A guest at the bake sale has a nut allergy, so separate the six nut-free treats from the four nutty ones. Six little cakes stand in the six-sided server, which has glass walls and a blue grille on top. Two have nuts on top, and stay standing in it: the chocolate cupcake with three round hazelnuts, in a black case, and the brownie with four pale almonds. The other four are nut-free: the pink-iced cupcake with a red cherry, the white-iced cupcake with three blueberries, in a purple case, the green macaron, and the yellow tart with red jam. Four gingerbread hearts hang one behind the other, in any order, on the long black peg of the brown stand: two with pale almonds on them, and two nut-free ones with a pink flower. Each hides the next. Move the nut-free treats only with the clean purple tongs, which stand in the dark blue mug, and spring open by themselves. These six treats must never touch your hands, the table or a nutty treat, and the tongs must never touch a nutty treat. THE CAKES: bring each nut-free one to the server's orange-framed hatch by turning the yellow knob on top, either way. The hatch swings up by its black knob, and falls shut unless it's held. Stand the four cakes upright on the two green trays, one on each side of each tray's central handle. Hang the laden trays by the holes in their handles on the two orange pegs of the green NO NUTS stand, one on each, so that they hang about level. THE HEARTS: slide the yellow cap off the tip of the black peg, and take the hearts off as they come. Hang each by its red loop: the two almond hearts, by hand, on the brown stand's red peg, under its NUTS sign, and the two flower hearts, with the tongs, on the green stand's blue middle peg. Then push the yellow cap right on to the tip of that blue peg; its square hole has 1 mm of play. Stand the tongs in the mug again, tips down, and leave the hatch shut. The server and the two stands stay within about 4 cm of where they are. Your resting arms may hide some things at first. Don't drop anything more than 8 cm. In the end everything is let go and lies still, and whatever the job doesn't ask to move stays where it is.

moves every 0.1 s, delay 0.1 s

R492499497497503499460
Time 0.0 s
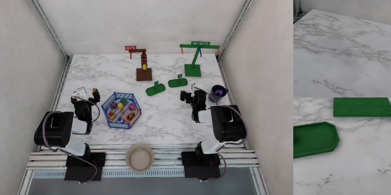C559 R568715391506544589600499494093 L407701383476515596596488525093

R484498495494505499460
R464485497494505498469
R452465503497506499488
R442448510502505499494
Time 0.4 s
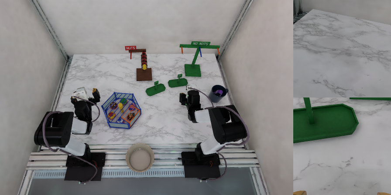C559 R558717389505552586600496497046 L407701383476515596596488525093

R442446509502505500500
R444452506501505499500
R445455504499505499500
R443458504499504498500
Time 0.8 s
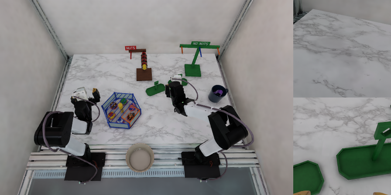C559 R533699394500548588600498501043 L407701383476515596596488525093

R442464504497504497500
R442469503496504496500
R442468503496503496500
R449470507498502497500
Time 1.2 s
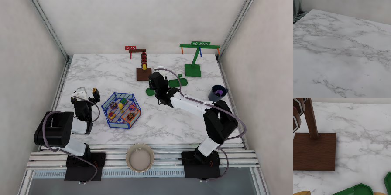C559 R509685397496547588600499505043 L407701383476515596596488525093

R455473509500502499500
R474486515501502499500
R487497519502502500500
R500503514501503499500
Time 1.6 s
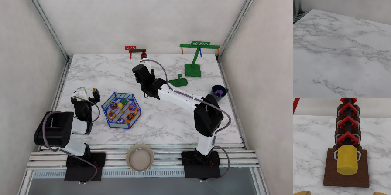C559 R493677401493546588600501508043 L407701383476515596596488525093

R502501509501503499500
R503494508502503500500
R503491507502503500500
R502492507502503500500
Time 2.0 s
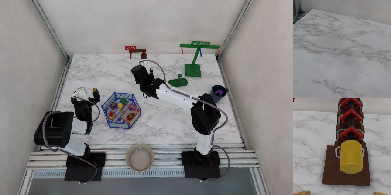C559 R492679402493547588600500508043 L407701383476515596596488525093

R502491507502503500500
R503493507502503500500
R504495505501503500500
R504499503
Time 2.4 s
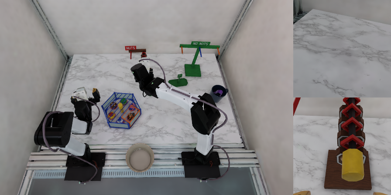C559 R492677403494546589600501507043 L407701383476515596596488525093

R502500501
hold
hold
hold
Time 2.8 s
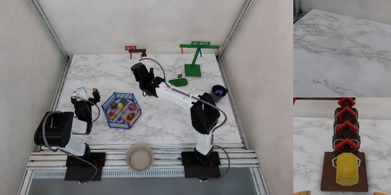C559 R493677404496546589600500505043 L407701383476515596596488525093

hold
hold
R499501504
R498502508501499501500
R497506515
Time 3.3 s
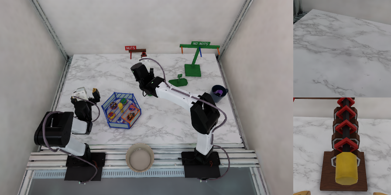C559 R493677404496546589600499505043 L407701383476515596596488525093

R497509522501498501500
R497508523
R497506520502498502500
R495499513502497503500
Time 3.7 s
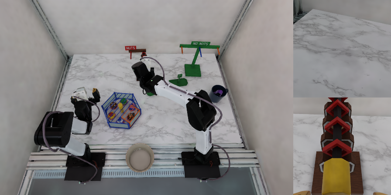C559 R495683409499548588600497502043 L407701383476515596596488525093

R492494508503496503500
R491491505503496504500
R491492504503496503500
R491492504503496503500
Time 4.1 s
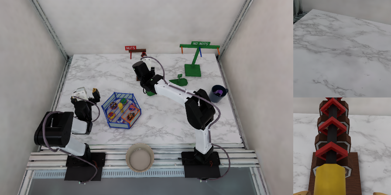C559 R496684411500548588600497502043 L407701383476515596596488525093

R492493504503496503500
R493494503502497503500
R495496502502498502500
R498498501
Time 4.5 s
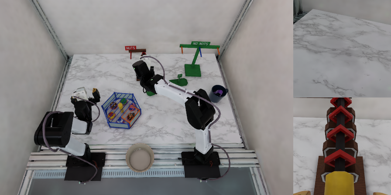C559 R494682412497546589600499504043 L407701383476515596596488525093

hold
hold
R501502499
R501502499
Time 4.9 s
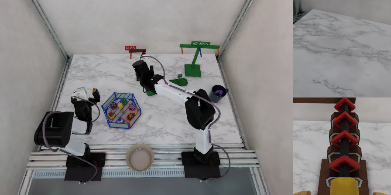C559 R493681412495545589600500505043 L407701383476515596596488525093

R501502499
R501502499
R501502499
R501502499
R501502499
R501502499
R501502499499500500469 L500500500500500500460
R501502499499500500469 L500500500500500500460
R501502499499500500485 L500500500500500500478
R501502499499500500493 L501499500
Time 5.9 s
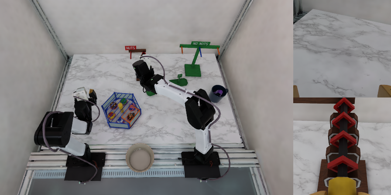C559 R493681412496545589600500505020 L407701383476515596596488525054

R501502499499500500493 L499501500
R501501499499500500493 L498503499498499500500
R502501494 L505507500493494501500
R503500489500501500490 L512509501487490502500
R503500481 L529495508486489503500
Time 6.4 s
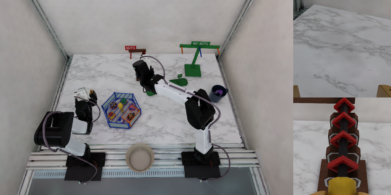C559 R493681412495545589600500505020 L408704382476519595596490527053

R506499473 L537478514488487504500
R515502473500501500490 L547469518489488504500
R521505477501500500490 L550471517487490503500
R534511485 L550474516485492503500
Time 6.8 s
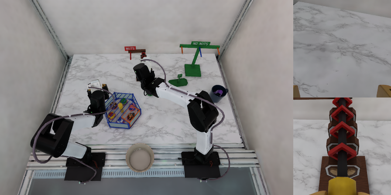C559 R495683407494544589600501506020 L428695389474525593596494529053

R539509492504500502490 L550478515484493503500
R549500499507500506490 L552486515480496504500
R554493502510499508490 L555489513479498505500
R551491503511498508490 L556490513478502504500
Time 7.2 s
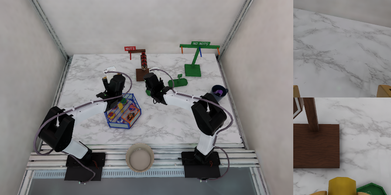C559 R510697402499551586600496504020 L451681398475534591596495528053

R546493503511498506490 L558491512477505504500
R543495503511496505490 L556497511477508504500
R543496503511495505490 L557502509477512503500
R548497503512495505490 L555512506477515503500
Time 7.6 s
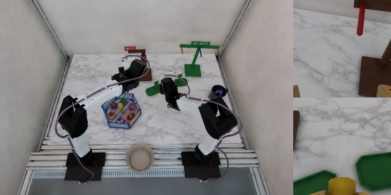C559 R531706400500551586600498501020 L473672405482547586598498522053

R551496505514494505490 L553517506478517502500
R553498505514494504490 L544522512483516501500
R554499506515494503490 L535526518488514501500
R551502506513494501490 L518525519493508502500
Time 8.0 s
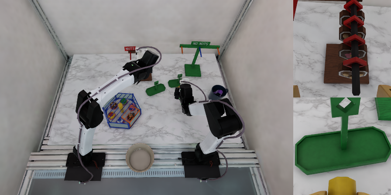C559 R554716398502550587600500498020 L490673410495559581600498508053

R548510505510495500490 L507521520497504503500
R534511502506496499490 L499512513498501503500
R523508501505497499490 L496504510
R508498502505497499490 L496499508
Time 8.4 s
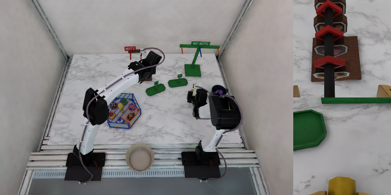C559 R574724396506549587600500493019 L495680413498563578600499503053

R501494503505497499490 L497499506
R497492503504497500490 L497499506
R498492503504498500490 L497499506
R498493503504498499490 L497499506
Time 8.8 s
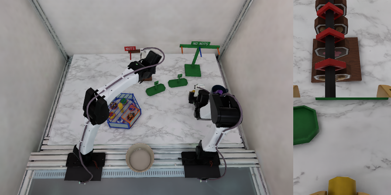C559 R575725396505549587600500495019 L495680414498563578600499503053

R498493503504498499490 L497500505
R498493503504498499490 L498503503
R497493503504498499490 L499505501
R498494502503498500490 L500504500
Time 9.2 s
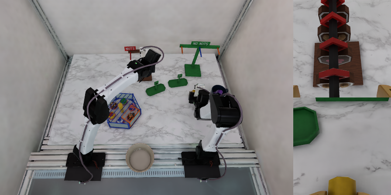C559 R575724396504548588600500495019 L494679415498562579600500503053

R498496501
R499498500
hold
hold
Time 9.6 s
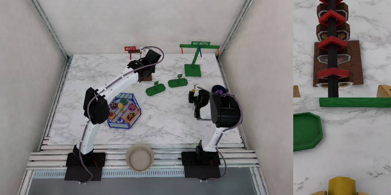C559 R574723397503546589600500497019 L494679415498562578600500503053

hold
R500501501501501500490 L498503502500498499500
R500501503502500500490 L496506504500496498500
R501505502 L496509508500496498500
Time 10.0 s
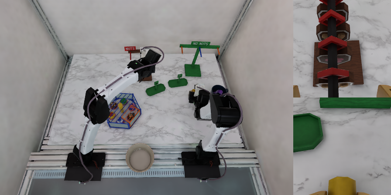C559 R574723397503545589600500497019 L494680416497562578600500503053

R501509501 L497510512501497498500
R502511501 L498510513501498498500
R502512501 L499508514501498498500
R501509500500500499490 L501501511503498497500
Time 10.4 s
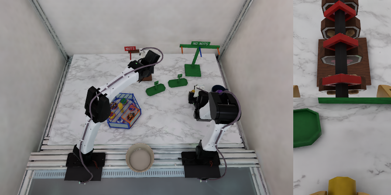C559 R575726397503545589600500497019 L492685418495564576600503505053

R500506499499500499490 L503496508503499497500
L504494505503499497500
L504493504504499497500
L503494504503499497500
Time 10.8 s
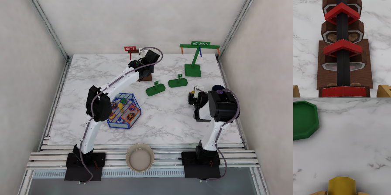C559 R575728397503546589600500497019 L492686419494564576600502506053

L503496503503499497500
L503496503503499497500
L502497502502499498500
L501498501
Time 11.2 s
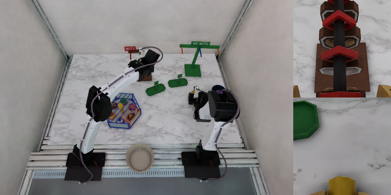C559 R575728397503546589600500497019 L492685420495563577600501506053

hold
hold
R501500500500501500536 L500500500500500499466
R501500501500501500536 L500500500500500500466
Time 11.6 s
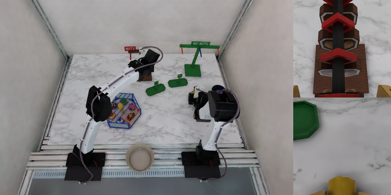C559 R575728397503546589600500497026 L493685420495563578600500506045

R500501500499500500523 L500500499500500500482
R500503499 L500500499500500500493
R500497490496500500500 L500500499500500500493
R500491481493500500500 L500500499500500500493
R504481470490505501500 L500498497
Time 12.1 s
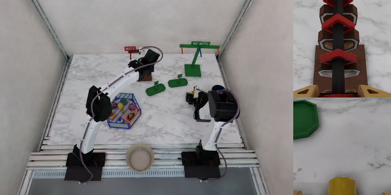C559 R575728396503547588600500497054 L493684421495563578600500506026

R507471466490511501500 L500495495501499499490
R512466459487519501500 L500495490
R515471451482524502500 L500494486501499500504
R518472448478526503500 L498494481
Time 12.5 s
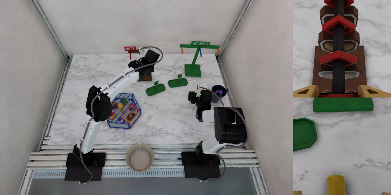C559 R576714389510548587599500488054 L493685421495562579600498507026

R522468451478526503500 L498494476499500501490
R526466453476526504500 L499494470
R528468450474525505500 L499494468498500502504
R532474450470523508500 L499494467
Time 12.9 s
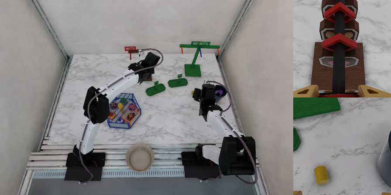C559 R580697380525559577595502468054 L493684417496561579600497508026

R536478451469522510500 L498494467498500502490
R541486466474519510500 L496493469499501501490
R536496482479515510500 L493493472499502501504
R523510495486508507500 L477488485501503500500
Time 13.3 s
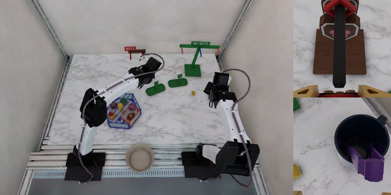C559 R593685374536573559585501447054 L493687409495563578600499507026

R514513504494504504500 L464479498504504498490
R504509501497501503500 L458475514504505498490
R501503497498501502500 L453474530504504499504
R500500496 L463478535503503499500
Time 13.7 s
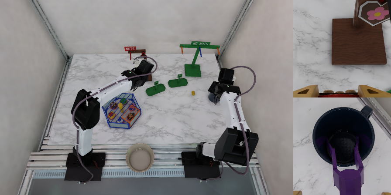C559 R598689374535579550582499443054 L482688409495564576600500507026

R500499497 L473484531502504500490
R500499497 L489485525502505500490
R500499497 L498489523501505501504
R500499497 L502495521501504501500
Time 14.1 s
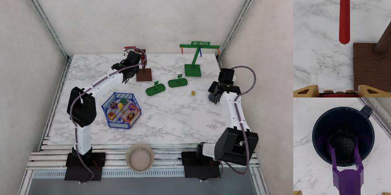C559 R598689374535579550582499443054 L472684419494563578600499509026

R500499497 L501498520500503501490
R500499497 L500499513
R499499497 L499497508500502501504
R499499497 L499497502499502502500
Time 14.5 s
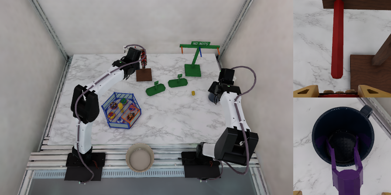C559 R598689374535579550582500443054 L473684424495562578600498509026

R499499497 L500497501499503502490
R499499498 L500497501499503502490
R500498498 L500497501499503502504
R500498499 L500498501
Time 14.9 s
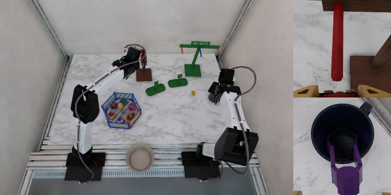C559 R598690374535580549582499443054 L473684424495561579600498508026

R500498500 L499501500498501501490
R500498500 L498504499
R500498500 L499505499498500501504
L499504499
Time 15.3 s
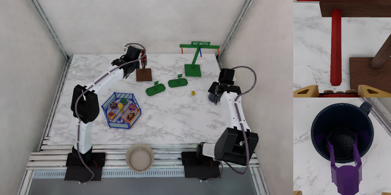C559 R598689373535580549582499443054 L473683425496562578600499506026

L500501499500500500490
hold
L500500500500500500504
R502501507503497499500 L500499501
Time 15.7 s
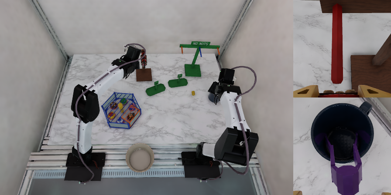C559 R598689373535580549582500442054 L473684425496563578600499506026

R504503514506495498500 L500498503501500500490
R508510520507492498500 L500498505
R511519525508490497500 L499498506501500500504
R511527521505491497500 L500498507
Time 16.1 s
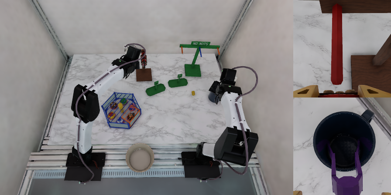C559 R600689376534578553583502444054 L473684425495563578600500506026

R509531518503492498500 L499498507500500500490
R505526511500494498500 L500498507
R502519505499496499500 L500498507501500500504
R500513504 L500499504
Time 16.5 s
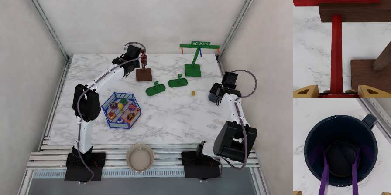C559 R603696378533577555585502447054 L472683427495562578600499506026

R500513503 L500499502500500500490
R500513503 L500498502
R501513503 L500498502501500499504
R501513503 L500499502
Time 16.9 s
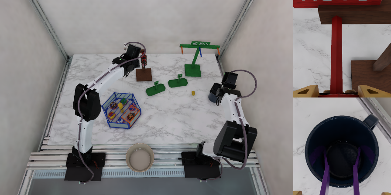C559 R603696378532577555585502448054 L472683428495562578600500506026

R500513502 L500499502501500500490
R500511502
R500506502 L500499501501500500504
R500501503
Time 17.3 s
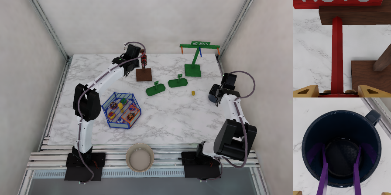C559 R603699378532578555586501449054 L472683428495562578600500506026

L500499501501500500490
hold
L500499501501500500504
R500501498
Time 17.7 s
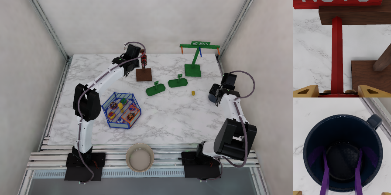C559 R603699379532577556586501449054 L472683428495562578600500506026

R500501499 L500499501500499499490
hold
L500500500500499500504
hold
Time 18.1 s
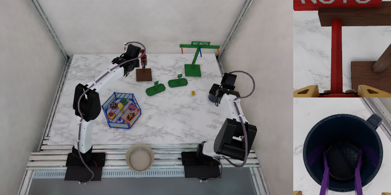C559 R603699379532577556586501449054 L472683428496562578600500506026

L500500503500500500490
L499501506
L499500509500500500504
L498498510
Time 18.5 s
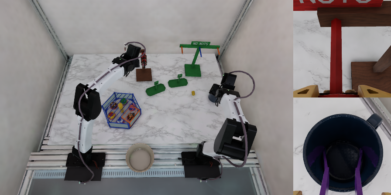C559 R603699379532577556586501449054 L472684429495562578600500506026

L499497510500501500490
L499498508
L500500508498502501504
L500502507497502501500
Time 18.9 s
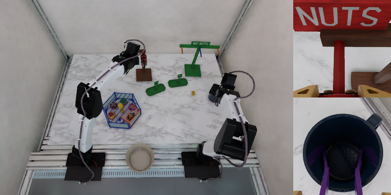C559 R603699379532577556586501449054 L472683433495560580600498507026

L500505506497502501490
L500506505497501501490
L500506501497501501504
L501505499497502501500
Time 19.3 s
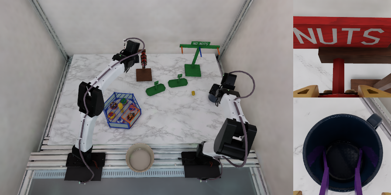C559 R603699379532577556586501449054 L472683437495560580600498508026

L500504497497502501490
L500503496497502501490
L500503496497502501504
L500503496497502502500
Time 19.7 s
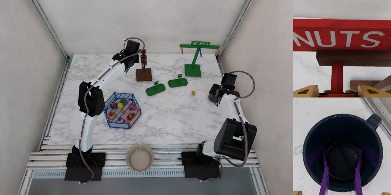C559 R603699379532577556586501449054 L472684437495560580600498507026

L500502497498501501490
L500501497
L500500498499500501504
hold
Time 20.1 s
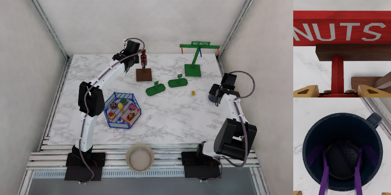C559 R603699379532577555586501449054 L472684436496562579600499507026

L500499499500500500490
hold
L501499500501500500504
R500500500500501500460 L501499500501500500529
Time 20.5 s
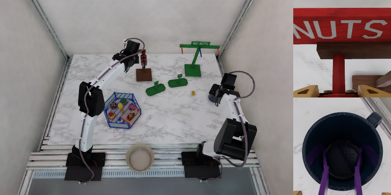C559 R603699379532577555586501449054 L471685436495562578600500506026

R500500500500501500460 L501499500500500500529
R500499500500500500465 L501499500500500500518
R499499500500500500477
R499499500500500500478
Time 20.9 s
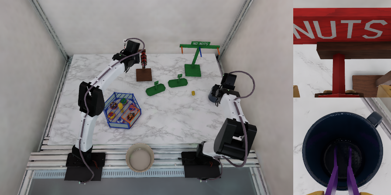C559 R603699379532577555586501449023 L471685436495562578600500506053

R500499500500500500478
hold
hold
hold
hold
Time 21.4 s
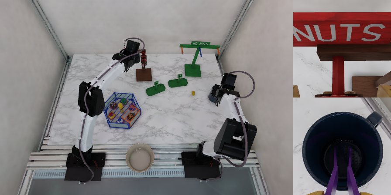C559 R603699379532577555586501449023 L472684436495562578600499506053

R500495500501500499490 L500499496
R500490500 L500496492500499500500
R498484495 L499489483
R496477491500500499490 L498483475
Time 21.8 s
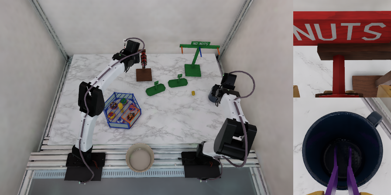C559 R603699379531578555586501449023 L471684436495562578600500506053

R493464482498501500490 L494475464
R490451474496501501490 L491462457503499498500
R488438476500501500490 L480457449504497497500
R487435480503500499490 L471459444502496497500
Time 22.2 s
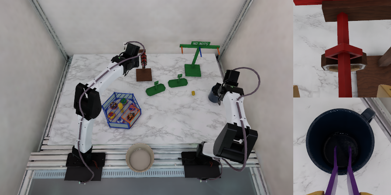C559 R602690375530580552586500449023 L470684426496566575600502504053

R475445490515497496490 L464468445499494498500
R465455499527495493490 L461476447497493498500
R450473496533493492490 L465485459496492499500
R446481496537494491490 L469492470496492499500
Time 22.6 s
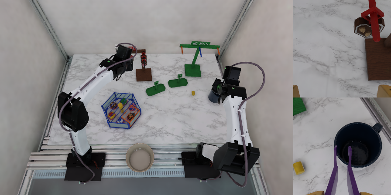C559 R591675372528572564590504456023 L462674411495567574600501506053

R444484497538496492490 L477494484499493499500
R444481499540499494490 L483496489500495499500
R441477501540500498490 L487495491501496499500
R439474501540501501490 L489492492502496499500
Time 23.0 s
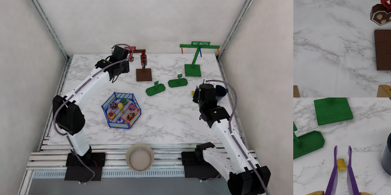C559 R566680368519551584597503476023 L458674408493569572600501508053

R437471502538501505490 L489491492502496499500
R434471503535500507490 L489491492502496499500
R433474505532500508490 L489491492502496499500
R431479504528499508490 L490492494502496499500
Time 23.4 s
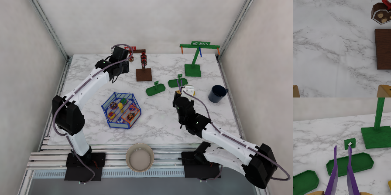C559 R539679368507527596600504491023 L458674407493569572600501509053

R434480504525498507490 L492494497502497499500
R437478504523497507490 L495499499
R442477506520498507490 L498502500
R443475508518498507490 L501502501
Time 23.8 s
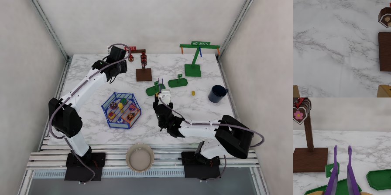C559 R514685370498513599600497502023 L455672406492568573599500512053

R448475514515497507490
R454480520512496506490
R469486530508497505490
R480491537505497504490
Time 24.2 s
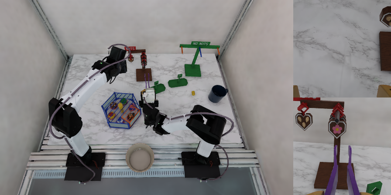C559 R496685376494503600600495506023 L455672406491568573599500512053

R493490535504499504490
R499489529504500504490
R498490515504500504490
R498491506503500504490
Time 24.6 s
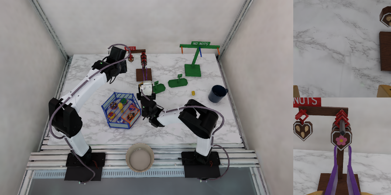C559 R495684387495502600600496505023 L455672406491568573599500512053

R498492502503500503490
R499492502503500503490
R499492502503500503490
R499492502503500503490
R499492501503500503490
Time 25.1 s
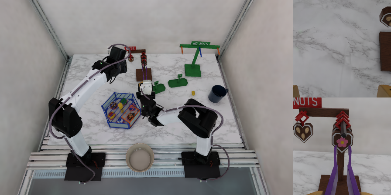C559 R494684387495502600600497505023 L455672406491568573599500512053

R499494501503500503490
R500496501
R500497500
hold
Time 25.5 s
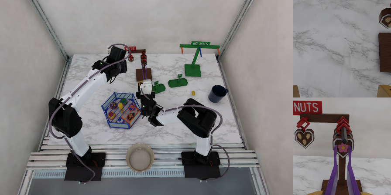C559 R494682388495499600600499505023 L455671406492567574599499512053

hold
hold
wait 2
R500501500499500500509
hold
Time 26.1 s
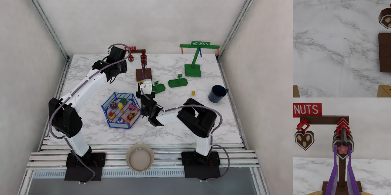C559 R494682388495498600600499505023 L455671406492567574599499512053

R500500500
R500500500500499500509
R500499502501498499500
R500499504501496499500
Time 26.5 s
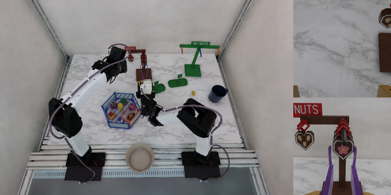C559 R494682388494498600600499506026 L455671406492567574599499512053

R501501510501497499500
R501502514
R500502516
R497503517
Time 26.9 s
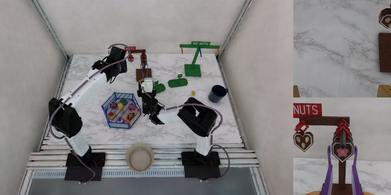C559 R495682391493498600600499507026 L455671406492567574599499512053

R497502511
R498502505501500499500
R499501501
R498501501
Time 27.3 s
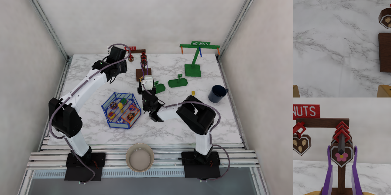C559 R495682394493498600600499507026 L455671406492567574599499512053

R498501501
R498501501
R499502500
hold
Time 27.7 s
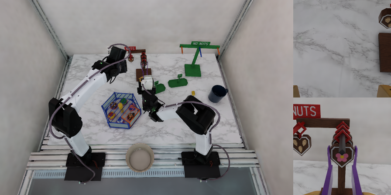C559 R495682395493498600600498507026 L455671406492567574599499512053

hold
hold
hold
hold
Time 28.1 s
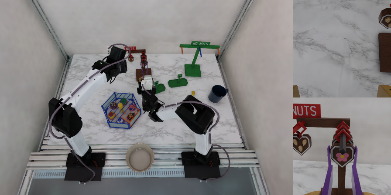C559 R495682395493497600600498507026 L455671406492567574599499512053

hold
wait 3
R500501500499500500490
hold
hold
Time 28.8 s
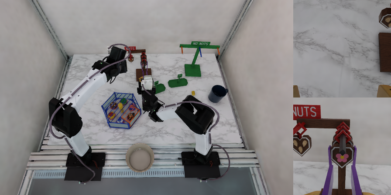C559 R495682395493497600600498507026 L455672406492567573599499512053

hold
R500499499
R501497498
R502495494
R503493490
R504492486500501500490
R505492481
R506492477
R507491476 L500499500
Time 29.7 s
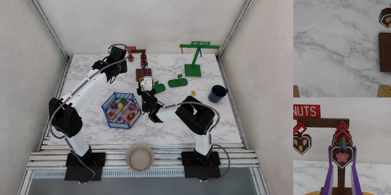C559 R495682393494497600600498506026 L455672406492567573599499512053

R507492477 L513496506503501500500
R507492477 L526493511505503501500
R507492477 L546487521508505501500
R507492476 L561478527511506501500
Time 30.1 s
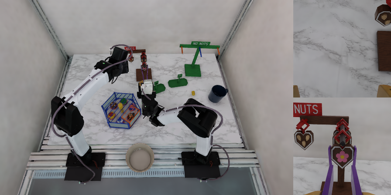C559 R495682387494498600600498506026 L459674407492568573600501510053

R507492477 L560477529512504500500
R507492477 L551483527510501500500
R507492477 L539494525508498500500
R508492477501501501490 L534502525506496500500
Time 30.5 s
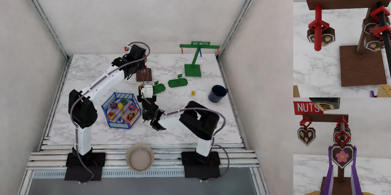C559 R495682381494498600600498506026 L480672415499562579600500502053

R510492474 L529511527504497500500
R511493470501501502490 L526515530503498500500
R525495476502500503490 L513514525502498501500
R539494485502501505490 L502511521502497501500
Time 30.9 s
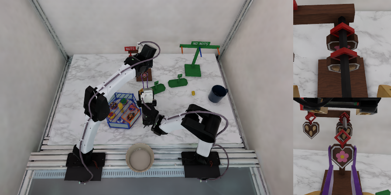C559 R495683374492499600600496508026 L492678424499559581600499502053

R556495495502501504490 L496501511502497501500
R563494502503500504490 L497492506503498500500
R569495508502498504490 L496488505503498499500
R569497510501496503490 L496488505503498499500
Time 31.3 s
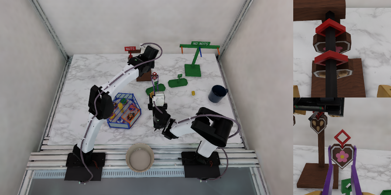C559 R513686372496499600600495504026 L493682426498560580600500502053

R567496513501493503490 L496488504503498499500
R563498514500491502490 L495490504503498500500
R559501515499489501490 L495493503
R555503516498487501490 L495494503
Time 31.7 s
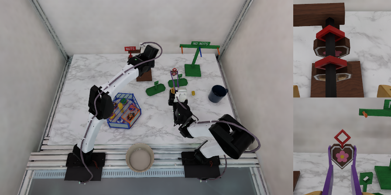C559 R541684379501497600600497499026 L493681427498559581600500502053

R554501517498487501490 L496495503
R554498518499488501490 L497497502
R547496518499491501490
R541490521501494501490
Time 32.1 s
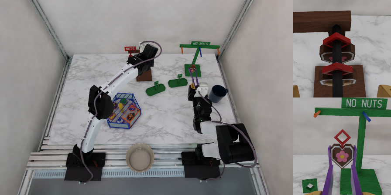C559 R568684385504498600600498496026 L492679428497558581600500504053

R524490524502496501490
R513493523502498501490
R502495520
R499492519503498501490
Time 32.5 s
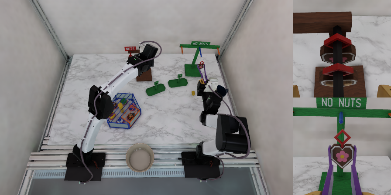C559 R579684393505501600600498495026 L492679428497558582600500504053

R498488512504499501490
R498486506505499501490
R498487501505499501490
R499488500504499501490
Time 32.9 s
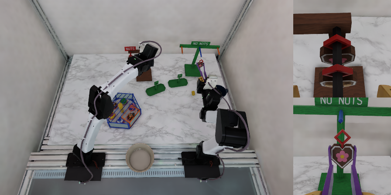C559 R579685397504502600600498496026 L492679428497558582600499504053

R499488500504499501490
R499488500504499501490
R498489500504499501490
R498489500504499501490
R498490500504499500490
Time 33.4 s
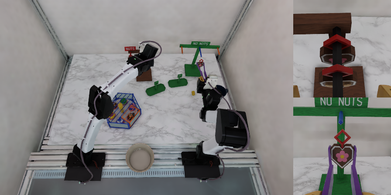C559 R579684397504501600600499496026 L492679428497558582600499504053

R499492499503499500490
R500494499
R500496499
R499497499
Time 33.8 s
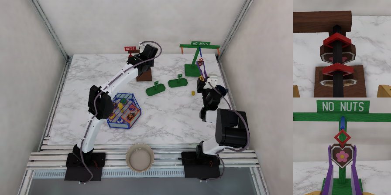C559 R579683397503499600600499497026 L492680428497558581600500504053

R500497499
R500497499
R501498499
hold
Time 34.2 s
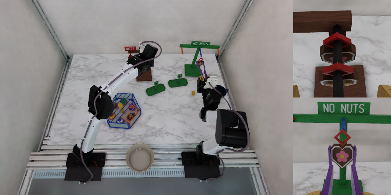C559 R579682397503498600600499497026 L492680428497558581600500504053

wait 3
R501499502500501499490 L501500504500501499500
R501498504501501499490 L502501508501503499500
R501498506 L501505512
R501500507 L500510516500502499500
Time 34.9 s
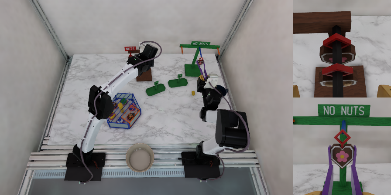C559 R579681397503497600600499497026 L492679428497557582600500503053

R502503508 L498515518
R502506509 L499518519
R502510510 L501513514
R502513510497501500490 L503506510
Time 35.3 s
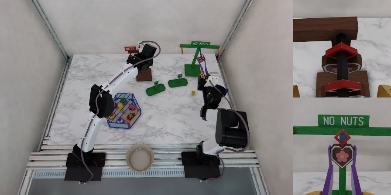C559 R579678399503494600600499497026 L491683432497558582600501503054

R502514508496501500490 L504500506
R502513506496501500490 L504499506
R502512505497501500490 L504500505
R502513504496501500490 L504500505
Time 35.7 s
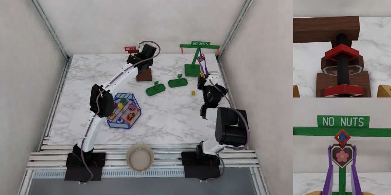C559 R579678400503494600600499497026 L491683433497558581600501503054

R502514504496501500490 L503501505
R501514504496501500490 L501503504
R501513504496501500490 L500504502
R501512503496501500490 L500503500
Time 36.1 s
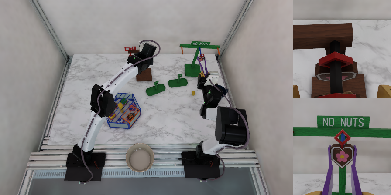C559 R579678400503493600600499497026 L492683434499558582600499502054

R501511501496501500490
R501507500
R501504500
R501503500
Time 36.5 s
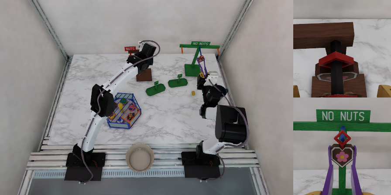C559 R579680401503496600600499497026 L492683434499558582600499502054

R501502499
hold
hold
R500498499
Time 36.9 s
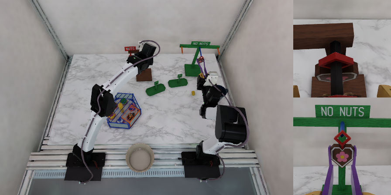C559 R579682401503498600600499497026 L492683434499558582600499502054

R500498499
R500498499
R499498499
R499498499
R500498499
R499498499
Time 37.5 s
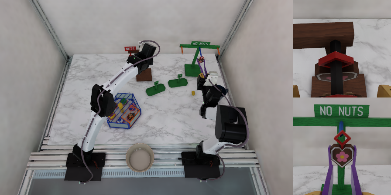C559 R580682401504498600600499496026 L492684434499558582600499502054

R499498499
R499498499
R500498499
R499498499 L500498500500499500465
R499498499 L500498500500499500465
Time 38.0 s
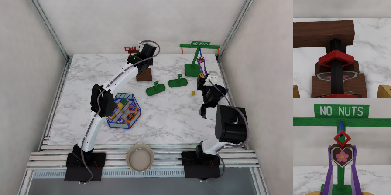C559 R580682401504498600600499496026 L492684434499558581600499502046

R499497499 L500498500500499500481
R499498499 L499498500500499500493
L499499500500499500493
L499500500500499500493
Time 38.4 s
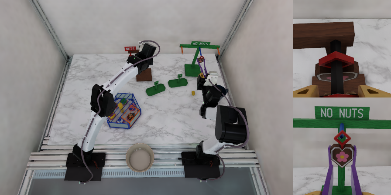C559 R579681401504497600600499496026 L492684434499558582600499502026

L498498498
L498497495500498501490
L499496493
L499495492501498500490
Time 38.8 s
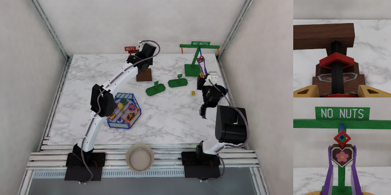C559 R579681401503497600600499497026 L492683434499558582600499502026

L500495489501499499504
L500494486
L499492482500499499490
L500492478
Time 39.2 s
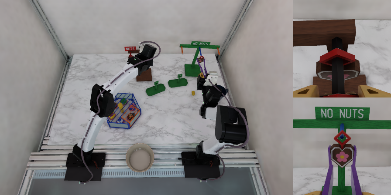C559 R579681401504497600600499496026 L492684433498557582600500503026

L499492476499499499504
L499492475
L499492474500500499490
L499492474
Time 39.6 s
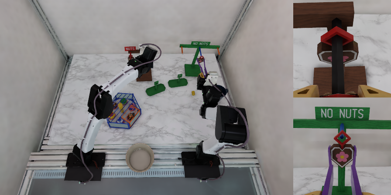C559 R579681401504497600600499496026 L492684429497557582600500503026

L499492473500500499504
L499492473
L499492472500499499490
L499492471
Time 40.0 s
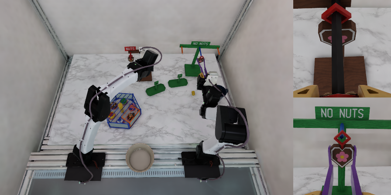C559 R579681401504497600600499496026 L492684423497557582600500503026

L499492469500499498504
L499492468
L499492467500499498490
L498492467
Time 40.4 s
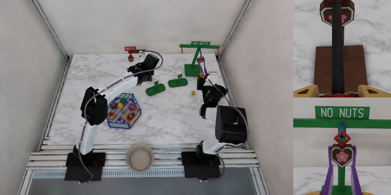C559 R579681401504497600600499496026 L493684416497558582600501503026

L498492468500500498504
L497491470
L483490480502502498490
L468484489504503497490
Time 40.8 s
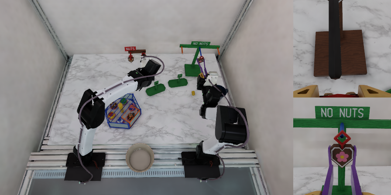C559 R579681401504497600600499496026 L493687408497560580600502502026

L457480506504503496504
L452475524505504496500
L457476536505502496490
L466483534504503497490
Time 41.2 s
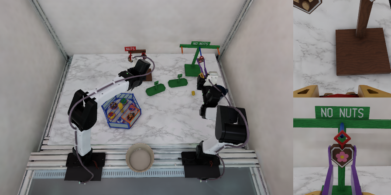C559 R579681401504497600600499496026 L480687411496560580600502503026

L483486527503504498504
L495487524503504498500
L501490523503504498490
L501496521502503498490
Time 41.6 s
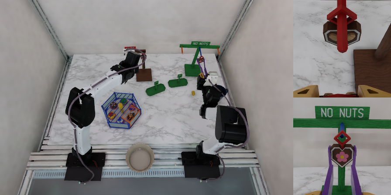C559 R579681401504497600600499496026 L472683420496559581600501505026

L500497515501502498504
L500497509
L501496504501502499490
L500497502
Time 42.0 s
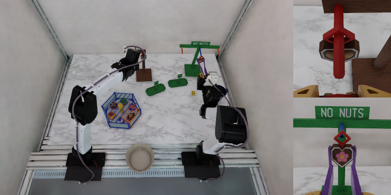C559 R579681401504497600600499496026 L472684424496558581600500505026

L501497502501503499504
L501497502
L500497502501502499490
L499497502
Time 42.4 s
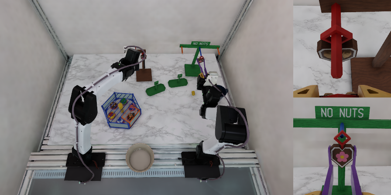C559 R579681401504497600600499496026 L472684424497559581600500503026

L500496501501501499504
L500496501
L500497500501500500490
L500497500
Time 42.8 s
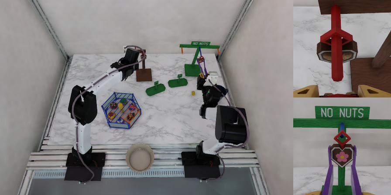C559 R579681401504497600600499496026 L472684424498559581600500502026

L499497499501499500504
L499498499
L499498499501499500490
L499498499
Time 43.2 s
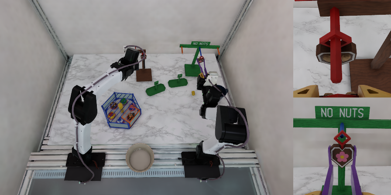C559 R579681401504497600600499496026 L473683424499558581600499502026

L499499499500499500504
L499499498
L499499498500499500490
L499499498
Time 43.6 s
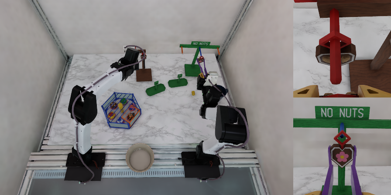C559 R579681401504497600600499496026 L473683425499558581600499502026

L499499498500499500504
R500500501 L499499500500500500500
R500500501501499499490 L499498502500501501490
R500500503500500500490 L498498503
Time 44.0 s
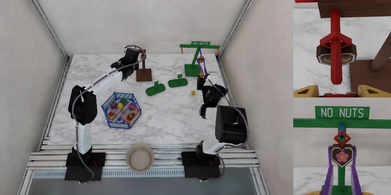C559 R579681401504497600600499496026 L473683425498558581600499502026

R500501505 L498499505500500500504
R500501505 L499499507
R500501505 L499499509500501500490
R500501505 L498498511
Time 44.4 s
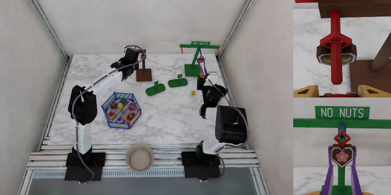C559 R579681401504497600600499496026 L472683425498558582600499502026

R500501505 L499500512500500500504
R500501505 L500504510
R500499504 L501509507498501501490
R500495503 L501511506497501502490
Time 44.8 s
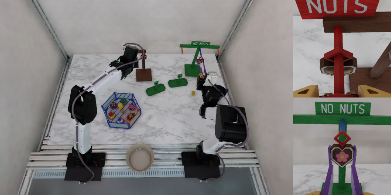C559 R579683401503499600600499497026 L472680426499556583600498503026

R500494502 L501511506497501502504
R500496501 L501511506497501502500
R500498500 L500510505498501501490
L500508503
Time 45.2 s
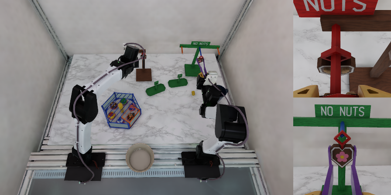C559 R579682402504498600600499496026 L472681427498557582600498503026

L499505501499501500504
L500503501
L500501501499501500490
hold
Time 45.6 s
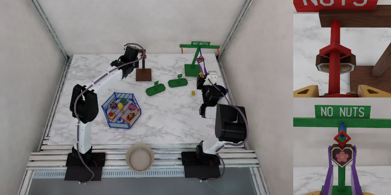C559 R579682402504497600600499496026 L472682428498557582600499503026

L501500500500501500504
L503499498
L503499497500501500490
L503499498
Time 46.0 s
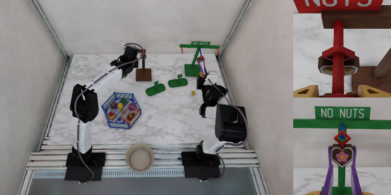C559 R579681402504497600600499496026 L472683429498558582600499503026

R500501501 L504499499500502500504
R501501503 L505498501500504500500
R500501505 L503498502500504500490
R500499506 L500497503
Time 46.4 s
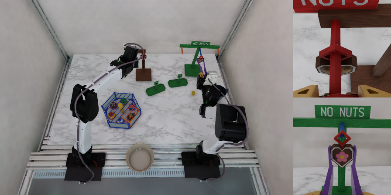C559 R579682402504497600600499496026 L472683428500558581600500501026

R500498504 L498497503501501500504
R500498502 L498497503
L498497503501500499490
L498497503
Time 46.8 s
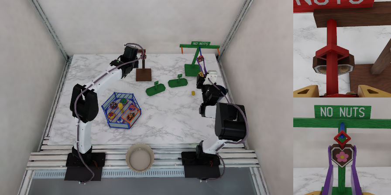C559 R579682403504497600600499496026 L472683428501558581600500499026

L498497503501500499504
L499497503
L500496502501500499490
L500496502
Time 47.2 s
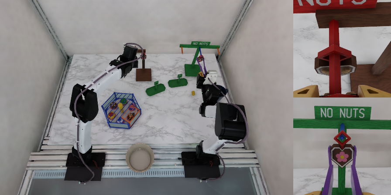C559 R579681404504497600600499496026 L472683429501559581600500499026

L500497501501500500504
L500498501
L500498501501499500490
hold
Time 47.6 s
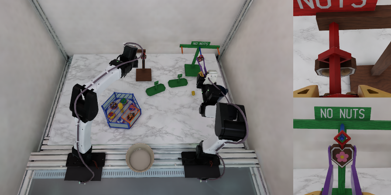C559 R579681404504497600600499496026 L472683429502558581600499498026

R500500504 L500499504501500500504
R500500508 L500500506
R501501513 L499501508501500500490
R501504515 L499504508
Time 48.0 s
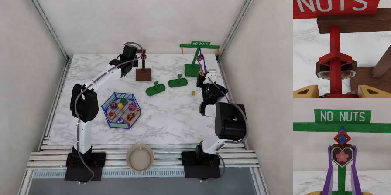C559 R579680405503496600600499496026 L472682430501558582600499499026

R501504515 L500504506500500500504
R501504515 L500505504
R501504515 L501504502500501500490
R501503516 L501504501
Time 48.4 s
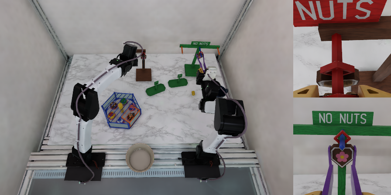C559 R580681410503496600600499497026 L472682432501557582600499499026

R500505514 L501504501500501500504
R500506513 L500504500
R500506508 L500504500499500500490
R501506504 L501505500
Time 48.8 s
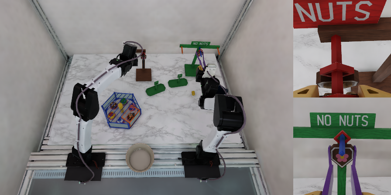C559 R580681415503495600600499496026 L472682432502557582600499499026

R501506501 L501505500499500500504
R500506501 L500504499
R500507501 L500502499499500500490
R500506501
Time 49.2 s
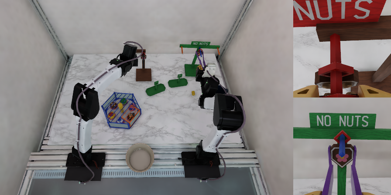C559 R580681415503495600600499496026 L472683432502557582600499498026

R501506500 L500501499500500500504
R500504500 L500502499
R500503500 L500501499500500500490
R500503500 L500502499
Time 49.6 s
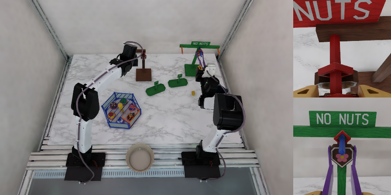C559 R580681415503496600600499496026 L472683432502557582600499498026

R500503500 L500502499499500500504
R500503500 L500502499
R500503500 L500501499499500500490
R500503500
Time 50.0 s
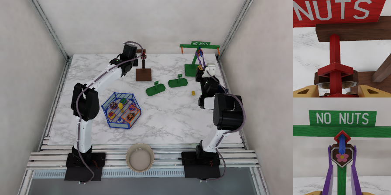C559 R580681415504496600600499496026 L472683432502557582600499498026

R500502500 L499501499499500500504
L500501499
L499501499500500500490
hold
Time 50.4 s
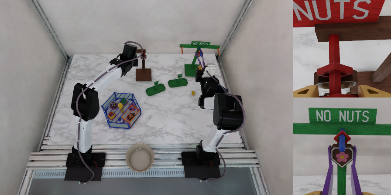C559 R580682415504497600600499496026 L472683432502557582600499498026

L499501499500500500504
hold
L499498500500500500490
hold
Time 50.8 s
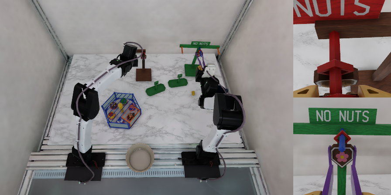C559 R580682415504497600600499496026 L472684432502558582600499498026

R500500500500500500509 L500499500500500500504
L500499500
L500499500500500500490
hold
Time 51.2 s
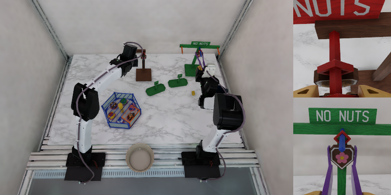C559 R580682415504497600600499496026 L472684432502558582600499498026

R500500495 L500499500500500500504
R500499490
R500499481 L500499500500500500490
R499498473
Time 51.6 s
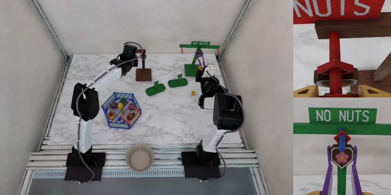C559 R580683415504498600600499496026 L472684432502558582600499498026

R499492463 L500499500500500500504
R499484458505499500500
R500485462505500500500 L500499500500500500490
R500489468504500500500
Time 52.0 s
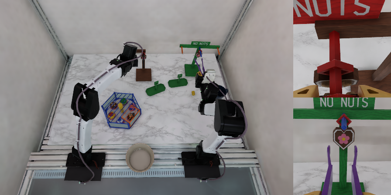C559 R579685405504501600600499496026 L472684432502558582600499498026

R500488480504499500500 L500499500500500500504
R500487487505499500500
R501487492505499500500 L500499500500500500490
R501488492504500500500
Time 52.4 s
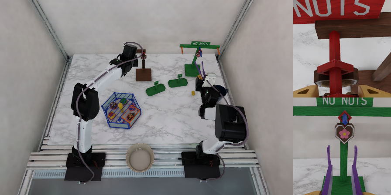C559 R578685401504502600600499496026 L472684432502558582600499498026

R501488492504500500500 L500499500500500500504
R501488492504500500500
R501490493504499500500 L500499500500500500490
R501493496503499500500
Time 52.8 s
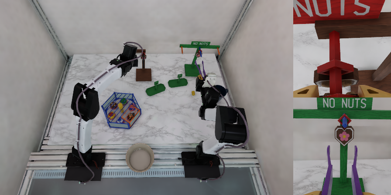C559 R578684400504500600600499496026 L472684432502558582600499498026

R501496498 L500499500500500500504
R498496499
R498496500 L500498500500500500490
R498497500
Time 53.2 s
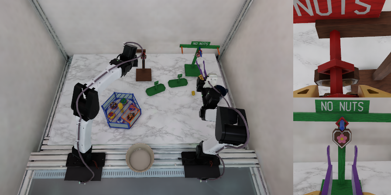C559 R579683399504499600600499496026 L472684432502558581600499498026

R499498500 L500498500501500500504
hold
L500499500501499500490
hold
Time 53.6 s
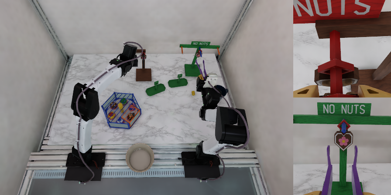C559 R579682399503498600600499497027 L472684432502558581600499498026

L500499500501500500504
hold
L500499500501499500490
hold
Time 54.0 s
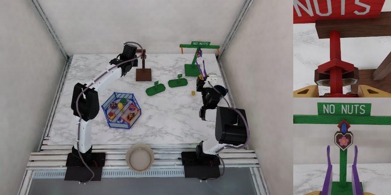C559 R579682399503498600600499497027 L472684432502558581600499498026

L500499500501500500504
hold
L500500500501499500490
hold
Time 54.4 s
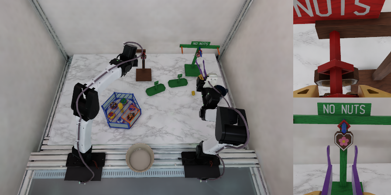C559 R579682399503498600600499497027 L472684432502558581600499498026

L500499500500500500504
hold
L500499500500500500490
R493504492497504500509 L500499500500500500529
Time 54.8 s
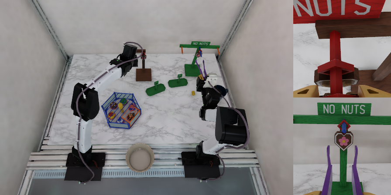C559 R579682399503498600600499497027 L472684432502558582600499498026

R486508484495507500500 L500499500500500500529
R473511475493508500500 L500499500500500500519
R465517471490509500500
R462522468487511499500
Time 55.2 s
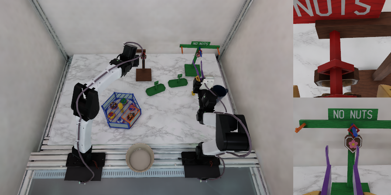C559 R570680394504496600600500496027 L472684432502558582600499498053

R461524466486513498500
R457523464486513498500 L499497495
R455523464486514497500 L499494491
R450522466487512496500 L500489482
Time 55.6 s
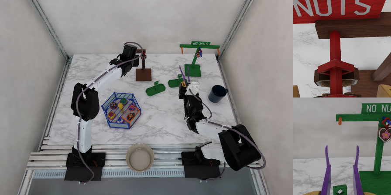C559 R549680383503501600600502497028 L472684432502558581600500498053

R447516470488511496500 L499481475
R443508478491509496500 L499476465499506499500
R440509482491507494500 L500477457497512499500
R441511487491505492500 L495491445492520500500
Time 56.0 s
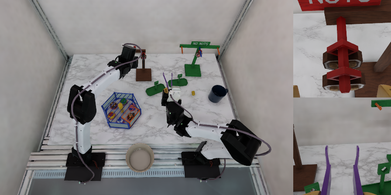C559 R525680373501508600600505499028 L470681425502558581600500497053

R441510490491503491500 L493505436489527502500
R445505498493502491500 L490519429488528503500
R448503504495500491500 L484525427489525503500
R456504517497498490500 L484529428491522502500
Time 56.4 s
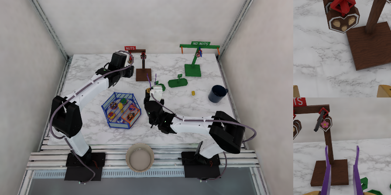C559 R503676372497512599600507502028 L465681406516564575598501478053

R462504528498497490500 L486529430494519501500
R474508538497497490500 L489528437497516499500
R483510545497498491500 L491525444499513498500
R492513539497499492500 L494518460500509498500
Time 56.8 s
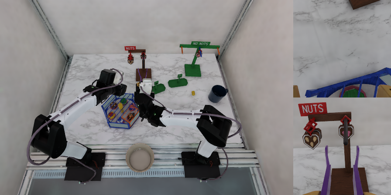C559 R493673381496511599600506504028 L457693383524571566594501465053

R493515531497500492500 L496513473500506498500
R492515517497499492500 L500505487500504498500
R492513509498500493500 L503502494500504498500
R493512505498500494500 L504500497501504498500
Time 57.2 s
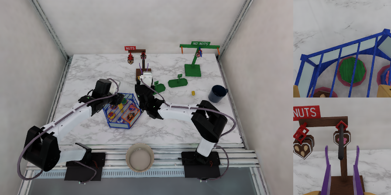C559 R494674389497512599600505502028 L454697374526572564592501462053

R494512504498500494500 L504500498501504498500
R494512504498500494500 L504500497500504498500
R494512504498500494500 L504499497500504498500
R494513504498500494500 L503499498500503498500
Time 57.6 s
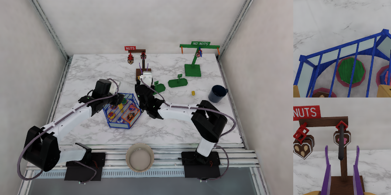C559 R494674389497512599600504502028 L454697374527572564592501461053

R494512504498500494500 L501500498
R495511503498500495500
R497507502499500496500
R499503501
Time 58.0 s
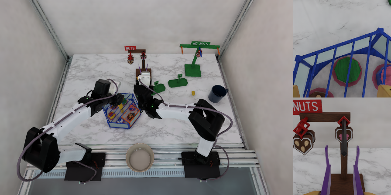C559 R492676390497514599600501503028 L455697374529571564591499459053

R500502500
hold
R500502500
hold
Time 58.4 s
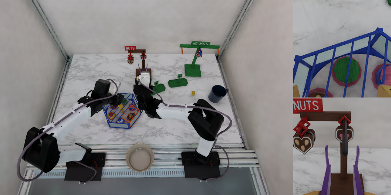C559 R492677390497514599600500503028 L455697374530571564591499459053

R500502500
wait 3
R501502504499500500500
R501503507499499499500
R501502514
R500502519
R498501521
R496501521
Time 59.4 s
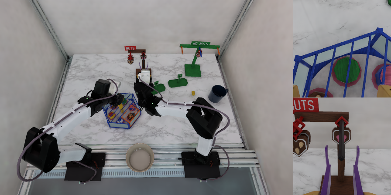C559 R493677395499514599600499502028 L455697374530571564591499459053

R496501520
R496501520
R496501521499497500500
R495501521499497500500
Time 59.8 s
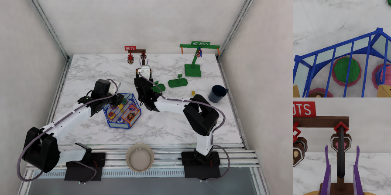C559 R493677402499514599600499501028 L455697374530571564591499459053

R496501520
R498501519500499500500
R499501512
R498501506
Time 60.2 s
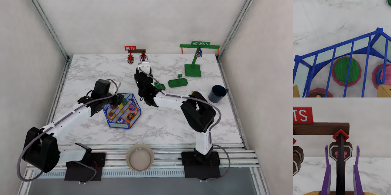C559 R493677409499514599600500501028 L455697374530571564591499459053

R498501501
R497500500
R497500500
R497500500
R498500500
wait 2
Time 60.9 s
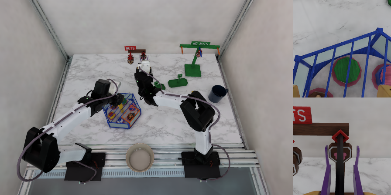C559 R493677409499515599600499501028 L455697374530571564591499459053

hold
hold
hold
R500500501500500500490
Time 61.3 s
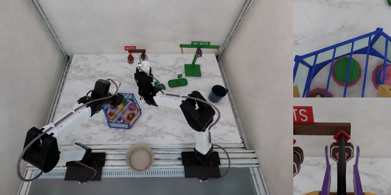C559 R492677409498515599600499502028 L455697374530571564591499459053

R500500501
R500499500500500500474
R501499500500500500475
R501499500500500500475
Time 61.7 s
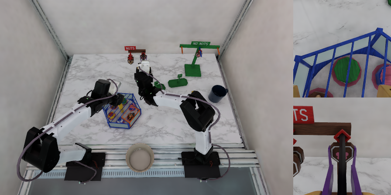C559 R492677409498515599600499502026 L455697374530571564591499459053

R500500500
hold
R501497499
R501494498501500500490
R501493493
R502493488
R502492483
R505491480
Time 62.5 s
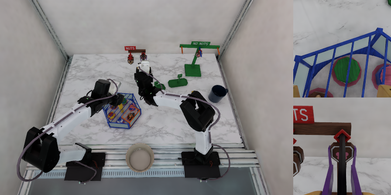C559 R492678409498515599600499502026 L455697374530571564591499459053

R505491475501501501490
R505491472
R505491472
R505491472
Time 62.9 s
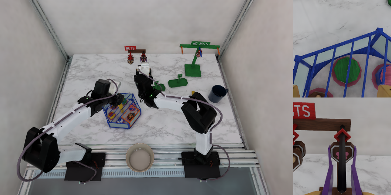C559 R492678405498515599600497502026 L455697374530571564591499459053

R506491473501501503490
R506491473501501503490
R506491473501501503490
R506491473501501503490
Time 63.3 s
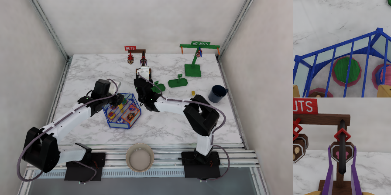C559 R492678399498515599600496502026 L455697374530571564591499459053

R506491473501501504490
R507491473501501504490
R507492473501501503490
R507492473501501503490
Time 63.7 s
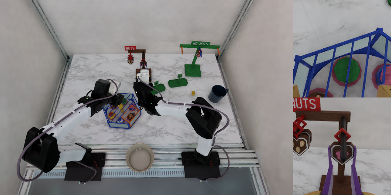C559 R492677394498515599600497503026 L455697374530571564591499459053

R508493473501502503490
R508493473501502503490
R509493474500502503490 L501500500
R509493474500502503490
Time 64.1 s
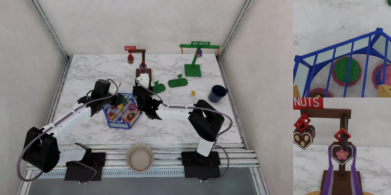C559 R492677388498514599600497503026 L455697374530571564591499459053

R510494474500502503490 L500500500
R510494473 L498501500499498500500
R510494473501502502490 L493504494496484500500
R511494473501502502490 L488508488493470500500
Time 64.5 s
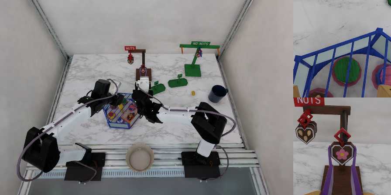C559 R492677382498515599600497502026 L454697374529571564592499460053

R513495471501502503490 L488510479489458501500
R515496469501501503490 L488511471487452501500
R531495476501500503490 L490508471487451502500
R546494487501500502490 L490511471486451503500
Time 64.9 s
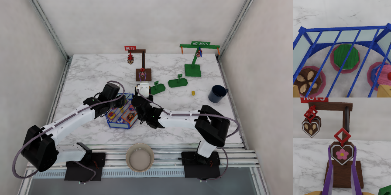C559 R492677375496514599600497505026 L456697368510576564599494491053

R540492493 L486513477488464505500
R524489497501500504490 L482511483492476506500
R508492497501499503490 L480508488495485507500
R505496496 L485506492496491507500
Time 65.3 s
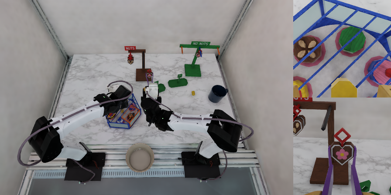C559 R501676373497514599600498504026 L456699363493581558597493522053

R505496495 L489505494496495507500
R506496495 L491504495497497507500
R506496495 L492504496497498506500
R504496497 L494503497498499505500
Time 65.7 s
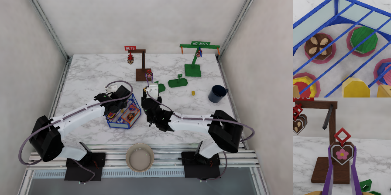C559 R502676373496515599600498505026 L454700363487582556596496528053

R502498499 L497502498498500503500
hold
hold
hold
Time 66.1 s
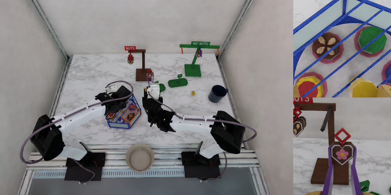C559 R503676372495514599600499505026 L452700362484582555596499529053

R522500503 L506501494497493499500
R544501507500499500490 L511502488494484499500
R564501512500497499490 L515502489494485498500
R569496517500496500490 L513503492495488499500
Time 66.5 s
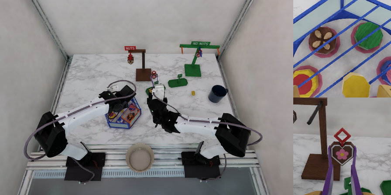C559 R512678373496516599600497504026 L456700361482584552594499535053

R564496519501493501490 L504502494497494500500
R558499519500490500490 L503501498499499500500
R555501521500489499490
R553499523501487500490
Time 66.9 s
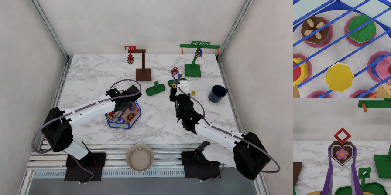C559 R541676379501514599600500499026 L459700360479585549592499540053

R554499524501488499490
R555498525502489499490
R547495525503492500490
R540494528503495500490
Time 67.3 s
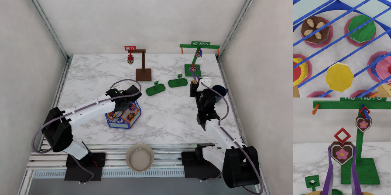C559 R569677385505515599600500495026 L459700360479585549592499540053

R522491529503496500490
R511482530506498499490
R501477529508498499490
R500480529507499499490
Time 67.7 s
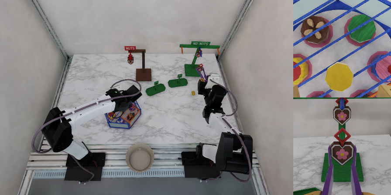C559 R578681392505519598600501495026 L459700360480585549592499540053

R500483522506499499490
R500484516505499499490
R500484511505499499490
R500484510505499499490
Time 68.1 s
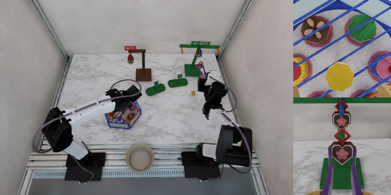C559 R579681395505519598600500495026 L459700360479585549592499540053

R499484510505499500490
R499485510505499500490
R499487508505499500490
R499493505503499500490
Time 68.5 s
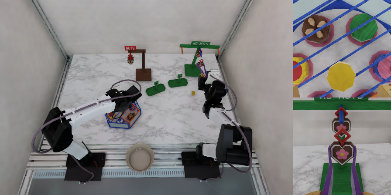C559 R579678397505516599600500495026 L459700360479585548592500540053

R499497502
hold
hold
hold
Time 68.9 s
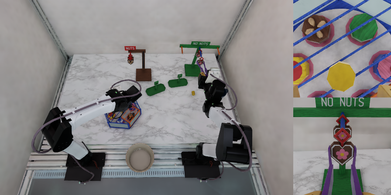C559 R579677398504514599600500496026 L459701360479585548592500540053

hold
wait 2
R501501502501499499490 L502500502500504499500
R501500504 L505501504501509499500
R502500505 L505503505501512499500
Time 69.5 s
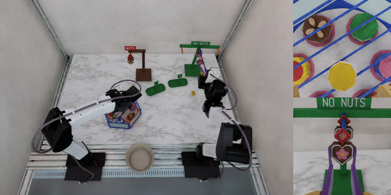C559 R578677398503514599600500497026 L459701360479585549592501538053

R503500505 L507504507501514498500
R504498505 L507507508501514497500
R503498505 L507509510501514496500
R503498505 L505513512502509495500
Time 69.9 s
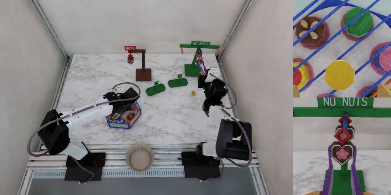C559 R578678400503514599600500497026 L459703360485585551597502525053

R502497505 L505515514502505495500
R502499505 L504517513502502495500
R502499505 L503517512501500496500
R502500503 L502514508500499497500
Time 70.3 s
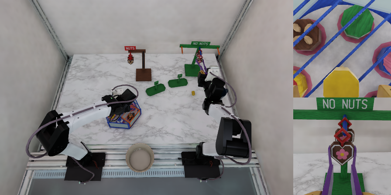C559 R579677402503513599600500497026 L458708361489584552598501520053

R502501501 L501510505499499498500
L502508504
L501508504498499498500
L502507504
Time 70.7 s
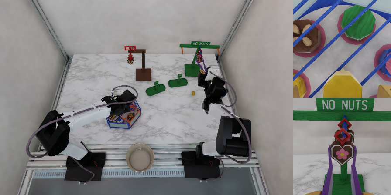C559 R579677402503513599600500498026 L458709361489584553598500520053

L502507504
L502507504
L502507504
L502507504
L502505503
L501503501
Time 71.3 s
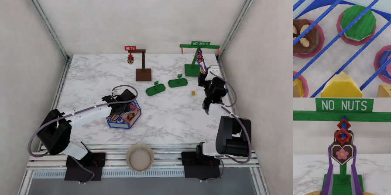C559 R579677402503513599600499497026 L458711362490585552598500520054

L501500501
hold
hold
hold
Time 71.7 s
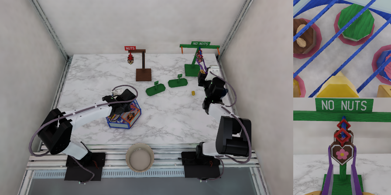C559 R579677402503513599600499497026 L459711362490585551598499520054

R500501502 L499500501500499501465
R501500503 L498500502500498501465
R501500505 L499500502500498501481
R500499506 L499499502500498501495
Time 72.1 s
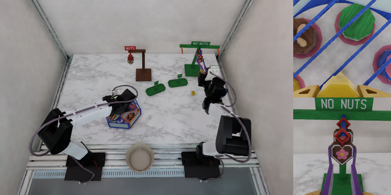C559 R579678403503513599600499497026 L459711362490585551598499520024

R500498505 L499499502500499501495
R499498503 L500499503500499500495
R499498501 L503500504501505500505
R499498501 L507501505501511500500
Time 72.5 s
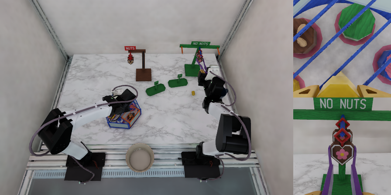C559 R579678403503513599600499497026 L459711362490585551598499520024

R499498501 L511500505502528500500
R499498501 L515499504503543500500
R499498501 L515499499503553500500
R499498501 L515500496502556500500
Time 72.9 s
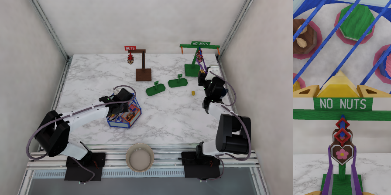C559 R579678404503513599600499497026 L459711364500585552600500499024

R499498501 L515500493502557500500
L514501491502558499500
L512501490503555499500
L510502489503551498500
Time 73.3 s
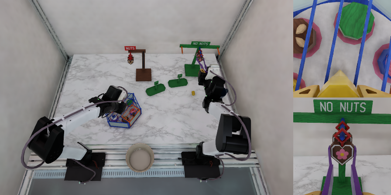C559 R579677404503512599600499497026 L459711363524586545588500453024

R500502500 L506502491502537499500
R500502500 L502502494501523499500
R500502500 L501502495500512499500
R500502500 L500502497499505500500
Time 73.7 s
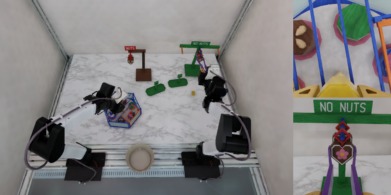C559 R579677404503512599600499497026 L460711363538585537570500428024

R500502500 L500503497
L500502497
L500502497
L500503497
L500503497
L500502497
L500502497
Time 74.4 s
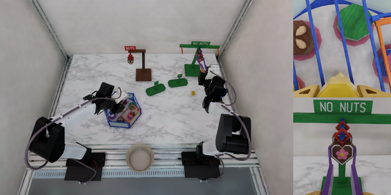C559 R579677404503513599600499497026 L460711363539585536568500427024

L500502497
L500502497
L500502497
L500502497
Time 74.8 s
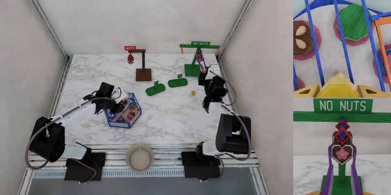C559 R579677404503513599600499497026 L460711363539585536568500426024

L500502497
L500502497
R500500504 L500502497499500500526
R500499508 L500502497499500500526
R500499512 L500500499500500500516
R500498514 L501495501
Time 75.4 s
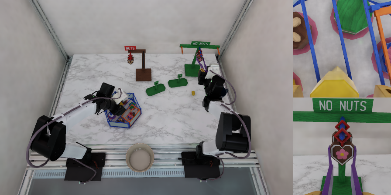C559 R580677406503513599600499497026 L459713362538586533568498426049

R500501513 L499490499502500499500
R499503512 L498486496501500500500
R499503507 L496474495501494500500
R499502503 L495461496503488500500
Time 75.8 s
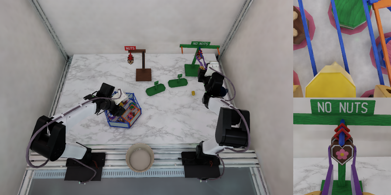C559 R580678410503514599600499497026 L458714360537588531568497426049

L502453500508474498500
L508452502512462496500
L514462497512455495500
L512469497512450493500
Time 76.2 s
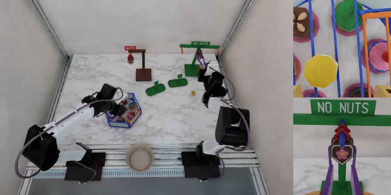C559 R580678410503514599600499497026 L461704357531586541579501439049

L512475497512449493500
L512478498513448492500
L513486498513450492500
L511496497511452493500
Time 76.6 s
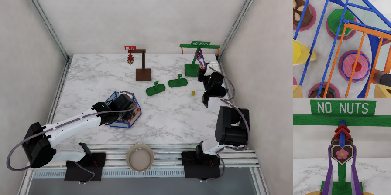C559 R580678411503514599600499497026 L469700351514582555596502472049

L511502496510456494500
L513503497509460495500
L514507503509473495500
L514512508508484495500
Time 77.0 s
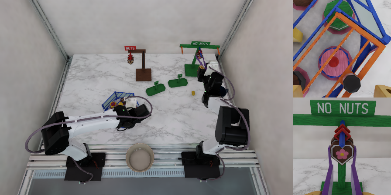C559 R580678411503513599600499497026 L477705348496580560600501506049

L505513511507492497500
L503513512506496499500
L499508510506497500500
L497504507505497501500
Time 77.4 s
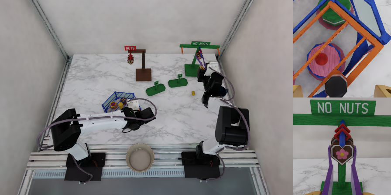C559 R580678410503513599600499497026 L479710348493580560599500513049

L496499507505497501500
L496498507505497501500
L496498507505497501500
L496498507505497501500
L496498507505497501500
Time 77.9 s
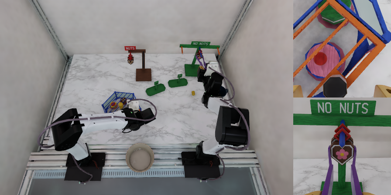C559 R580678410503513599600499497026 L479711348492580560599500513049

L497499506505497501500
L498499505504497500500
L499499503
hold
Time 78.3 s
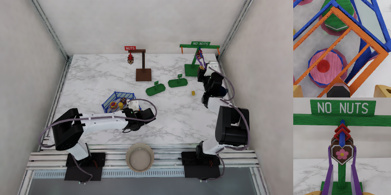C559 R580678410503513599600499497026 L478711350490577563599501515049

hold
hold
hold
hold
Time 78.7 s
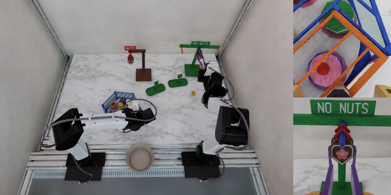C559 R580678410503513599600499497026 L478710350490577564599500516049

R500500500499501500509
hold
hold
hold
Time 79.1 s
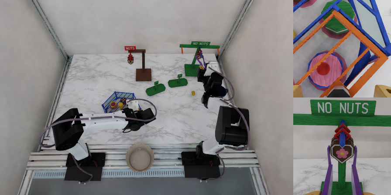C559 R580678410503513599600499497026 L478710350490576564599499516049

hold
hold
hold
hold
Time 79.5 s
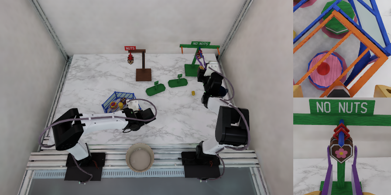C559 R580678410504513599600499496026 L478710350490576564599499516049

R499499495
R499497490501499500500
R499497480
R499495472
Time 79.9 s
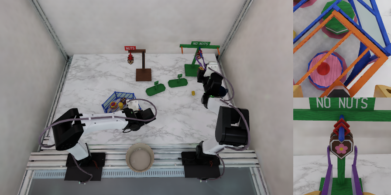C559 R580680409504515599600499496026 L478710350490576564599499516049

R493498465499496499500
R487503461497493499500
R472514456491487498500
R459524452486482497500
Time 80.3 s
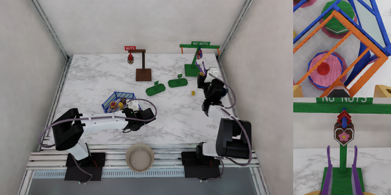C559 R578680398503516599600499497026 L478710350490576564599499516049

R448526449483478496500
R444527446482476495500
R445528445482477495500
R447530443481477494500
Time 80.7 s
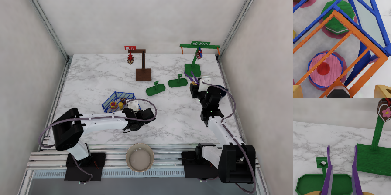C559 R562682384485527595599496517026 L478710350490577564599499516049

R447532442481478494500
R448531441481478493500
R448529441482479493500
R451525444484481493500
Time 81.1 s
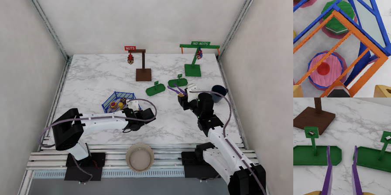C559 R542686367462540583590496543027 L478710350490577564599499516049

R455518450486483494500
R459510457489486496500
R469499471494490499500
R475490483498492502500
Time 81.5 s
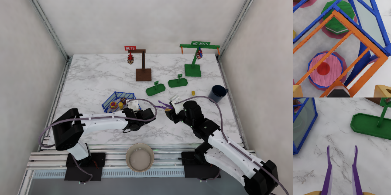C559 R524694350446554565576498565027 L478710350490577564599499516049

R488490495499497502500
R495490501
R497490503
R497492502
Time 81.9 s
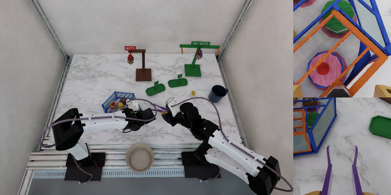C559 R520692347442554562572499569027 L478711350490577564599499516049

R498492502
R498492502
R498493502
R499496502
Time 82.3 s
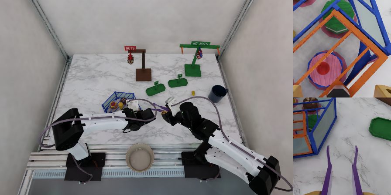C559 R519691347442553562573499569027 L478711350490577563599499516049

hold
hold
hold
hold
R500499500500500500509 L501501501500500500460
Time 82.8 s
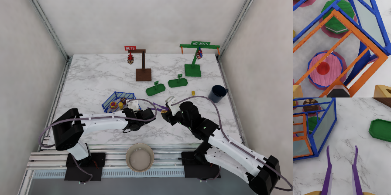C559 R519691347442553562573500568027 L478711350490577563599499516049

L502502502500500499460
L501502502499500500479
L501502501
L500502502500500500495
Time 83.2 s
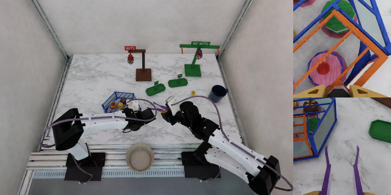C559 R519690347442553562573500568028 L478711350490577563599499516014

L500502502500500500495
L501503501499500500504
L502504500498501499500
L506501498491503490500
L510499495483505480500
L510493494476507470500
L510490492472508463500
L509488492471509461500
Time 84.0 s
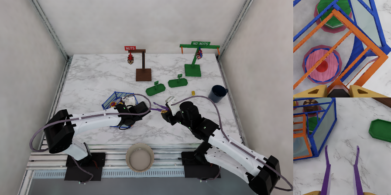C559 R519690347442553562573500568028 L477708351504585553597485517014

L509487492471509460500
L507486493472509460500
L506485493473509459500
L504484495474509459500
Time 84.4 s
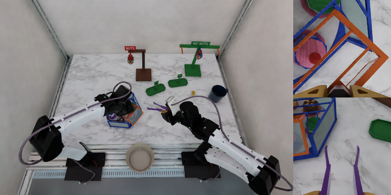C559 R519690347442553562573500568028 L474703353537588529586456525014

R500501499 L502483496475509458500
R495504486499495499500 L500485498476508460500
R491506474499489499500 L497486500477507461500
R486508460498484498500 L497492501483505471500
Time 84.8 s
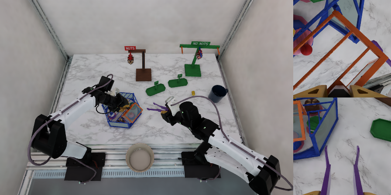C559 R518691346441554560571500570028 L470701356566574509566436539014

R485507452499481499500 L497497503487503480500
R487507459500483500500 L499499503493502490500
R491510469500488499500 L500501503496501496500
R498514484499494498500 L502501502
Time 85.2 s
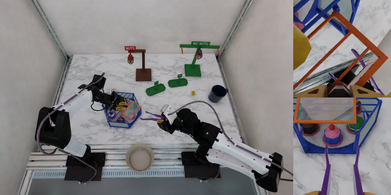C559 R511688333429552548556500583028 L468700358579562501554431548014

R502515491499497498500 L502501502
R504513496 L502501502
R504512497 L502501502
R503511497 L502501502
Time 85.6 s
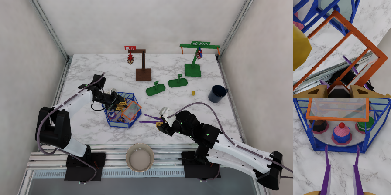C559 R510689331428552546553500584028 L468700358579562501554431548014

R503512497 L502501502
R503509497 L502501502
R501504499
hold
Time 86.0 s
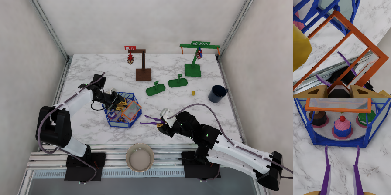C559 R511692330429554545553500584028 L468700358579561500554431549014

hold
hold
hold
hold
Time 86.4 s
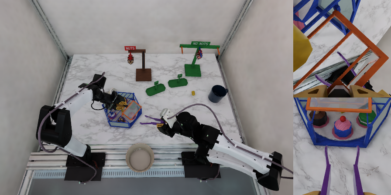C559 R511692330429554545553500584028 L468700358579561499554431549014

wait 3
R493497504501500502500
R487495508502500504500
R480494512503501505500
R475496515504501506500
R473498517503501505500
R472497517504501506500
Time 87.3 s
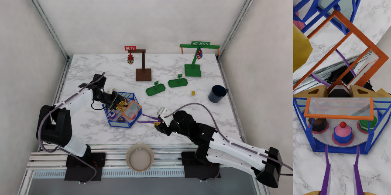C559 R507693333428553545553500585028 L468700358579561499554431549014

R472496516504501506500
R473495516504501507500
R476494515504501507500
R478494514503501506500
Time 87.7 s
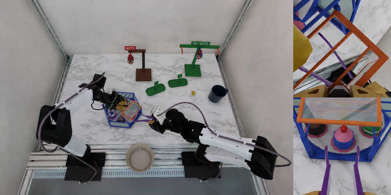C559 R501698337429554545553500585028 L468700358579561499554431549014

R479496513503501506500
R479496513503501506500
R481496512503501506500
R484497510503501505500
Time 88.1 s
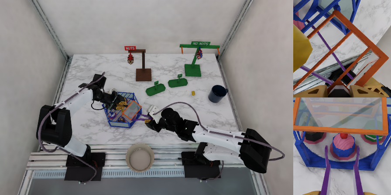C559 R496701340428553545553499585028 L468700358579561499554431549014

R488498509502501505500
R490502507502501504500
R494503505501501503500
R496503502500501501500
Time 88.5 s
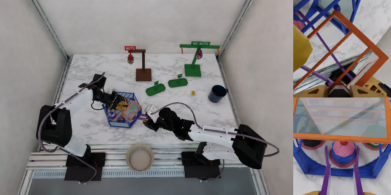C559 R494703341428552546553499585028 L468700358579561499554431549014

R497500503
R497498503
R497498503
R497498503
R497498503
R497498503
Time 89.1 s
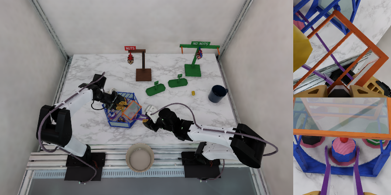C559 R494704341428552546553499585028 L468700358579561499554431549014

R498498503
R498498502
R499497502
R499497501
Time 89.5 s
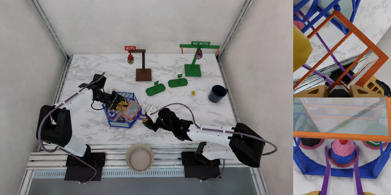C559 R493704342428552546554500584028 L468700358579561499554431549014

R499497501
R499497501
R499497500
R499497500
R499498500
R499498500
R499498500
R499497500500500501490
R499498500
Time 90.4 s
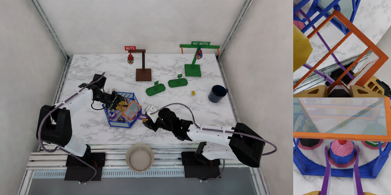C559 R493704342428552546554500584027 L468700358579561499554431549014

R499498500500500500474
R499499500500499500475
R502498498500499499475
R505499496
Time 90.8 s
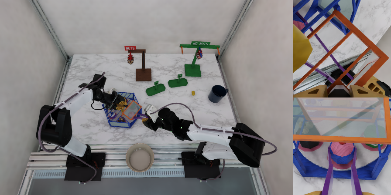C559 R493703342428551547554500584026 L468700358579561499554431549014

R511498493499499497490
R516498490498499496490
R519497488498499496490
R521500487498499495490
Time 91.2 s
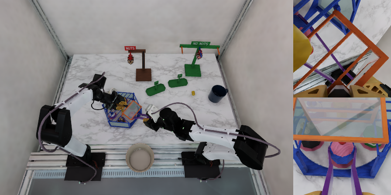C559 R495701341428551547554500584026 L468700358579561499554431549014

R525503485497499493490
R528506483496499492490
R531506481495499491490
R532507481495499491490
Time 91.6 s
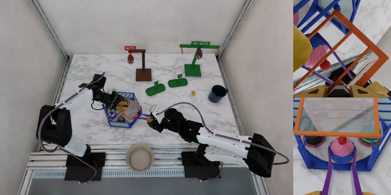C559 R500697338428551547554500584026 L468700358579561499554431549014

R533506485496501492490
R534504490496504493490 L500500499
R536502509498512496490 L499501500
R539501527500520498490 L498503501500499501500
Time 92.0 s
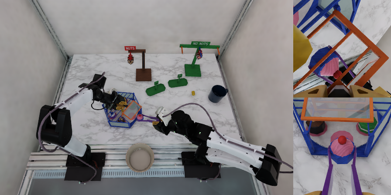C559 R507694334429552547555500583026 L468700358579561499554431549014

R542501545501527500490 L497505503505497512500
R542501552501528501490 L496508504510494522500
R541499561502529502490 L497508504518492533500
R538496569504528503490 L496509504523490541500
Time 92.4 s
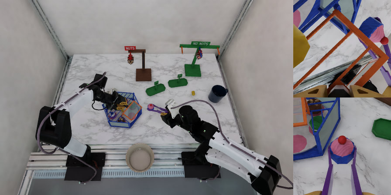C559 R520692347444551565576500565026 L469700357575567501559433546014

R532496571504523503490 L495509504526489542500
R527492571505518503490 L493508505527489541500
R513490559506510504490 L492508506527488539500
R501490547507504504490 L491506506528488538500
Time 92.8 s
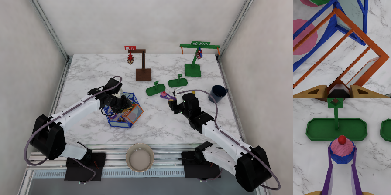C559 R534697369467554577592500540026 L474702354546586520581450530014

R490495537507499503490 L490505506528488537500
R486500533505498502490 L489504506529489536500
R487503528504497501490 L490504506527490534500
R489503524503497501490 L491503504526491533500
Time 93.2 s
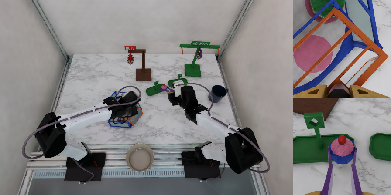C559 R533699380469553579593500536026 L477706352515589544595474519014

R493501514502498501490 L494503503520494524500
R496500507501498500490 L497502501514496516500
R498498503 L498499501507497506500
R499498502 L499497500503498501500
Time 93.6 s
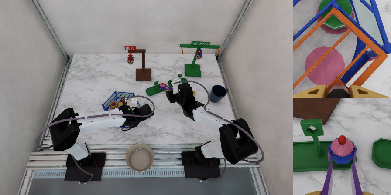C559 R531700384469553579593500536026 L478710351495581559599495516014

R499500502 L498496501
L498496500
L498496500
L498496500
L498496500
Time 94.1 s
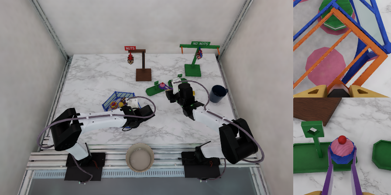C559 R531700385468552579593500537026 L478710351494580559599496516014

L498496501
L498496501
L498496501
L498496500
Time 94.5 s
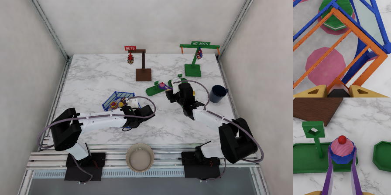C559 R531700385468552579593500538026 L478710351494580559599496516014

L498496500
L499496500
L498497500
L499497500
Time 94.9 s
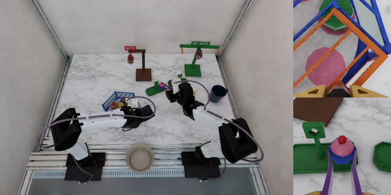C559 R531700385467552579592500538026 L478710351493580560599496516014

R499500502502500501490 L498497500501499499536
R498501505504500502490 L499497500501499500536
R498506506503500502490 L499497500500501501521
R499512504 L499498500500502502500
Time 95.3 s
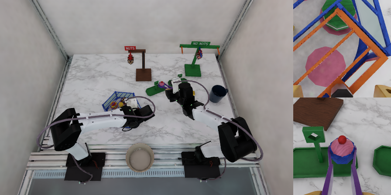C559 R530699386467550580592500538026 L478710350493580560598494520049

R500516500 L498494498500503503500
R501519498 L498490495499503504500
R502521495 L497482495498505504500
R502523493498500499490 L498475495497507504500
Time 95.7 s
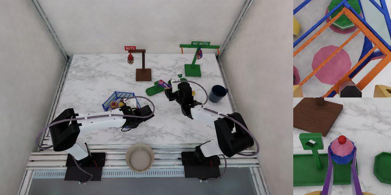C559 R530701389466547581592500538026 L477709350491580559598496520049

R503521492497500498490 L493474504497514503500
R503517492496500498490 L487477513496520502500
R503514492497500498490 L478489521494521502500
R503513492497500499490 L473500526494521502500
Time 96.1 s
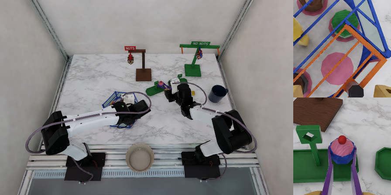C559 R530704389467548581592500538026 L473699352496581559599496512049

R503513492497500499490 L477513527495519502500
R503513492497500498490 L484518528497518499500
R503513492497500498490 L494521525499513497500
R503512492497500499490 L501521522501509495500
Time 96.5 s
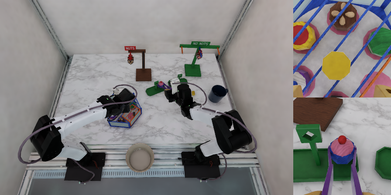C559 R530704388467548581592500538026 L459703360496584554600501505049

R502508495 L509521517502507495500
R500504497 L510523514501505496500
L510519509500505498500
L508517506498504499500
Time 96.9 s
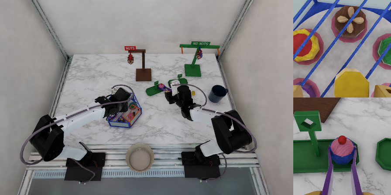C559 R530707387467550580592500538026 L457707363498584554600500503049

L508512505499504499500
L508511505499504499500
L508510505499504498500
L508511505499504498500
L508511505499504499500
L508511505499504499500
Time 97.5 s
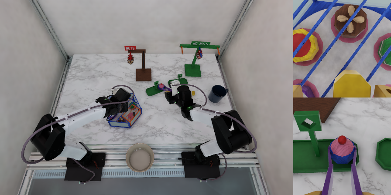C559 R530707387467550580592500538026 L458709363498584554600500503049

L507508504499504499500
L505504503500503498500
L503501502
L502500501
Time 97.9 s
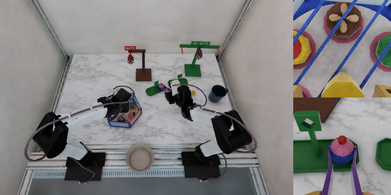C559 R530707387467550580592500538026 L459711364501585553600499500049

hold
hold
hold
hold
L499500500499499501470
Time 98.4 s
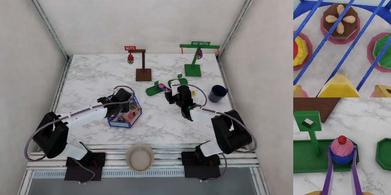C559 R530707387467550580592500538026 L460711364502585553600499499049

L499500500498498501470
L499500501498499501484
L500499501499499501495
L500499502499499501495
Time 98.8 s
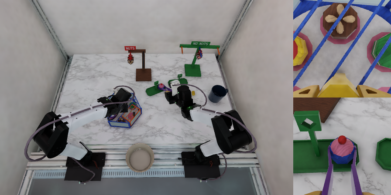C559 R530707387467550580592500538026 L460711364502585553600499499024

L500499502499499501495
L503500503500504500505
L506501503500508500500
L510501502501523500500
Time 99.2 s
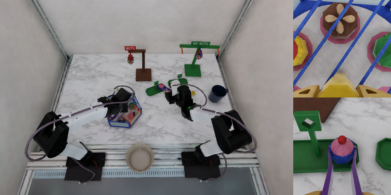C559 R530707387467550580592500538026 L460711364502585553600500498024

L513500502502536500500
L513500498502545500500
L513500496502549500500
L512501494502550500500
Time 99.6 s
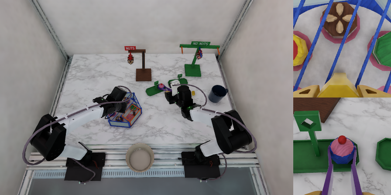C559 R530707387467550580592500538026 L460711364515585550596500471024

L511501492503550499500
L510502490503550499500
L509502488503550499500
L507502489502546499500
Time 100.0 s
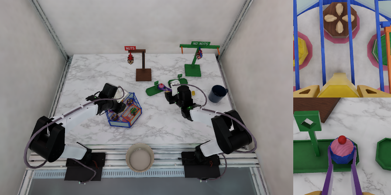C559 R530707387467550580592500538026 L460711364535585539575500434024

L505503489500542500500
L503502492499531501500
L502502495499520502500
L501502497499510501500
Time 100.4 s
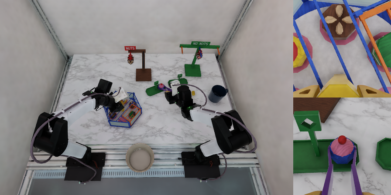C559 R530707387467550580593500538026 L461711364547584527549500413024

L500502498498504501500
L500502498499503501500
L500502498499503501500
L500502498498503501500
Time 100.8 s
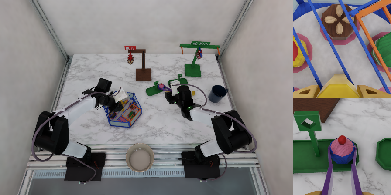C559 R530707387467550580593500538026 L461711364548584525546500411024

L500502498498502501500
L500502498
L500502498
L500502498
L500502499
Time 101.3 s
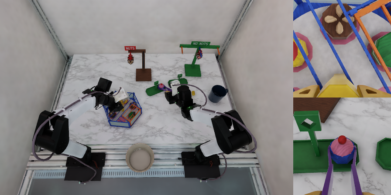C559 R530707387467550580593500538026 L461711364548584524544500410024

L500502499
L500502499
L500502499
L500502499
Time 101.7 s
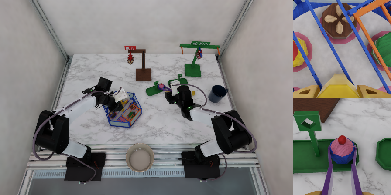C559 R530707387467550580593500538026 L461711364548585523544500410024

L500502499
R501500500500500499509 L500502499499500500526
L500502499499500500526
L500500499500500500516
L501494499
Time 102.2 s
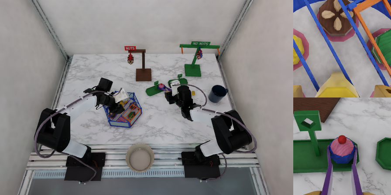C559 R530707387467550580593500538026 L460713363547586521544498410049

R500495499501500500500 L498489496501500500500
R501490498502500501500 L496485493500500500500
R504485491 L495472494500494500500
R507480484 L495459497502488499500
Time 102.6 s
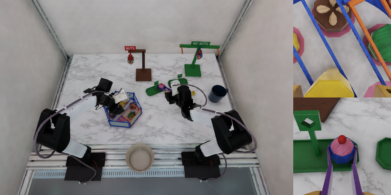C559 R531707386467550580593500538026 L460713362546587519544496410049

R511477473500499500500 L502452504507474496500
R513476466499499499500 L509453506509461494500
R506481458497495498500 L515462500509454494500
R499487452495491497500 L514471498510449493500
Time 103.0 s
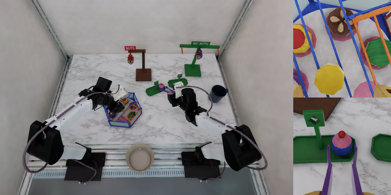C559 R534700378467549580593500538026 L461701361542584533561500421049

R485494443493484495500 L510482497510447493500
R477498435492479494500 L507485498511446493500
R472498435493477495500 L506489499512445492500
R473496439495478496500 L506492499512445491500
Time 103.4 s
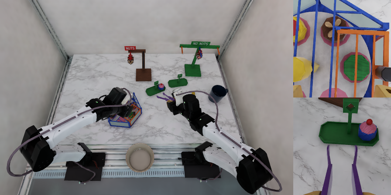C559 R528695362456552573586500551027 L469697354527582551587503451049

R478493456497484498500 L506501498509448493500
R483489472500488500500 L507505497508451494500
R491486488502494501500 L508506498507456494500
R494482498504498503500 L508508497507461494500
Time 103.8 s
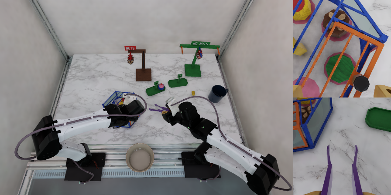C559 R521696348445557561575500567027 L475701350505580560599502490049

R495480501505499504500 L508512504506473495500
R496480502505499504500 L510516509506484496500
R496480502505499504500 L505515511506492498500
R496480502505499504500 L503514512506496499500
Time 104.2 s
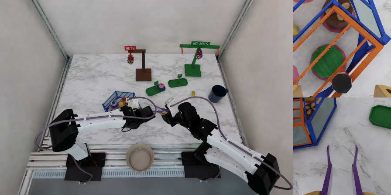C559 R520696347445558560574500568027 L479708349493580560599499513049

R496480503504499504500 L499508510506497500500
R496481502504499504500 L495506506505497502500
R496485502503500503500 L495502506505497502500
R498492501 L495500506505497502500
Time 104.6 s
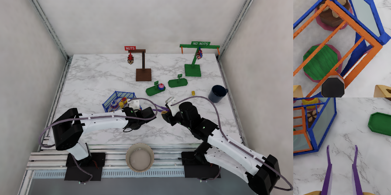C559 R520692347443555562574500568027 L480711349493580560599498513049

R499497501 L495501506505497502500
L495500506505497502500
L495501506505497502500
L495501506505497502500
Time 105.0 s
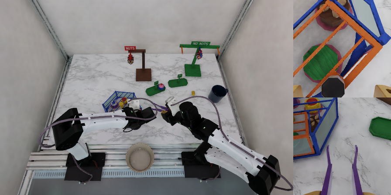C559 R519691347442554562573500568027 L480710349493579560599499513049

L496501505504498502500
L497500504503499501500
L499499503
hold
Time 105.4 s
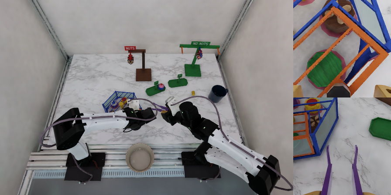C559 R519691347442554562573500568027 L479711351491577563599500515049

hold
hold
hold
hold
L500500500499499500460
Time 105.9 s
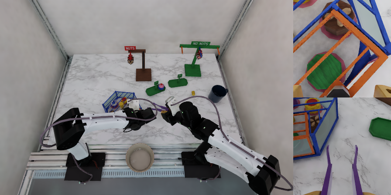C559 R519691347442554562573500568027 L479711351491576564599500515049

L501501500498499499460
L501501500498499499479
L501501500498499500495
L501501501499499500495
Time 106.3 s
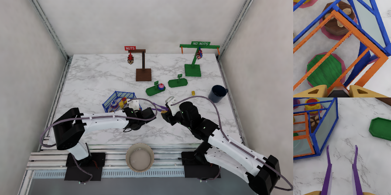C559 R519691347442554562573500568027 L479711351491576564599499515014

L501500501499499500495
L502501500499500499504
L503502499498501498500
L507500497491503489500
L510498494483506480500
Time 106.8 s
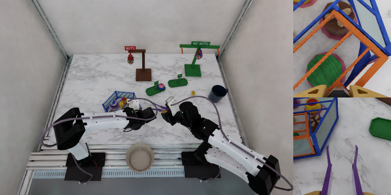C559 R519691347442554562573500568027 L479711351490577563599499516014

L510492492476507469500
L510488490471508462500
L509486489471510460500
L508485489472511459500
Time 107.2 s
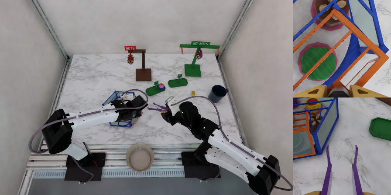C559 R519691347442554562573500568027 L478707353511588546595477520014

L506485489474511459500
L505483489475511459500
L503483490476511459500
L502482491477510458500
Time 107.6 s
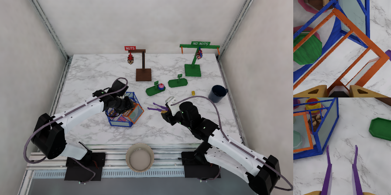C559 R519691347442554562573500568027 L474703355545587522581450530014

L499484494479509460500
L496485496480508461500
L496491498485505471500
L495496499490503481500
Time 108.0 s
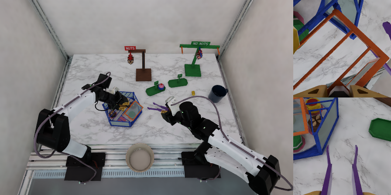C559 R519691347442553562573500568027 L470701358573569504560434545014

L498498499496503491500
L499500499499502497500
hold
L501500498
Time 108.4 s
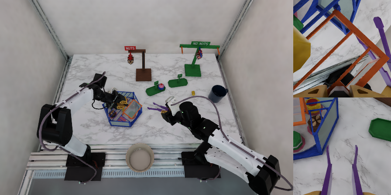C559 R519691347442553562573500568027 L469701359579561500553431550014

L501500498
L501500498
L501500498
L501500498
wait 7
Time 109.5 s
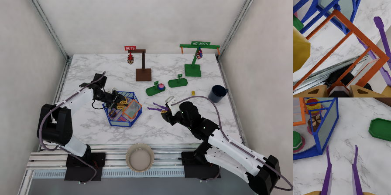C559 R519691347442553562573500568027 L469701359579561499553431550014

R495502487499495499509
R491505475499490499500
R485507460499484499500
R484509451499481498500
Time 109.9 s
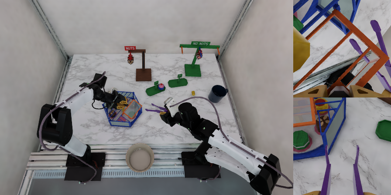C559 R516690344438552559569500572028 L469701359579561499553431549014

R490514457498484497500
R496521467496488495500
R504525482496494493500
R507525488496497493500
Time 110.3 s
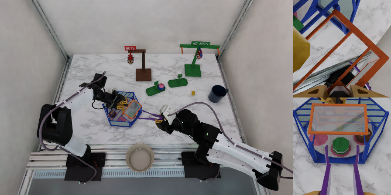C559 R509686333427547549555500583028 L469701359579561499553431549014

R507524491496498493500
R508524491496499493500
R508524492496499493500
R508523492496499493500
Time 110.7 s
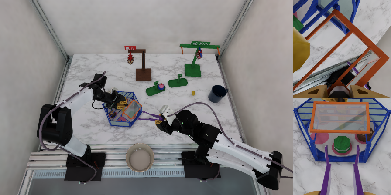C559 R509687332426548548555500584028 L469701359579561499553431549014

R508520494496499494500
R505512496498500496500
R502505498
hold
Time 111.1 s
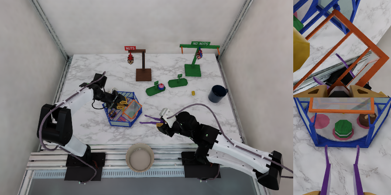C559 R511692331429554546554500584028 L469701359579561499553431549014

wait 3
R494497504501500503500
R488494508502500504500
R481495513503500505500
R474493517504500507500
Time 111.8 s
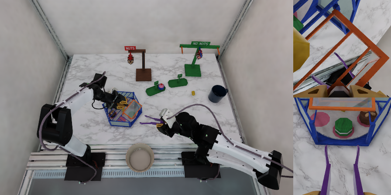C559 R511693331429554546554500584028 L469701359579561499553431549014

R471495518504500507500
R470494519505500508500
R471492519505500509500
R472493519505500508500
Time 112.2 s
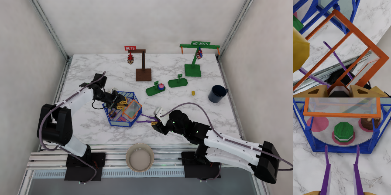C559 R504697335430555546554499584028 L469701359579561499553431549014

R474493517504500508500
R476494515504500507500
R477494515504500507500
R477493515504500508500
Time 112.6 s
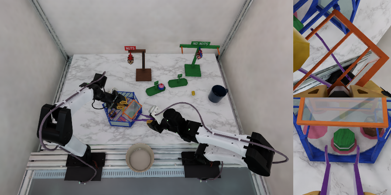C559 R499700338429554546554499584028 L469701359579561499554431549014

R479494514504500507500
R481494513504500507500
R485496511503500506500
R487498509503500506500
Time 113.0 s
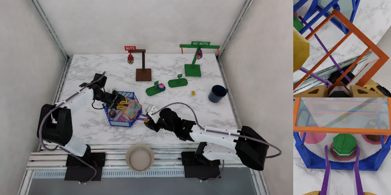C559 R495703341429553546554499584028 L469701359579561499554431549014

R491499507502500504500
R494499505501500503500
R495498504
R495497504
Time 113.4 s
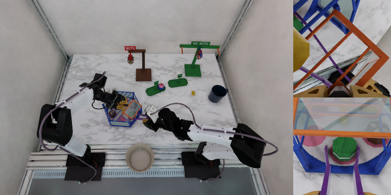C559 R494704341429553546554499584028 L469701359579561499554431549014

R495497504501500503500
R495497504501500503500
R495497504501500503500
R495497504
R496497504
R498497503
R499497502
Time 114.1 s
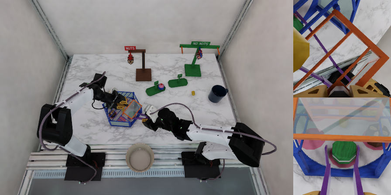C559 R493704342428551547554499584028 L469701359579561499554431549014

hold
hold
hold
hold
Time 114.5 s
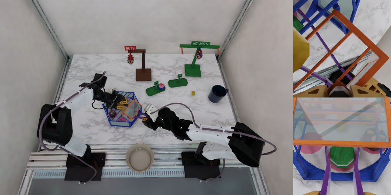C559 R493703343428550548555499584028 L469701359579561499554431549014

R500501499499500500490
hold
R500501499499500499474
R500502499500500499475
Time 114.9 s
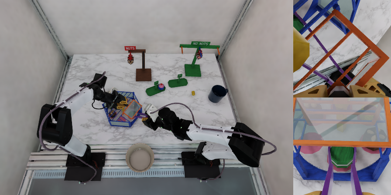C559 R493703343428550548555499584026 L469701359579561499554431549014

R502501498499500498475
R504500497498500497490
R507497495498500497490
R511494493498500496490
R516493490497500495490
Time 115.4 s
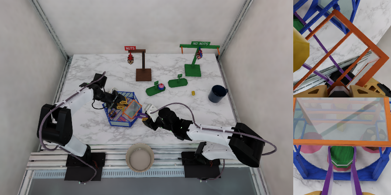C559 R493703343428550548555500584026 L469701359579561499554431549014

R519491488497500495490
R522491486498500496490
R526491484498500496490
R529493482497500495490
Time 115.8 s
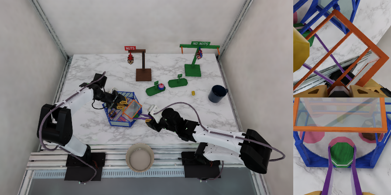C559 R498700340429553547555500583026 L469701359579561499554431549014

R532498480496500493490
R535501485496502493490
R537501491497504494490
R542499511499511497490 L499501500
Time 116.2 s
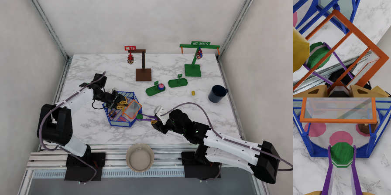C559 R506695336430553548556500583026 L469700359579561499554431549014

R545499528500516499490 L499502501500499501500
R553501543501522499490 L498505503505497512500
R556500549502524499490 L497508504510494523500
R558497552503525499490 L497508504517492533500
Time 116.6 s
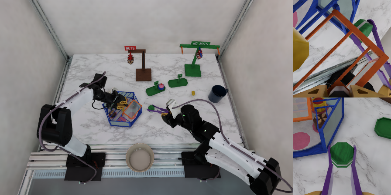C559 R522693347442551564574501567026 L469701359577563501556431547014

R558493555505526500490 L497509505520491538500
R557489558506527500490 L496509506522490539500
R557486561508528501490 L495508507523489539500
R556480562509528501490 L494508507524488538500
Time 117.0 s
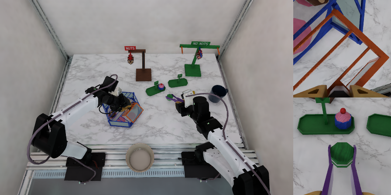C559 R544696364468553578593501537026 L473702356553583516577444532014

R557471565512529501490 L494507507524488538500
R541468561513521501490 L493506508525488537500
R527471556513515500490 L494504509526488536500
R511479549511507500490 L496504509525489534500
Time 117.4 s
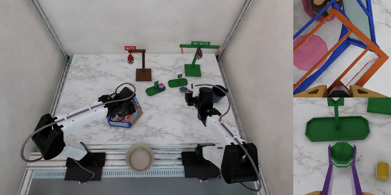C559 R561699380489555583599501512026 L476705352523589538593468519014

R503484545510504499490 L497504509524490532500
R501486540508503499490 L499504507518492524500
R501486535507502499490 L502503505512494516500
R502484525507502499490 L503501504506495507500
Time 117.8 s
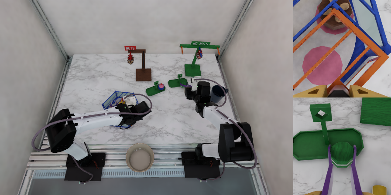C559 R562702390492554583600501510026 L478709351498582557599493515014

R503483516506502499490 L504499503502496502500
R503483511505502499490 L503498504501496500500
R503483510505502499490 L503498504501496499500
R503483510505502499490 L503498504501496499500
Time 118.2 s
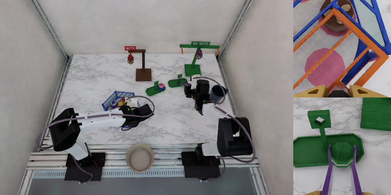C559 R561703393491554584600501510026 L478710351494581559599496515014

R503483510505502499490 L503498504501496499500
R503483510505502499490 L503498504501496500500
R503483510505502499490 L503498504501496499500
R503486508504502499490 L503498504501496499500
R503492505503502499490 L503497504501497499500
R502497502 L503497503501497498500
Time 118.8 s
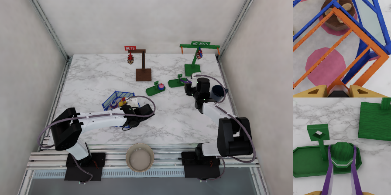C559 R562699395493551586600500508026 L478710351492581558599498515014

L503497503502498498500
L503496503502498498500
L503497503502498498500
L502497503502498498500
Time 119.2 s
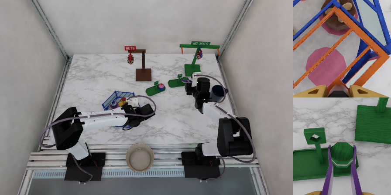C559 R562698396494550586600499507026 L478710351492581558599499516014

L502497502502499498500
L502497502502499498500
L502497502
L501497502
L501497502
L500497502
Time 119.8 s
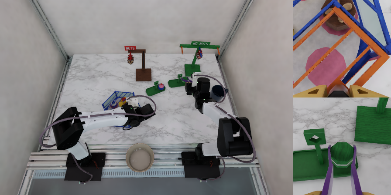C559 R563698396494550587600499507026 L478710351491581558598498517014

L501497502
L501497501
L501498501
L501498501
L500498502
L501498501
L501498501
L501498501
L500498502
R500503503501500500490 L500498501501500499536
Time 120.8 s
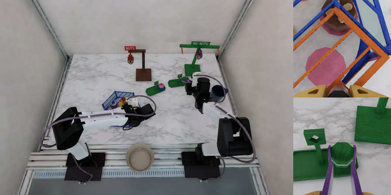C559 R563698396494550587600499507026 L478710351491581558598498518014

R500505506502500501490 L501498501501500499536
R500510507 L501500498499502500522
R500514506 L500502496497503501500
R500516503500500500490 L497498492495503503500
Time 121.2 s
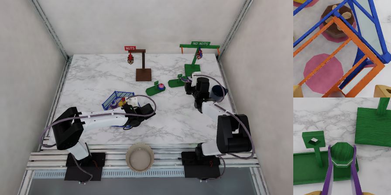C559 R562700398494549587600499507026 L478709353491579561598496520049

R500518500 L495495489495502504500
R501515497498500500490 L492486487494501504500
R501512495497500500490 L487481485493500506500
R501508495 L478483494493495504500
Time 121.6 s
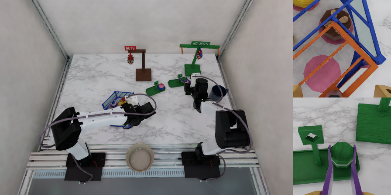C559 R562703399494549587600499507026 L479705353491579561598495521049

R501507495 L470488503493491503500
R501508496 L462499511491487502500
R501508496 L458506517489484502500
R501508495 L462513517489485500500
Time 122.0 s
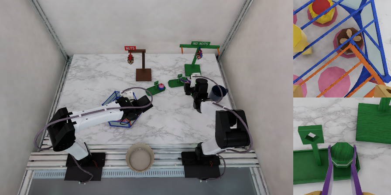C559 R562703399494549587600499507026 L472699357486579559595494531049

R501508495 L467518516489487499500
R501507496 L477527511490492499500
R501505497 L487533509492496499500
R500503498 L494539502492500501500
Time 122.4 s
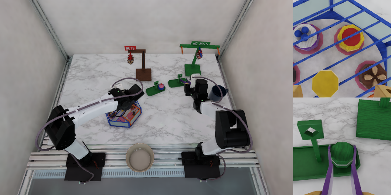C559 R562704398494550586600499507026 L461699366479581555588492546049

R500503499 L495544498491501502500
R500502499 L495539493490502504500
L495531492490502504500
L496525491490503504500
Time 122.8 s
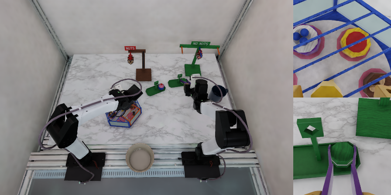C559 R562705398494550586600499507026 L460705367478581554587492549049

L496524491490503503500
L496524491490503504500
L496523491490503504500
L496523491490503504500
L496523491490503504500
L496520491492503503500
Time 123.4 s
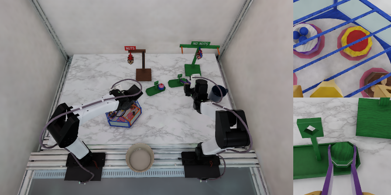C559 R562705398494550586600499507026 L460706367477582552587493548049

L497514493494502502500
L499506496497501501500
hold
hold
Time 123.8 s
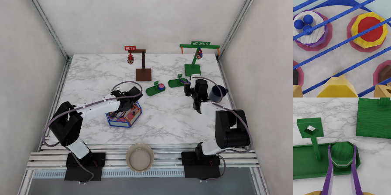C559 R562705398494550586600499507026 L459711365476585547588499547049

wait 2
L500498501
L500498501
L501498501
hold
L500498501
hold
L500499501500500500470
L499499501500499500470
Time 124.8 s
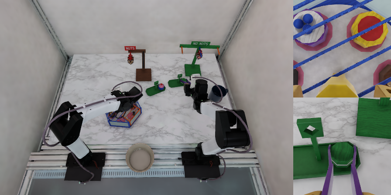C559 R562705398494550586600499507026 L459711365476585547588499547042

L499499502500499500483
L500499502500499500495
L500499502500499500495
L500499502501499500495
L503500504501505500505
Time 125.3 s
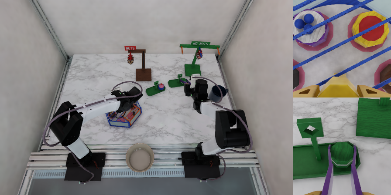C559 R562705398494550586600499507026 L459711365476585547588499547024

L506502506501510499500
L509501507501525500500
L513500508502539500500
L514500504502549500500
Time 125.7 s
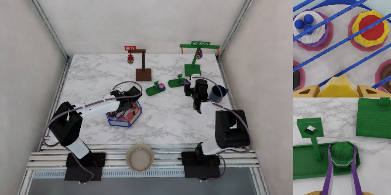C559 R562705398494550586600499507026 L459711365480585549593500538024

L515500502502553500500
L515501500502555500500
L515501497502555500500
L514502495503556500500
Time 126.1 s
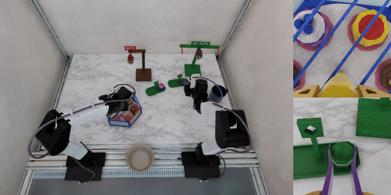C559 R562705398494550586600499507026 L460711366502586552600500495024

L514502493503555500500
L513503490503555499500
L512503488503555499500
L511503486503554498500
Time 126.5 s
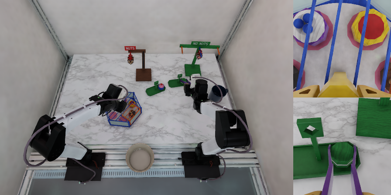C559 R562705398494550586600499507026 L460711365525586545587500451024

L510504484503554498500
L508504483502553498500
L506504481501553500500
L505504480500553500500
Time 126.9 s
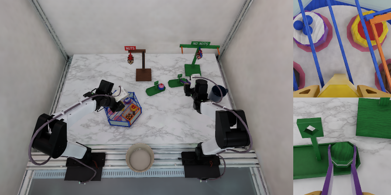C559 R562705398494550586600499507026 L460711365544584531557500418024

L503504479500553500500
L502503480500550500500
L501503481499547500500
L500503486500534500500
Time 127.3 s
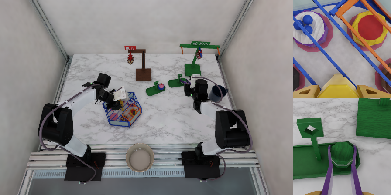C559 R562705398494550586600499507026 L460711365552585509516500401024

L500503492500523500500
L501502494500512499500
L501502496500506499500
L501502497500504499500
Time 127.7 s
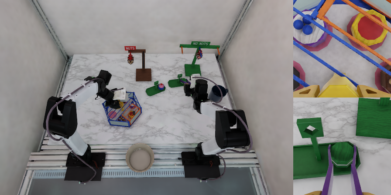C559 R562705398494550586600499507026 L460711364553585498497500400024

L501502496500503499500
L501502496500503499500
L501502496500503499500
L501502496500503499500
L501502496500503499500
L501502497500503499500
L501502497500503499500
L501502497500503499500
L501502497
L501502497
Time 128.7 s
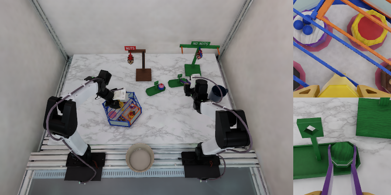C559 R562705398494550586600499507026 L460711364553585498496501400024

L501502497
L501502497
R500500500500500500509 L500502497499501500526
L500502497499501500526
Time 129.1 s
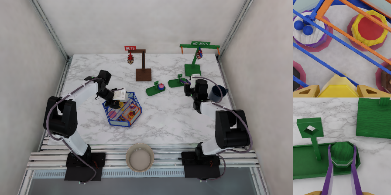C559 R562705398494550586600499507026 L460711364553585498493502400029

L500501497498499500516
R500497501 L501499497497497500500
R500490500503500500500 L498492496496496500500
R500485499505500500500 L496486495495496500500
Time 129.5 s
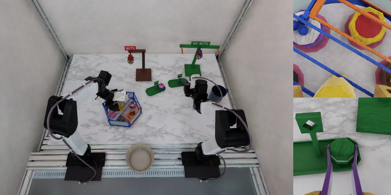C559 R562706397494552585600499507026 L460712364553585497490502400049

R501479489504500500500 L496473498496489500500
R501474479503500500500 L497460505498481499500
R500470465502499500500 L504452513502466496500
R498470458500497500500 L509448517506453495500
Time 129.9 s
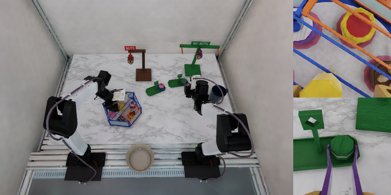C559 R563703394494552585600500507027 L459709362552585496498496400049

R481479450498490500500 L513453513507444494500
R465488445496482499500 L516461509506439493500
R448497439495475498500 L513469508507435492500
R439501436494470498500 L510470510509432491500
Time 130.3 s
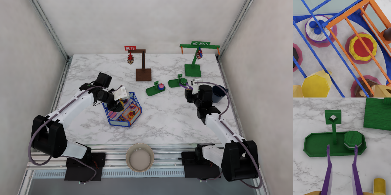C559 R557695380487551585599500515027 L463700359548585521540500408049

R437500437495470498500 L507473510511430490500
R438499438496470498500 L505475510514428488500
R442497442497472499500 L505481507515429487500
R447495447498475499500 L506485504516431487500
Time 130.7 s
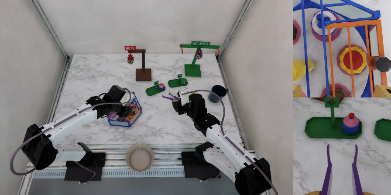C559 R535693361460554574588500548027 L469699353528585545580505440049

R460493461500481500500 L507491504514438487500
R471488474502487502500 L506498502511444489500
R486484490504495504500 L507496504511450489500
R495483499505500504500 L511495503512455488500
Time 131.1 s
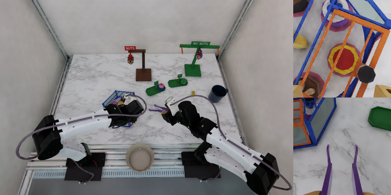C559 R520695348444558559573500568027 L473704349503582557599507484049

R498483502505501504500 L513500508511467489500
R498483503505501504500 L515506512510478490500
R498483503505501504500 L509506516510487492500
R498483502504501504500 L508504518510493493500
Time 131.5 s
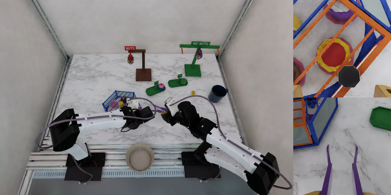C559 R520695348444558560573500568027 L477710348491581558599505509049

R498484502504501504500 L505498515509494494500
R498486502503501504500 L501495511508494497500
R498489503503500503500 L501492511508494497500
R498492502 L501490511508494496500
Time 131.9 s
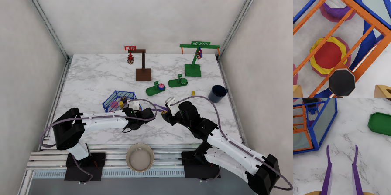C559 R520693348444555561574500568027 L478713349491581558599504510049

R498495502 L501490511508494496500
R498496502 L501489511508495496500
R499496502 L501489511508495496500
R499497501 L501489511508494496500
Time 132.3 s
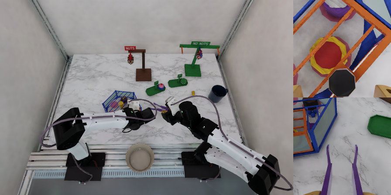C559 R520692348443555562574500568027 L478713349491581558599504510049

R499497501 L501490510507495497500
R498498501 L501492508506496497500
R499498501 L501494506504497497500
L501495504503498498500
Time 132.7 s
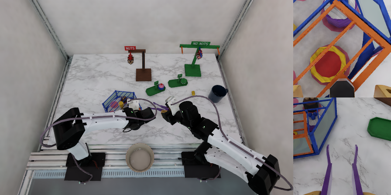C559 R519691348443554562574500568027 L478712351490578562599502514049

L501497502
L501498500
L501498500
L501498499
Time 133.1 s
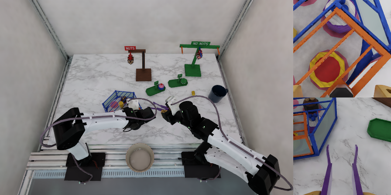C559 R519691348443553562574500568027 L478711352490576564599500515049

L501498499
L501498499
L501499499
L501499499
L501499499
hold
L501499499
L503498501499501498460
L505498502499502497460
L504498502499502497479
L502498501499501498495
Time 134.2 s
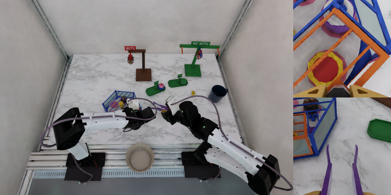C559 R519691348443553562574500568027 L478711352490577564599500515014

L502498501499501499495
L501498501500501499495
L502499501499501498504
L503500500498502498500
L507498497490504489500
L510496494483506480500
L510491493476508470500
L510488491472510464500
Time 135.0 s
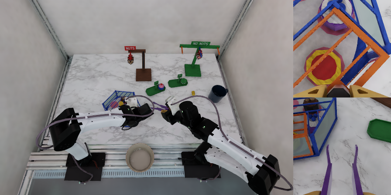C559 R519691348443553562574500568027 L478710352498582557598491517014

L508487491472511462500
L507485491472511461500
L506485492473511461500
L505484493474511460500
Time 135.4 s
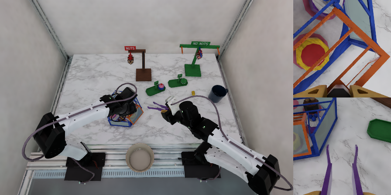C559 R519691348443553562574500568027 L476705354529589534589462524014

L503483493475511459500
L500482494476511458500
L498484498478509459500
L497486500478508460500
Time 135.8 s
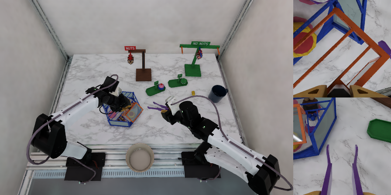C559 R519691348443553562574500568027 L472701356559580513572441536014

L497491502483506469500
L497496503487504478500
L499499503493503488500
L500501503496502494500
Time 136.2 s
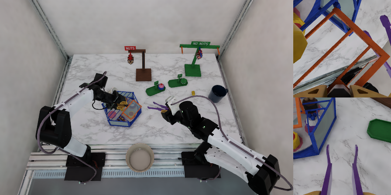C559 R519691348443553562574500568027 L468700359577564500556432547014

L501501502498501496500
L502501502498501496500
L502501502498501496500
L501501502498501496500
L501501502498501496500
L502501502498501496500
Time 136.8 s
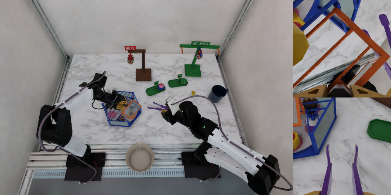C559 R519691348443553562574500568027 L468700359578563500556432548014

L502501502499501497500
L502501501
L502501500
L502501500
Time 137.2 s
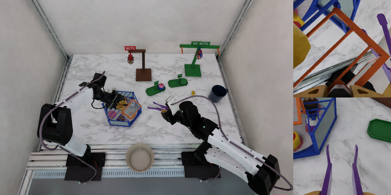C559 R519691348443553562574500568027 L468700359579561499554431549014

L502501500
L502501500
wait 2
R495503487499495499509
R490506474498490499500
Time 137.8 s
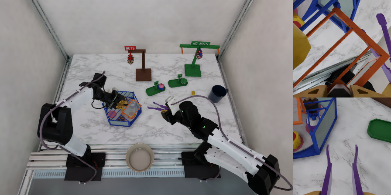C559 R519691348443553562573500568027 L468700359579561498554431549014

R485507460498484499500
R483508450498481499500
R487510457498484498500
R492515467498488497500
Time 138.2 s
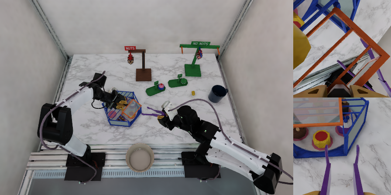C559 R512688337431550552560500580028 L468700359579561498554431549014

R501518483497495496500
R505519491497499496500
R507518494498501496500
R507518495498501496500
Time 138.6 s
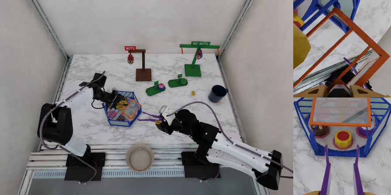C559 R509688332427550547554500584028 L468700359579561498554431549014

R507517496498501496500
R508516497497502496500
R507514498498502497500
R505509499498501498500
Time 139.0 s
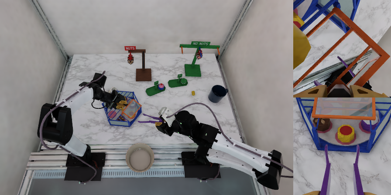C559 R510691331428552545553500585028 L468700359579561498554431549014

R503505500
hold
hold
hold
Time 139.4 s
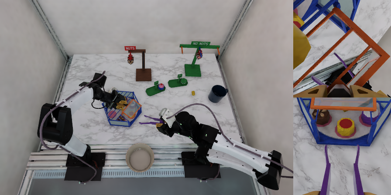C559 R511692331429554545554500584028 L468700359579561498554431549014

R494497504501500502500
R487494508503500504500
R480495513503500505500
R474495517504501506500
R472497520504501506500
R471495520505501507500
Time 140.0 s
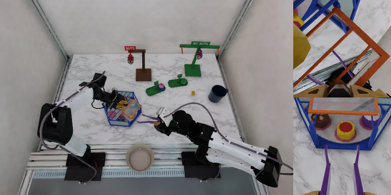C559 R507694333429554545554501584028 L468700359579561498554431549014

R472493521506501508500
R472493520506501508500
R474493518506501508500
R477495517505501507500
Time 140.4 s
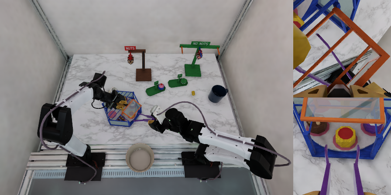C559 R500698337429554545554500584028 L468700359579561498554431549014

R478494516505501507500
R478495515504501507500
R480496514504500506500
R483496512504500506500
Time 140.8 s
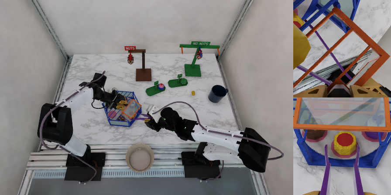C559 R496702340429554546554500584028 L468700359579561498554431549014

R485497510504500506500
R487498509504500505500
R491500507503500504500
R495501505502500502500
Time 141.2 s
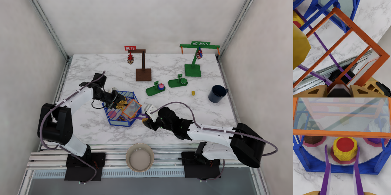C559 R493704342429553546554500584028 L468700359579561498554431549014

R496498504
R496498504
R496498504
R496498504
R496498504
R496498504
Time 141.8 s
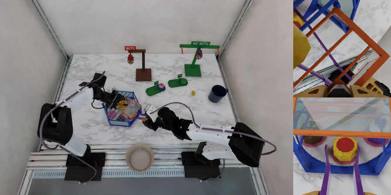C559 R493704342428552546554500584028 L468700359579561498554431549014

R497498504
R498498503
R499498502
R499498501
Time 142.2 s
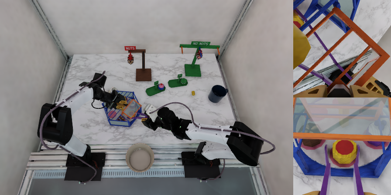C559 R492704343428552547554500584028 L468700359579561498554431549014

hold
hold
hold
hold
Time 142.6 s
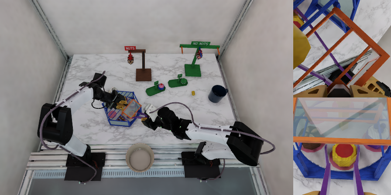C559 R492703343428551547554500584028 L468700359579561498554431549014

R500501500500500500490
hold
R500501500500500500474
R501501499500500499475
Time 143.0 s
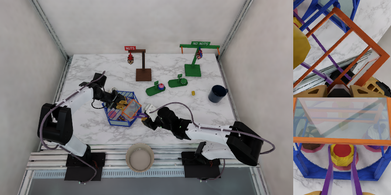C559 R492703343428551547554500584026 L468700359579561498554431549014

R503500498499500498475
R505499496499499497490
R509497493498499497490
R514494491498499496490
R519492488497499496490
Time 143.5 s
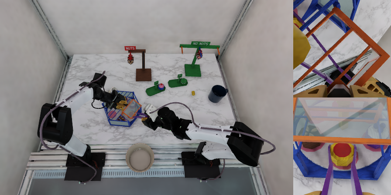C559 R493703343428551547554500584026 L468700359579561498554431549014

R521492486497500496490
R526495483496500494490
R530499480495500493490
R533500477495499493490
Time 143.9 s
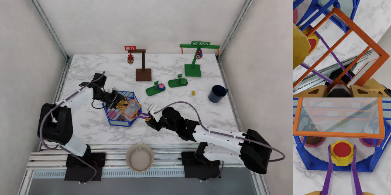C559 R498698340428551547555499584026 L468700359579561498554431549014

R534500477495499493490 L500500500
R535501489496503494490 L499501501
R537500501497507496490 L498503502500499501500
R540500522498513498490 L498505503505497512500
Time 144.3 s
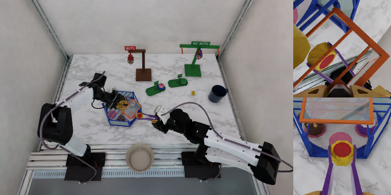C559 R506694337430552549557499582026 L468700359579561498554431549014

R541499535499517500490 L498508504510494522500
R546499546500522501490 L498509503517492533500
R548498551501524502490 L497510503523490541500
R550496557502526503490 L495511502525489542500
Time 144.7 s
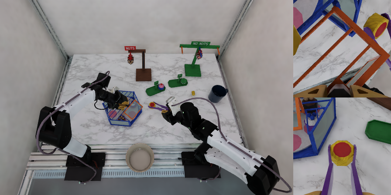C559 R523693351445551566576498565026 L471701359569572505565435541014

R550491563504528504490 L492511503525488541500
R547490563504527504490 L490510503526488540500
R545483563506527505490 L489509503527488539500
R530476558509520506490 L488508503527489538500
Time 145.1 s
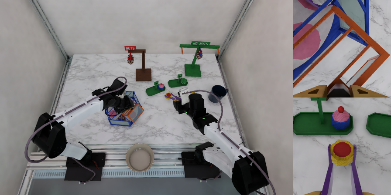C559 R542700369470556577593499537026 L475703355539588526585455526014

R517471556512514506490 L488506503527489537500
R501477549510507505490 L488507502526490535500
R493483545508503504490 L489506501525491533500
R491486538507502504490 L491505500518494525500
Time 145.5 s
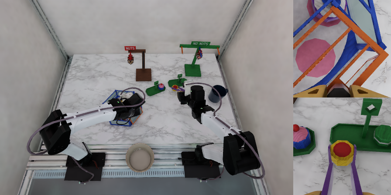C559 R549701383481554582597499524026 L478708354509586550597480517014

R492488533506502503490 L494505498512496518500
R495486522505502503490 L494502497505497509500
R497485515504502503490 L495501497501497504500
R498482511504502503490 L495499497
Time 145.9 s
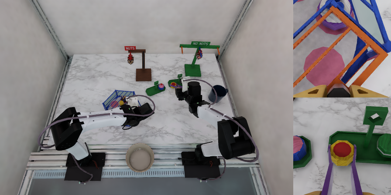C559 R547703390481554582597499524026 L479711353495580560599495515014

R498483510504502503490 L495499497
R498483509504502503490 L495499497
R498484509504502503490 L495499497
R498485509504502503490 L495499497
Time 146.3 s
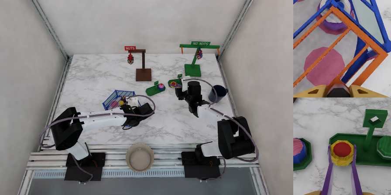C559 R547703390481554582597499524026 L479711353495580560599495515014

R498485509504501503490 L495499497
R498486507503501502490 L495499497
R498491505 L496499498
R499496502 L496499498
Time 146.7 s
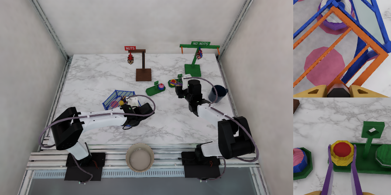C559 R547699392481551584597500522026 L479710353494580560599495516014

L496499498
R500502499 L496499498
R500502499 L496500498
R500502499 L496500498
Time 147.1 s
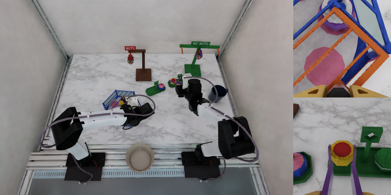C559 R547699393481550584598501522026 L479710353494580560598494517014

R500502499 L496500498
L496500498
L497500498
L496500498
L497500498
R500502499 L497500498
R499502502502500500490 L497500498500500501536
R499503506505500501490 L497500498500500501536
R499509507505500500490 L499499500501501500522
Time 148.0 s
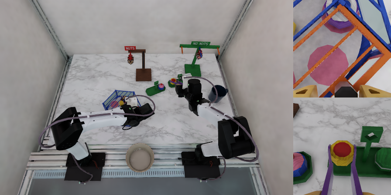C559 R547699393481550584598501522026 L477711352492581559598496519038

R500514505504500500490 L504498503502502499500
R500518500 L504492502
R501520497500500500490 L503487500501501499500
R501515496 L503478499500503499500
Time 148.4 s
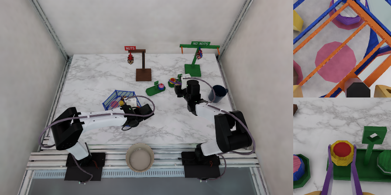C559 R546703395481549585598501522026 L476711351490581558598498519049

R502511496499500499490 L503471499499505500500
R501507496 L498467510499513499500
R501506496 L490469519498520500500
R502506496 L479479528497521500500
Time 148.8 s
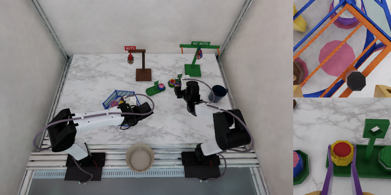C559 R546705395481549585598500522026 L475705351494582557599498514049

R502506496 L473489533498520501500
R502506496 L476503533499518501500
R501506496 L482508535501517499500
R501505497 L492512532503512496500
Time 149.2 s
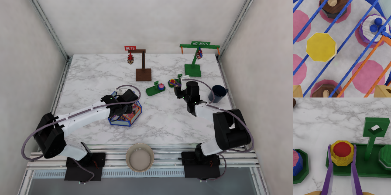C559 R546705395481549585598500522026 L463703359497586552600502503049

R501502499 L499512529506506495500
R501501499 L507512523506504495500
L508513520506503496500
L506510517504502497500
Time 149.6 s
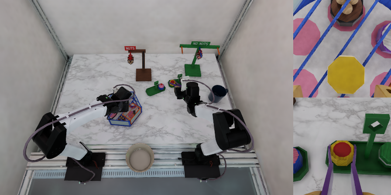C559 R546706394481549585598500522026 L459709363499586551600501499049

L504508513502502498500
L505503513503502498500
L506502513503502498500
L506502513503502498500
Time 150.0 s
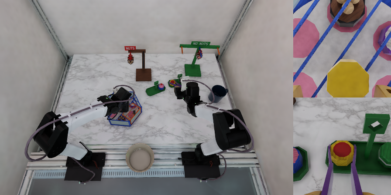C559 R546706394481549585598500522026 L458711363499586551600501499049

L506502512503502498500
L506502512503502498500
L506502512503502498500
L505501511503502499500
L504500508
L503499505
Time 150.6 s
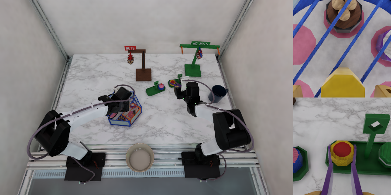C559 R546706394481549585598500522026 L459711365501586552600501498049

L502499503
hold
hold
hold
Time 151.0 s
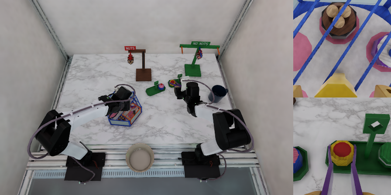C559 R546706394481549585598500522026 L460711366502585553600500497049

hold
L498500500499499500470
L498500501498498500470
L498500501498498500483
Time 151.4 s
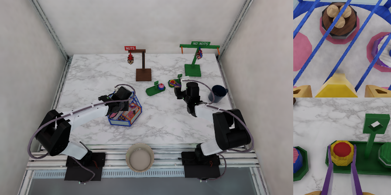C559 R546706394481549585598500522026 L460711366502585553600500497030

L500499501499499499495
L500499501499499499495
L500499501499499499495
L504500502499506499505
L507500503500513499500
L512500501501530500500
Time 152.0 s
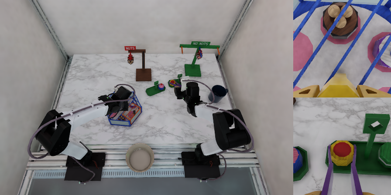C559 R546706394481549585598500522026 L460711367502585553600500496024

L516499499502546500500
L515500495503554500500
L514500492503558500500
L513501489503558500500
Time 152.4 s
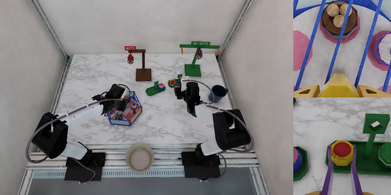C559 R546706394481549585598500522026 L460711367520586548592500462024

L511502486503558499500
L509502485502554499500
L507502485501552499500
L504502489500538501500
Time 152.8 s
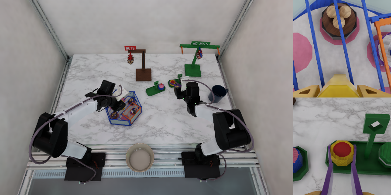C559 R546706394481549585598500522026 L461711367542584534564500423024

L502502492499525502500
L501502495499513502500
L500502497498506502500
L500502497498503502500
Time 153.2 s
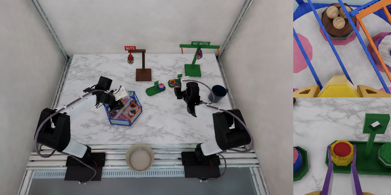C559 R546706394481549585598500522026 L461711367549584525546500411024

L500502497498502502500
L500502497
L500502497
L500502497
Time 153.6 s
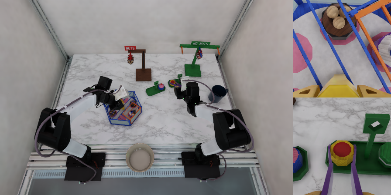C559 R546706394481549585598500522026 L461711367549584524545500411024

L500502497
L500502497
L500502497
L500502497
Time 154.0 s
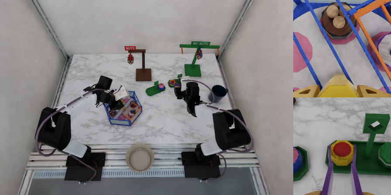C559 R546706394481549585598500522026 L461711367548584523544500410024

L500502498
L499501499
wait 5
R500501500500500500509 L499501499500500500526
L500501499500500500526
L501499499500500499516
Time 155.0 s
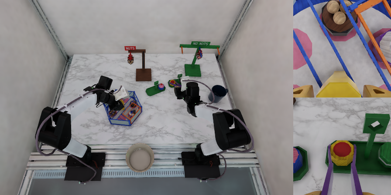C559 R547706394481550585598500522026 L460712366546586522544499410041

R499497502 L503495500
R499492501502500501500 L501491497500501498500
R499486500504500501500 L499486494499501498500
R501481492504499501500 L498474495499495498500
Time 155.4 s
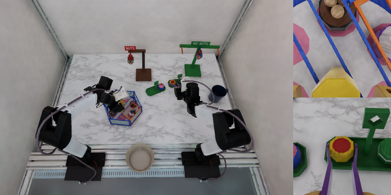C559 R547707393481550584598500522027 L459713365545587520544498410049

R503476486504499501500 L499460498502489498500
R504474475502499501500 L504452506507475496500
R505476467499498501500 L508452510510463495500
R496482459497493500500 L512461505510455494500
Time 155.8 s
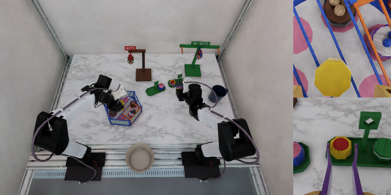C559 R548701388482549585598500521027 L459706364542587526555498416049

R486487455496489499500 L511468504510450494500
R472495452495483498500 L510476500511446493500
R461500449494479498500 L509479500512443492500
R454502444493475498500 L510485498513445492500
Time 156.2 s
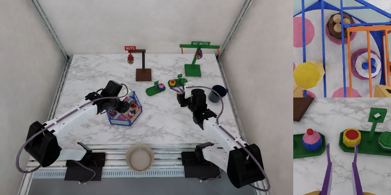C559 R545695374475550583596498529027 L466699360529585544582502443049

R450501440492473498500 L509488497513448492500
R451496443494474499500 L508496496512451492500
R453493447496476499500 L507501495510453493500
R465489463498482501500 L509505495509457493500
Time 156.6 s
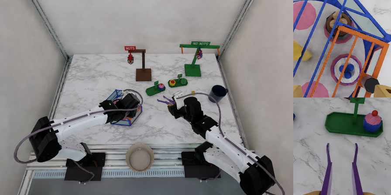C559 R529695357455555570583498555027 L473700354509581558598503481049

R473484477500488503500 L512507495509461494500
R485480493502495505500 L513512501508473494500
R489477500504498506500 L513515507507484495500
R490475503504499507500 L505514511506492497500
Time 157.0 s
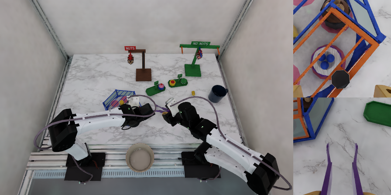C559 R522697348447559561575498566027 L479706351494579561599500510049

R491475504504499507500 L502513513505497499500
R492476504504500507500 L499509510505498500500
R492476504504500507500 L494506508504497501500
R492476504504500507500 L494502507504498501500
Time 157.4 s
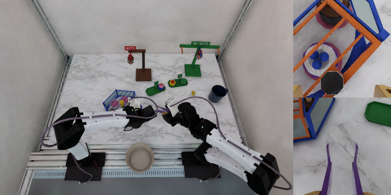C559 R521697348447559561575498567027 L480711351493579561599499513049

R492479504504499506500 L495500507504498501500
R494485503503499504500 L495500507504498501500
R496492502501499503500 L496499507504498501500
R497495501 L496499507504498501500
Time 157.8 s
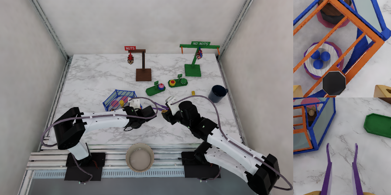C559 R520692349445555563575499566027 L480711351492579561599499513049

R497497501 L496499507504498501500
R498497501 L496499507504498501500
R498497501 L497500505503499501500
R498498501 L499500503
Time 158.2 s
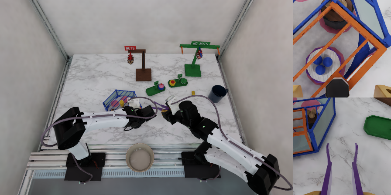C559 R520692349445555563575499566027 L479711353491578563599499515049

R499499501
hold
hold
hold
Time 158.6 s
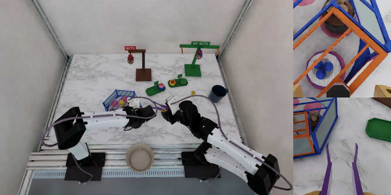C559 R519691349444554563574500567027 L479711353491577564599499515049

hold
hold
L500501501499500500460
L501501503499500500460
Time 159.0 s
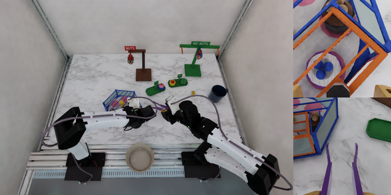C559 R519691349443554563574500567027 L479711353491577564599499515039

L501501503499500500479
L501501502499500500495
L500500503499499500495
L500500503499499500495
L501501502498500500504
L502502501
L506500499490502490500
L510497496483505480500
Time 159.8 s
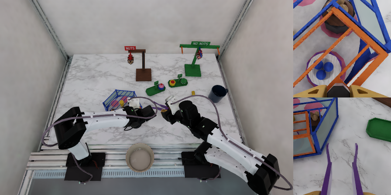C559 R519691349443554562574500567027 L479711353491577564599500515014

L510491494475506469500
L511487491470507461500
L509485490470507458500
L508484489471508458500
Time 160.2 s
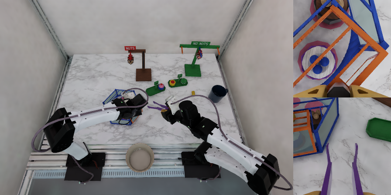C559 R519691349444554562574500567027 L478707355511588547596479517014

L506483490471508458500
L505483490472508457500
L503483491473508457500
L501482491474509457500
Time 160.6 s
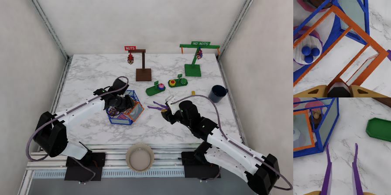C559 R519691349444554562574500567027 L475703358545586523582450528014

L499485493476508459500
L497486495477507461500
L496492497482505471500
L496497499487503481500
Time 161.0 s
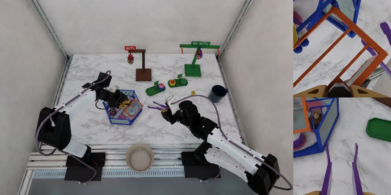C559 R519691349444554562574500567027 L470700361573568505560433543014

L499499497492503491500
L500501497496502497500
L501501497497501499500
L501502497
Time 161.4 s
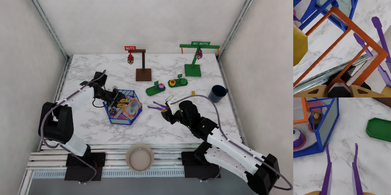C559 R519691349444554562574500567027 L469700362579561500553430548014

L501502497
L501502497
L501502497
L501502497
L501502497
L501502498
L501502498
L501502498
L501502498
L501502498
L501502498
R495503487499495499509 L501502498
R490506475498490499500 L501502498
R484507461499485499500 L501502498
R482508450499481498500 L501502498
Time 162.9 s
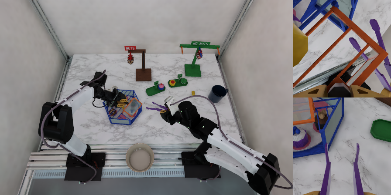C559 R517690346440553560571500570028 L469700362579561500553430548014

R486512456498484497500 L501502498
R494517467497488496500 L501502498
R502521481496495495500 L501502498
R505521488497498495500 L501502498
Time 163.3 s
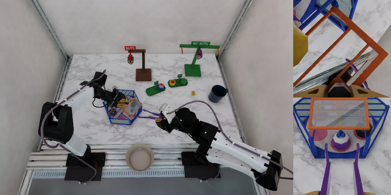C559 R509688335429550549557500582028 L469700362579561500553430548014

R506519491497499495500 L501502498
R507518493497500495500 L501502498
R507518494497500495500 L501502498
R507518494497500495500 L501502498
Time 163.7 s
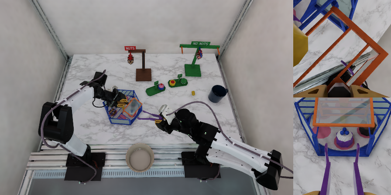C559 R509688334428550548556500583028 L469700362580561500553430548014

R506515495497500496500 L501502498
R505510497498500497500 L501502498
R503504499 L501502498
L501502498
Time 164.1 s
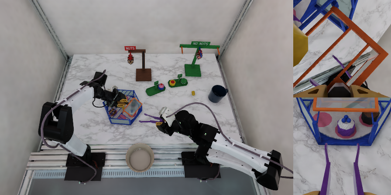C559 R511692332430554546555500583028 L469700362580561500553430548014

L501502498
L501502498
L501502498
R494497505501501502500 L501502498
R488495508503500504500 L501502498
R481496513503501505500 L501502498
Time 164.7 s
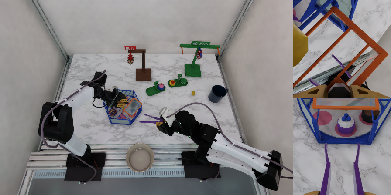C559 R511693332430554546555500583028 L469700362580561500553430548014

R475495518504501506500 L501502498
R472496521504501506500 L501502498
R471494522505502508500 L501502498
R471492522506502508500 L501502498
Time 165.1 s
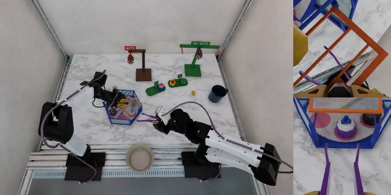C559 R506696336431556546555500583028 L469700362580561500553430548014

R472491521506501509500 L501502498
R474492520505501508500 L501502498
R476493518504501508500 L501502498
R476493516504501507500 L501502498
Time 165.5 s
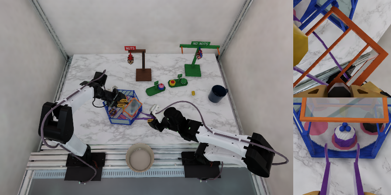C559 R500700340431555547556499583028 L469700362580561500553430548014

R476492516504501508500 L501502498
R479493515504501507500 L501502498
R481492514504501508500 L501502498
R484493512504501507500 L501502498
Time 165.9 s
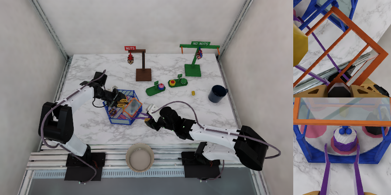C559 R496704342431555547556499583028 L469700362580561500553430548014

R486496510503501506500 L501502498
R490498508502501504500 L501502498
R493498506501501503500 L501502498
R495498505501501503500 L501502498
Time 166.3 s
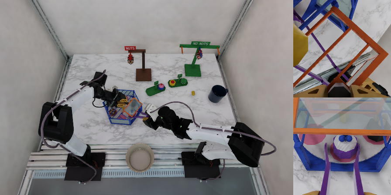C559 R494704344430553547556499583028 L469700362580561500553430548014

R495498504 L501502498
R495498504 L501502498
R496498504 L501502498
R496498504 L501502498
R496498504 L501502498
R496498504 L501502498
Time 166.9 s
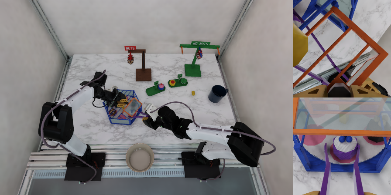C559 R494704344430553548556499583028 L469700362580561500553430548014

R497497503 L501502498
R498497502 L501502498
R499498502 L501502498
R500499501 L501502498
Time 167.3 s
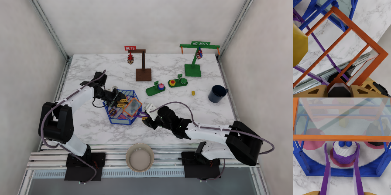C559 R493704345429551548556500583028 L469700362580561500553430548014

L501502498
L501502498
L501502498
R501500500500500499490 L501502498
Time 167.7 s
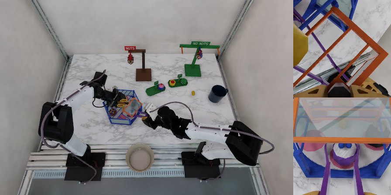C559 R493704345429551549556500583028 L469700362580561500553430548014

L501502498
R501500500500500499474 L501502498
R501501500500500499475 L501502498
R502500499499500498475 L501502498
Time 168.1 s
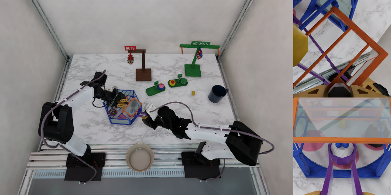C559 R493704345429551549556500583026 L469700362580561500553430548014

R504499497499499497490 L501502498
R507497495498499497490 L501502498
R511494492498499496490 L501502498
R515493489497499496490 L501502498
R517492487497499496490 L501502498
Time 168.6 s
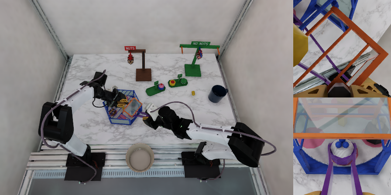C559 R494703344430552548556500583026 L469700362580561500553430548014

R521491485498499496490 L501502498
R524492483497499496490 L501502498
R527493481497499495490 L501502498
R530497479496499494490 L501502498
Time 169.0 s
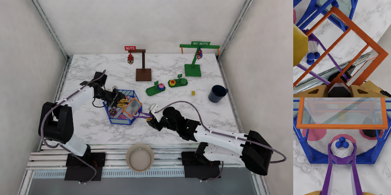C559 R500699340430553548557500582026 L469700362580561500553430548014

R532498485497503495490 L501501498
R534497492498507496490 L502501497
R534496515500516499490 L501502498
R534496534502524502490 L500503499499500502500
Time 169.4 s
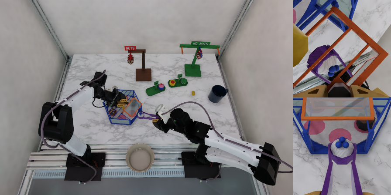C559 R508694338432553551560500580026 L469700362580561500553430548014

R529498549502525503490 L499505502505497512500
R522496553503522504490 L497507505511494522500
R514491561505516506490 L497508503517492533500
R508488566506511506490 L497509503521491540500
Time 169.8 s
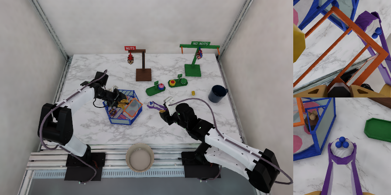C559 R519695352448553567579499561026 L470700361575567503559432544014

R498483560507506506490 L496510503524490541500
R487477550509501507490 L495509503525490540500
R476475541511497507490 L494509504526490539500
R472481535509496506490 L493508504527490538500
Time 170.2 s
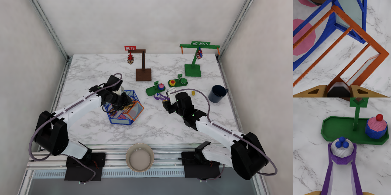C559 R524701369460556573587499549026 L474702358547586521581449530014

R475488530507496505490 L492507504527490537500
R477489526506496504490 L492506504528491537500
R483486517506496504490 L493506504526492535500
R487484511505496503490 L494505503525493533500
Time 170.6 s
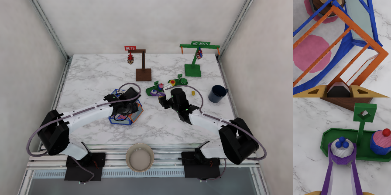C559 R519704377459555572587500549026 L478706356516588544595474519014

R489482507505496503490 L497504500518496524500
R490483506505496503490 L500504499511498515500
R490484505504497503490 L501500499505498506500
R490485505504497503490 L502499498501499502500
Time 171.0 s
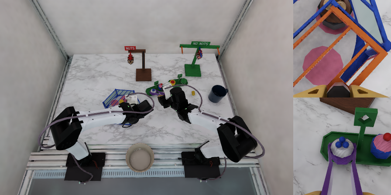C559 R519703377459555573587500550026 L479710355495581559599494516014

R490485505504497503490 L502498498
R491485505504497503490 L502498498
R491487504504497503490 L502498498
R493491502503497502490 L502497498
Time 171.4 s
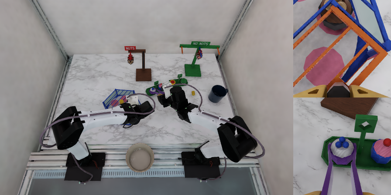C559 R518701378458553573587500550026 L479710355494580559599496516014

R496496501 L502497498
R498498500 L502497498
L501497499
L500497499
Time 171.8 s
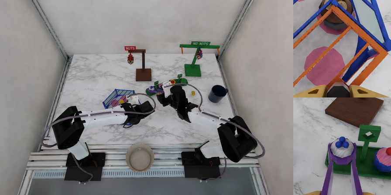C559 R517699379455551574585500552026 L479710355493580559599496516014

L500497499
L501498499
L500498499
L500498500
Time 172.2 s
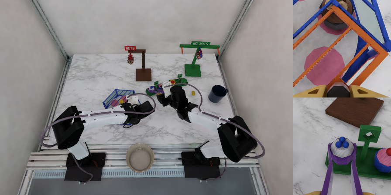C559 R517699379455551574585500552026 L479710355493580559599496517014

L500498500
hold
L501498499
L501498499
hold
R498503503 L500498500500500499536
R496505505501500501490 L500498500500500499536
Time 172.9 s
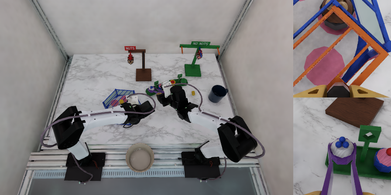C559 R517699379455551574585500552026 L479710355493581559598496517021

R495510506 L501498500501501499522
R495512505 L501498500
R497513503501500500490 L499493497500501501500
R500515500 L495488494499500503500
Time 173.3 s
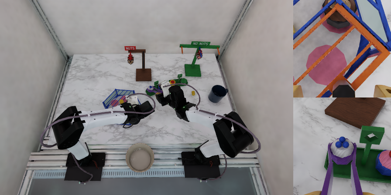C559 R515702381455550574585500552026 L478710354493581558598496518049

R502514497499500499490 L497482492499500503500
R504515495497500498490 L500476492
R505515493497500498490 L502481495501501500500
R505515493497500498490 L503488499502501499500
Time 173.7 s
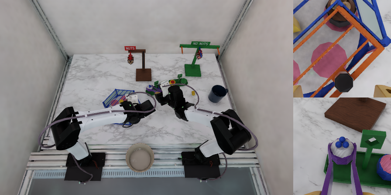C559 R514702382455549575585500552026 L479705353492581558598497518049

R504515493497500498490 L501496500
R504515493497500498490 L501498501
R505515492497500498490 L501498501
R505513493497500498490 L501498501
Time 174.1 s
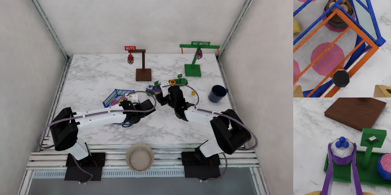C559 R515704382455549574585500552026 L479703352493581558598496518049

R503508496 L501498501
R501502499 L501498501
L501498501
L501498501
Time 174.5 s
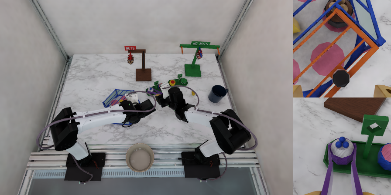C559 R515706381455551573585500552026 L479703352493581558598496517049

L501498501
L500498501
L500498501
hold
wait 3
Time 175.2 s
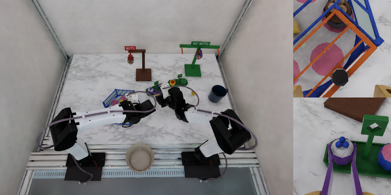C559 R515706381455551573585500552026 L479703352493581559598496517049

R500501499499500500509 L489496503499497502500
L479490506497494503500
L466479515497489503500
L456470524497484503500
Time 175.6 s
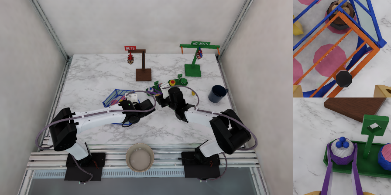C559 R515706381455551573585500552027 L477701353491581558598497519049

R501496499501500500500 L453468526497483502500
R502490498502500501500 L456471524497484502500
R507485491 L467481516497488502500
R511480485 L477487511498492501500
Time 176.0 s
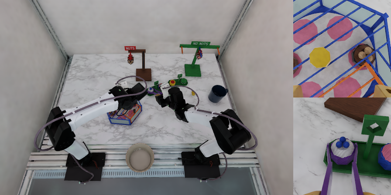C559 R515706381455551573585500552027 L466690364482580557593495536049

R519478474500501500500 L487496505498495501500
R525480467497501498500 L492501502498497501500
R537485468493507498500 L494502501498498501500
R547490473491512497500 L495502501498498501500
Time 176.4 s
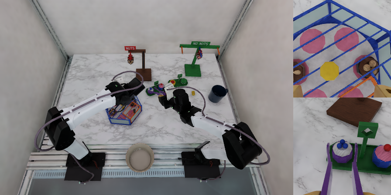C559 R520697374454548575585500552027 L463687366480580556592494540049

R563492481488520497500 L495502501498498501500
R574494486485526497500 L495502501498498501500
R580489489484529497500 L495502501498498501500
R580479492486530498500 L496503501
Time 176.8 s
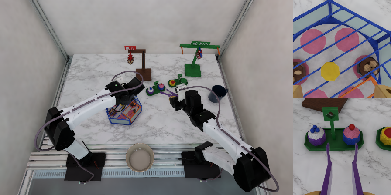C559 R537692369468554578593503537027 L463687366480580556591495540049

R578472493488529498500 L497503500
R577473491488528498500 L499504500
R573476490487526498500 L500504500
R569478490487524498500 L501504500
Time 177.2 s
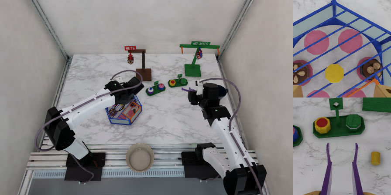C559 R563683369494561579600504504027 L461687366479580555591496541049

R563484491485521498500 L501504500
R558489491484519499500 L501503500
R554492491483517500500 L502503500
R552492492483516501500 L501502500
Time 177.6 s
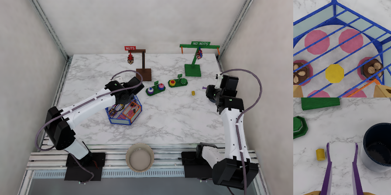C559 R586676369516570570597502477027 L461687366478581555591496541049

R540492494487512501500
R529492496491508501500
R513494495495503500500
R506494496497501500500
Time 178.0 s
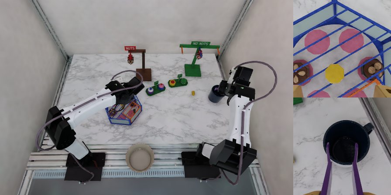C559 R600674370524577559593500463027 L462687366478581555591496542049

R501495496
R500495496
R500495496
R500495496
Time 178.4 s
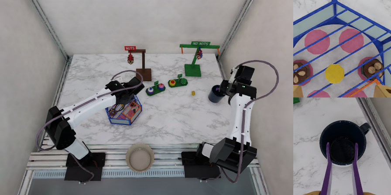C559 R601674370524577559593499463027 L462687366478581555591496542049

R500495496
R500495496
R500496497
R501499497
R501501498
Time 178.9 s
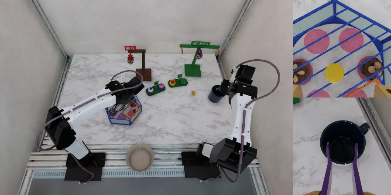C559 R600672369524578558593499463027 L462688366478581555591496541049

hold
hold
hold
hold
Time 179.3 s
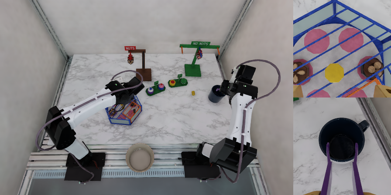C559 R601673368524578557593499463027 L462688366478581555591496541049

hold
R500498501501500500490
R500498502
R504508512504500499475
R508517521506500498475
R510531528506500498477
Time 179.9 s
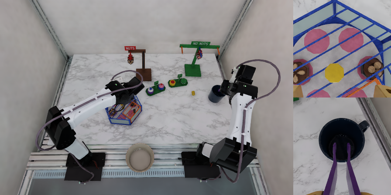C559 R601673369524578558593499463023 L462688366478581555591496541049

R511542530506500498478
R510545529506500498478
R510543528506500498490
R506534519505500499490
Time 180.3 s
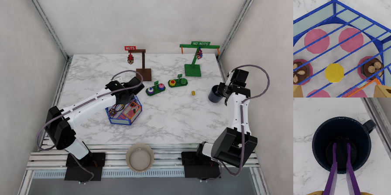C559 R603688375524579557593499463023 L462688366478581555591496541049

R503528511503500499490
R500517504
R500510502502500500490
R499506502
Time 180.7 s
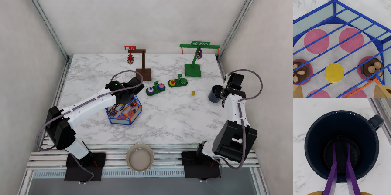C559 R604696377524579556593499463023 L462688366478581555591496541049

R499505502
R500505502
R500505502
R500505502
R500505502
R500504501
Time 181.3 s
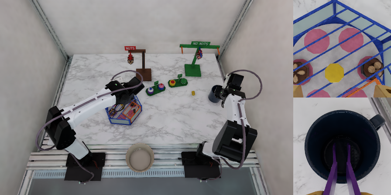C559 R604697377523579557593499463023 L462688366478581555591496541049

R500502501
hold
hold
hold
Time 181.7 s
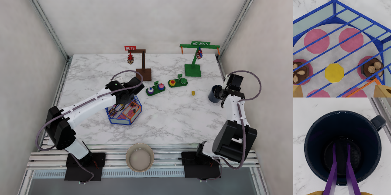C559 R604697377524578558593499463023 L462688366478581555591496541049

hold
hold
R499501499500501500532
R499501499499501500532
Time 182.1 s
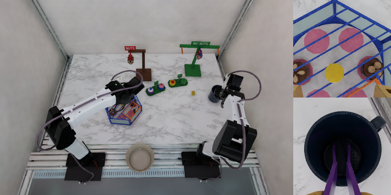C559 R604698377524578558593499463026 L462688366478581555591496541049

R500500500500501500525
hold
R500500498499501500500
R499502497498500500500
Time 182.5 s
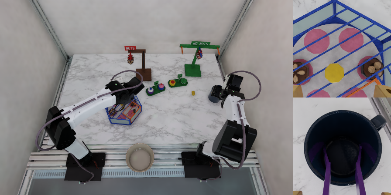C559 R604698377524578558593499463054 L462688366478581555591496541049

R495493484496500501500
R490484472494499502500
R481467471504499499500
R473450476517498495500
R466456489528496492500
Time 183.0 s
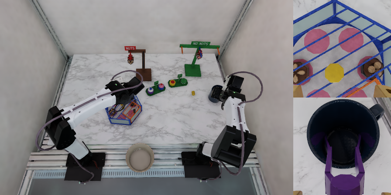C559 R601693372523577559593500463054 L462688366478581555591496541049

R460474500531494492500
R464496513528492493500
R468502521528492494500
R473502529528491494500
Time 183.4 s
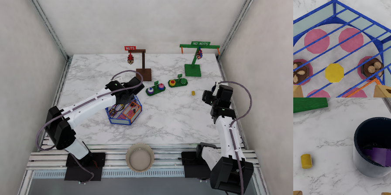C559 R586691371519559578597502475054 L462688366478581555591496541049

R474499534529489495500
R477502541528488495500
R478508544526486495500
R482519542520486495500
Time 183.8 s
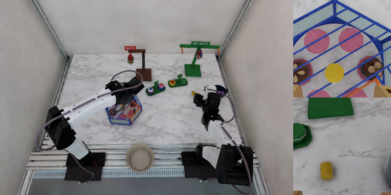C559 R578704378512547587599502486054 L462688366478581555591496541049

R485523539516487495500
R491518531511491496500
R496516523506496497500
R498502515505498498500
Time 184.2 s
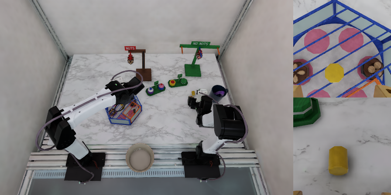C559 R575723385504548587600501495054 L462688366478581555591496541049

R499495512504498498500
R499489511505498498500
R499489511504498498500
R499489511504498498500
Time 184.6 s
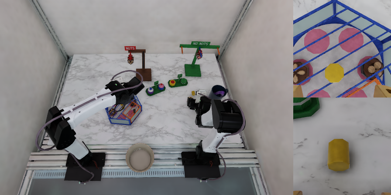C559 R575726386504549587600501495054 L462688366478581555591496541049

R499490510504498498500
R499490509504498498500
R499491509504498498500
R499492508503498499500
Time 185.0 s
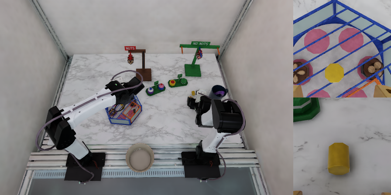C559 R575725387504548588600501495054 L462688366478581555591496541049

R499494506
R499497503
hold
hold
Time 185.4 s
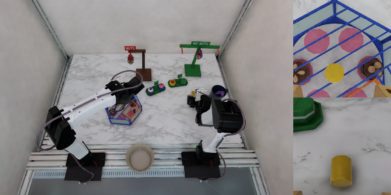C559 R575723389503546589600500497054 L462688366478581555591496541049

hold
R500501505501500500500
R500501510502500500500
R500506516
R500510519502499500500
R500512518
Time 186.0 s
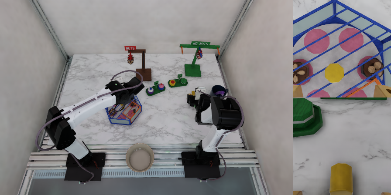C559 R575724392502545589600500498054 L462688366478581555591496541049

R500513516501500500500
R500508509500500500500
R500504504
R501502500
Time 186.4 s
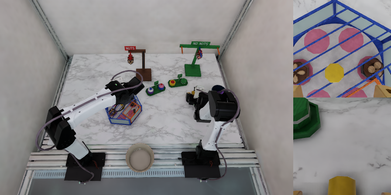C559 R575728397502545589600500498054 L462688366478581555591496541049

R500503499
R501503499
R501504499
R501504499
R500504499
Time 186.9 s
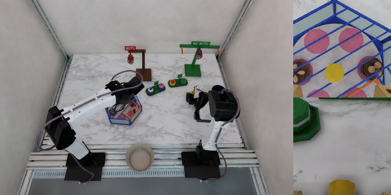C559 R575728397502544590600500498054 L462688366478581555591496541049

R501502499
hold
hold
hold
R500501499499500500460
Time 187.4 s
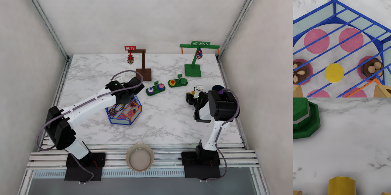C559 R575729397502545589600500498054 L462688366478581555591496541049

R500501499499500500460
R500500500500500500477
R500500500500500500493
R500501499499500500493
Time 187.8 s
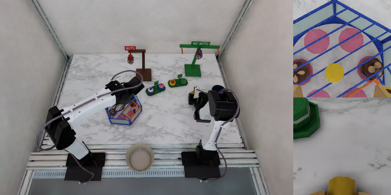C559 R575729397502545589600500498020 L462688366478581555591496541049

R500503498498500500493
R500498495495500500490
R500493492491500500490
R500479499490500500490
R501466507491499500490
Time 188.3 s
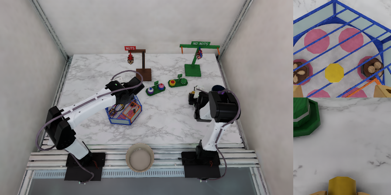C559 R575727396502548588600500498020 L462688366478581555591496541049

R502456518494499500490
R503457520494499500490
R503459521492499501490
R505457522491500501490
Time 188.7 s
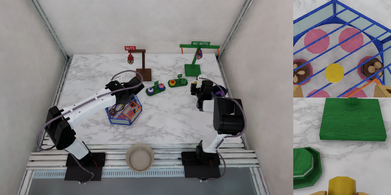C559 R576710406502547588600499498020 L462688366478581555591496541049

R507449525492500501490
R508443526494500500490
R507446527497500500490
R506455527498501500490
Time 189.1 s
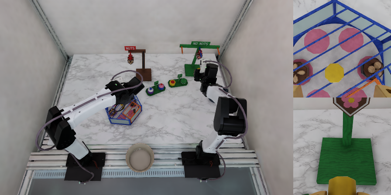C559 R578691419503546589600499497020 L462688366478581555591496541049

R504478524497500500490
R503499522496500500490
R502515511494500501490
R502516503494500501490
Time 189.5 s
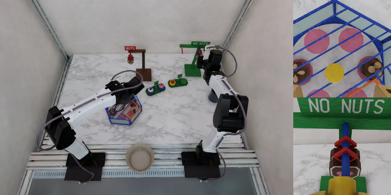C559 R579678428503541591600499497019 L462688366478581555591496541049

R501509499495500500490
R501503498
R501502499
R501502499
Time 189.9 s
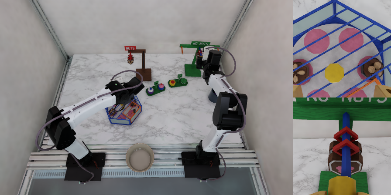C559 R579680429503544590600499497019 L462688366478581555591496542049

R501502499
R501503499
R501503499
R501502500
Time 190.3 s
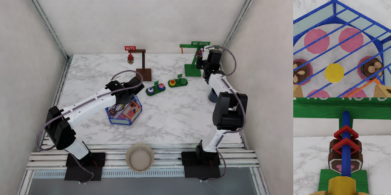C559 R579680428503545589600499497019 L462688366478581555591496542049

hold
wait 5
R501499501
R502498502501500501490
R502498503
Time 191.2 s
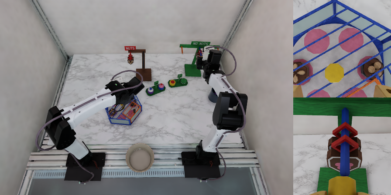C559 R580681428503546589600499497019 L462688366478581555591496542049

R501498504
R500499504
R499500504
R499502503
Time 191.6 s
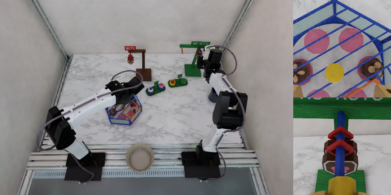C559 R581681429503546589600499497019 L462688366478581555591496542049

R499503502
R499502504
R499500505
R499500505
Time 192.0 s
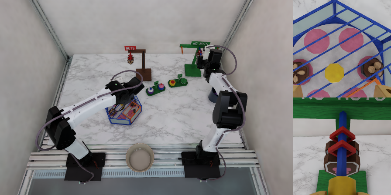C559 R580681430502546589600500498019 L462688366478581555591496542049

R500500503
hold
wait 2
R499501503499501500490
R500502505
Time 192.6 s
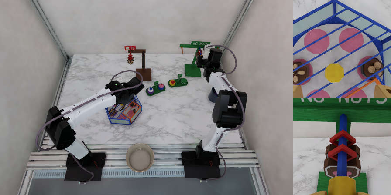C559 R580681431502546589600500498019 L462688366478581555591496542049

R500501508
R499501508
R498501505
R499501502
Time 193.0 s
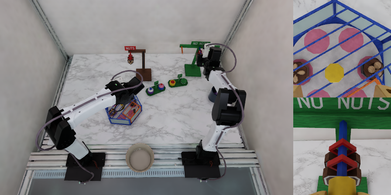C559 R581681434502546589600500498019 L462688366478581555591496542049

hold
hold
hold
hold
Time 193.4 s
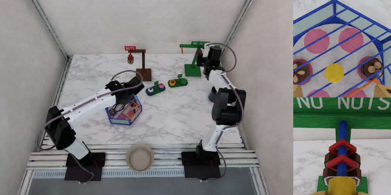C559 R581681434502546589600500498019 L462688366478581555591496542049

R499501500500500500517
R500501500500500500517
R500501500500501500513
hold
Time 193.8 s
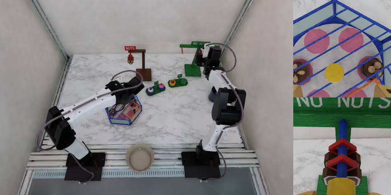C559 R581682434502547588600500498035 L462688366478581555591496542049

R500498500
R501498500
R500498500
hold
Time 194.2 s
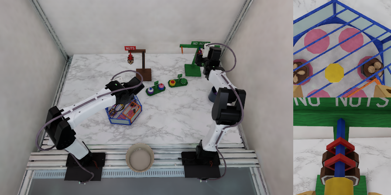C559 R581682434503547588600500497036 L462688366478581555591496542049

hold
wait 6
R500495489500500500514
R500492479499500500514
R492491472504498500507
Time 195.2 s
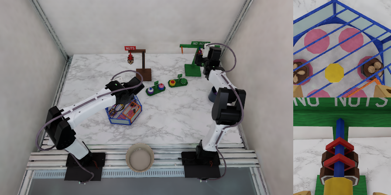C559 R581682434503547588600500497046 L462688366478581555591496542049

R485488466510496500500
R473496466515493500500
R463501470519490500500
R457511471520488501500
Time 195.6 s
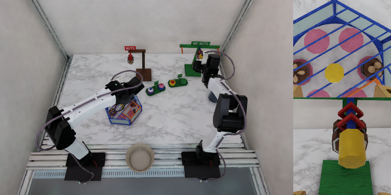C559 R577686424501544590600500499049 L462688366478581555591496542049

R456515470520488501500
R457514469520488502500
R457511469521488502500
R463514479516490502500
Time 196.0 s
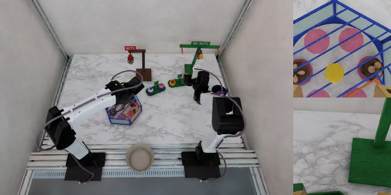C559 R564700413491536593600499510049 L462688366478581555591496542049

R470522489509492501500
R481524501503495501500
R489522505498497500500
R494512503
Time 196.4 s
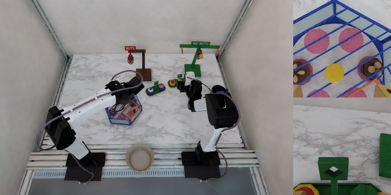C559 R555708410484531594599499517049 L462688366478581555591496542049

R495502503
R495499501
R496501499
R496501499
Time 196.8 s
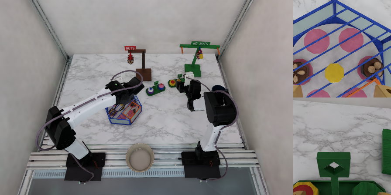C559 R554710411484532593599499517049 L462688366478581555591496542049

R496501499
R496501499
R497501499
R498501499
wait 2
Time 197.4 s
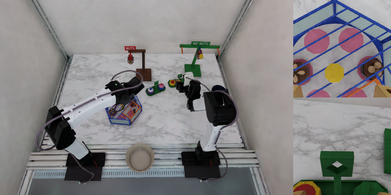C559 R554710411484532593598499518049 L462688366478581555591496542049

hold
hold
hold
hold
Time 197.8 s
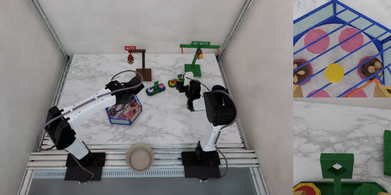C559 R554710412483531594598499518049 L462688366478581555591496542049

R500502499
R498503504500499500500
R496503508
R495505516
R494502523
R494500525
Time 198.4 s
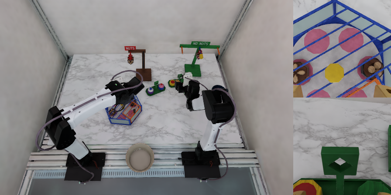C559 R553713414482533593598499519049 L462688366478581555591496542049

R494500524
R497497516
R499495510
R500495505
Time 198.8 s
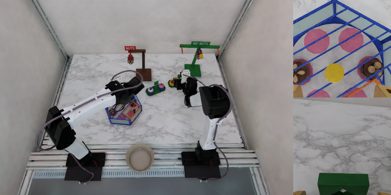C559 R551714420482532593598499520049 L462688366478581555591496542049

R501496504
R501496504
R501497503
R501499502
hold
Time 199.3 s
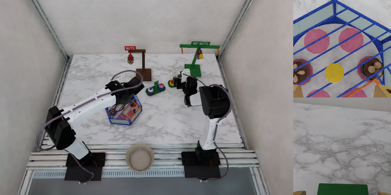C559 R551713421482531593598499520049 L462688366478581555591496542049

hold
hold
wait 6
R500501499500500500469
R500501499500500500469
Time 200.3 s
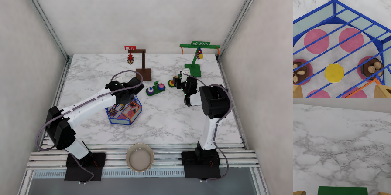C559 R551713421482530593598499520042 L462688366478581555591496542049

R500501499500500500484
R500502499500500500491
R500502499500500500491
R500502499500500500491
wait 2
R500502499
R500502499
R501500498498500500490
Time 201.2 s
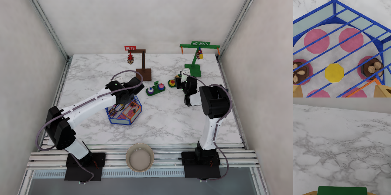C559 R551713421482530594598499519028 L462688366478581555591496542049

R501497497496500500490
R501489497496500499490
R500481496495500499490
R510472497495500500490
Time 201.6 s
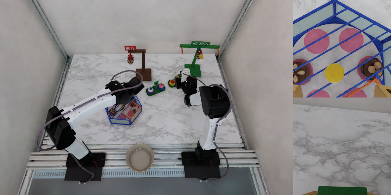C559 R551713421482531593598499519028 L462688366478581555591496542049

R520463500497500500490
R544455506500502500490
R563447511503504501490
R572443513505506500490
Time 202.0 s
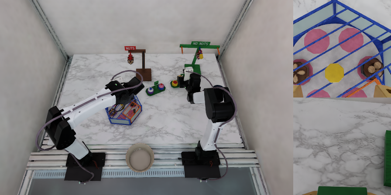C559 R558710420484539591599501517028 L462688366478581555591496542049

R567443511506505499490
R557446509506503499490
R553448507505501499490
R557447507505502499490
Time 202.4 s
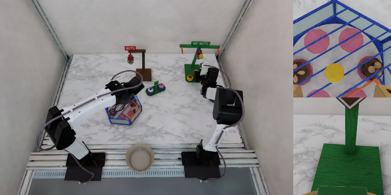C559 R582702424494538592600502505028 L462688366478581555591496542049

R562445507505503498490
R555446511506503497490
R546452514506502497490
R527466518504500498490
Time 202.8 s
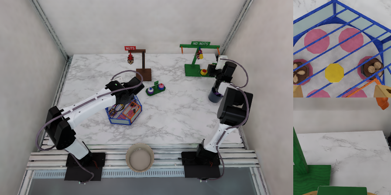C559 R603690427503535594600502496028 L462688366478581555591496542049

R514481522502499498490
R504492522
R501492521501497499490
R499487514502497498490
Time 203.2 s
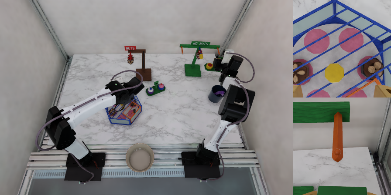C559 R610686433505533594600501495028 L462688366478581555591496542049

R498483508503498498490
R498482503503498498490
R499482502503498498490
R499482502503498498490
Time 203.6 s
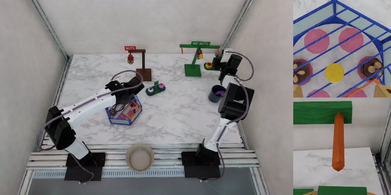C559 R609687436504534594600502495028 L462688366478581555591496542049

R499482502503498498490
R499483502503498498490
R499487501503498498490
R499490499
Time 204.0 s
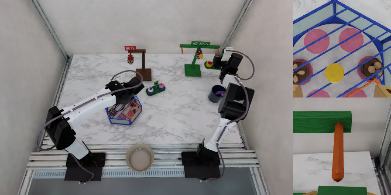C559 R610685436504533594600501496028 L462688366478581555591496542049

R499493499
R500493499
R501493499
R501493499
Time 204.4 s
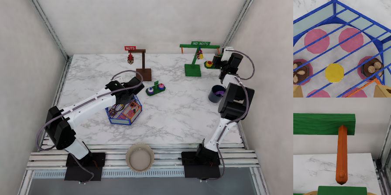C559 R609685437502532595600500497028 L462688366478581555591496542049

R501494499
R500494499
R500494499
R500494499
R501494499
R501494499
R500495499
R499497500
R500500500
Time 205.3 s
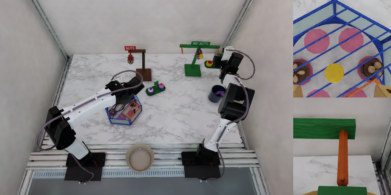C559 R609683436502531595600500498028 L462688366478581555591496542049

hold
R501502500
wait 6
R500502501
R500502503499500500490
R501501504
R502499506
R502499505
R502503504
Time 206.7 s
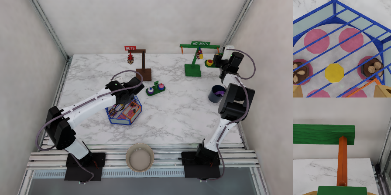C559 R609681437503530595600499498028 L462688366478581555591496542049

R502509502
R501510502497500501490
R501510502497500501490
R501510502497500501490
R501510502
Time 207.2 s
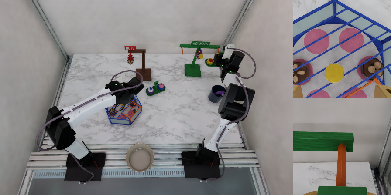C559 R609680437503529596600499498028 L462688366478581555591496542049

R501510502
R500511502
R500511501
R500510501
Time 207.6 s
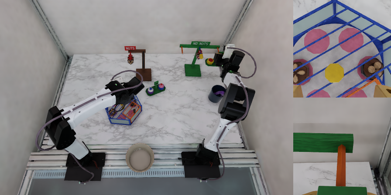C559 R609680438503530595600499498028 L462688366478581555591496542049

R501508501
R500504500
hold
hold
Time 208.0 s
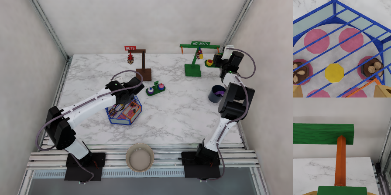C559 R609683438502532595600500498028 L462688366478581555591496542049

hold
R500499501
R500499503
R500500504
R501500505
R500500506
R499499507
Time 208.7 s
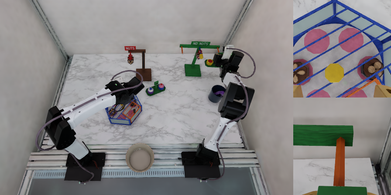C559 R610683439502531595600500498028 L462688366478581555591496542049

R499499505
R499498504
R499499502
R499499502
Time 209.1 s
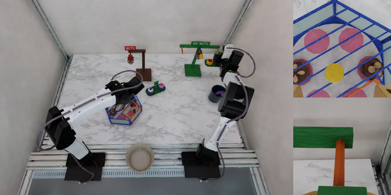C559 R610683440502531595600500498028 L462688366478581555591496542049

R499499502
R499499502
R499499502
hold
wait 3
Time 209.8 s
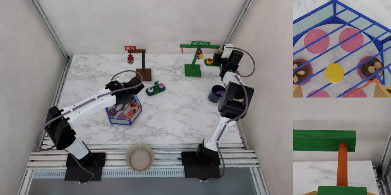C559 R609682440502531595600500498028 L462688366478581555591496542049

hold
R501501503
R501502506499501500490
R500501509
R500501510
R500504508
R500508505499500500490
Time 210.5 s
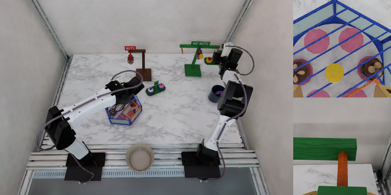C559 R609682443502531595600499498028 L462688366478581555591496542049

R500508502
R500505501
hold
hold
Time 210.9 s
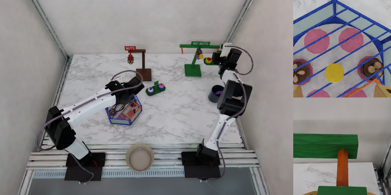C559 R609684444502532595600499498028 L462688366478581555591496542049

hold
R500500500501500500528
R500500500501500500528
R500500500501500500518
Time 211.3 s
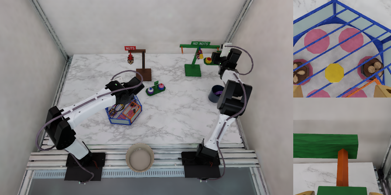C559 R609684444502532595600499498046 L462688366478581555591496542049

hold
hold
hold
hold
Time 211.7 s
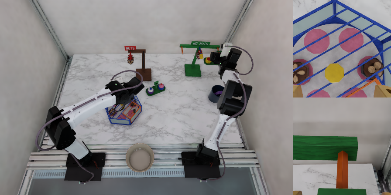C559 R609684444502531595600499498055 L462688366478581555591496542049

R500502499
R500503499
R500503499
R499502493
R499500488
R498497478499499500500
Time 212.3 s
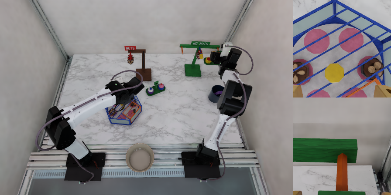C559 R609684444502531595600499498055 L462688366478581555591496542049

R497486470
R488473465504496498500
R478461464509494497500
R467464464511491497500
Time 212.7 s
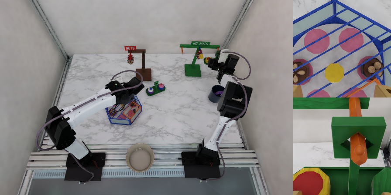C559 R606691436501537593600501498055 L462688366478581555591496542049

R458475465511488497500
R449485465509487498500
R441490465508486498500
R436490463509486498500
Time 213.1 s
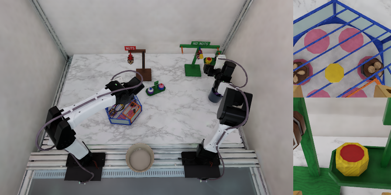C559 R594692425494534594600501506055 L462688366478581555591496542049

R434488462510486498500
R433490462510487498500
R433492463509489499500
R435495466508492500500
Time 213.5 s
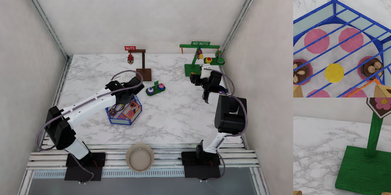C559 R571697413479533592597501522055 L462688366478581555591496542049

R437497468508494500500
R439497471507497501500
R440498472507498502500
R440498475506499502500
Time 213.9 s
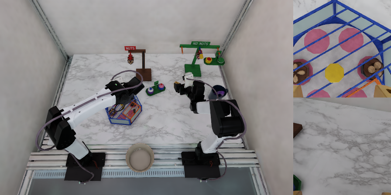C559 R545704402467533588594500535055 L462688366478581555591496542049

R440502477505500502500
R448508486503500502500
R455517493499500501500
R475516506498501500500
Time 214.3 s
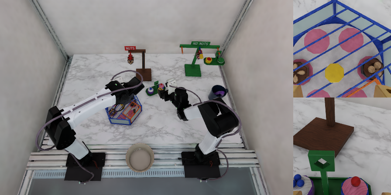C559 R521707394458530586590499544055 L462688366478581555591496542049

R485506517500502500500
R494494519503502502500
R498491513503502502500
R502492507502502501500
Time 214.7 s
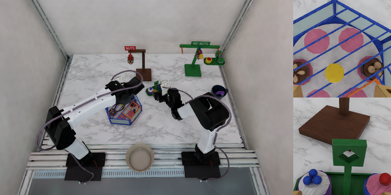C559 R515712396458533584589499545055 L462688366478581555591496542049

R502492506
R502492506502502501500
R502492506502502501500
R501493505
R501494504
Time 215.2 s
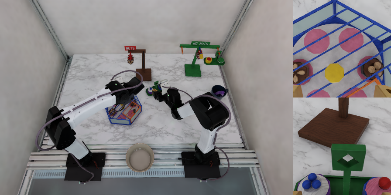C559 R515711397458532585589499545055 L462688366478581555591496542049

R502496502
R502498501
R502498501
R501498501
hold
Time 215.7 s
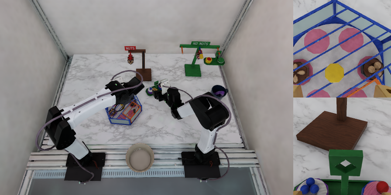C559 R515711397459532585590499544055 L462688366478581555591496542049

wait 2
R498499505
R497500510501501501500
R493504515
R492513518
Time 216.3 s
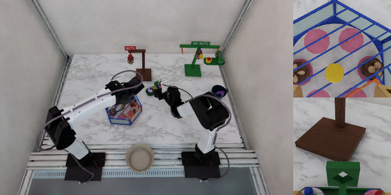C559 R514708399459529586590499543055 L462688366478581555591496542049

R491519517
R492519517
R494514510
R497511505
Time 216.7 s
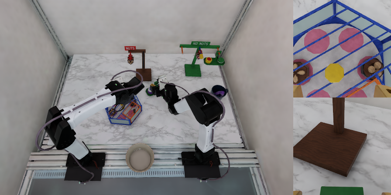C559 R512710406459529587590500543055 L462688366478581555591496542049

R499511500
R500511499
R500512499498499498500
R500512499498499498500
R500511499
R499507499
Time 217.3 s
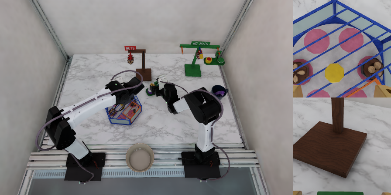C559 R512712406459530586590500543055 L462688366478581555591496542049

R499502499
hold
hold
R499500499500499500463
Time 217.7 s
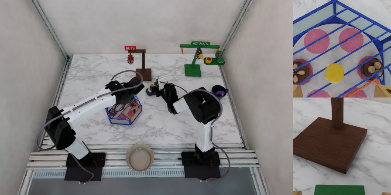C559 R512713406460531586591499543055 L462688366478581555591496542049

R499500500500500500463
R500500500500500500481
R500500500500500500491
R500500500500500500491
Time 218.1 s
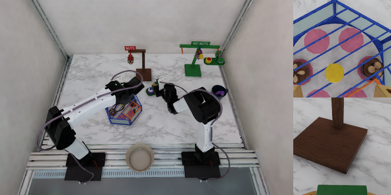C559 R512713406460531586590500543028 L462688366478581555591496542049

R500500500500500500491
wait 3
R500501500
R500498499499500499490
R501496499498500499490
R502489498497500498490
R502482498496501498490
R510474501496504498490
R518465506497506498490
R537456519499513499490
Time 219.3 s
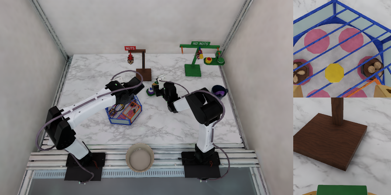C559 R512712406461535585591499542028 L462688366478581555591496542049

R554452530501520500490
R567451535501524500490
R571454535500525500490
R568453533499525500490
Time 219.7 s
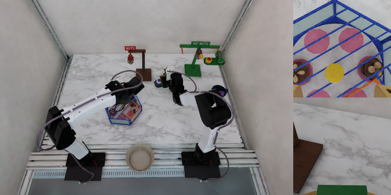C559 R528701416477535591597498526028 L462688366478581555591496542049

R565451532500524501490
R549453529502519502490
R536459525503514502490
R519473522502508502490
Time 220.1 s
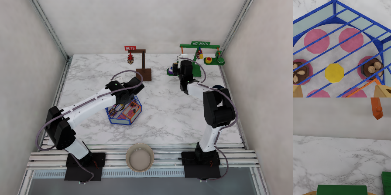C559 R548689429497533594600497504028 L462688366478581555591496542049

R508488521500504502490
R504499521498502502490
R503505519497502501490
R502503512498502501490
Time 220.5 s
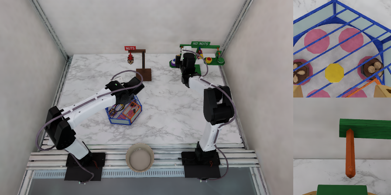C559 R551683436501530595600498500028 L462688366478581555591496542049

R501499505
R500497501
R500496500
R500496500
R500496500
R500496500
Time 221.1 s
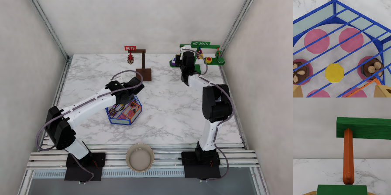C559 R551684439502531595600498499028 L462688366478581555591496542049

R500497500
R500498499
hold
R501498499
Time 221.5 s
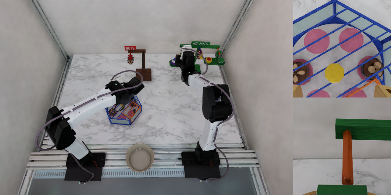C559 R551684439502531595600499498028 L462688366478581555591496542049

R501498500
R501497500
R500497500
R500498500
R500498500
R500498500
R500498501
R501499502499499500490
R501497504
R501497505500500500490
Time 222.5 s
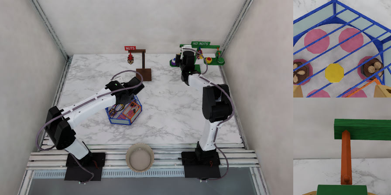C559 R551683439502531595600499498028 L462688366478581555591496542049

R501501504
R502505502
R502508501
R502508501
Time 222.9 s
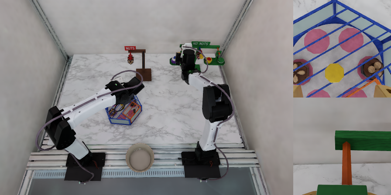C559 R551681440502530595600499498028 L462688366478581555591496542049

R502508501
R502508501
R502508501
R501508501
R500507501
R499505500
R499502500
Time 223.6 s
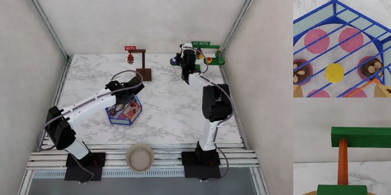C559 R552682440503531595600499497028 L462688366478581555591496542049

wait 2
R499501502
R499502504499499500490
R499501506
R500499508
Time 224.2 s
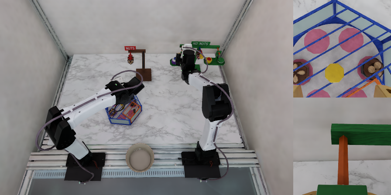C559 R552683441503532595600499497028 L462688366478581555591496542049

R500497505
R500497503
R499498501
R498498501
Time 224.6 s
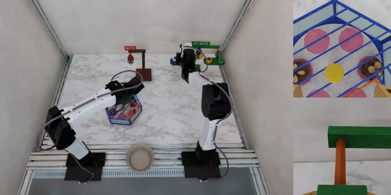C559 R553683442504532595600499497028 L462688366478581555591496542049

R498497501
R498497501
R499497501
R499498501
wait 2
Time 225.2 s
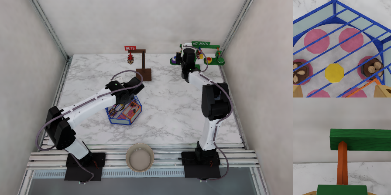C559 R552683442503532595600499497028 L462688366478581555591496542049

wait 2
R500501505
R500501510
R500504512
R500506510
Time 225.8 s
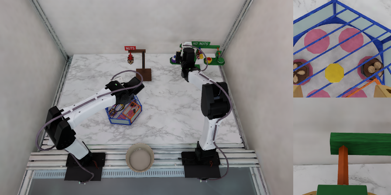C559 R552683444503532595600499497028 L462688366478581555591496542049

R500506505
R500504502
hold
hold
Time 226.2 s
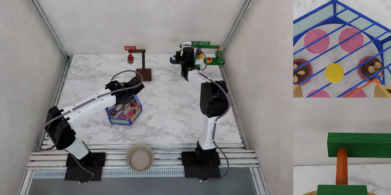C559 R553685446503532595600499497028 L462688366478581555591496542049

hold
R499499501501499500528
R499500501501499500528
R499499501501499500518
R500500500
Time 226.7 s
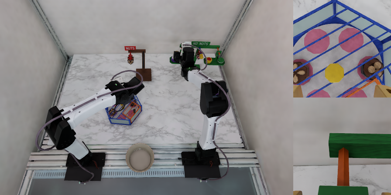C559 R552684446502532595600499498054 L462688366478581555591496542049

hold
hold
hold
hold
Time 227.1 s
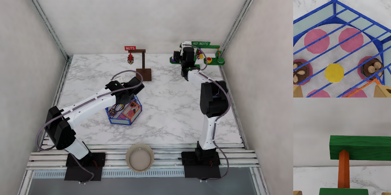C559 R552684446502532595600499498055 L462688366478581555591496542049

R500502499
R500503499
R501502494499501500500
R501501490
R501498480498502500500
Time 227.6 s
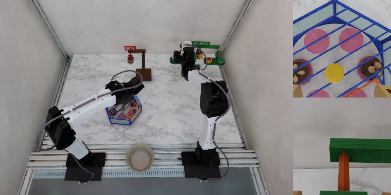C559 R552684446502531595600499498055 L462688366478581555591496542049

R501492472
R501479463
R502464459504502501500
R500457453505502501500
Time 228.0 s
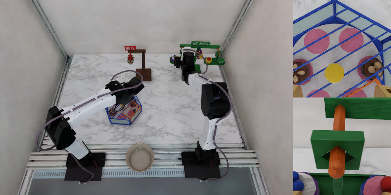C559 R553690439502537593600498498055 L462688366478581555591496542049

R499460450504502501500
R498468457503502501500
R499476466502502501500
R500485478
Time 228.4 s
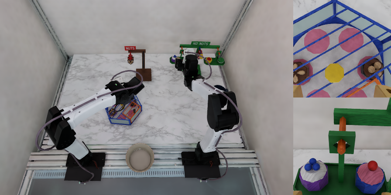C559 R552679427501532595600499499055 L462688366478581555591496542049

R501493484
R501495488
R501495488
R501495488
R501495488
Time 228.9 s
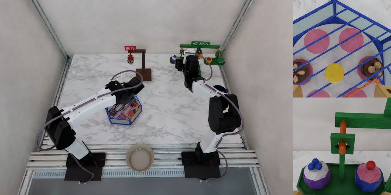C559 R552678425501531595600498499055 L462688366478581555591496542049

R501495490
R501496494
R501500497
R501503498
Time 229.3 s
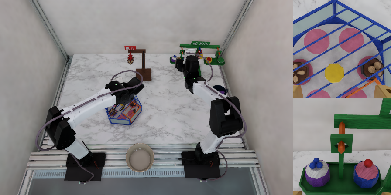C559 R552676423503531595600499497055 L462688366478581555591496542049

R500504499
hold
hold
hold
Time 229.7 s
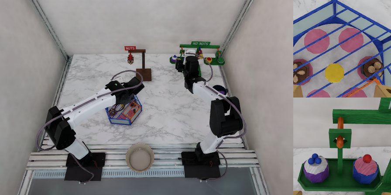C559 R552677422503533594600499497055 L462688366478581555591496542049

hold
hold
hold
hold
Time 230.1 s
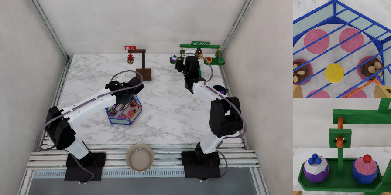C559 R552677422503533594600499497055 L462688366478581555591496542049

hold
hold
hold
hold
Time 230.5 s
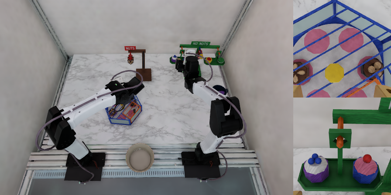C559 R552677422503533594600499497055 L462688366478581555591496542049

hold
hold
hold
hold
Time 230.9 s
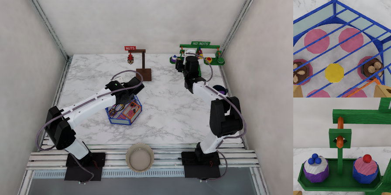C559 R552677422503533594600499497055 L462688366478581555591496542049

done
